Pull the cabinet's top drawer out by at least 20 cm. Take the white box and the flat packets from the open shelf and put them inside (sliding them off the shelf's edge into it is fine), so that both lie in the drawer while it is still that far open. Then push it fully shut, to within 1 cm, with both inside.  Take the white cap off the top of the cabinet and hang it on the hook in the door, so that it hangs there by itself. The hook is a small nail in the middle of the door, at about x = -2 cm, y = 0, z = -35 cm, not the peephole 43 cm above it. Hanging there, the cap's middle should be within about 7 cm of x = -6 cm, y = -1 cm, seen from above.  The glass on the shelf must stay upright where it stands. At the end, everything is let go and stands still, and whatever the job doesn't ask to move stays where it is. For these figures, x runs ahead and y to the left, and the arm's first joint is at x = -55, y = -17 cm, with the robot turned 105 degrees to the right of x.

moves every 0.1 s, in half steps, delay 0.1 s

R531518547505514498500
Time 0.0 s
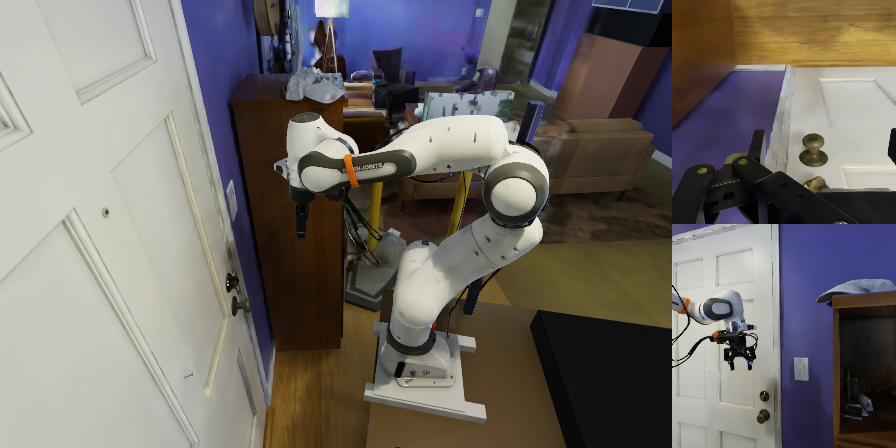C536 R476656456492599507504507400087e588581397

R562534592513530495500
R588550633518542492500
R601558651520548493500
R602562654522550494500
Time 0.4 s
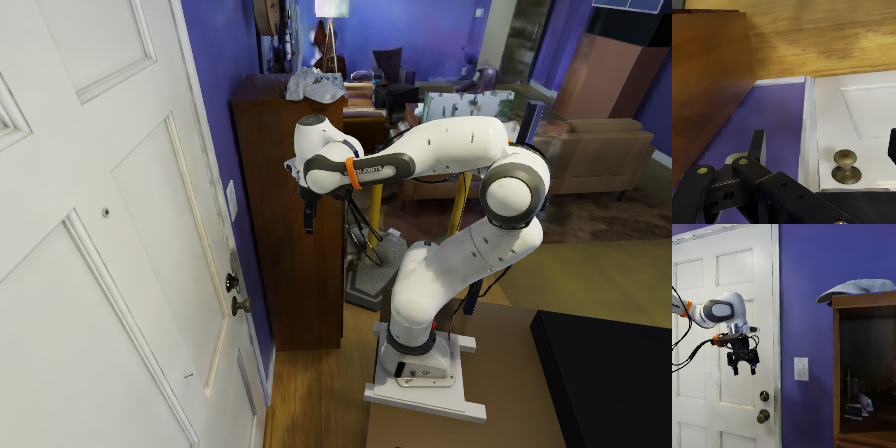C536 R486662471497599515488514402087e586581394

R600562653523550492500
R598562652523550492500
R595562653521550491500
R596562656521550491500
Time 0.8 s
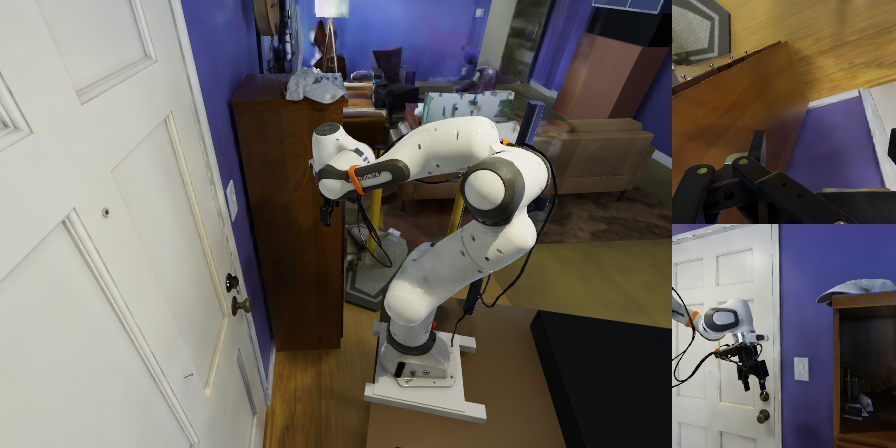C536 R500669491504597524467524409087e581579393

R598560658522550489500
R596558662522550489500
R595556666522550489500
R594556668522550489500
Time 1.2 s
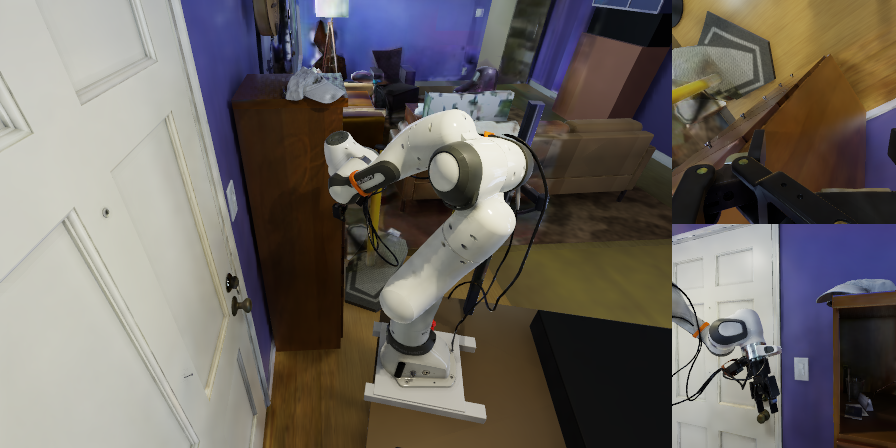C536 R516678512515594531447534423087e569575400

R593556670522552489500
R585554668519554497500
R577552667517556505500
R563548664514560519495
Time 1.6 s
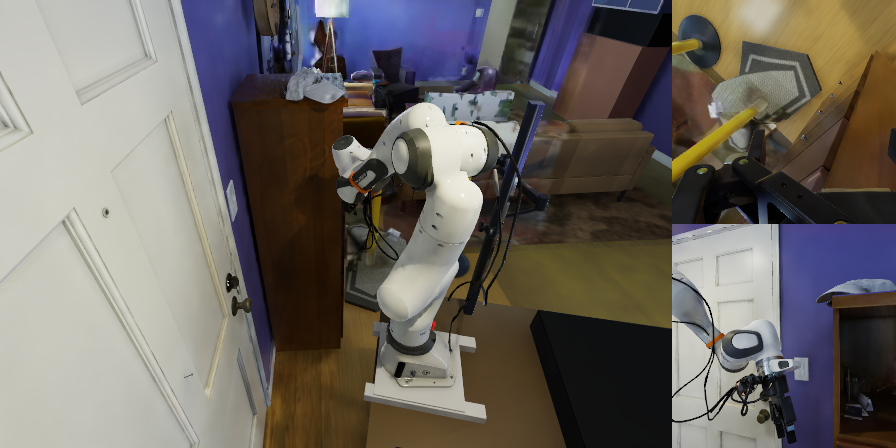C536 R530687533525590534429541443087e555575414

R553544657511564532495
R536536640508558538493
R524528622508552538500
R514520603505544541494
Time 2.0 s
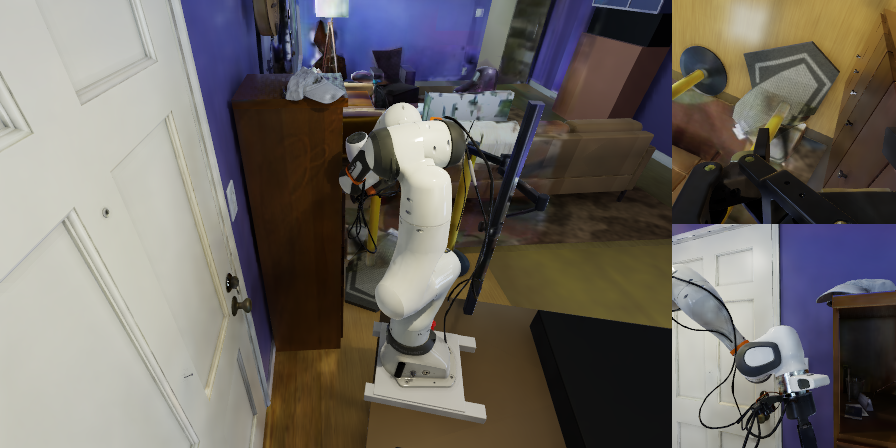C536 R538693552520593531409529471080e544579429

R504516590503540545500
R497512583504540549495
R493508581504540554500
R488508577504540560493
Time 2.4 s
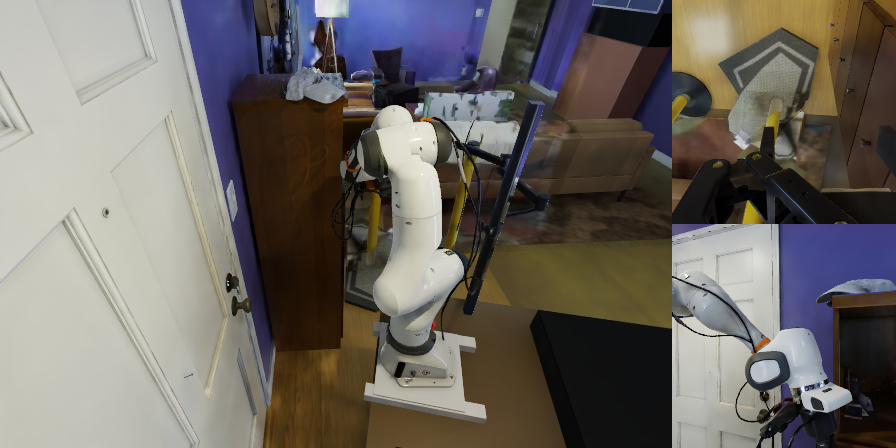C536 R539696564504596529400506495074e541584439

R484506576504540564495
R481506574504542569492
R475504572503542572500
R470502568503544577491
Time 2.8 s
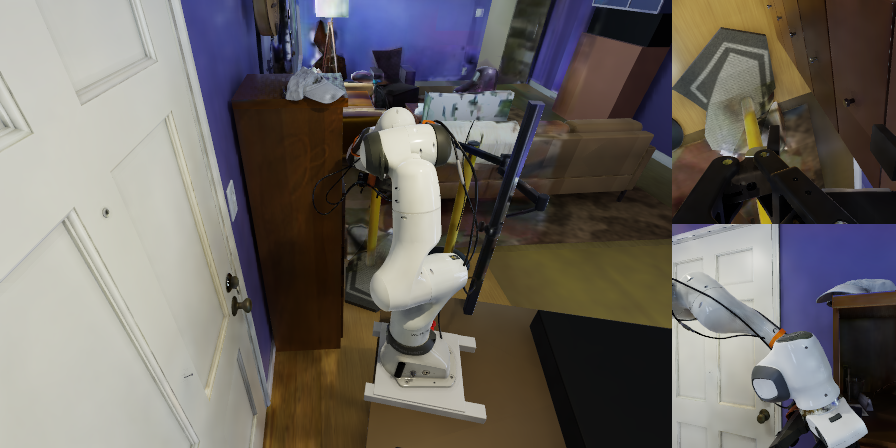C536 R537697573480592534406472519065e544587446

R467500566502542581495
R467496566504542581491
R468494569505542582495
R470494570505542582492
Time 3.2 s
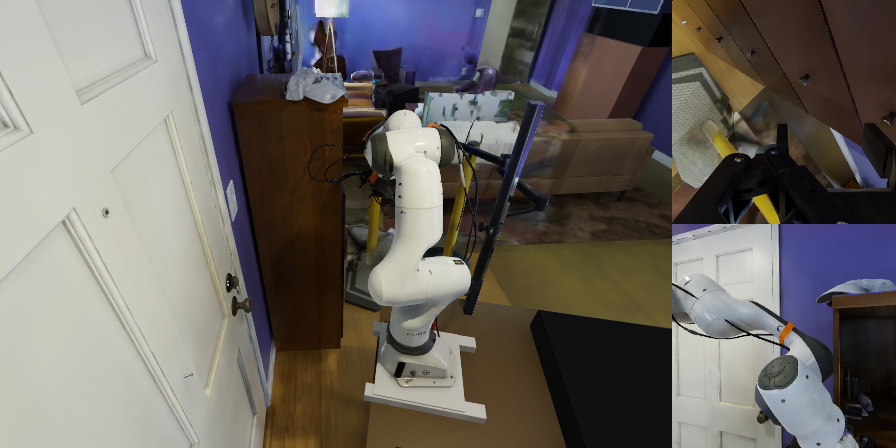C536 R533697582454578544432438540055e549591452

R470494570505544582500
R471494570505544582491
R471494570505544582495
R480494554507530557500
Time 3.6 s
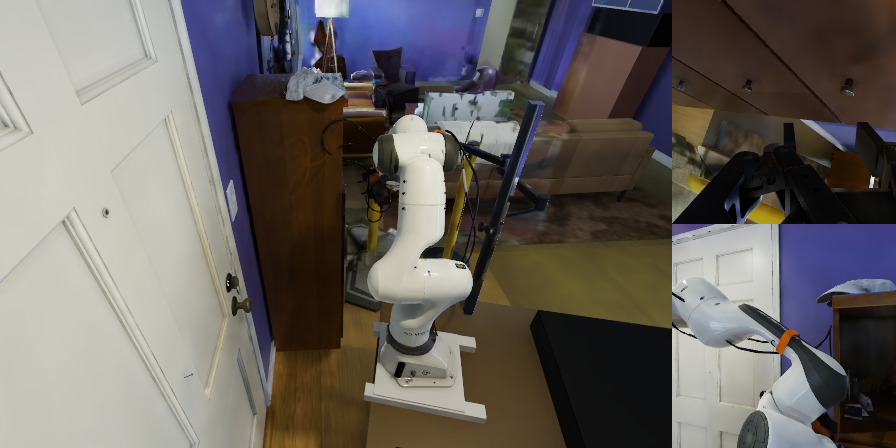C536 R528697591438550560481416551044e554596458

R491496537506516533500
R497492524505506515500
R495486517505502509500
R495484513504500506500
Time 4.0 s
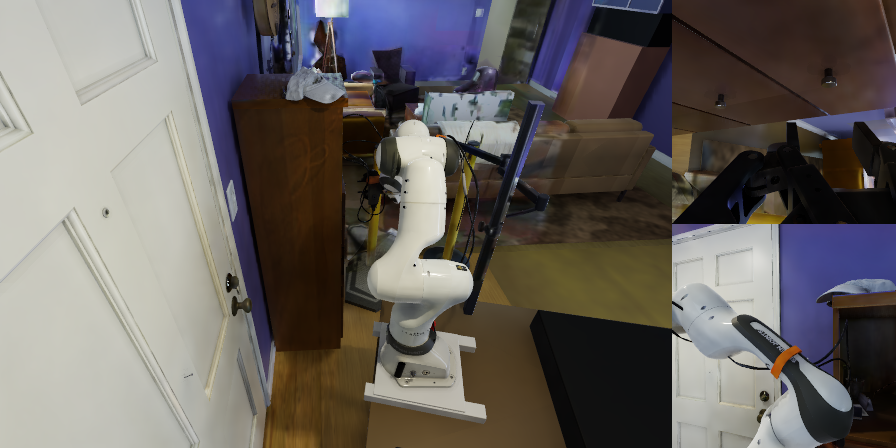C536 R527698594437542565495414551044e556599461

R496488509505500504500
R500494506
hold
hold
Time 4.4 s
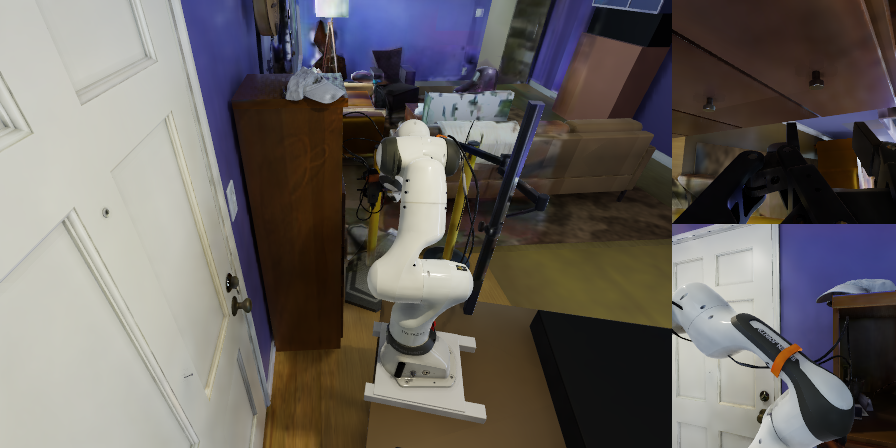C536 R527696595436540566497413550044e556599461

hold
hold
hold
hold
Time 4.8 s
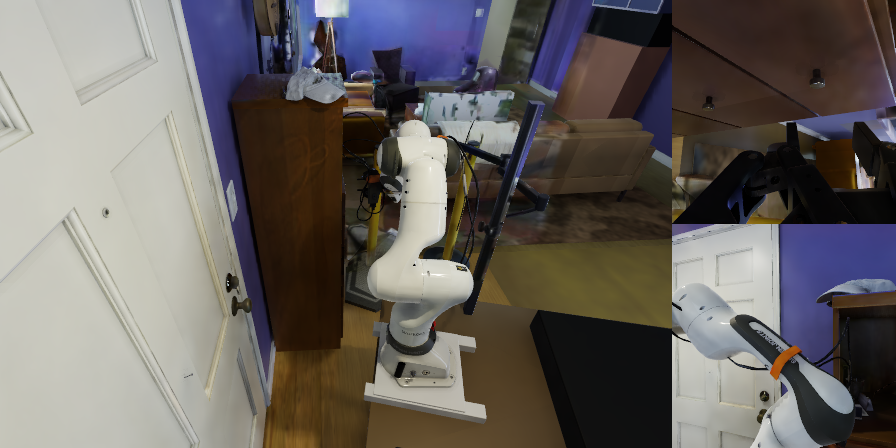C536 R527697596436539566497413549044e556600462

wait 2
R478504511
R457510521
R438516531
R430524539
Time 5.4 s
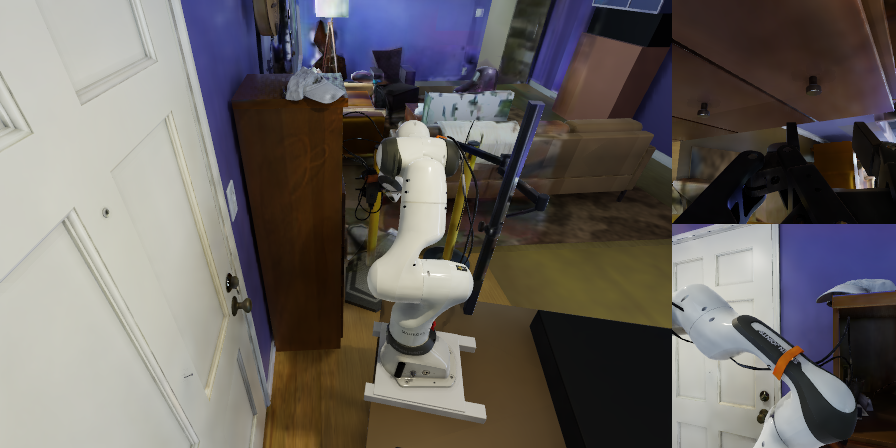C536 R524696597435538566498413549044e556601463

R440528541
R452528539497504497500
R465526538497504497493
R472524536497504497493
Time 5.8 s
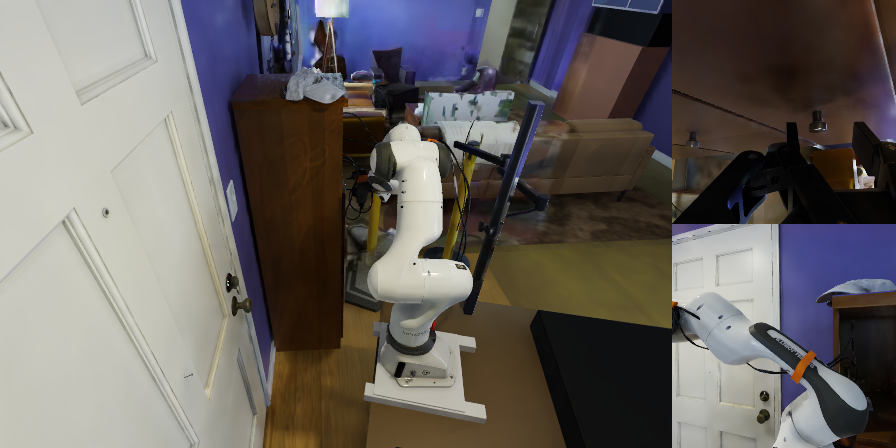C536 R514699601434538565498412548043e552605466

R486518529497504497495
R494514519495506496500
R499508513494506498464
R501504507494506498463
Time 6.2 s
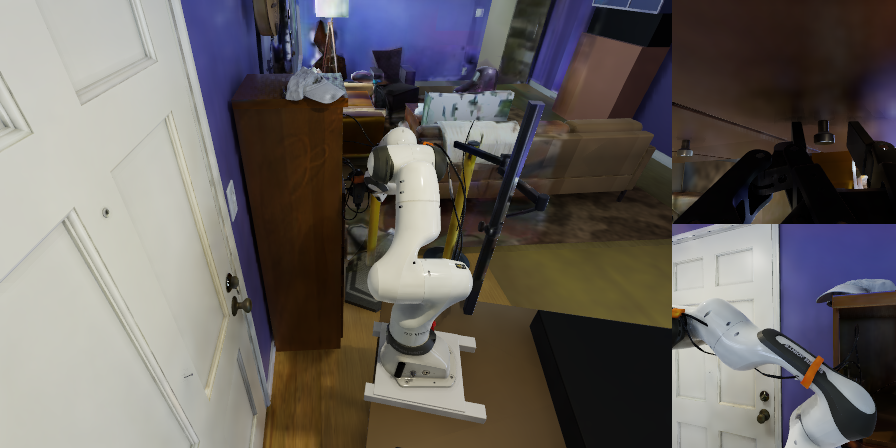C536 R511701604434538565497412548035e551608469

R502504505494506498467
R501504503494506498476
R499502502496504498485
R499502502496504498485
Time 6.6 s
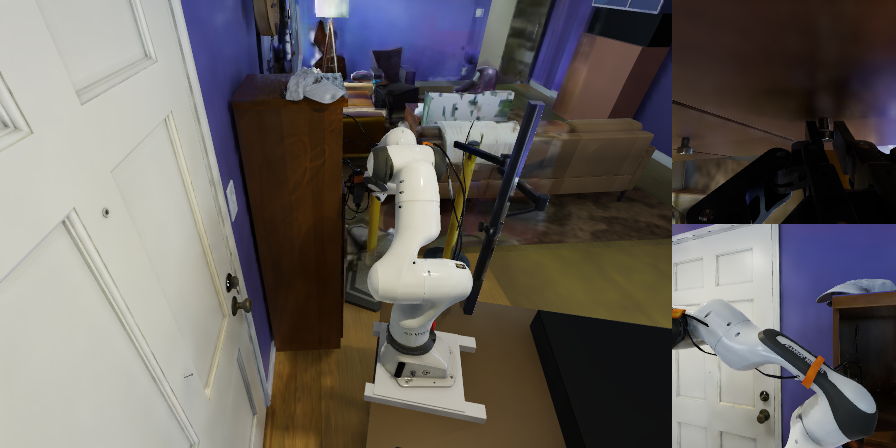C536 R511701605435538566497412548016e551609469

R499502502496504498485
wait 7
R514502503
R531502504
R567502506
R605502508
R641502510
R665502513
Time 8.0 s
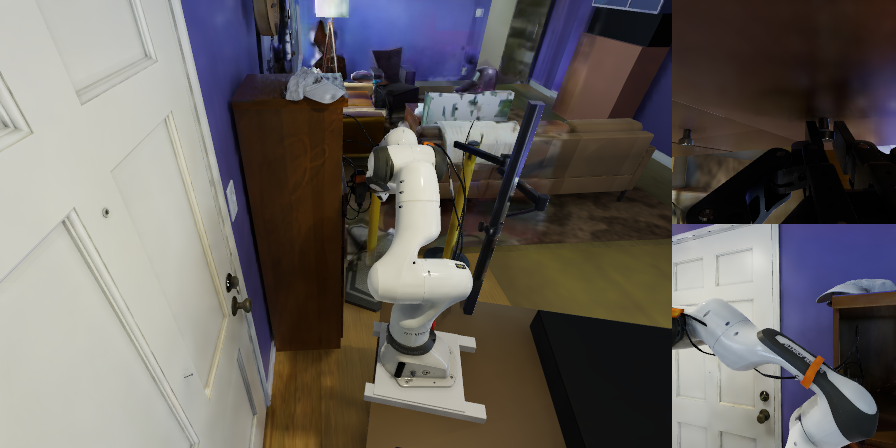C536 R515701605435539565497413548016e552609469

R672502512
R668502512
R657502512
R647502510
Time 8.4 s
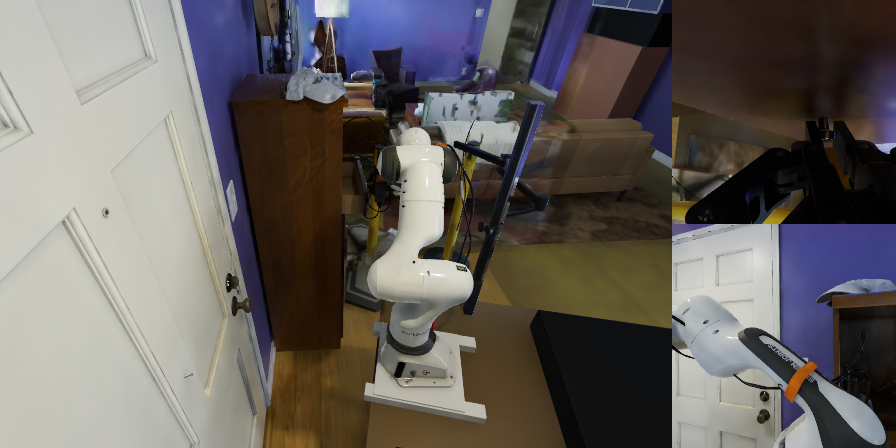C536 R538701606437539567497413549016e559609469

R641502510
R639504509
R620504508
R603504507
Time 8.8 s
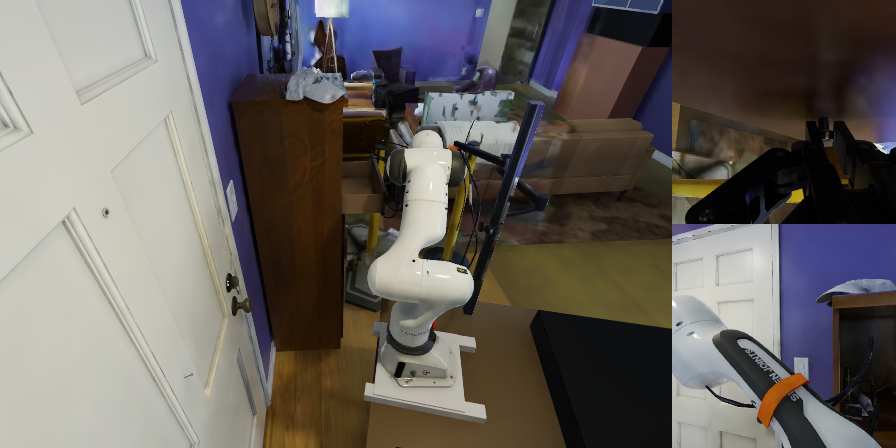C536 R557701608437539567497413548016e566612470

R567504506
R538504502
R516504502
R508504501
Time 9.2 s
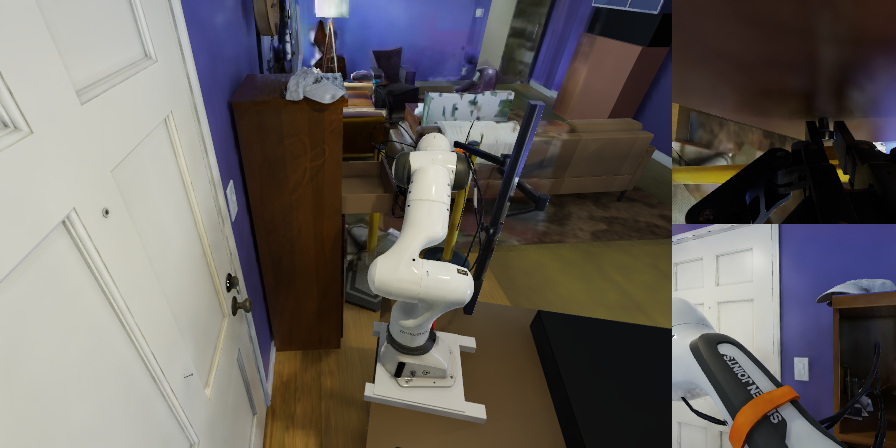C536 R567701608437539567498412548016e569614471

R506504500
R506504500
R508504501
R506504500
R508504501497498501524
R508504501497498501524
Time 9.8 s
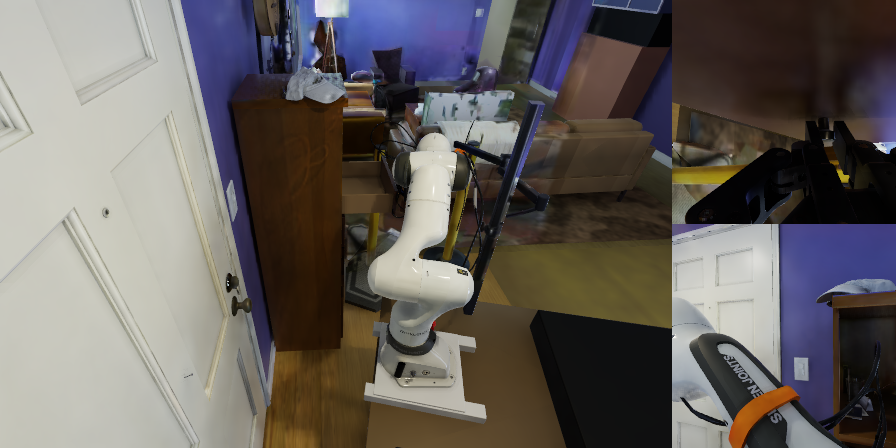C536 R567701608437539567498413548016e570615471

R508504501497498501524
R503504497497496501515
R508478481497498501507
R515450469498502504500
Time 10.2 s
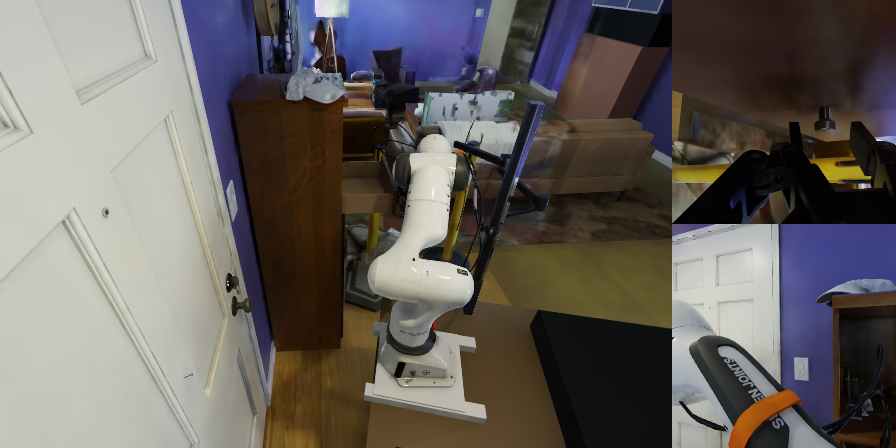C536 R569702609437540567498413549040e570615471

R501404460498518516500
R482366448495534528500
R457348435489544537500
R438350425483546536500
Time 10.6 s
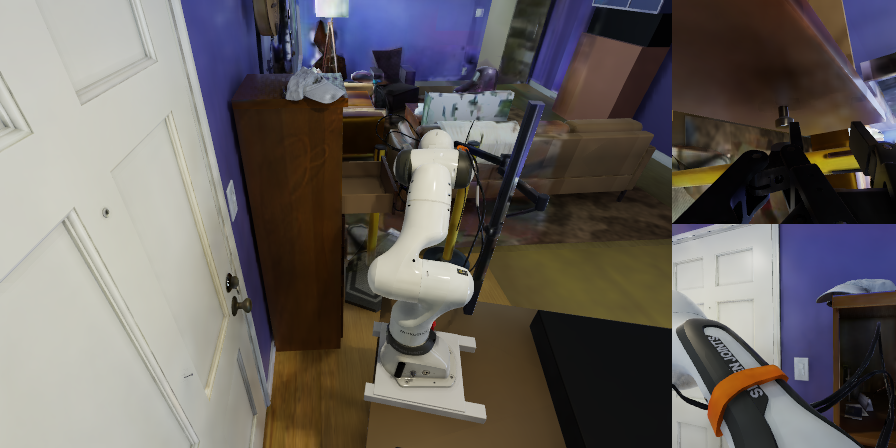C536 R571691609439534572510414550040e569610467

R401384421467532534510
R375416421452516532510
R353450427438498531518
R345474435430486530510
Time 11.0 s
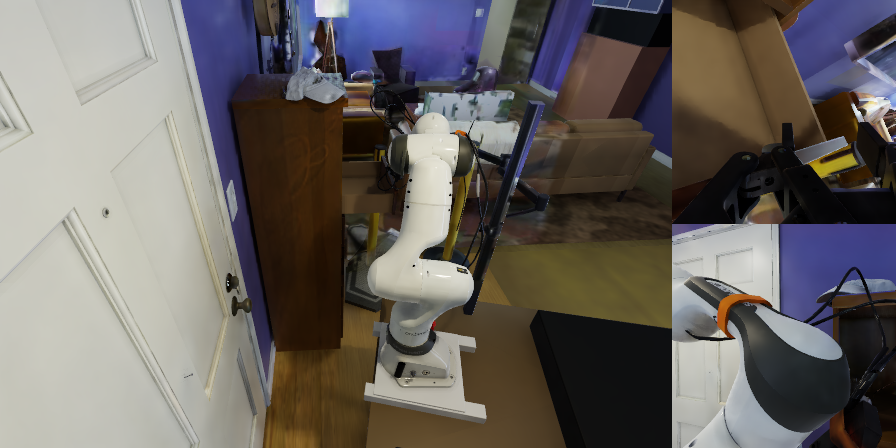C536 R557672604442535574532426560051e562596457

R345486446425482530519
R344486454426478533511
R346484463429476532519
R347486472431474530510
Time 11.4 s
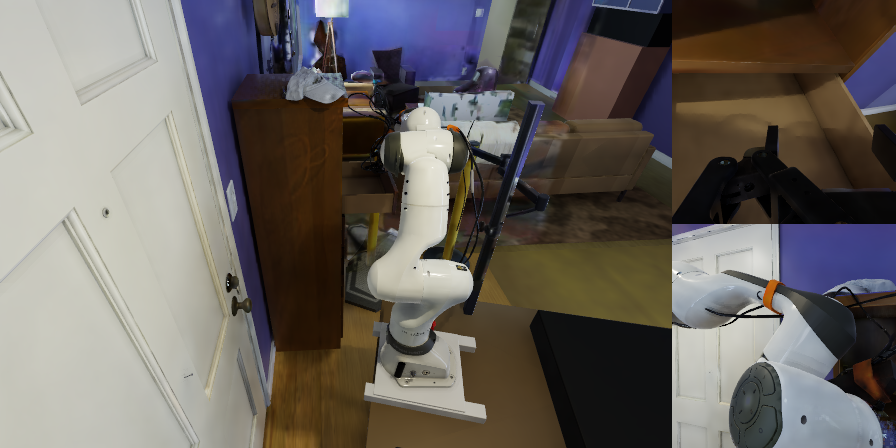C536 R533669596428548550533460585071e557594456

R353494479440470525514
R353500485450466523507
R360506488465464516508
R366510491475462514500
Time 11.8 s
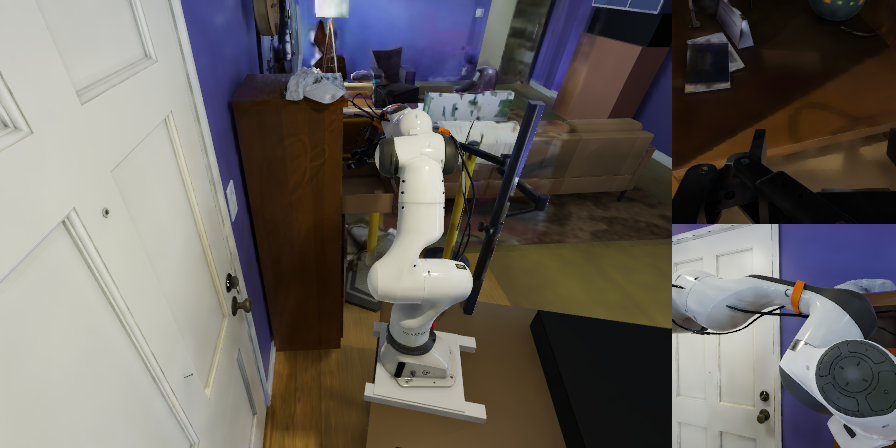C536 R511667591416550522521492597086e555600462

R370510490487460510500
R371508489494456509500
R371506489499456508500
R371504489501454509500
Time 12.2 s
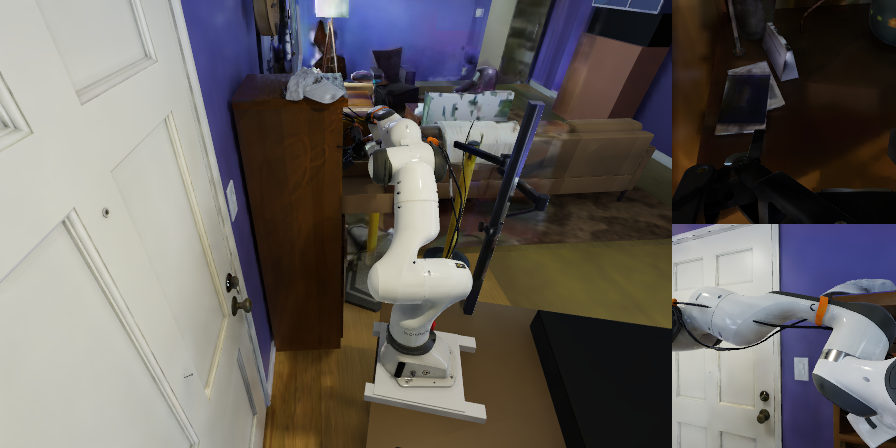C536 R491670588412547500501501600087e551612471

R408500497501468507500
R446498506504482506500
R479492509504492506500
R496484505502496505500
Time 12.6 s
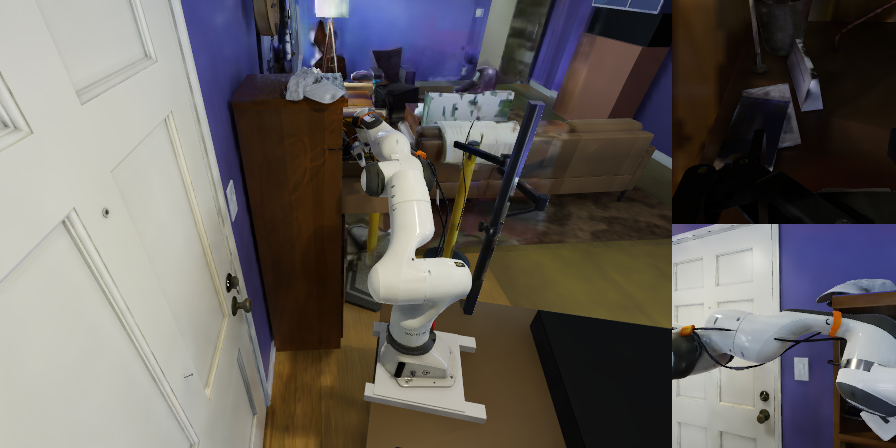C536 R478672586412546486485502599087e548625477

R499478502502496505500
R498476499
R496482498
R494492498
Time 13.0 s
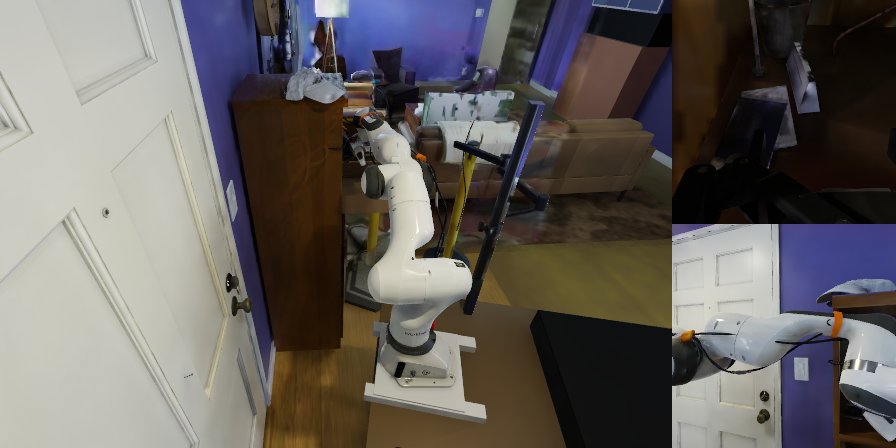C536 R478671587412545485484500599087e548628478

R494500498
R496504498
hold
hold
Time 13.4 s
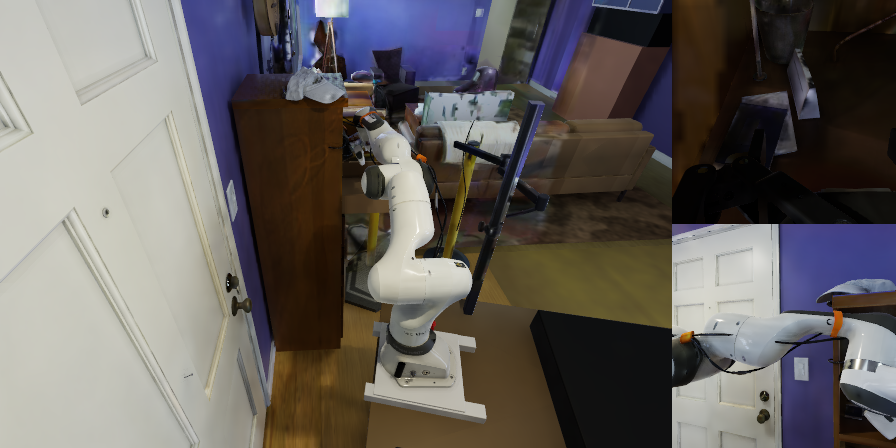C536 R477670587411544485483500599087e548628479

hold
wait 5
R476506495500498506500
R454512490497496514500
R434520486496496520500
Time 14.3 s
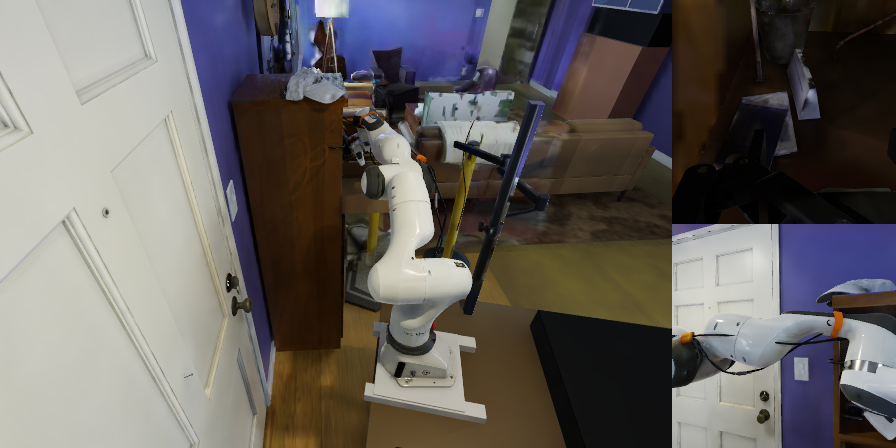C536 R476670586411543484483500599087e548629479

R423526488497494524500
R420528489498496525500
R421526494499496523500
R426524496501498518500
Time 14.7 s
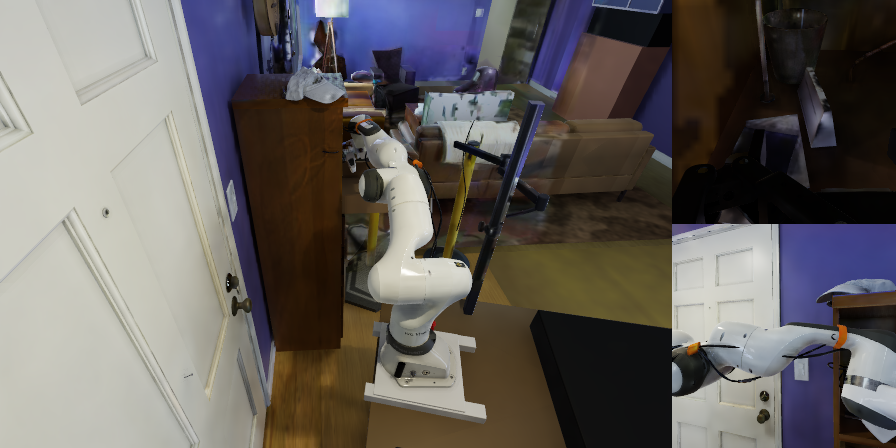C536 R466673583408533479479503598087e546633480

R433520501503500514500
R438518503505502509500
R439516506506504507500
R456512508505504504500
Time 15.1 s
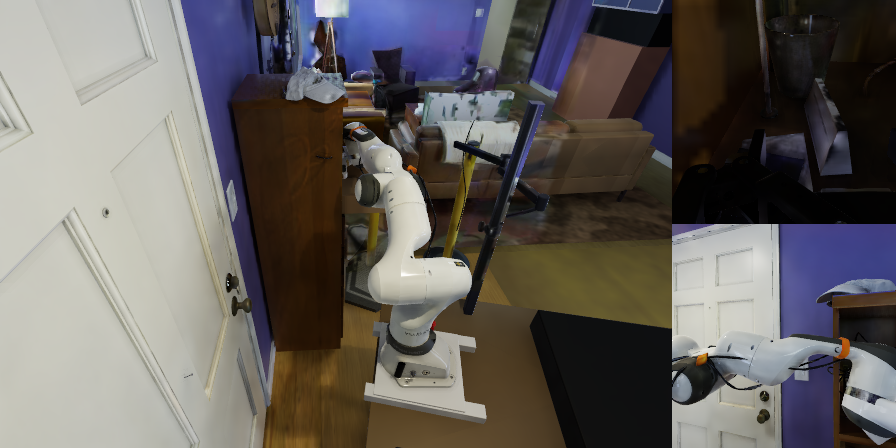C536 R457677581407528477477503597087e543637481

R470506509506504502500
R480504511505504504460
R484506513505506504460
R487508512503506503460
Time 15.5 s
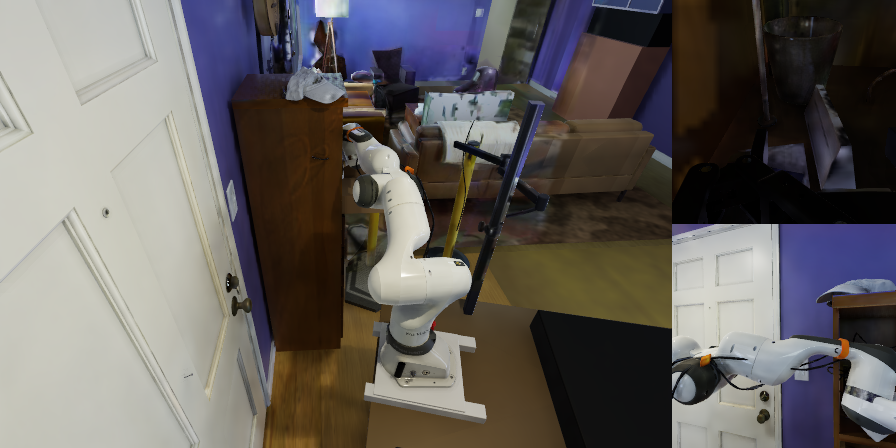C536 R454677580407528477476502597080e542638481

R488508513503506503460
R490510509504504502460
R492510503502502501460
R495512502502502501460
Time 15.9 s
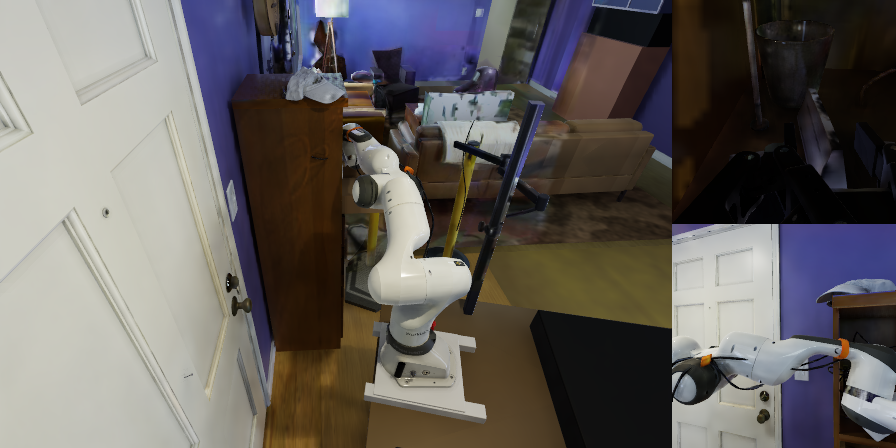C536 R454676582406527479478501598043e541638481

R496512500502500501462
R496512500502500501471
R496512498502500501481
R496512498502500501485
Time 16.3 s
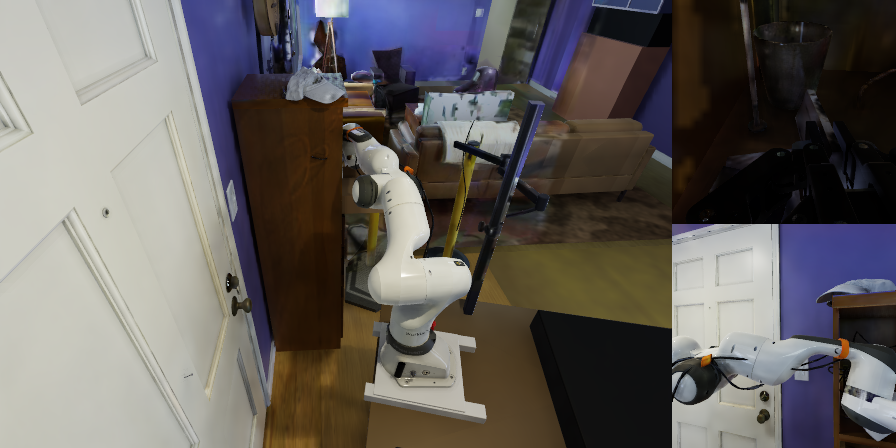C536 R453676582406527479479501598015e541638481

R496512498502500501486
R496512498503500499486
R496514498
R496514498
R499514497
R499512497
R512490498
R523468501501502498490
R557464514500514494490
R590460528498526488490
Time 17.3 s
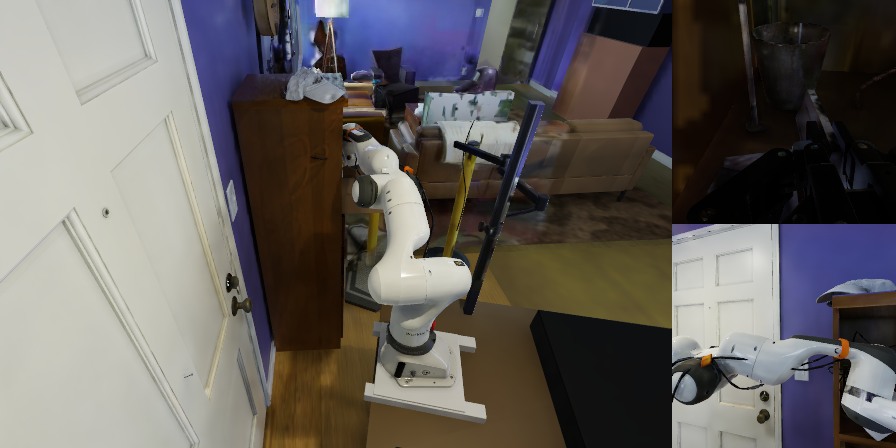C536 R454676583406527480480500598014e542637480

R623466537496536483490
R643472536495544481490
R649478532494548478490
R648484528492550477490
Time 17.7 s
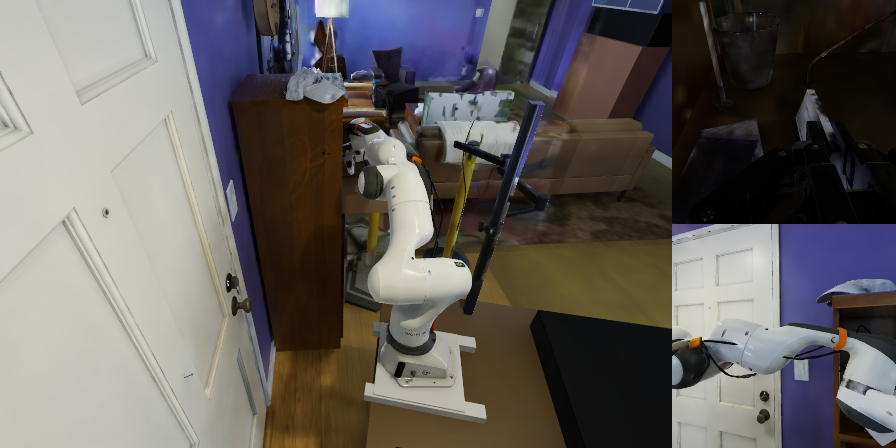C536 R469674593406533498498501600014e546627478

R644488524492550477490
R641488520492550477490
R638488522489550478490
R638486522489552480490
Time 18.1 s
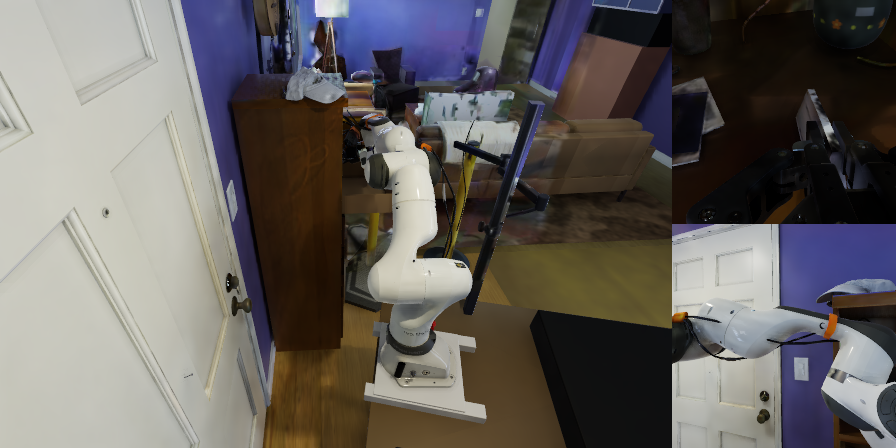C536 R490674602412543521523500597014e550615473

R635498523486552477490
R631508519484552476490
R610526510481548473490
R594540502477544471490
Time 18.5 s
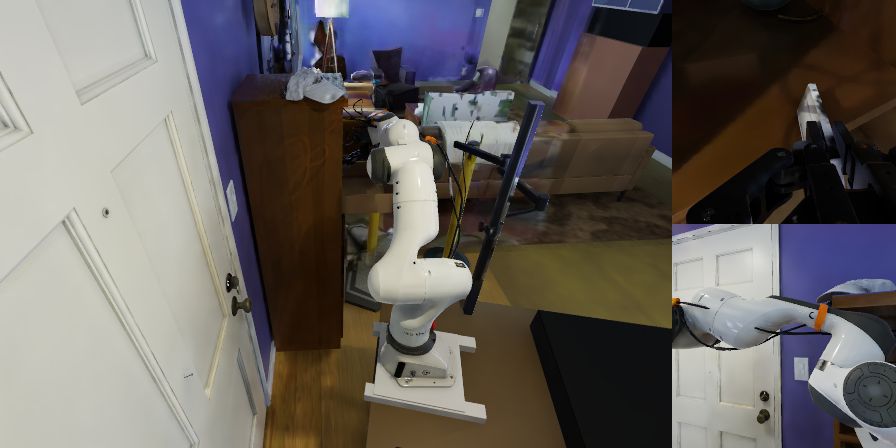C536 R510675609425552540547500588014e550609469

R580560494474540468490
R575574490472538467490
R572592488472536467490
R565598488475532472490
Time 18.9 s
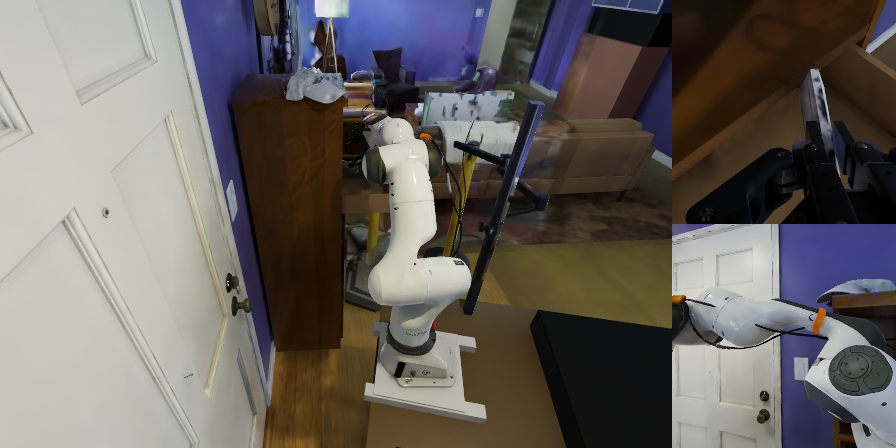C536 R520682611442566547563500578014e547607468

R544602492482524482490
R530608495487516488490
R521594496491510494490
R516576498494506498490
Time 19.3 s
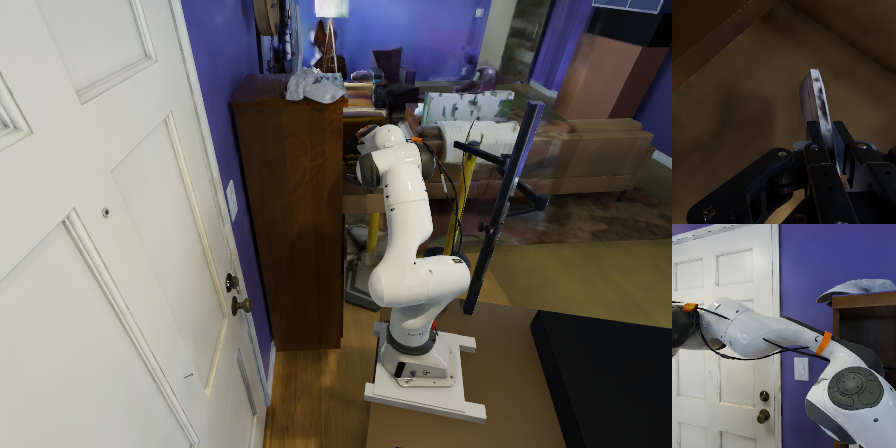C536 R526699610454576547571499571014e543611470

R511548500
R505528504
R503520503
R503520503
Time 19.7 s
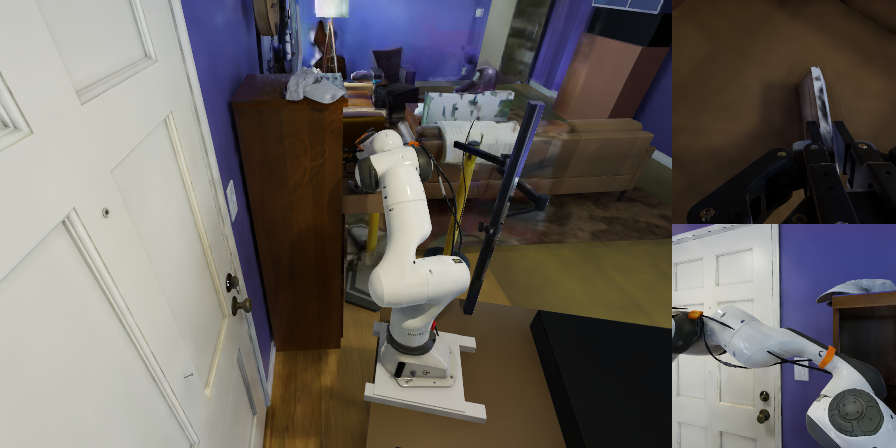C536 R527707610456577546572500569014e543614472

R503520503
R503520503
R504520502
R504520502
R504520502
R504520502
R504518502500500500530
R504518502500500500530
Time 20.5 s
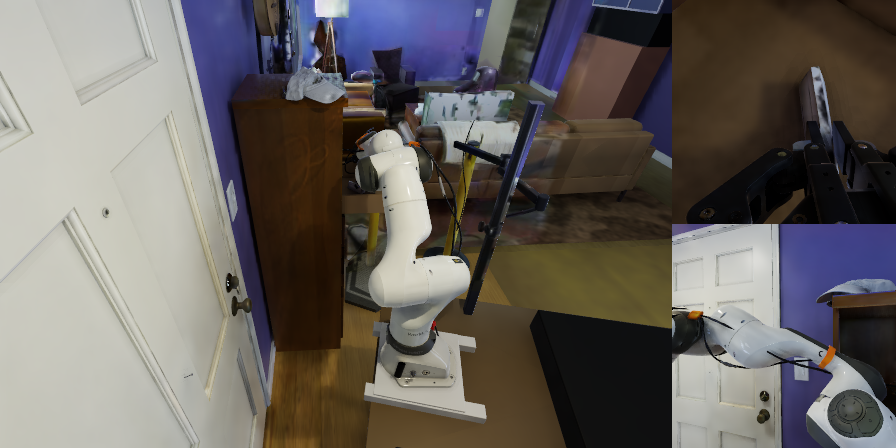C536 R527707610456577547572500569014e543614472

R504518502500500500529
R503510503500500500521
R504460502502500501511
R506414500
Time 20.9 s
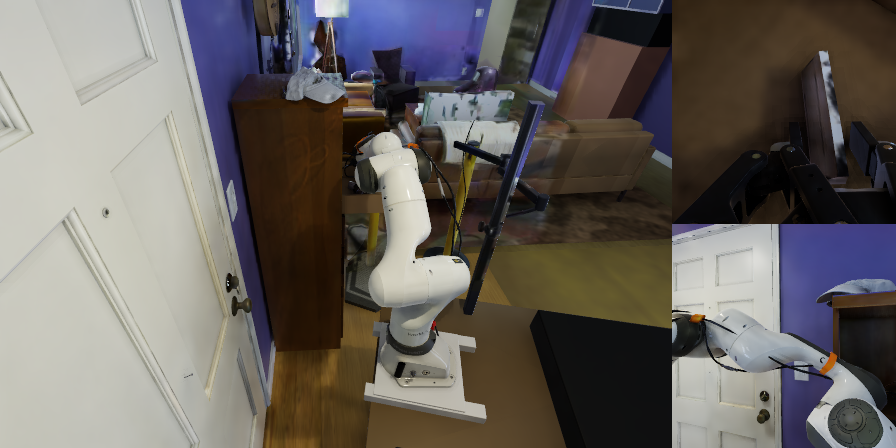C536 R527711609457577546573500569042e543615472

R505378489506492507494
R502358475504482510500
R490350455508468518488
R485352440511456522491
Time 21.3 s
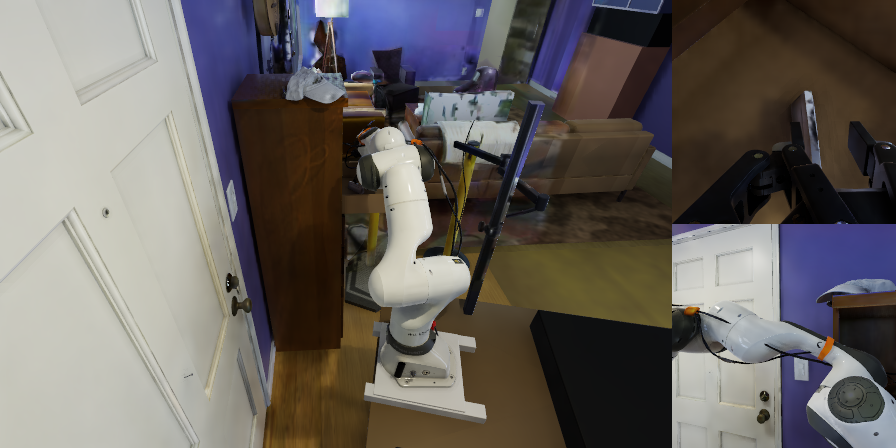C536 R527697612453574548570498571037e544612470

R467368426508448527481
R449384419506446533487
R424410411501444535474
R408428408496442535483
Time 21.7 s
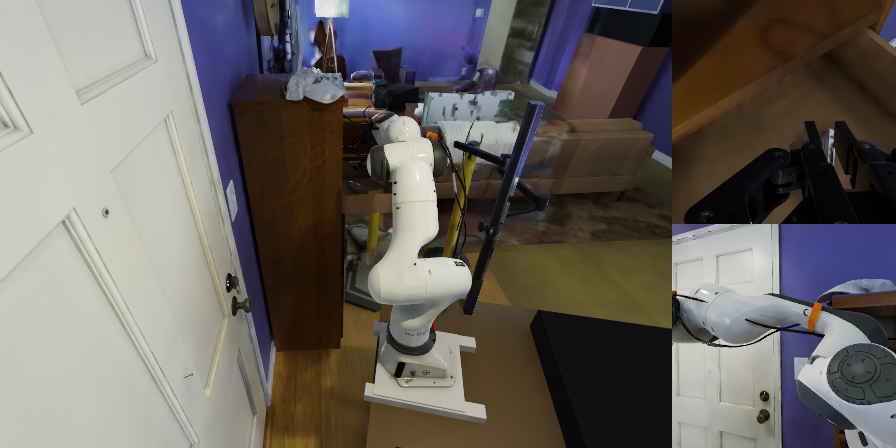C536 R521677603431562536548503588016e551605466

R428454432494458526484
R459472457496476516493
R483486478497488507500
R493492484496494505500
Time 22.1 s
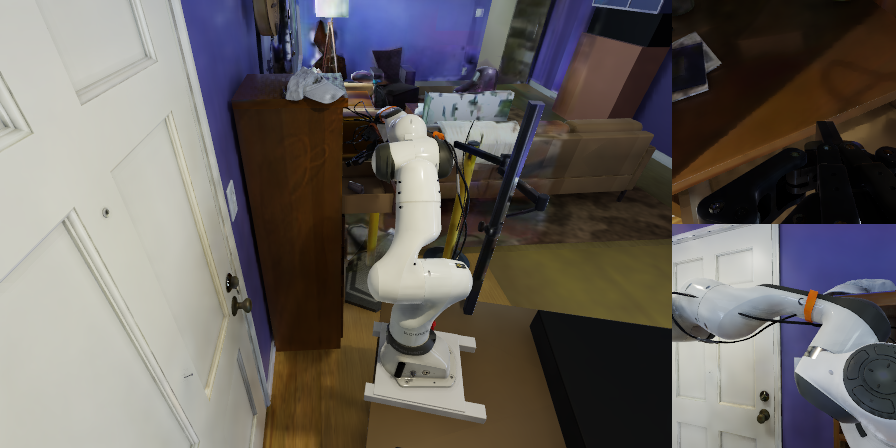C536 R513672597420556524533507594000e554604466

R497494486497494503500
R496494488497496503500
R499494491
R500496494
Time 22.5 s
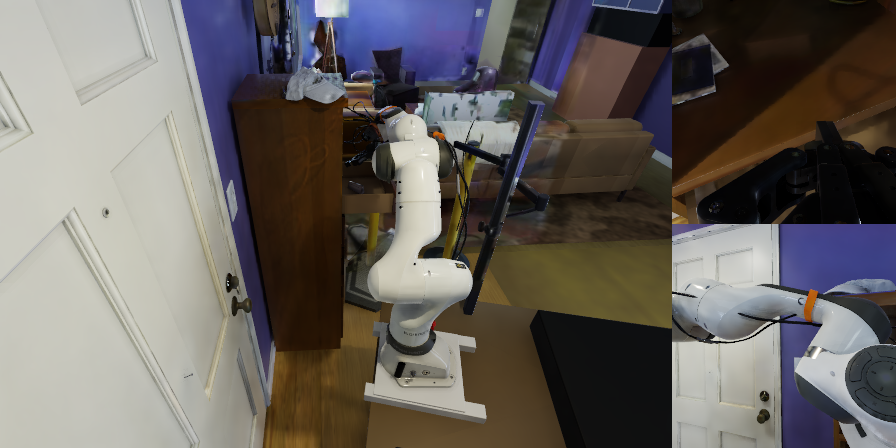C536 R512672595419555522531508595000e554604466

R500498496
hold
R485506494497496501500e500504504
R454520481493486501500e503518514
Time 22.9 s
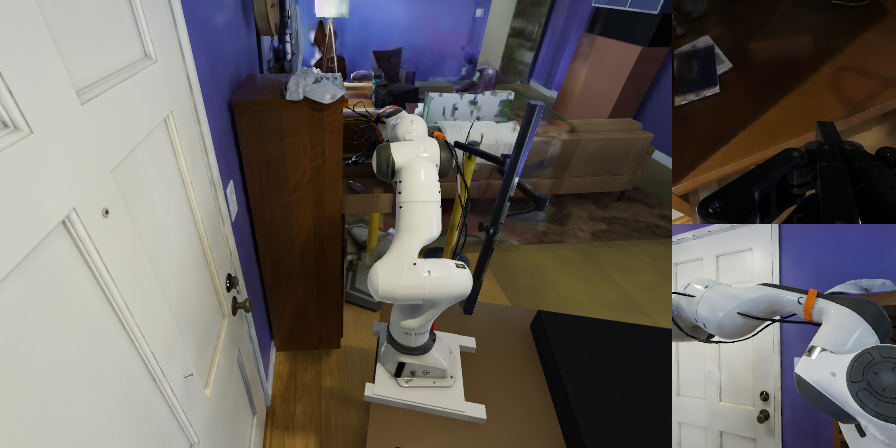C536 R512671595419554521530508595000e554605466

R410536466490472504500e508538529
R377548452486460507500e513562542
R367546446485454511500e520580551
R378528448486454514500e526590554
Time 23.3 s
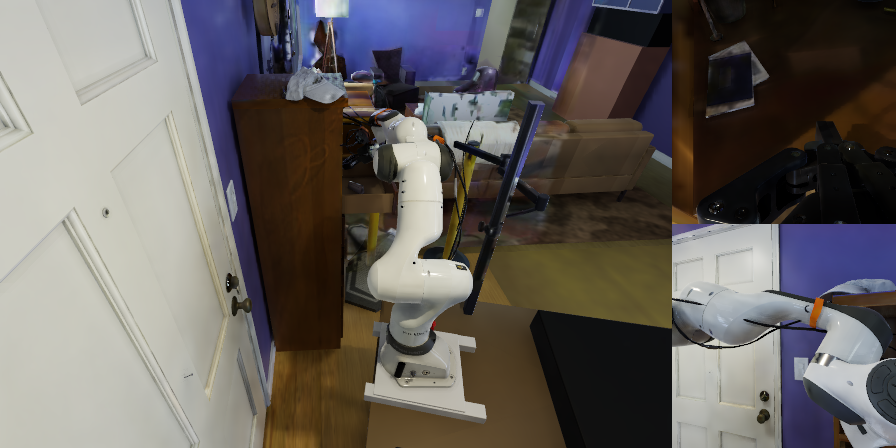C536 R498675588414551506515513598000e555608468

R406506460490460515500e529590551
R441488476492470514500e531580541
R471484492495482511500e525564529
R490490503495490507500e513544521
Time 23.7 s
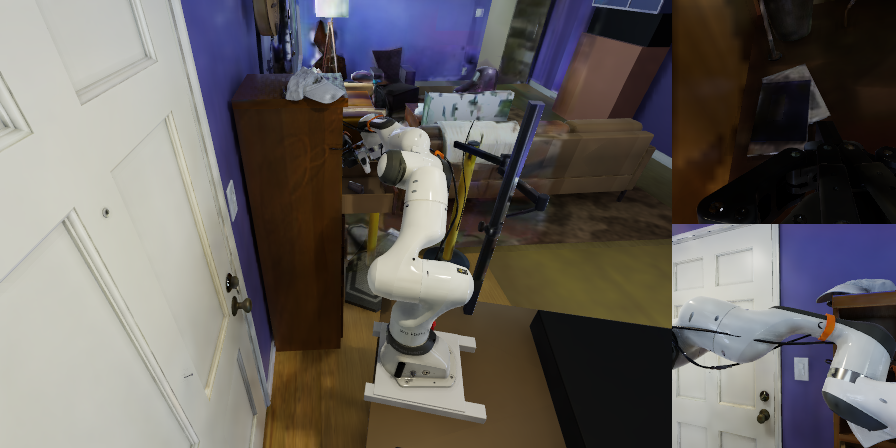C536 R483676580411544485492518598000e559618474

R496498505
R495504502
R491508501498500495500
R492508499496500494500
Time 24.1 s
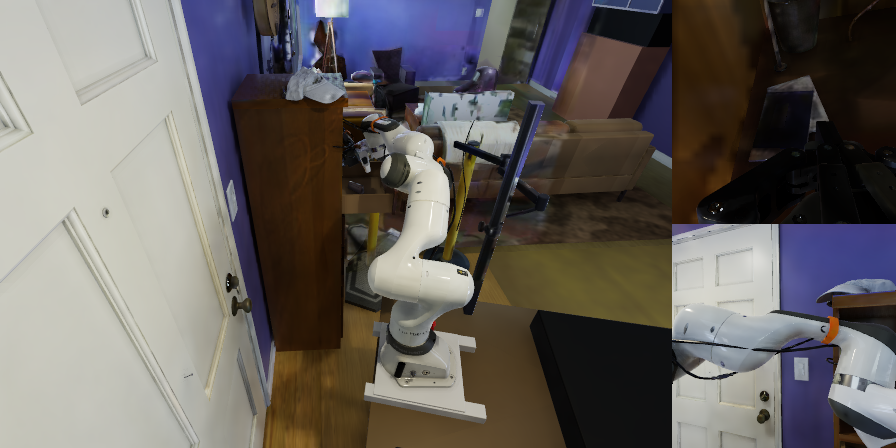C536 R483674580410540483489518598000e561622476

R492508499498500495500
R496506500
R497506501
R499504502
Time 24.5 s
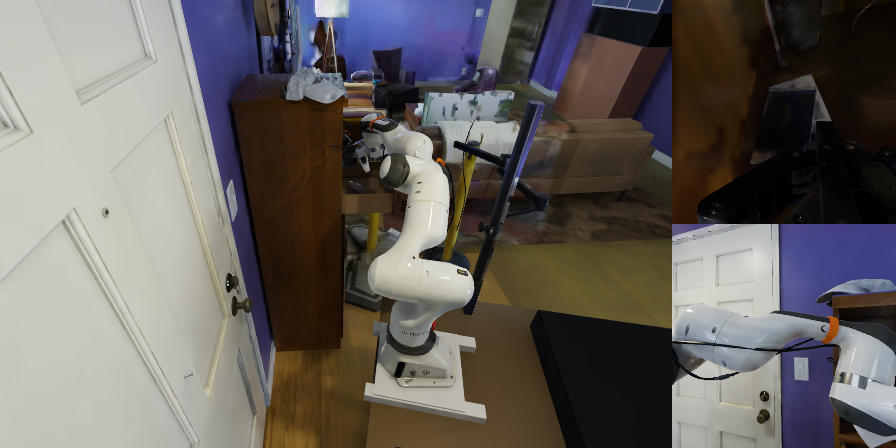C536 R482674580411542482489519597000e560623476

R499504502
R500502504
R500502504
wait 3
R477504493498496499500
R456506482497490501500
R437508474494484504500
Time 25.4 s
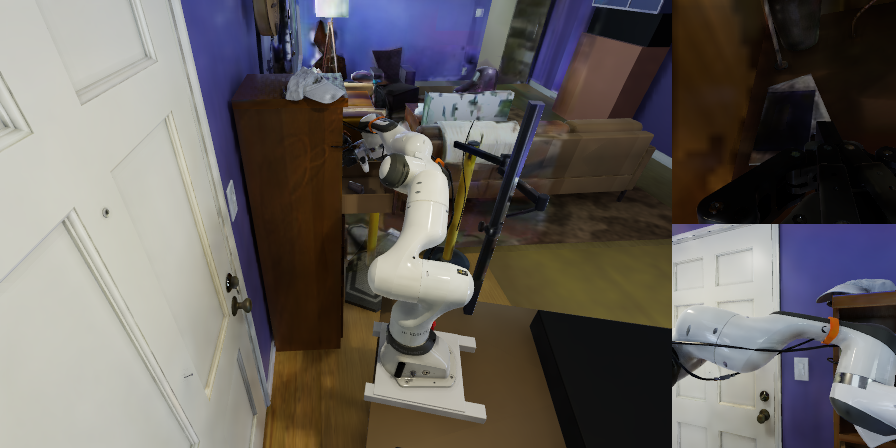C536 R481675580411542481489519597000e559623477

R427510468493480506500
R427508466493480508500
R431506468493480508500
R436502467493480508500
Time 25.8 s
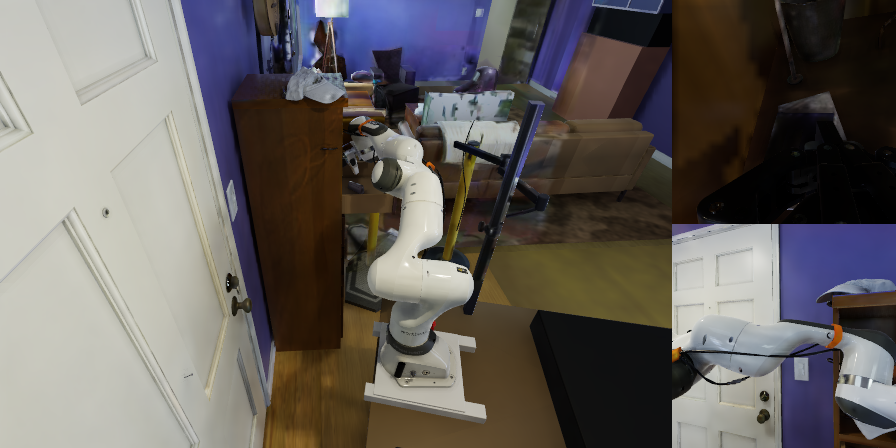C536 R469677576412540473481521596000e554628479

R437498468492478510500
R448500474493482508500
R458504481494488509500
R471508486495492507500
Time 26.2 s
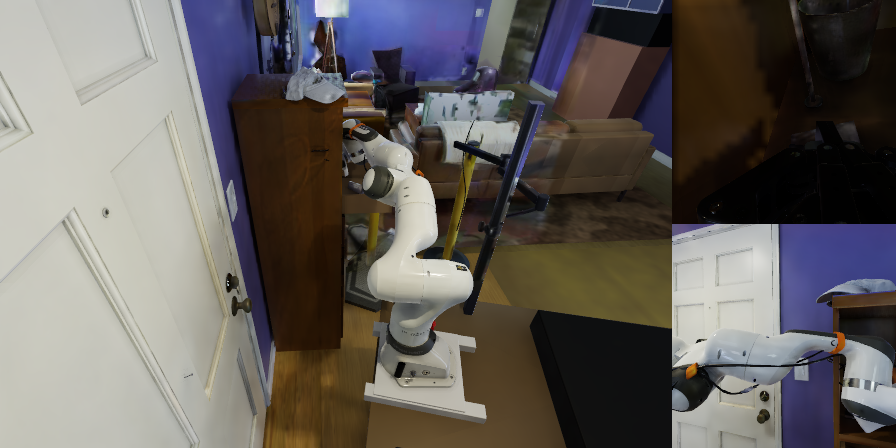C536 R459679571414538465472524593000e548636481

R481508488496494505500
R493510491498496504500
R499518491
R515518495
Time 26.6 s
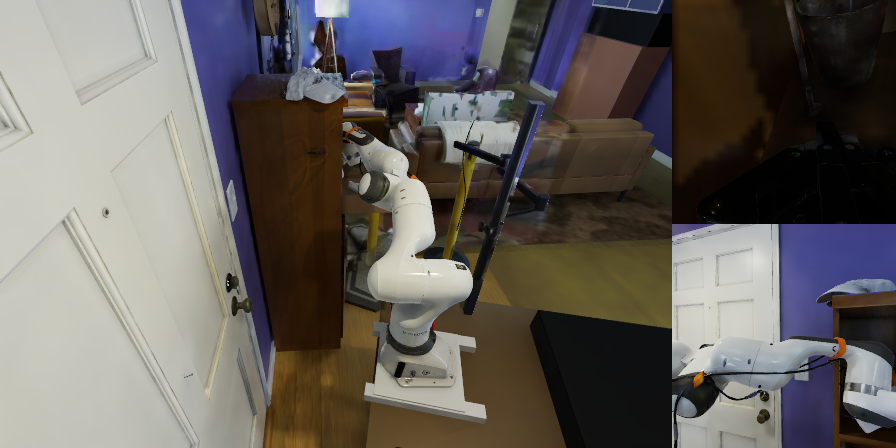C536 R455680571414536463470524592000e545640481

R526518500499500502500
R537518504499502502500
R549518507499504502500
R559518509499506502500
R560518507
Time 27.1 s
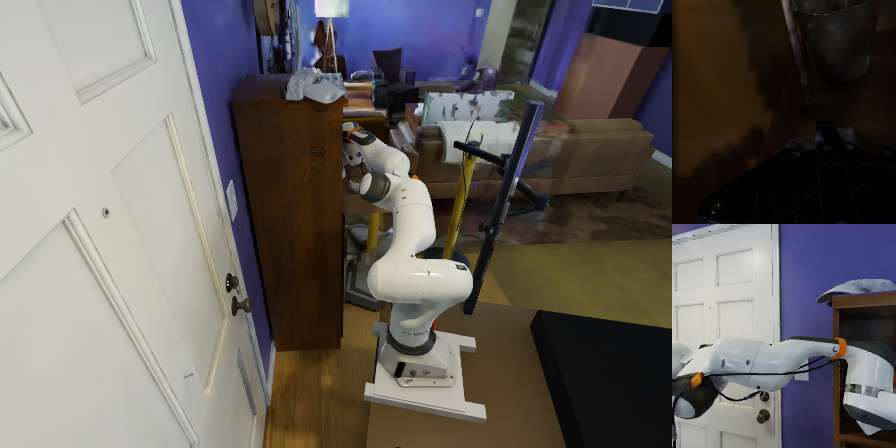C536 R458680572414536464472524593000e546640482

R559518504499506502500
R558518502
R558518502500504500500
R558520502503504499500
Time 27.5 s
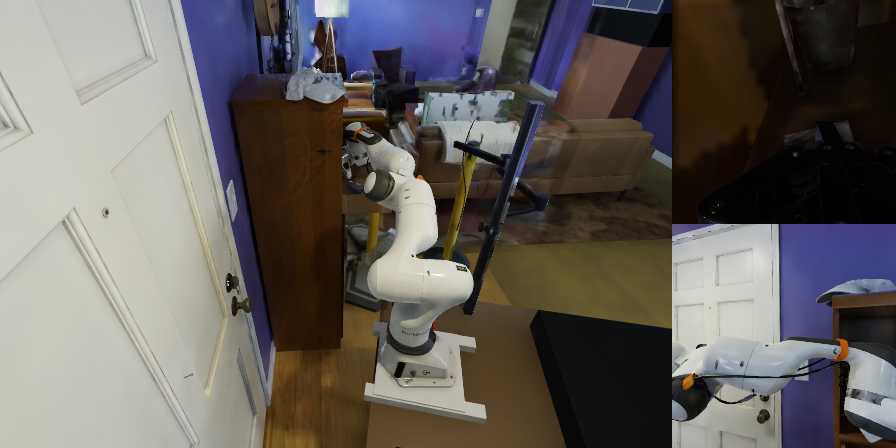C536 R464680575412534468475525594000e550639482

R558520500503504499500
R558520500503504499500
R559506498
R558492495
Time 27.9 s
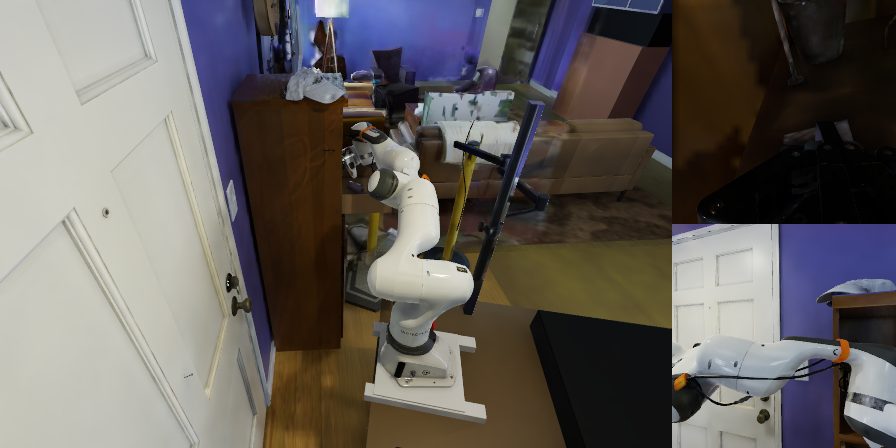C536 R469680577411534470478526594000e553638482

R558476491
R554458485
R539460479
R525468476
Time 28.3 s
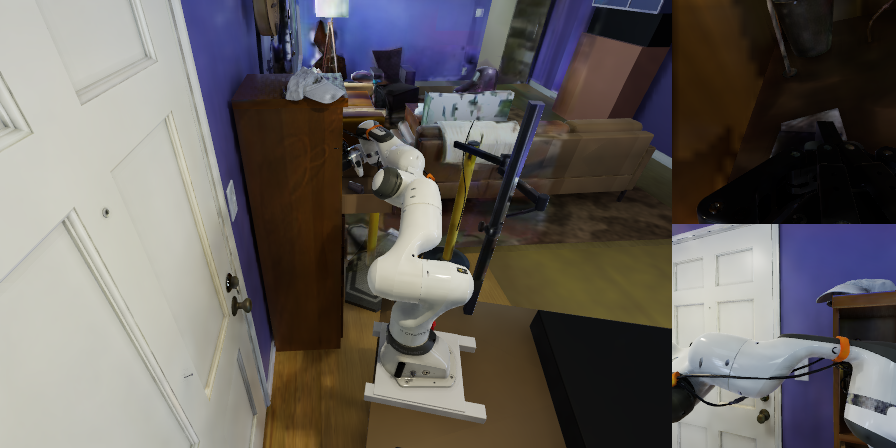C536 R476677579410534472480525595000e556637481

R515482474
R511492472e513462488
R511496472
R511494474
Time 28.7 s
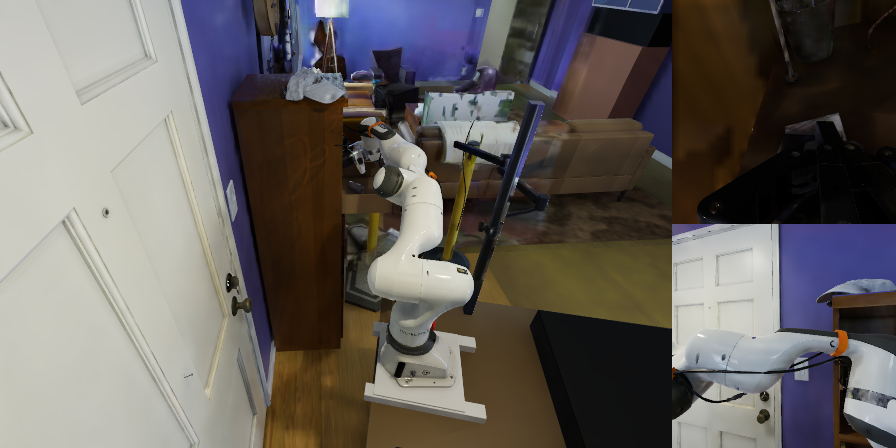C536 R477675579410535472480524595000e557635481

R509492478
R508494481
R503498488
R499502493
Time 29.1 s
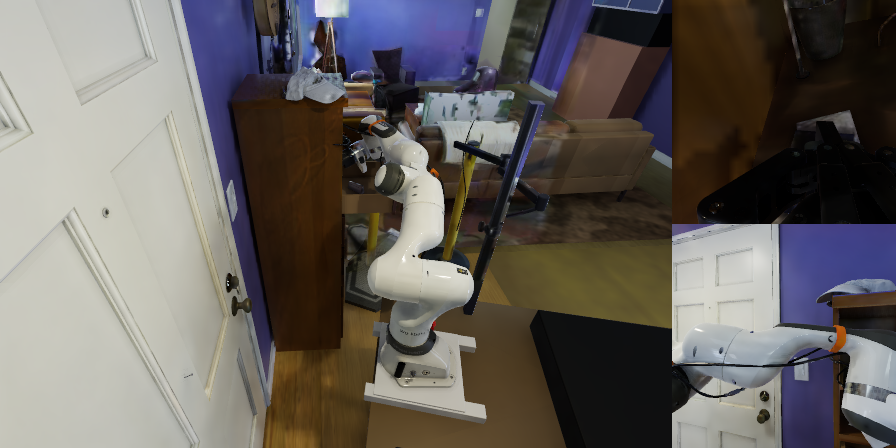C536 R479674576412536470478524594000e558632480

R494504498e503494497
R496504500
R497500503e503498499
R498498506
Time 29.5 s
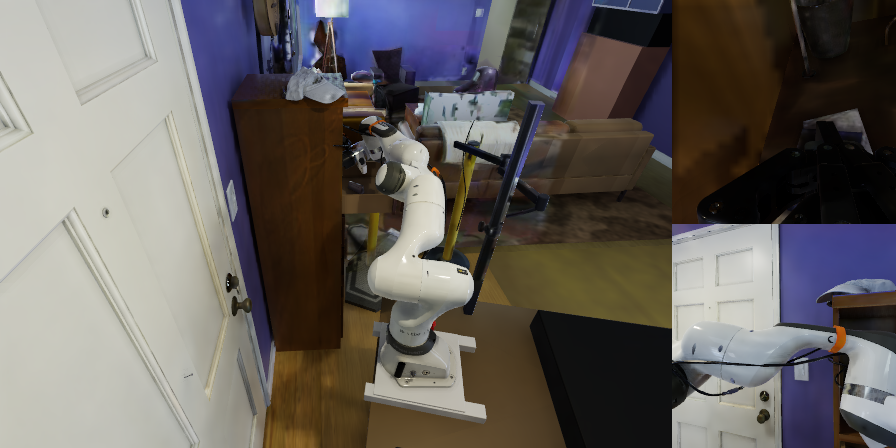C536 R479674575412535469477525594000e558631480

R498496506
R498496506
R498498506
R498498506
R498498506
R498498506
R498500506
R498502506
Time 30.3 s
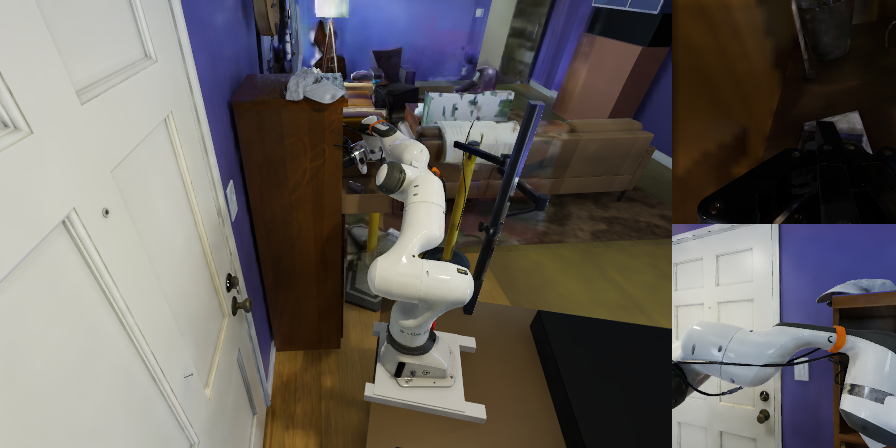C536 R479674575411535470477525594000e558631480

R498502506
R500504504
R500504504
R499504502
R499504502e500498500
R480510492490502492500
R458514481481502484500
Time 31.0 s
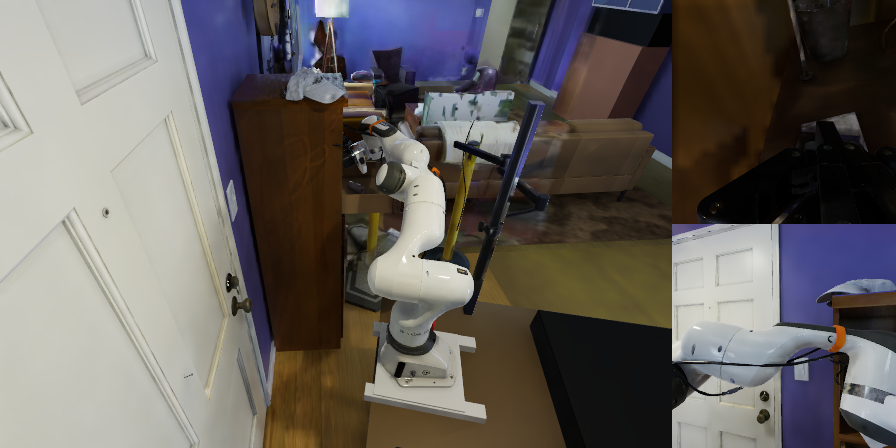C536 R479674576411535470478525594000e558632480

R440516473473504476500
R427520466468502472500
R430522465469502470500
R440522467471502471500
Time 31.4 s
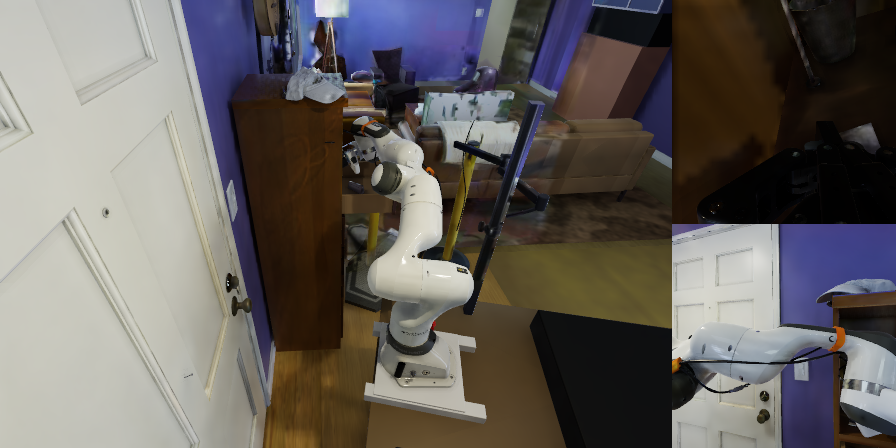C536 R470675572414537466481538591000e554632480

R457528478479504476500
R473532487487504484500
R491538494494502489500
R503546497497502492500
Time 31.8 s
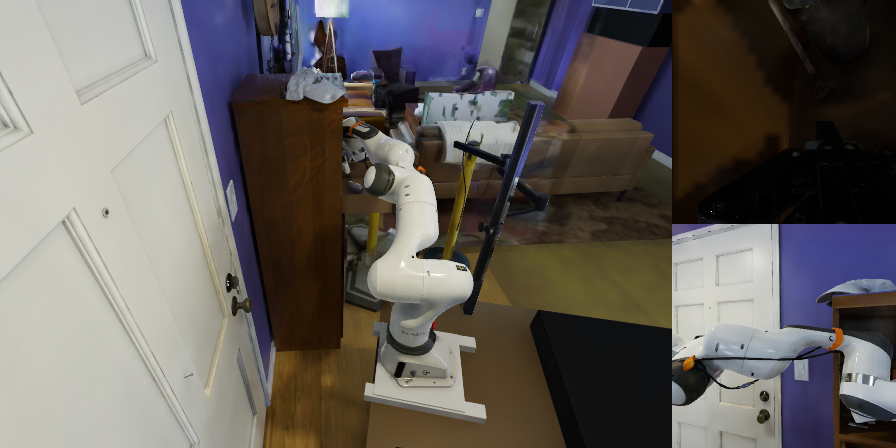C536 R462678569417541463485548587000e549632480

R518538503496502494500
R527526507
R539524510498502495500
R550524514498502495500
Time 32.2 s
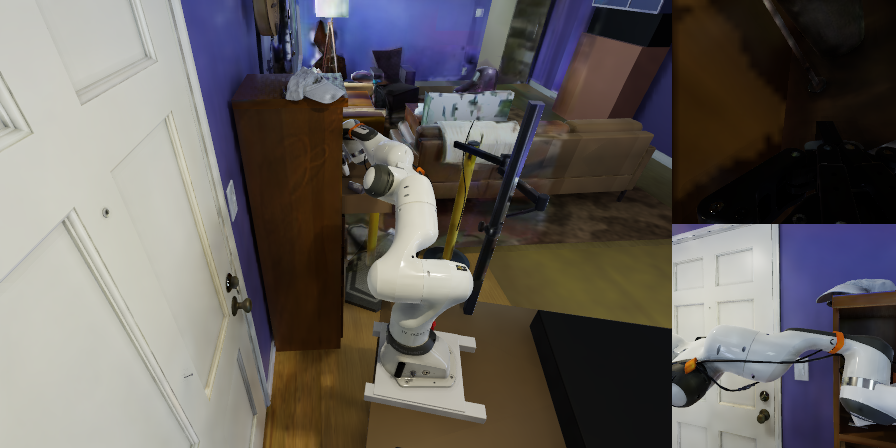C536 R462681569417541463486548586000e549633480

R564524517498506495500
R574522519498510495500
R580522522496512494500
R582522521496514494500
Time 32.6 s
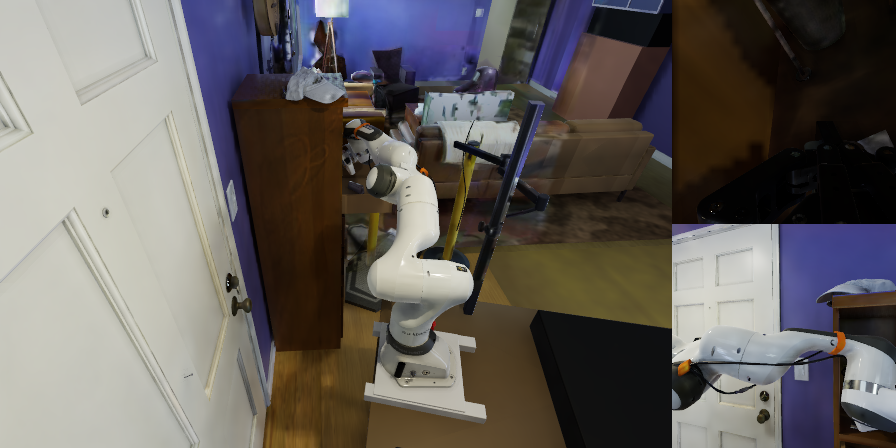C536 R468680573415541467489548587000e552633480

R581522518496514494500
R580524515497516492500
R578524515499516493500
R578524515499516493500
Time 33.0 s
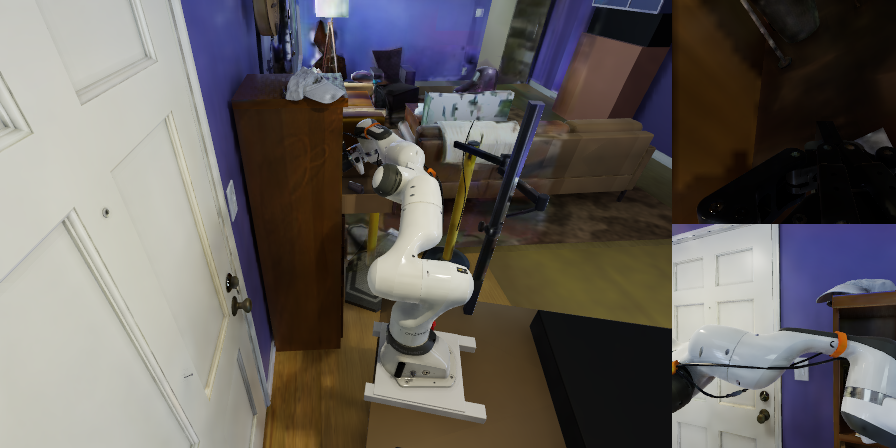C536 R478680578413540473495549587000e556633480

R581524513499516491500
R581524513499518491500
R581524513499518493500
R582524512499516493500
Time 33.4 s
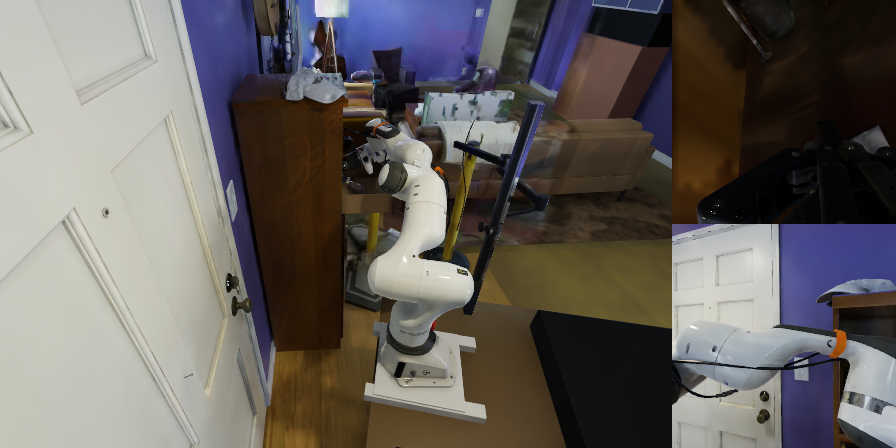C536 R488680583411540480503549587000e561631479

R582524512499516493500
R580524511499516493500
R579524513499518493500
R579524513499518493500
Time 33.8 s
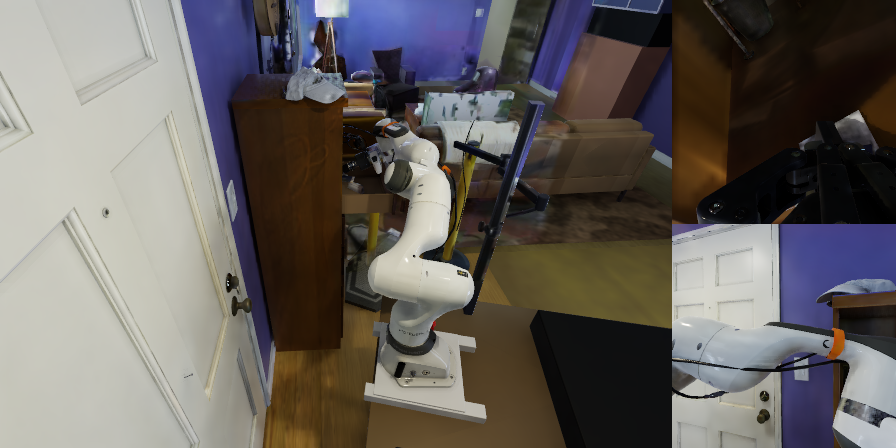C536 R497680587409540487510549586000e565629478

R584520517503516488500
R587516520506514485500
R589512519515514478500
R585500515521512474500
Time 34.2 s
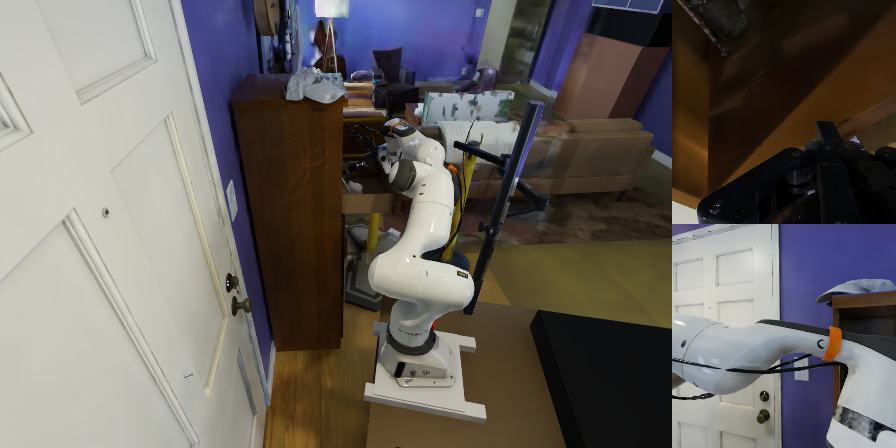C536 R510682593410544497520547586000e568627477

R584488502532512463500
R583480486540512456500
R585476472545512447500
R588476458547512443500
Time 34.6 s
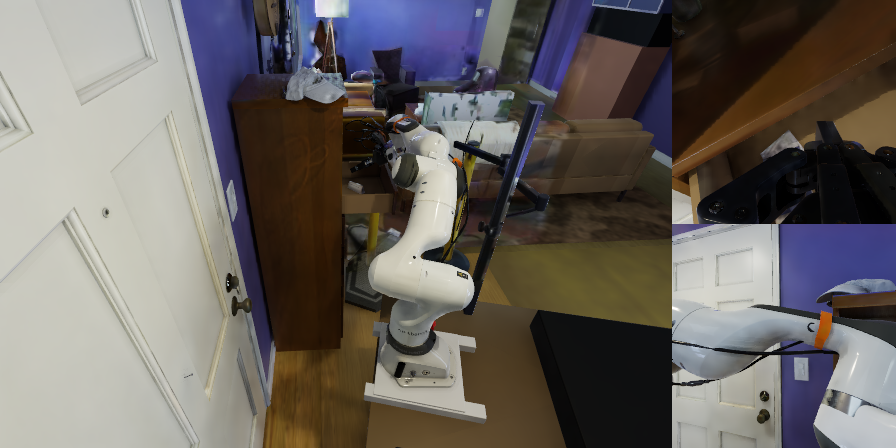C536 R520680599417554512532528591000e569619473

R593480447547512443500
R598484440547512443500
R575496438533508457500
R551504439516504472500
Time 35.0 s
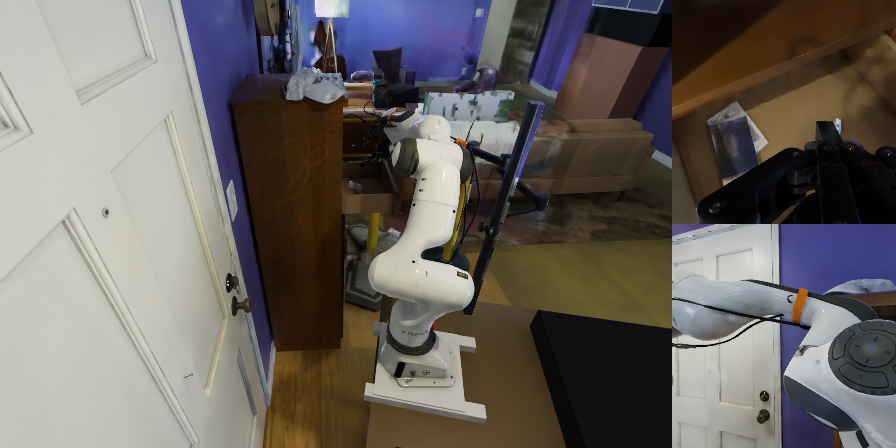C536 R530675600434567534541495591000e567603463

R533510446504500484500
R524510458501500492500
R522510468
R518506473
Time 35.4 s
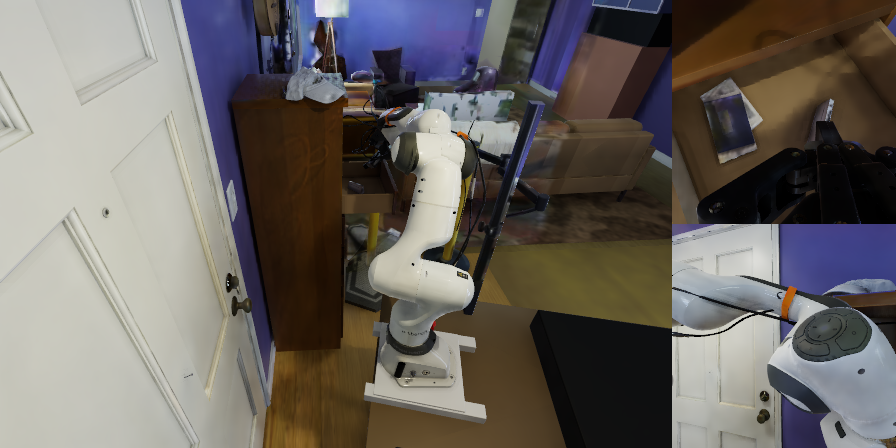C536 R534675596440570538541487590000e565596457

R512502477
R505500483
R500500489
R498500495
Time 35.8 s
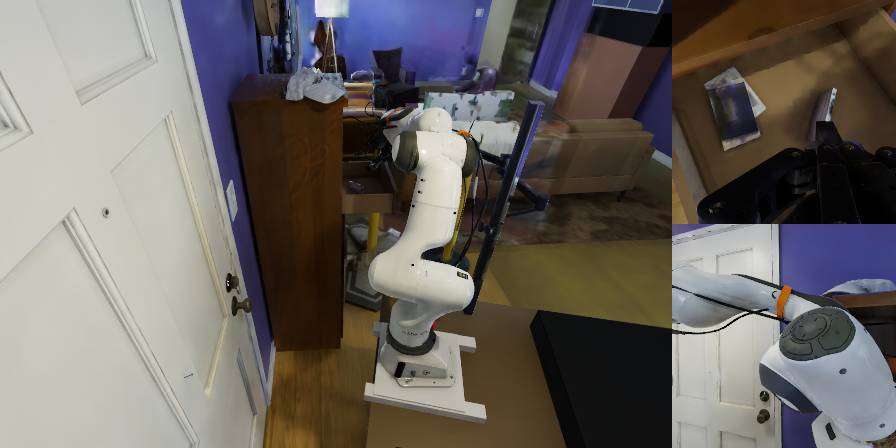C536 R536675593441571538541487590000e565595455

hold
R498502504
R498502506
R498502506
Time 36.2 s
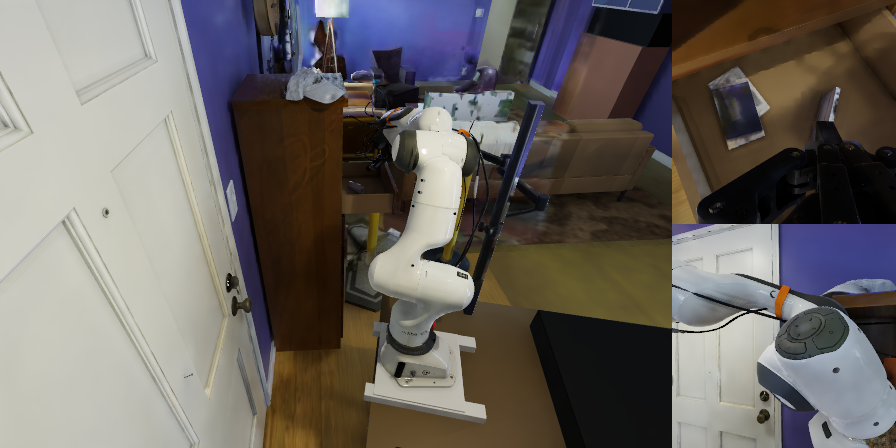C536 R536675592441571538541487590000e565594455

R498500506
R498502506
R498502506
R498502506
R498500506
R498502506
R498500506
R498500506
R498500506
R500500506
R500500506
R500500504
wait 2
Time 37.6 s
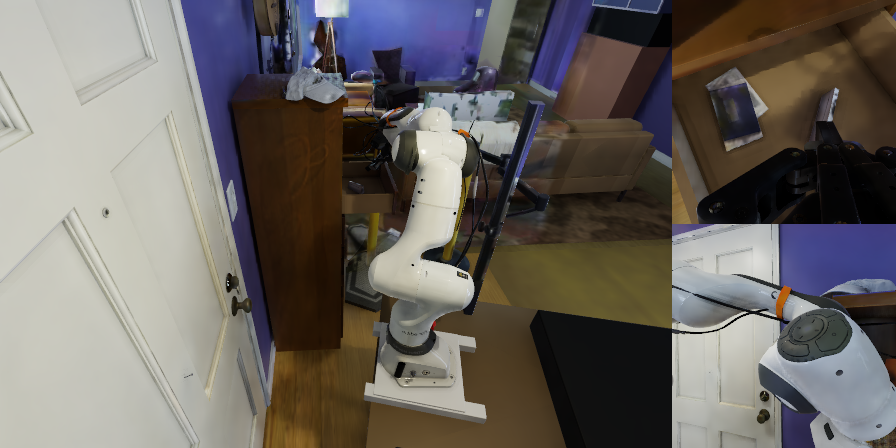C536 R536676593441571538542487590000e565594455

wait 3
R509502499502498496500e498500499
R538510502508494486500e496498500
R578518504518488473500e490498498
R619524505526480457500e484496498
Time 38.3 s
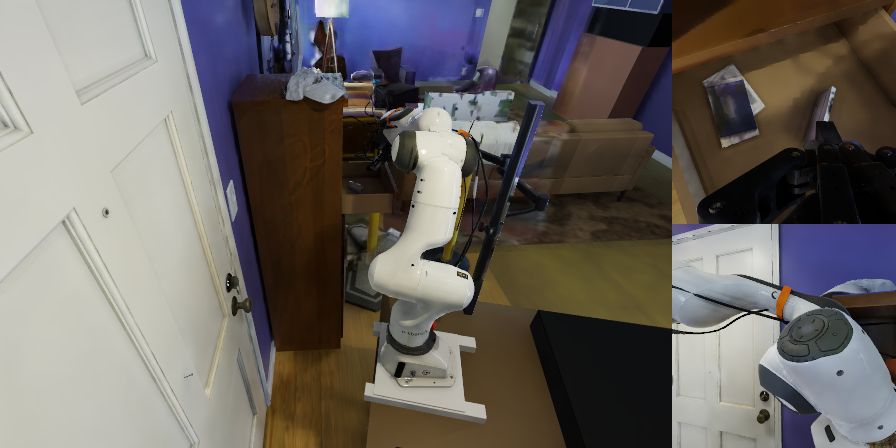C536 R538676594442572539540483590000e565595455

R647518504531474446500e481492494
R658506499531470439500e478488491
R653490495529470440500e477486487
R632480489524474447500e478484485
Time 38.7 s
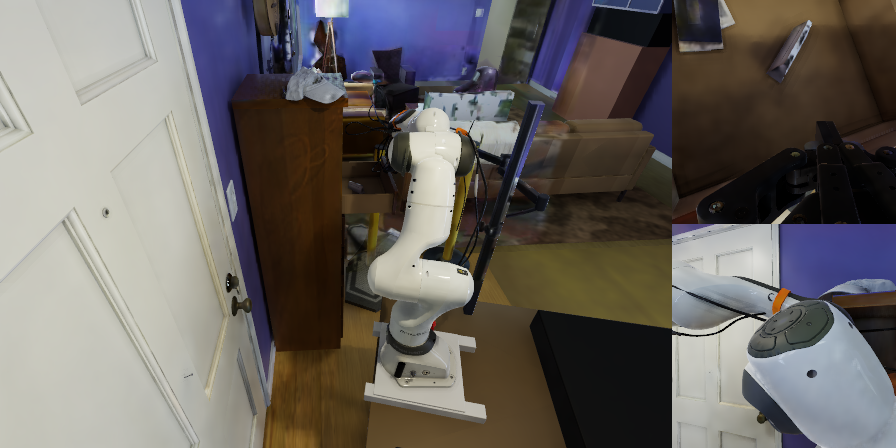C536 R559680596456578544522461590000e563595456

R594478486517480459500e483484482
R552484484511486474500e489486485
R523490486504492484500
R509496484501496492500
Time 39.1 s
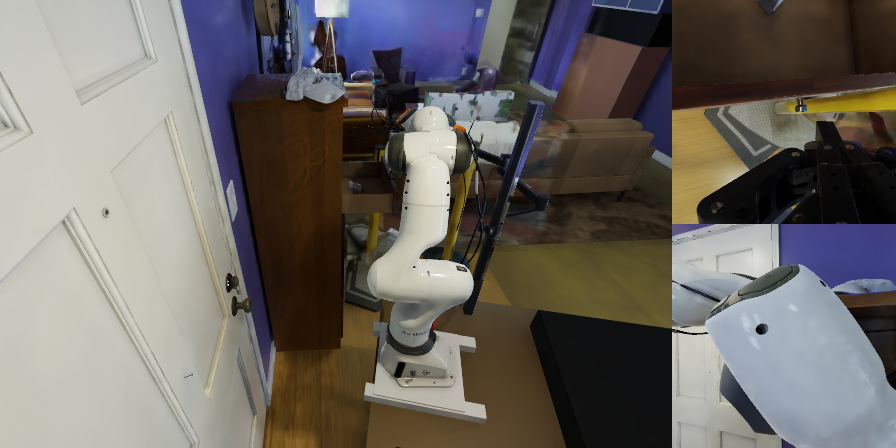C536 R573677596466581548505450587000e561594456

R507498483498498495500
R508498481
R509498482
R508498481
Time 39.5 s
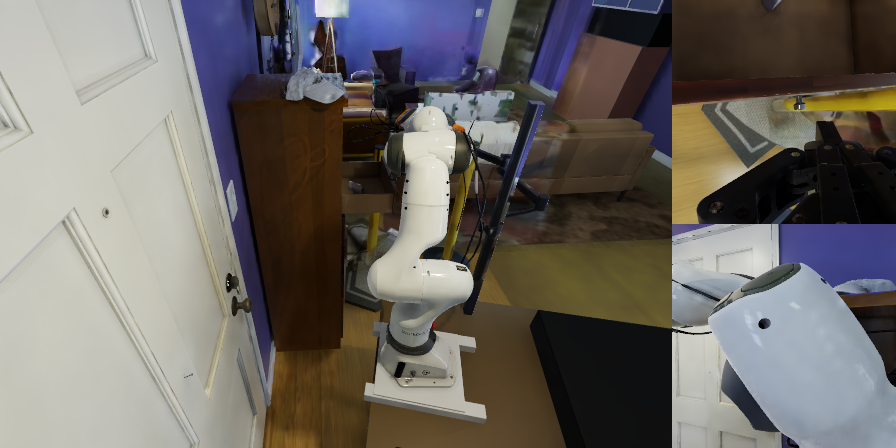C536 R573677596468581548503450586000e560594455

R502498484
R499498487
R497498490
R496500494
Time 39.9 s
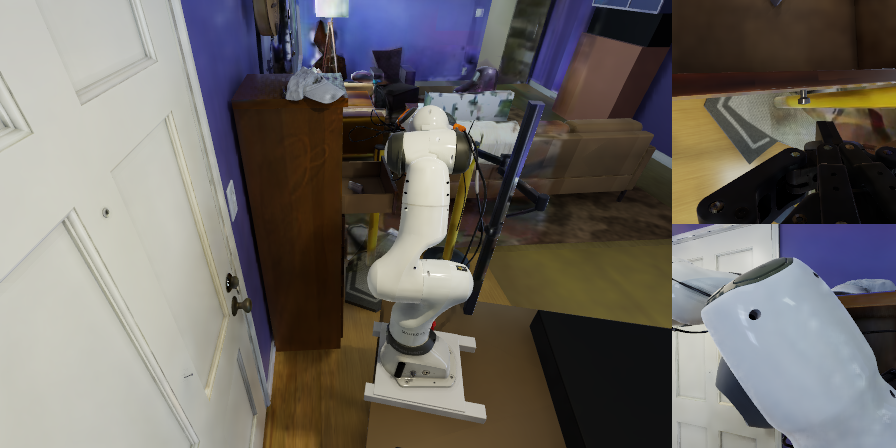C536 R574677595468582548503450587000e560593454

hold
hold
hold
hold
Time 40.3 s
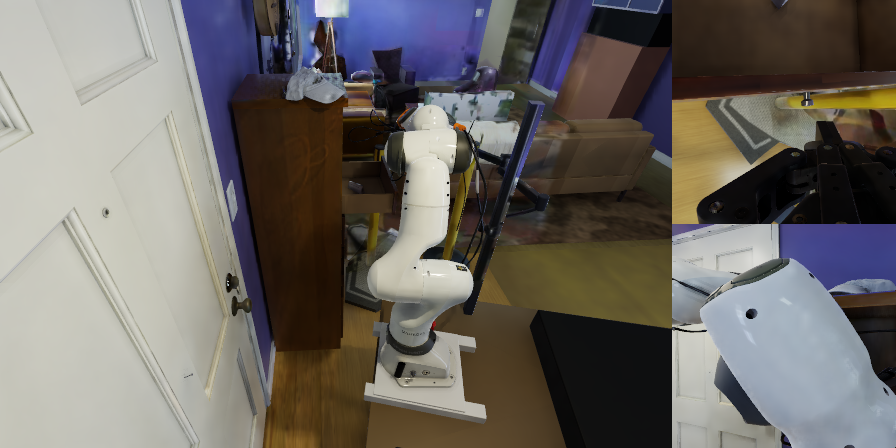C536 R574677594468582547502451587000e560593454

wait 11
R500530504
R502562505
R500586506
R497602507
R484578508
R471548508507498499500
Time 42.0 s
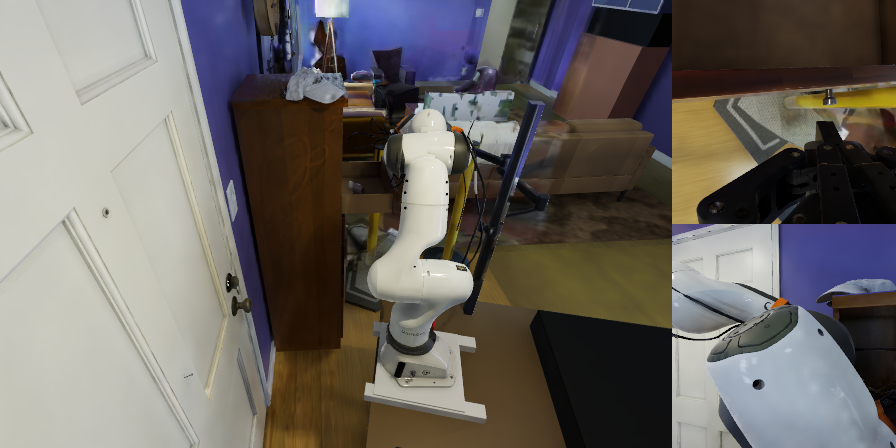C536 R574688593468583545503453588000e560595457

R457518506508500501500
R447500502507500503500
R421496498500508522500
R397496493493516538500
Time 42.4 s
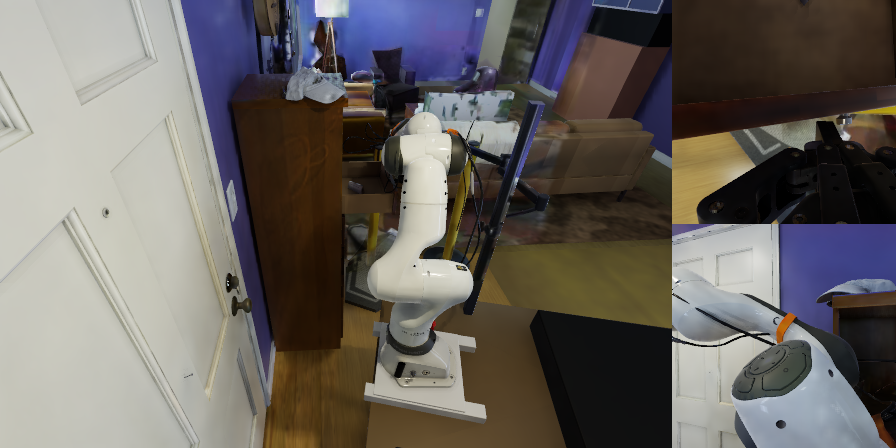C536 R568692594468583546504453588000e559597459

R377496489489524554500
R357494485485526563500
R347492483481526568500
R347488483480526570500
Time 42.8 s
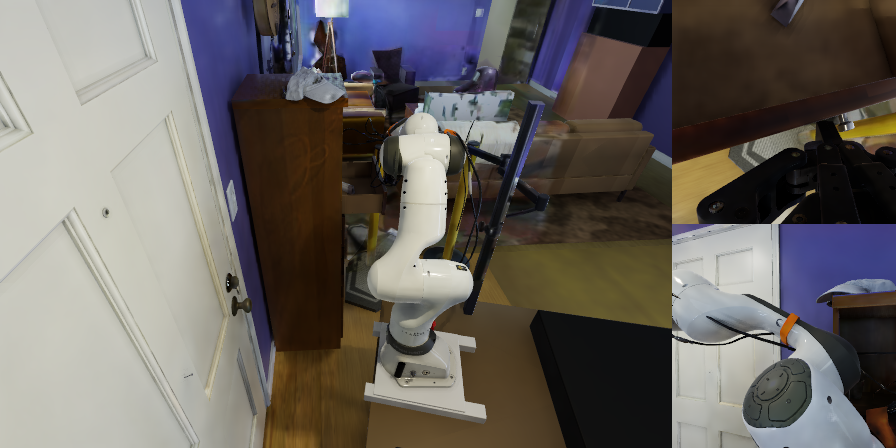C536 R554693594455576546525461589000e558597459

R352486483480526572500
R355486484480526572500
R362488485482526566500
R367490487483524562500
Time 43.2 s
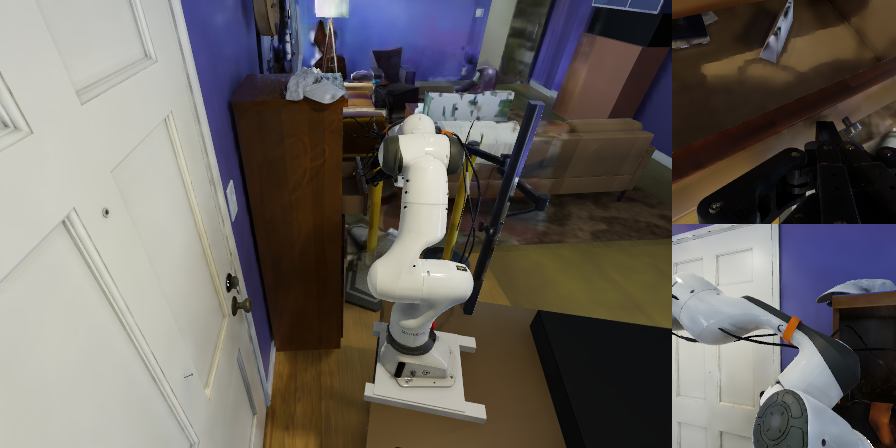C536 R534692593438563547547482586000e557597459

R392492489488516545500
R416494490492508529500
R434492493495504517500
R445494493498504510500
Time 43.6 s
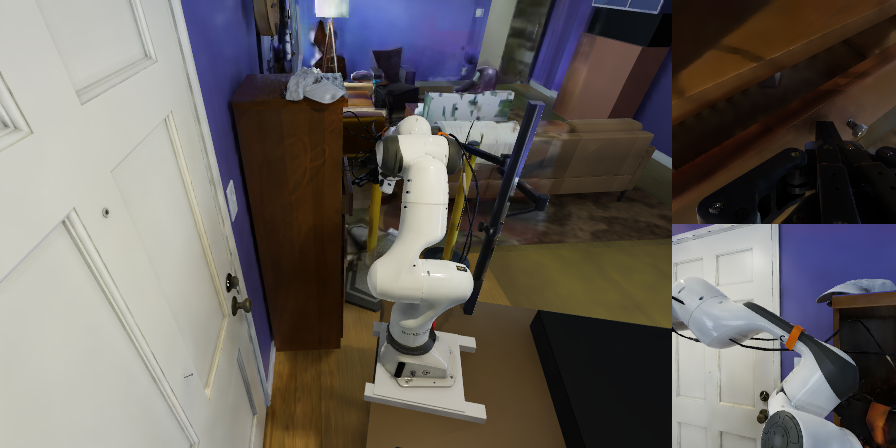C536 R519692592430552549556497583000e556598460

R445496493499504508500
R442498494
R455500495
R467500495
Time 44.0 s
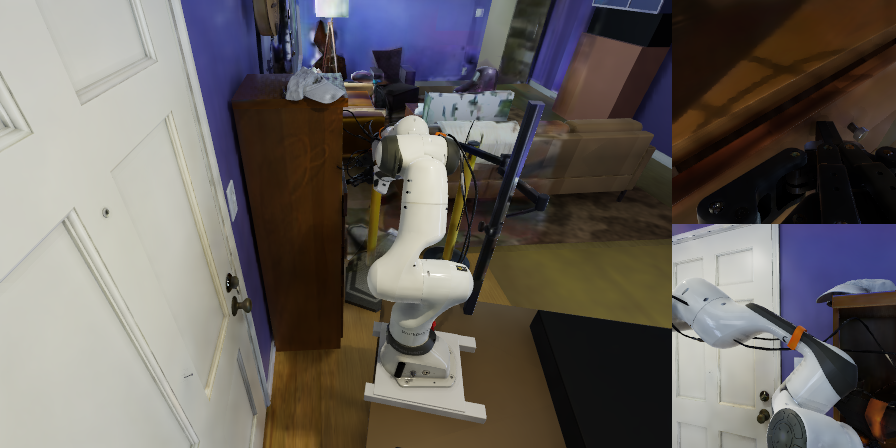C536 R513691591428550549556499583000e555598460

R480502496
R484502496
R484500496
R485500494
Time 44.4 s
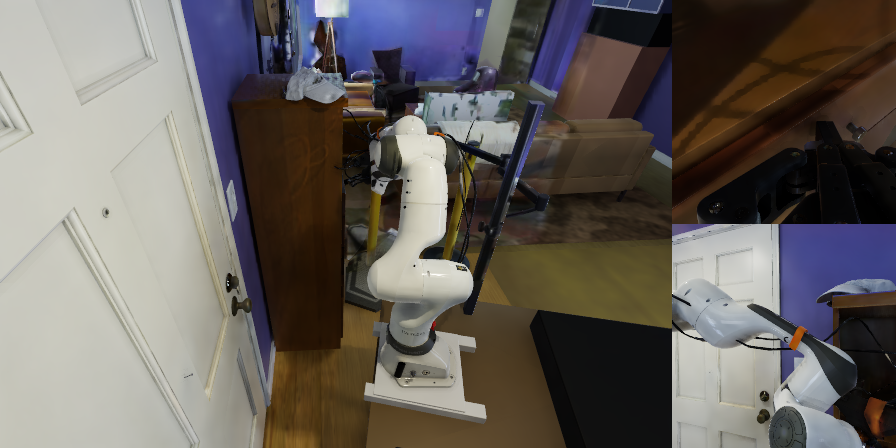C536 R511691591429550550557500582000e554598460

R483500493
R483500493
R519472490
R554446485499498502500
R564404464491500511500
R573372441484502519500
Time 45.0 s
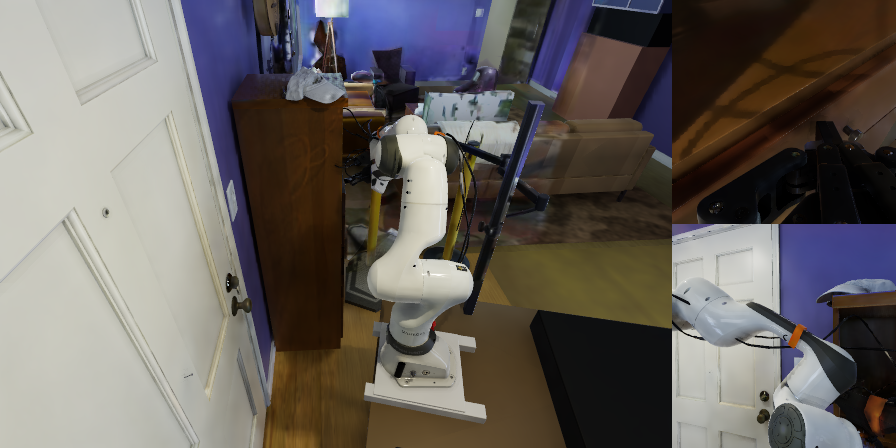C536 R513688592429549550558501582000e555596458

R562350415475502529500
R547342396469504535500
R534340384465504538500
R527344379463504537500
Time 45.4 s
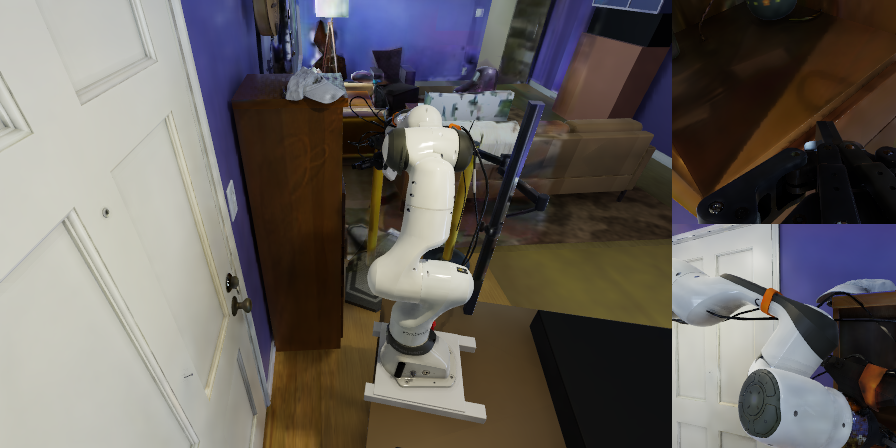C536 R520666585422542547558518580000e558588448

R523348380464506535500
R520352381465506533500
R511354383468508532514
R504354385468510530505
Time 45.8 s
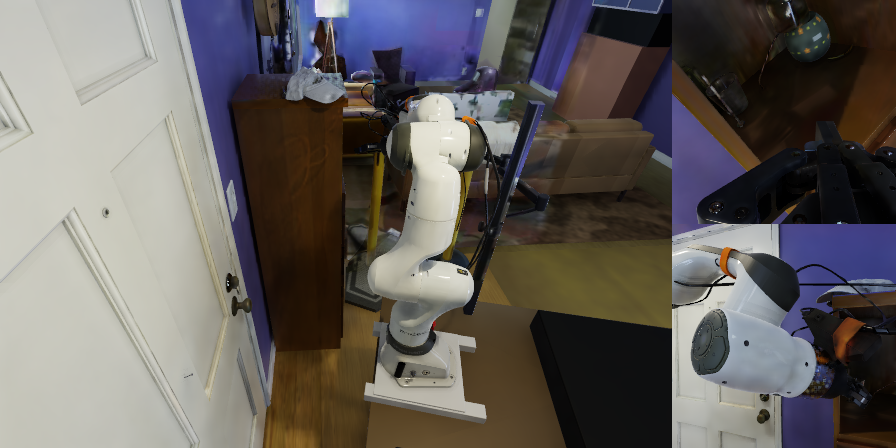C536 R521642571416533542554542573002e558580432

R490354386471512525507
R481352388473514524500
R469352390476516521512
R460356391478518517508
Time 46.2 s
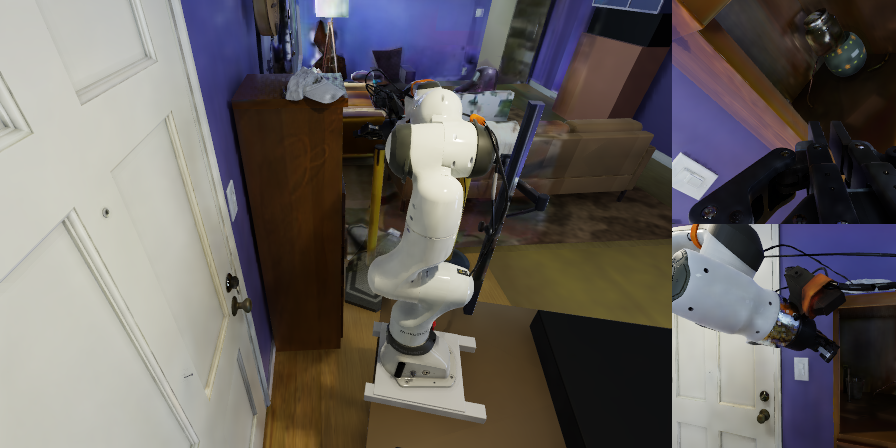C536 R518619557414528542550558564012e554575414

R450358394479518515513
R448362399480520511507
R450364404480522511513
R451368407481524510508
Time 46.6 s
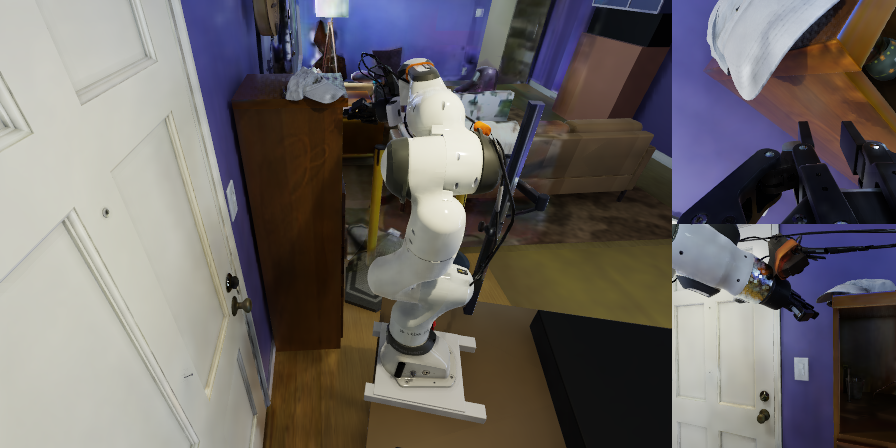C536 R508596543414525545549569554027e550574395

R474414436487518505506
R494460461491514501500
R512498487494510498500
R519518506496508498500
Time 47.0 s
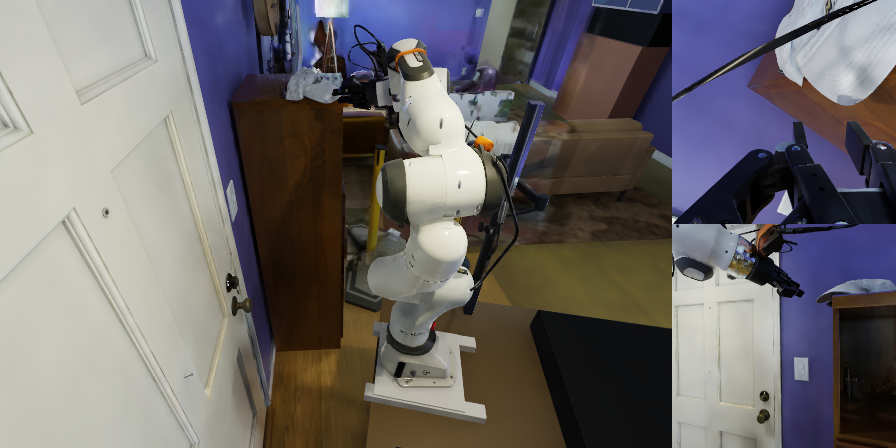C536 R501580532416524549549574547034e547576381

R518520514497506497500
R518514514
R513506510
R510500506
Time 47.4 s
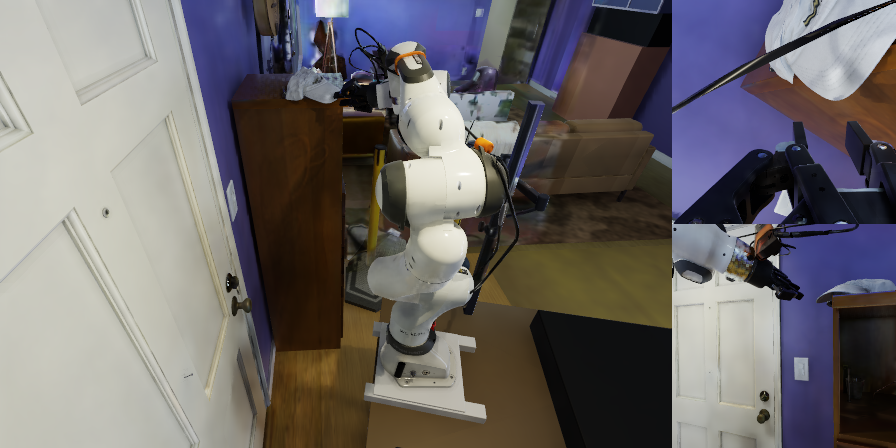C536 R503582532417525550550574545034e547576381

R507496503
R506494502
R502494501
R500494500
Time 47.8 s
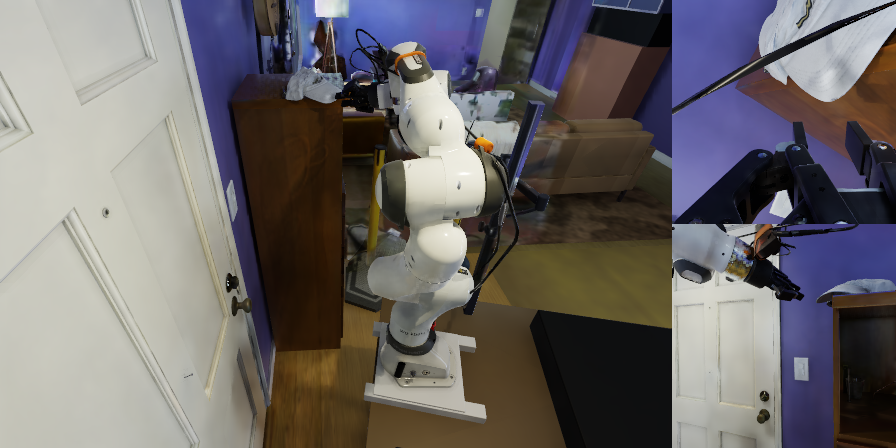C536 R504583533418526551551574544034e546576381

R500494500
R500496500
hold
hold
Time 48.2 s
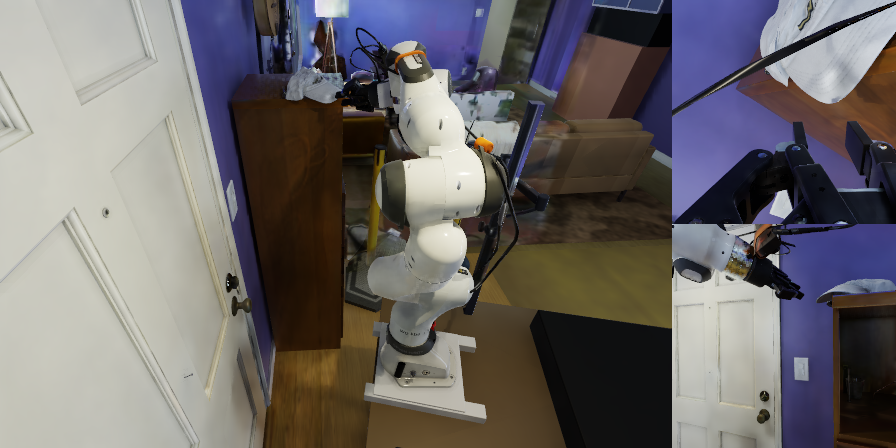C536 R504582533418526551551574544034e547576381

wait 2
R503508514502488520500
R508518527506478539500
R511526541510468556500
R516536552514464562500
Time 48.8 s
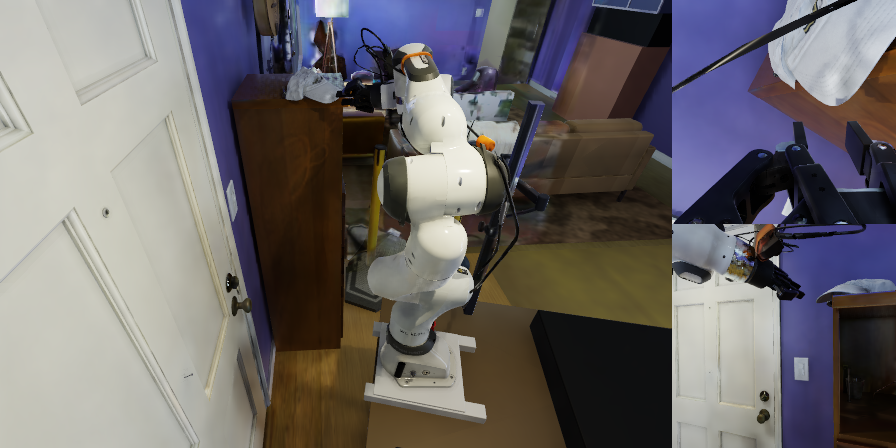C536 R504582534413518547541578546034e548576385

R512538557515464564500
R507534557517464565500
R492518551516470556500
R480506550516476545500
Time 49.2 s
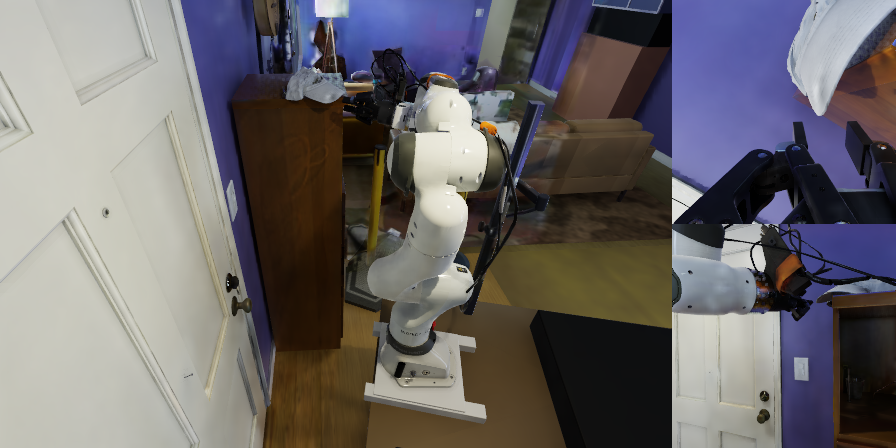C536 R508588540406487530505584553034e554574403

R456488540515486528500
R438472531511492515500
R439464518510498508500
R446464510509500504500
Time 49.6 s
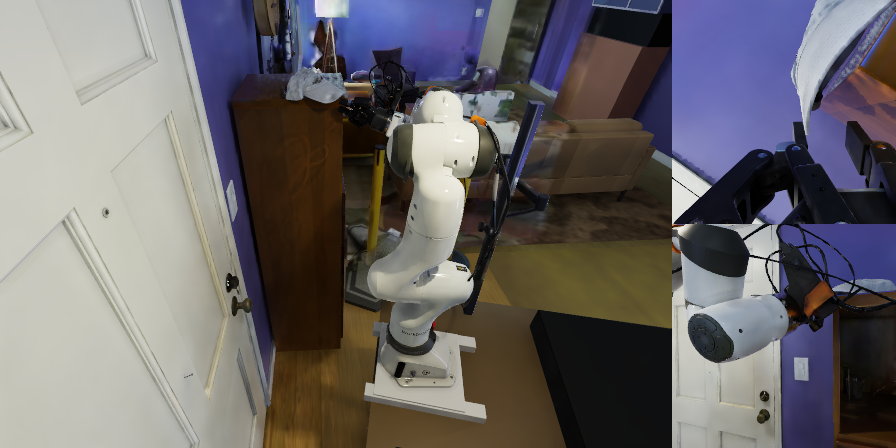C536 R503590546406472521488582555034e556575417

R457472511507504503500
R462480513506506502500
R471488512504506502500
R480492511504506502500
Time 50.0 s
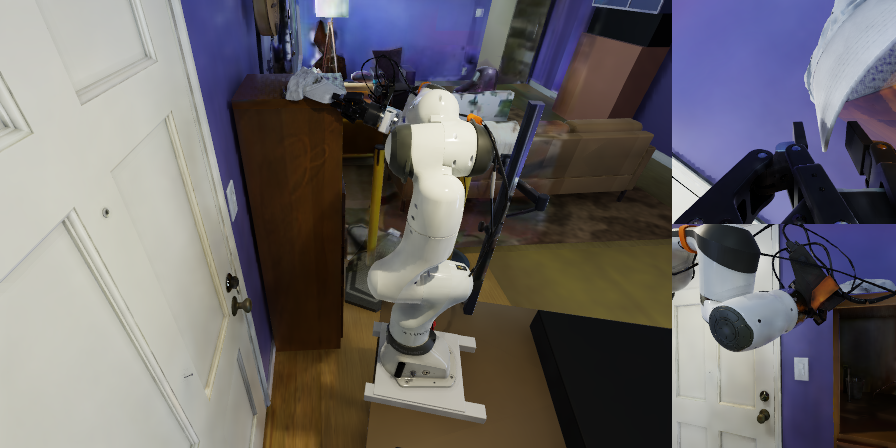C536 R497586546406471519487581557034e555575417

R487496512503506503466
R491498511503506503466
R491498511503506503470
R491500511503506503479
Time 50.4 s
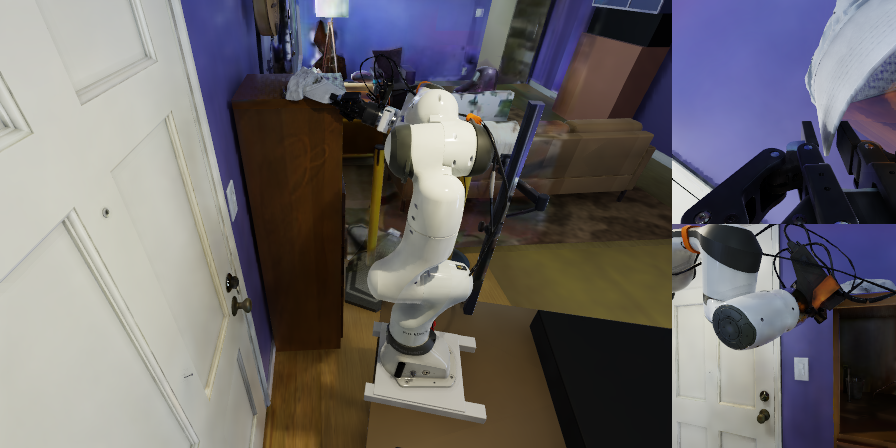C536 R496586546406471519487581557017e555575418

R489498511504506502488
R490498509504506502495
R491498507504504502495
R494498504502502501495
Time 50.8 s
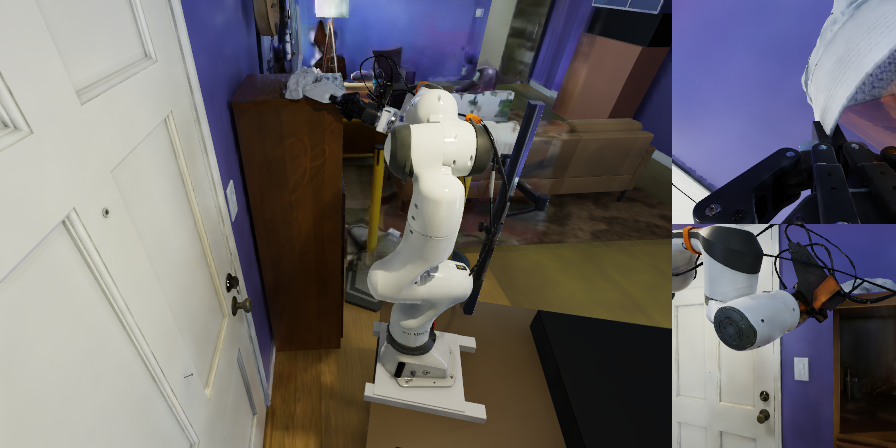C536 R496586547407471520487581557006e554575418

hold
hold
hold
hold
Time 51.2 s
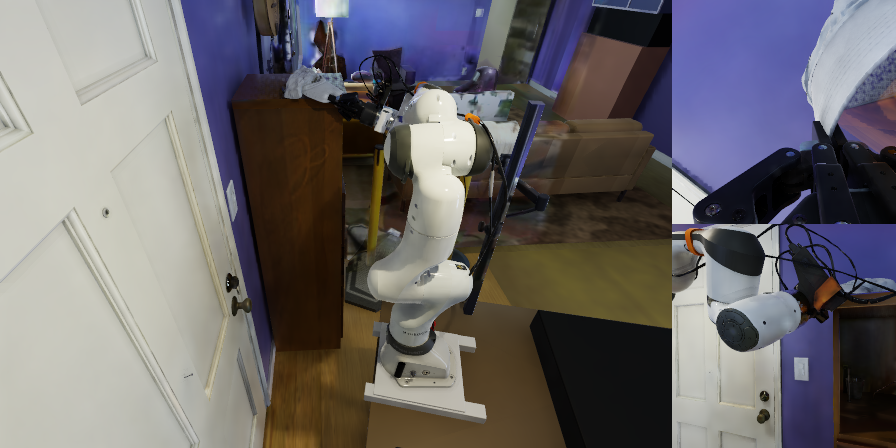C536 R495586548407470521488581558005e554575418

hold
R504478491
R506456481
R507456457511496500495
R507462436520494499495
R504506396541486499495
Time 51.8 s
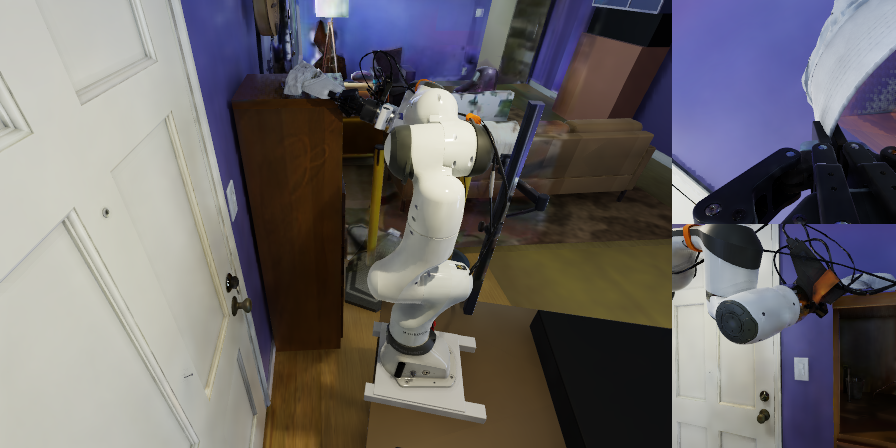C536 R495581546407470520487578561005e554575417

R502550363563478500495
R503588339574472500495
R503604333578470499495
R502608330570466503495
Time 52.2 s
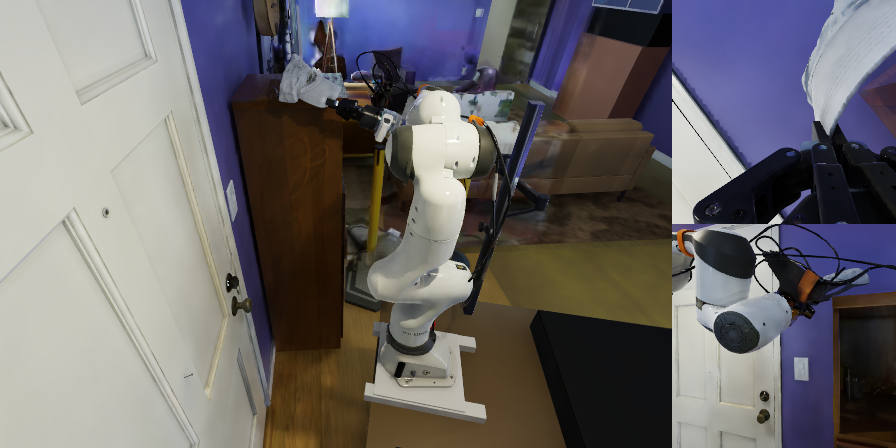C536 R493586529405468501481556581005e555574415

R500606330562462506495
R498606331548458509495
R497604332535456510495
R494606334521452511495
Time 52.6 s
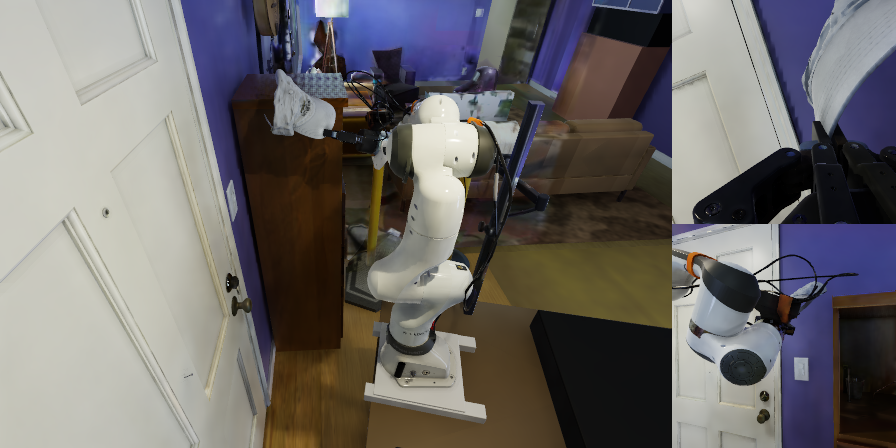C536 R491603506408471474465528589005e555575417

R489606331511448511495
R485610330497444512495
R483610329488442513495
R485610330482440512495
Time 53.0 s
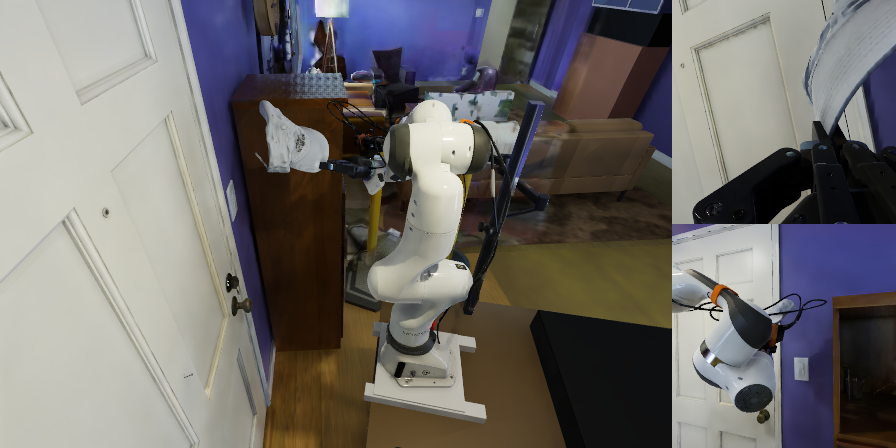C536 R488620483418471450444521580005e554576422

R487610331479438513495
R491608332478436513495
R493606335478436513495
R495602338478438513495
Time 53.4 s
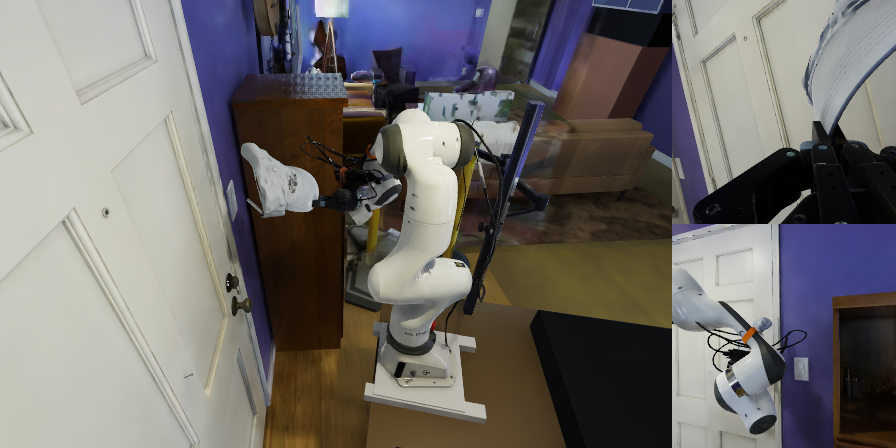C536 R483639458437464431422523559005e550580433

R496600341477442514495
R493602342479448515495
R490608345481454516495
R489610347482462517495
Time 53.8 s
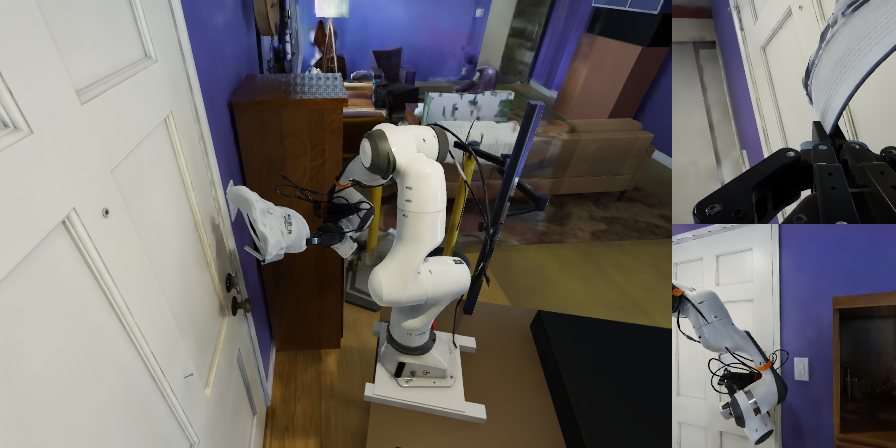C536 R479655434460455420408522533005e541588445

R489610347484468519495
R488608348485476520495
R487608350487482523495
R485606351486490524495
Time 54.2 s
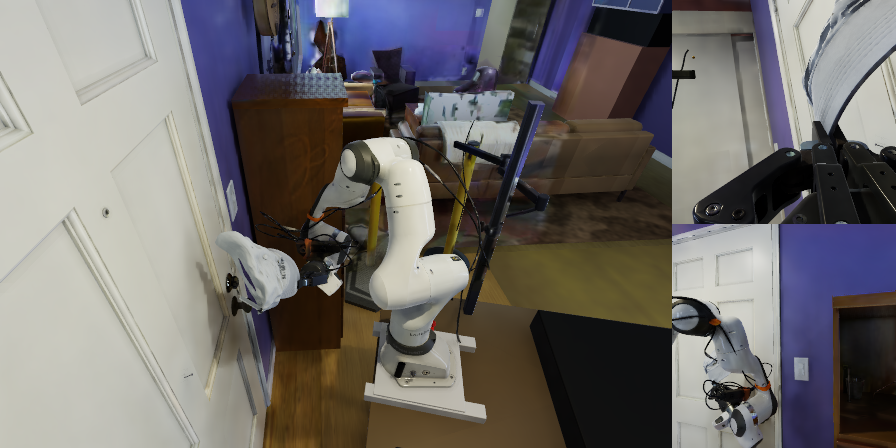C536 R474673410476448418403515519005e529600456

R483606355486498529495
R478608357485504531495
R470610361485510531495
R466610361485514531495
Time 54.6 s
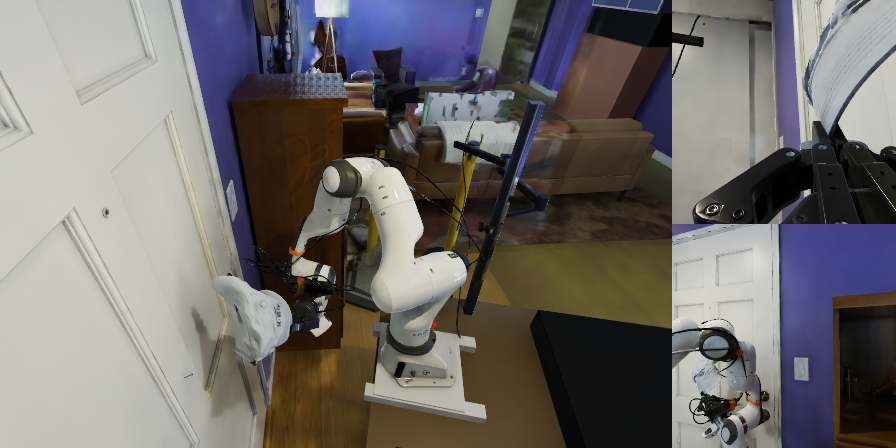C536 R470690387484444419402502519005e515619463

R462610359483516530495
R458608360483516530495
R452606362484516528495
R443578390487510521495
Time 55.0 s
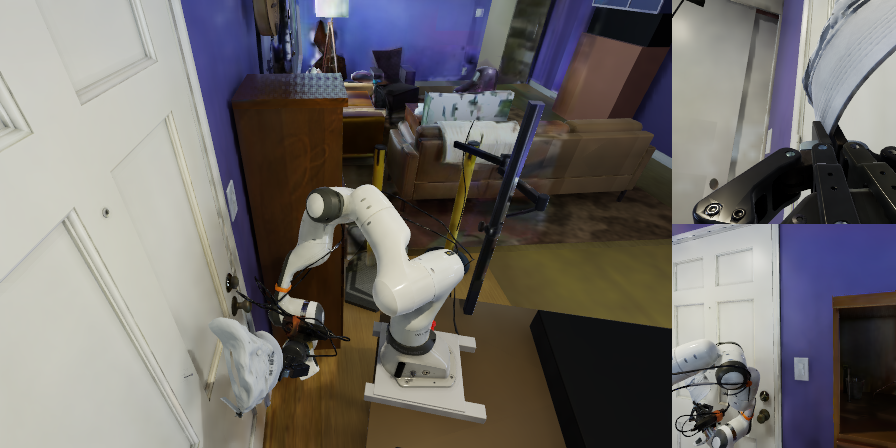C536 R464707364486439422404487526005e503643464

R434554419488506514495
R425526450491502507495
R421510470494500504495
R432500486
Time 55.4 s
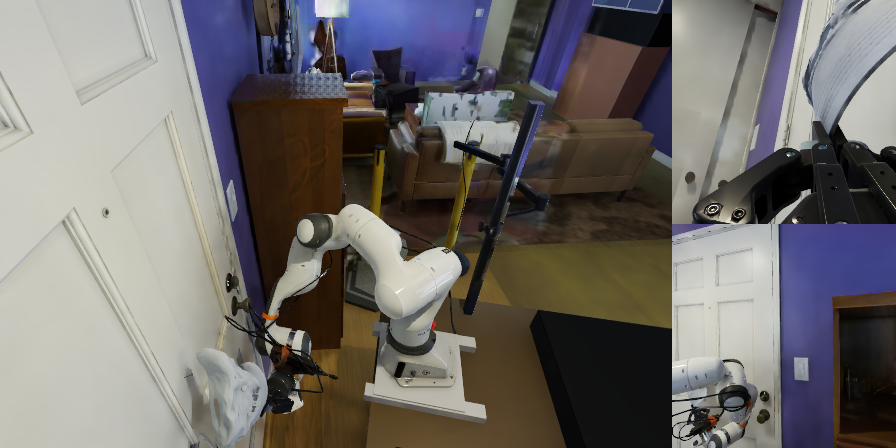C536 R454717351487435425407482532005e495661459

R445494493498494499495e472502467
R457494495496494498495e472496467
R463494496496492498495
R480488496494490498495
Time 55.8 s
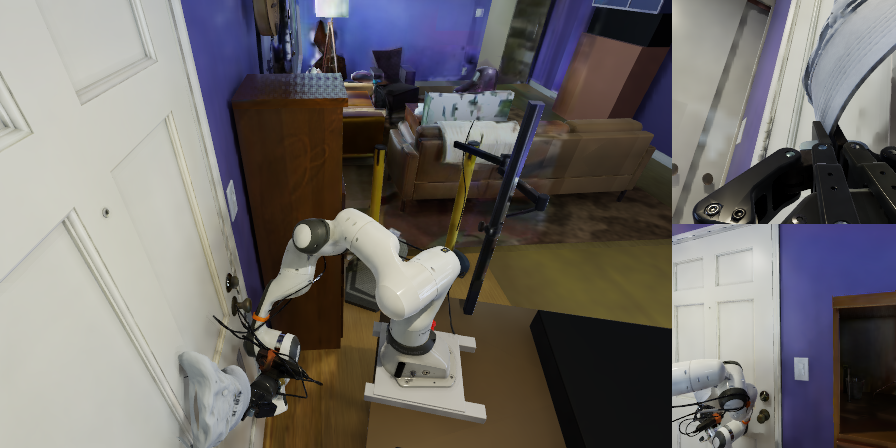C536 R444718349487435425408479534006e493664455

R489488500493492495495
R497486503492492493495
R498486504493492491495
R500486506493492491495
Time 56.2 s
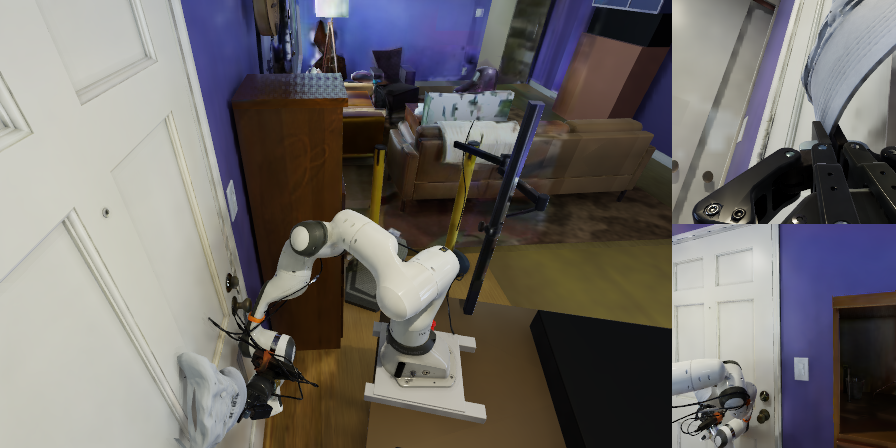C536 R442718348489436424409477533006e491664453

R500486506493492491495
R498488506493494491495
R498492506496496494495
R498496506
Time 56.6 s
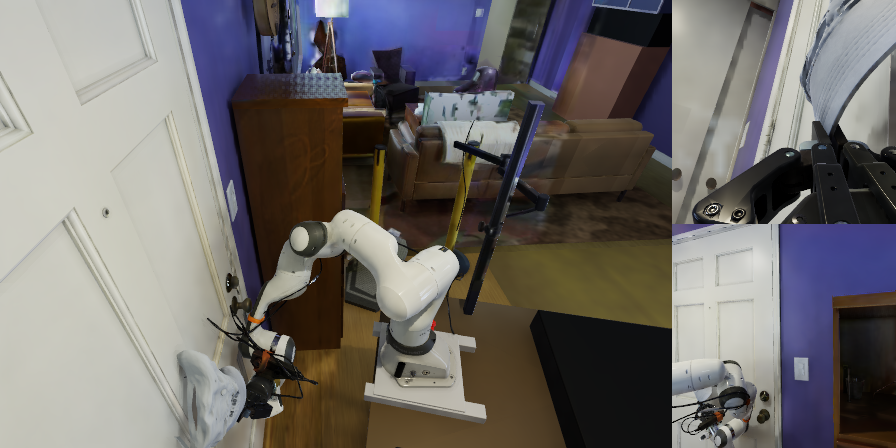C536 R442717348489434426407480531006e490664453

R497498507
R497498507
R498498506
hold
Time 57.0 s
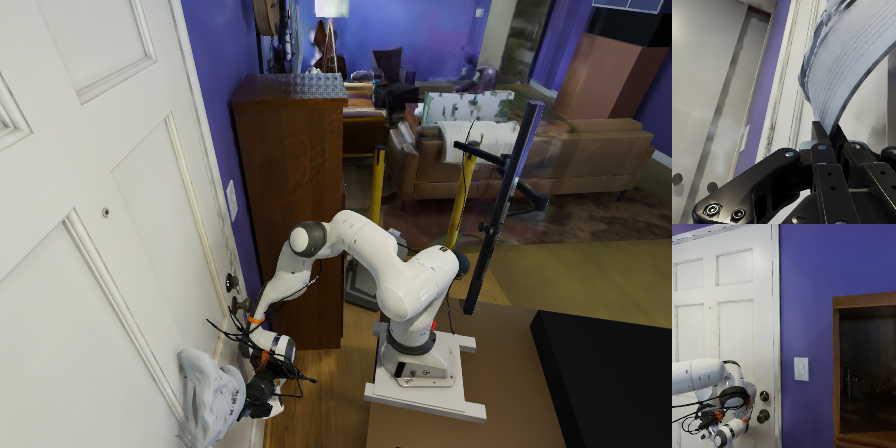C536 R442717349488433426407482531006e490664453

hold
hold
hold
hold
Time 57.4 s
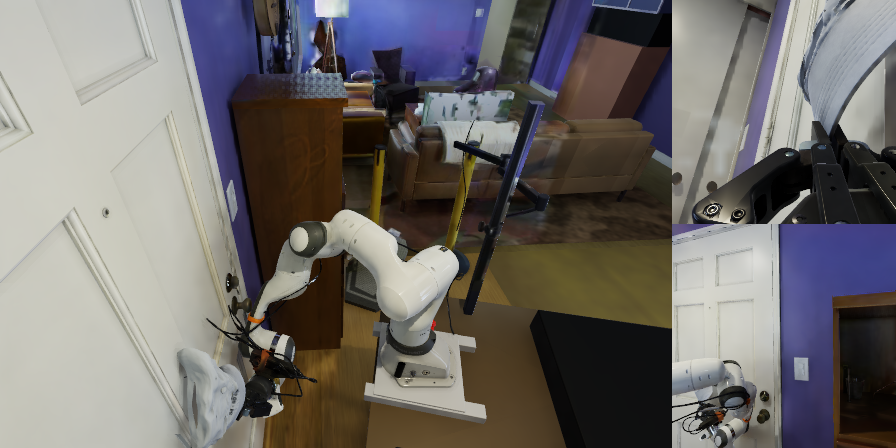C536 R442717349488434426407482531006e490663453

hold
R503498497
R503500497
R503508499
R504518502
R501530503
R501542503
R500552500e483536472
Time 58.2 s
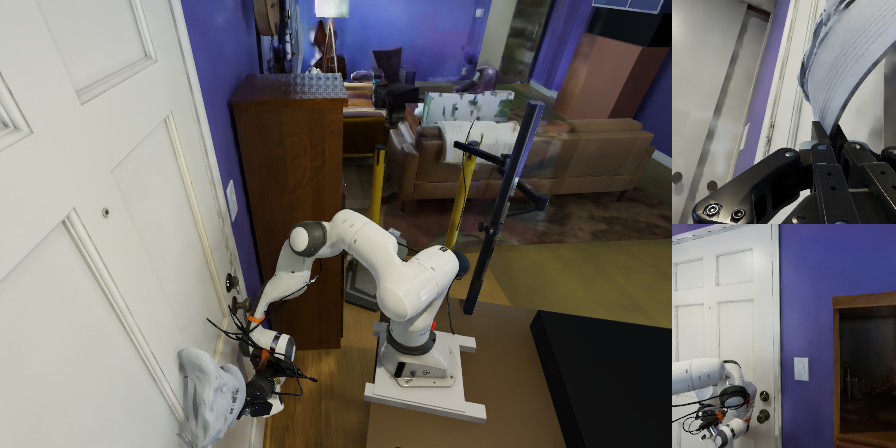C536 R442717350488434426407482531006e490663452

R497560497e482544465
R497566492
R496568488
R498570488
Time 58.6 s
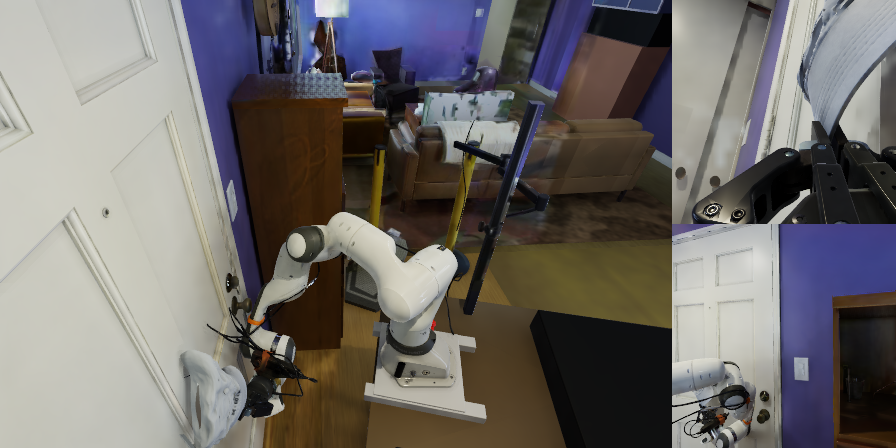C536 R441722351488434425406482530006e488665450

R497572490e486562460
R499572491e485562457
R501574492
R505560493
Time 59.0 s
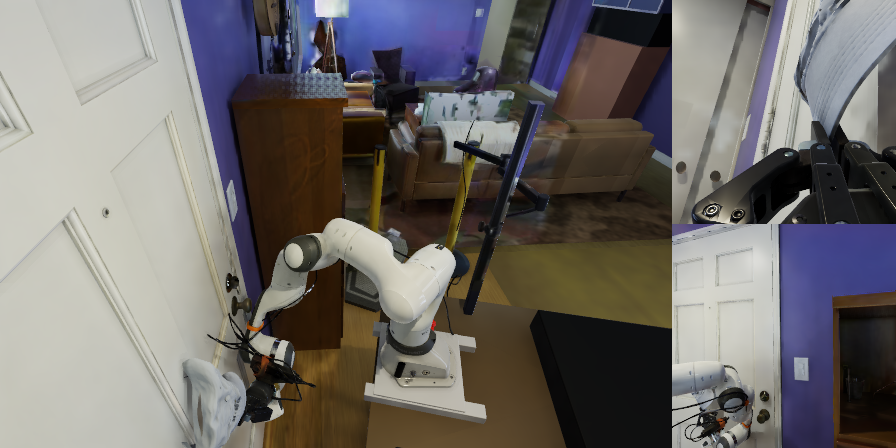C536 R440728350488434425406483530007e486670446

R506548496
R508536497e495532476
R507530499e496526479
R510528497
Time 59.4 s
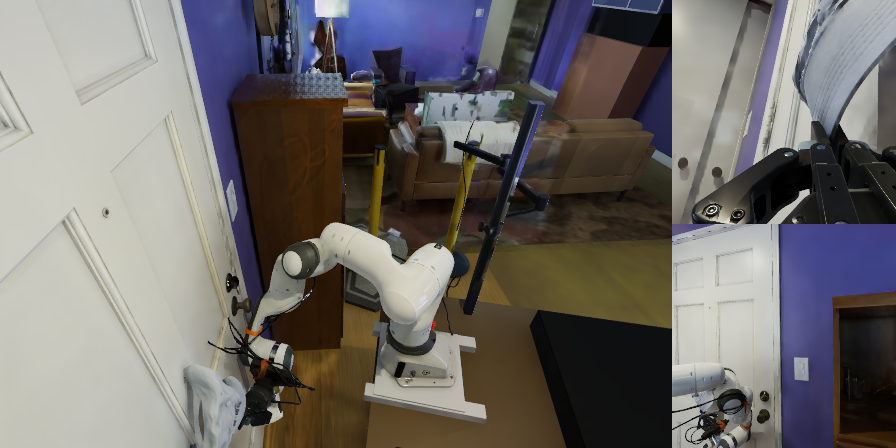C536 R440731350488434426406483530007e485672443

R510528496
R510524497
R510518497
R510518496
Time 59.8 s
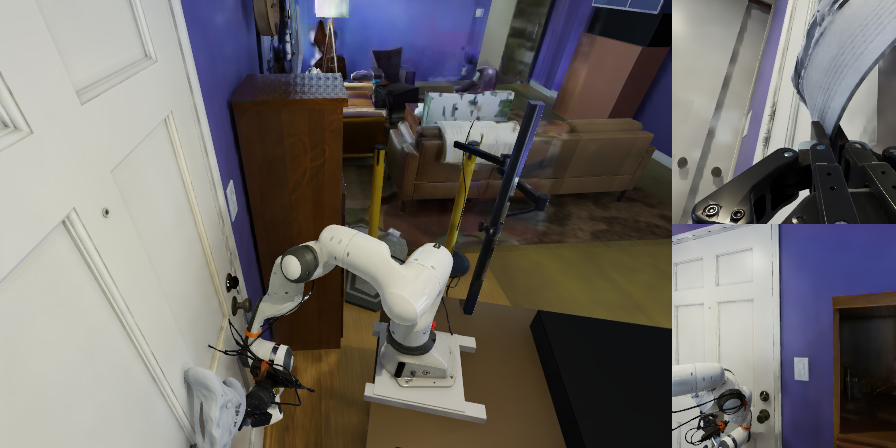C536 R440733350489434426406482530007e484673441

R510518497
R516508498
R520500498
R520500498502502501540
R520500499502502501540
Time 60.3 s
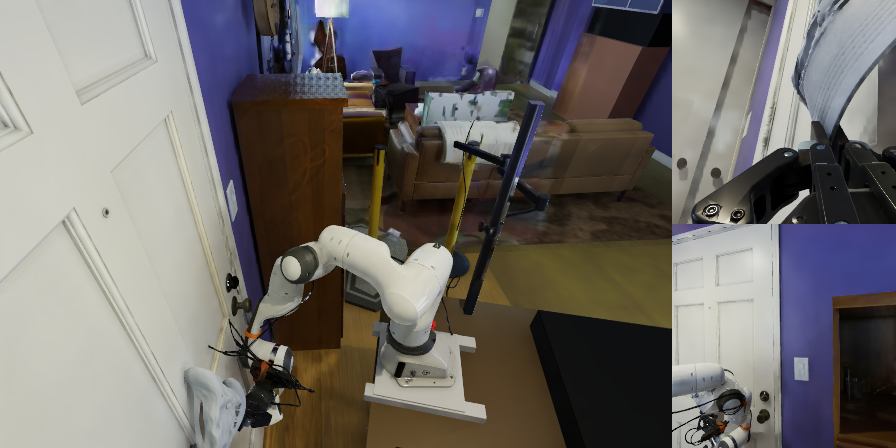C536 R440733350489434426406482530008e484674441

R520500499502502501540e490486487
R518498499501502503540e487484484
R518496492500500504540
R518492488502498505540
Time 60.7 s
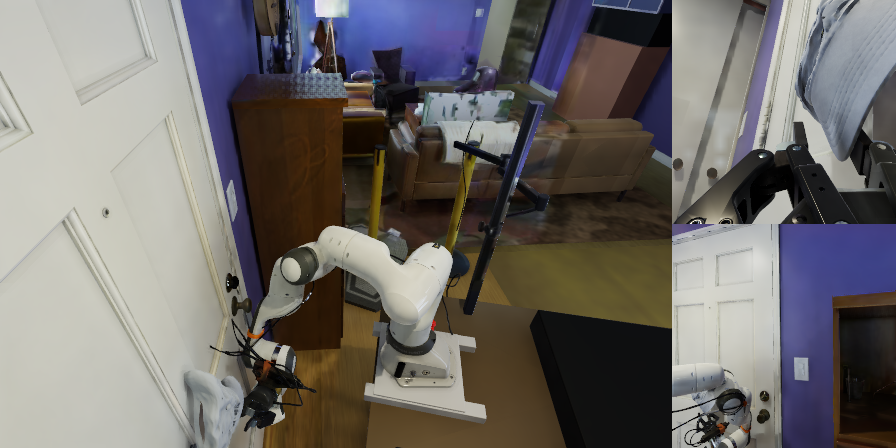C536 R440734351486433427407484532038e484674440

R511490489503498503540
R506492496504498502536
R501494503502498501527e486480481
R500498504502498501519e486484481
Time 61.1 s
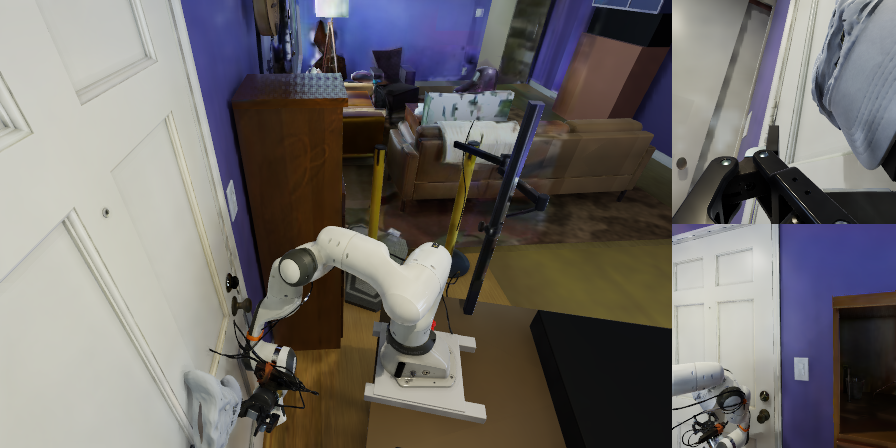C536 R442733349488433426407482532073e483672438

R500514506500498500510
R502532505
R501544509
R499554513
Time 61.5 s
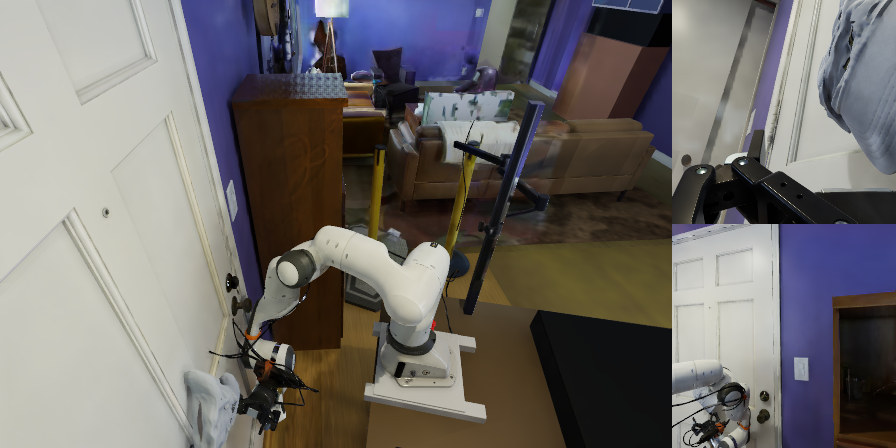C536 R443734350489435425406481530088e481671436

R502558516e508560481
R507558516494502500500e508564480
R533550524
R556540532
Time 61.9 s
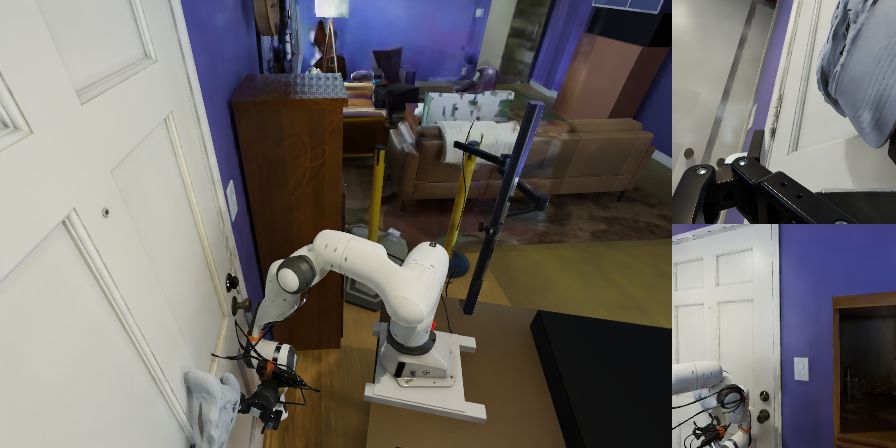C536 R444739353489435424407481530088e481674435

R582526542
R601514550
R613502552
R616492554
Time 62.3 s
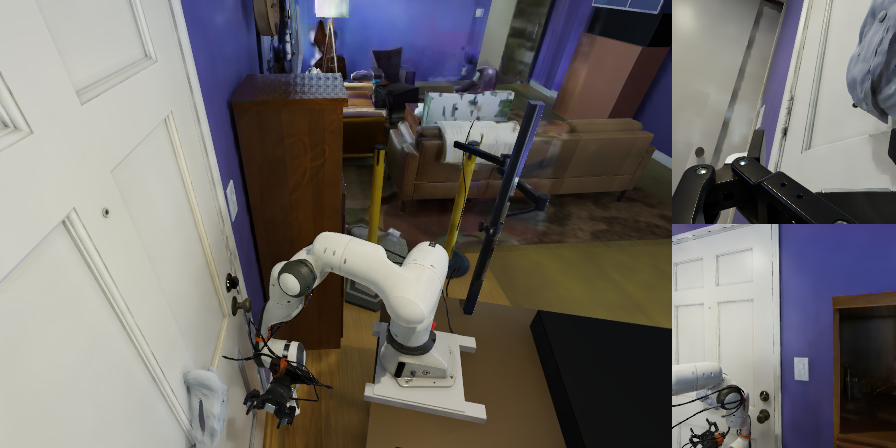C536 R454743358490435425407480530088e482675436

R584490538
R549488522
R522490505
R512492496
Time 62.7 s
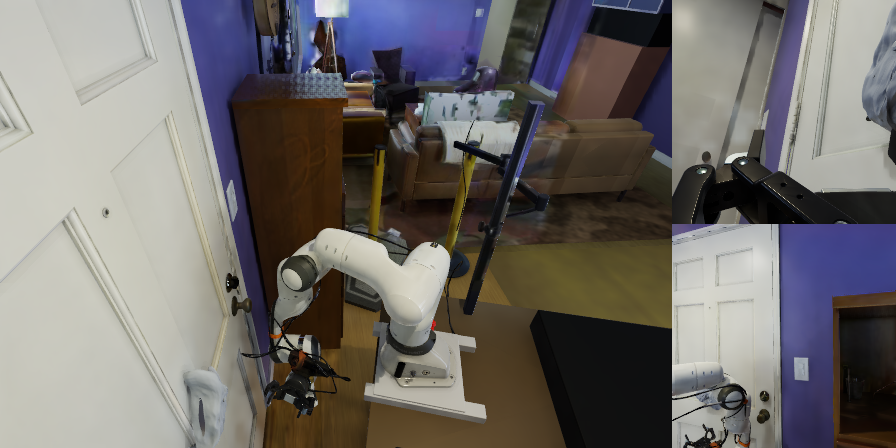C536 R465742365487435425407482532088e484674440

R511494494
R512496492
R509498493
R505500493
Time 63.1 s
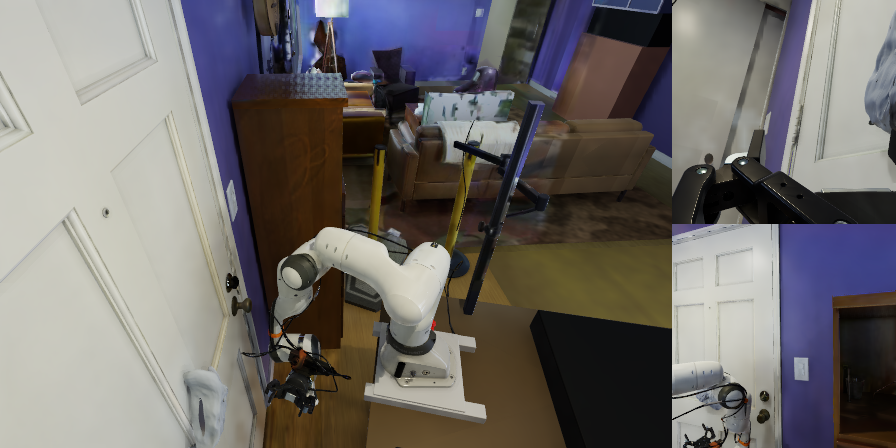C536 R466741365489434425407481531088e484673440

R502504496
R498506499
R497508501
R499508502
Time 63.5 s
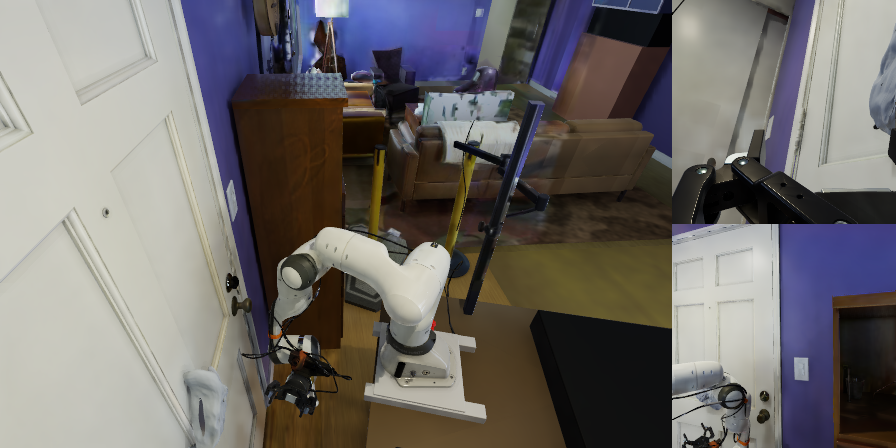C536 R467740364490433426407481530088e484673440

R499508502
R498508499
R496506498
R496504498
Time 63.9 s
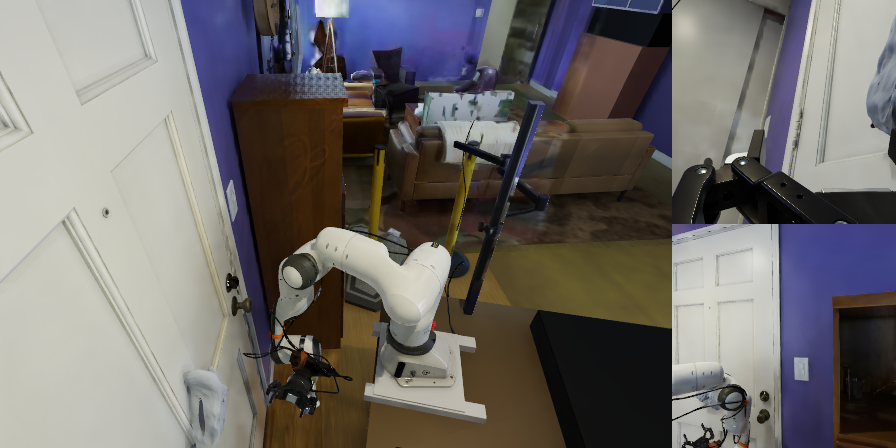C536 R467741364488433427407482532088e485674441

hold
hold
hold
hold
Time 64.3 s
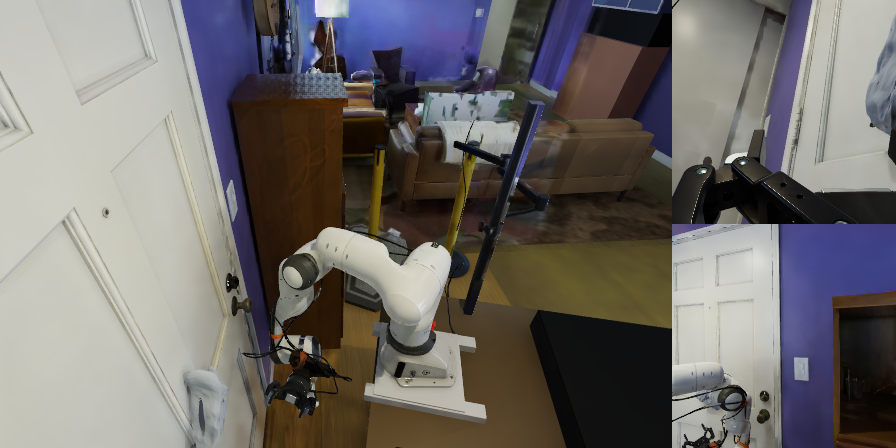C536 R467741364488433426407481532088e485675441

hold
hold
hold
hold
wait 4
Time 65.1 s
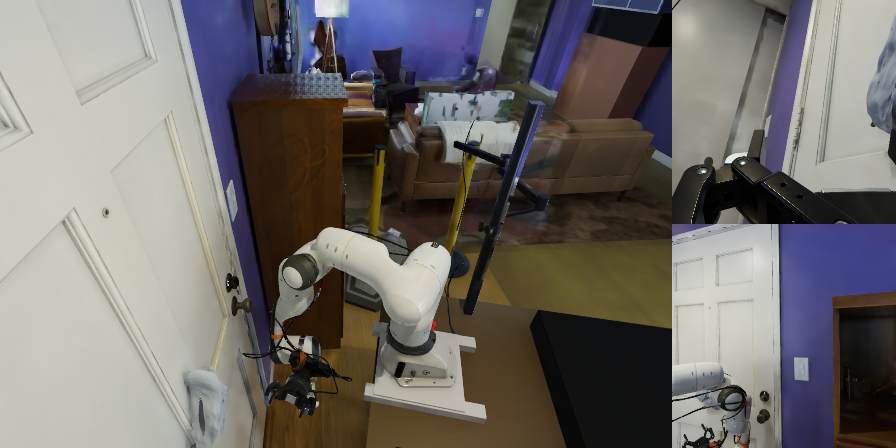C536 R467741364489433426407481531088e485675441

hold
hold
hold
hold
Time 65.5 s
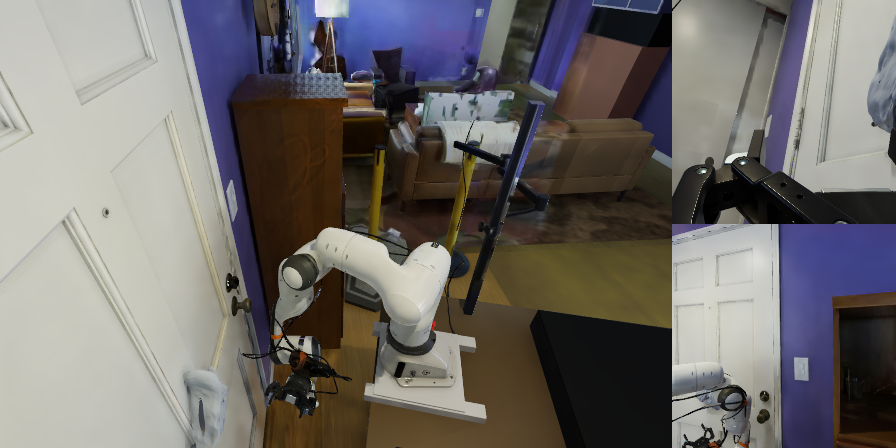C536 R467741364489433426407481531088e485675441

done
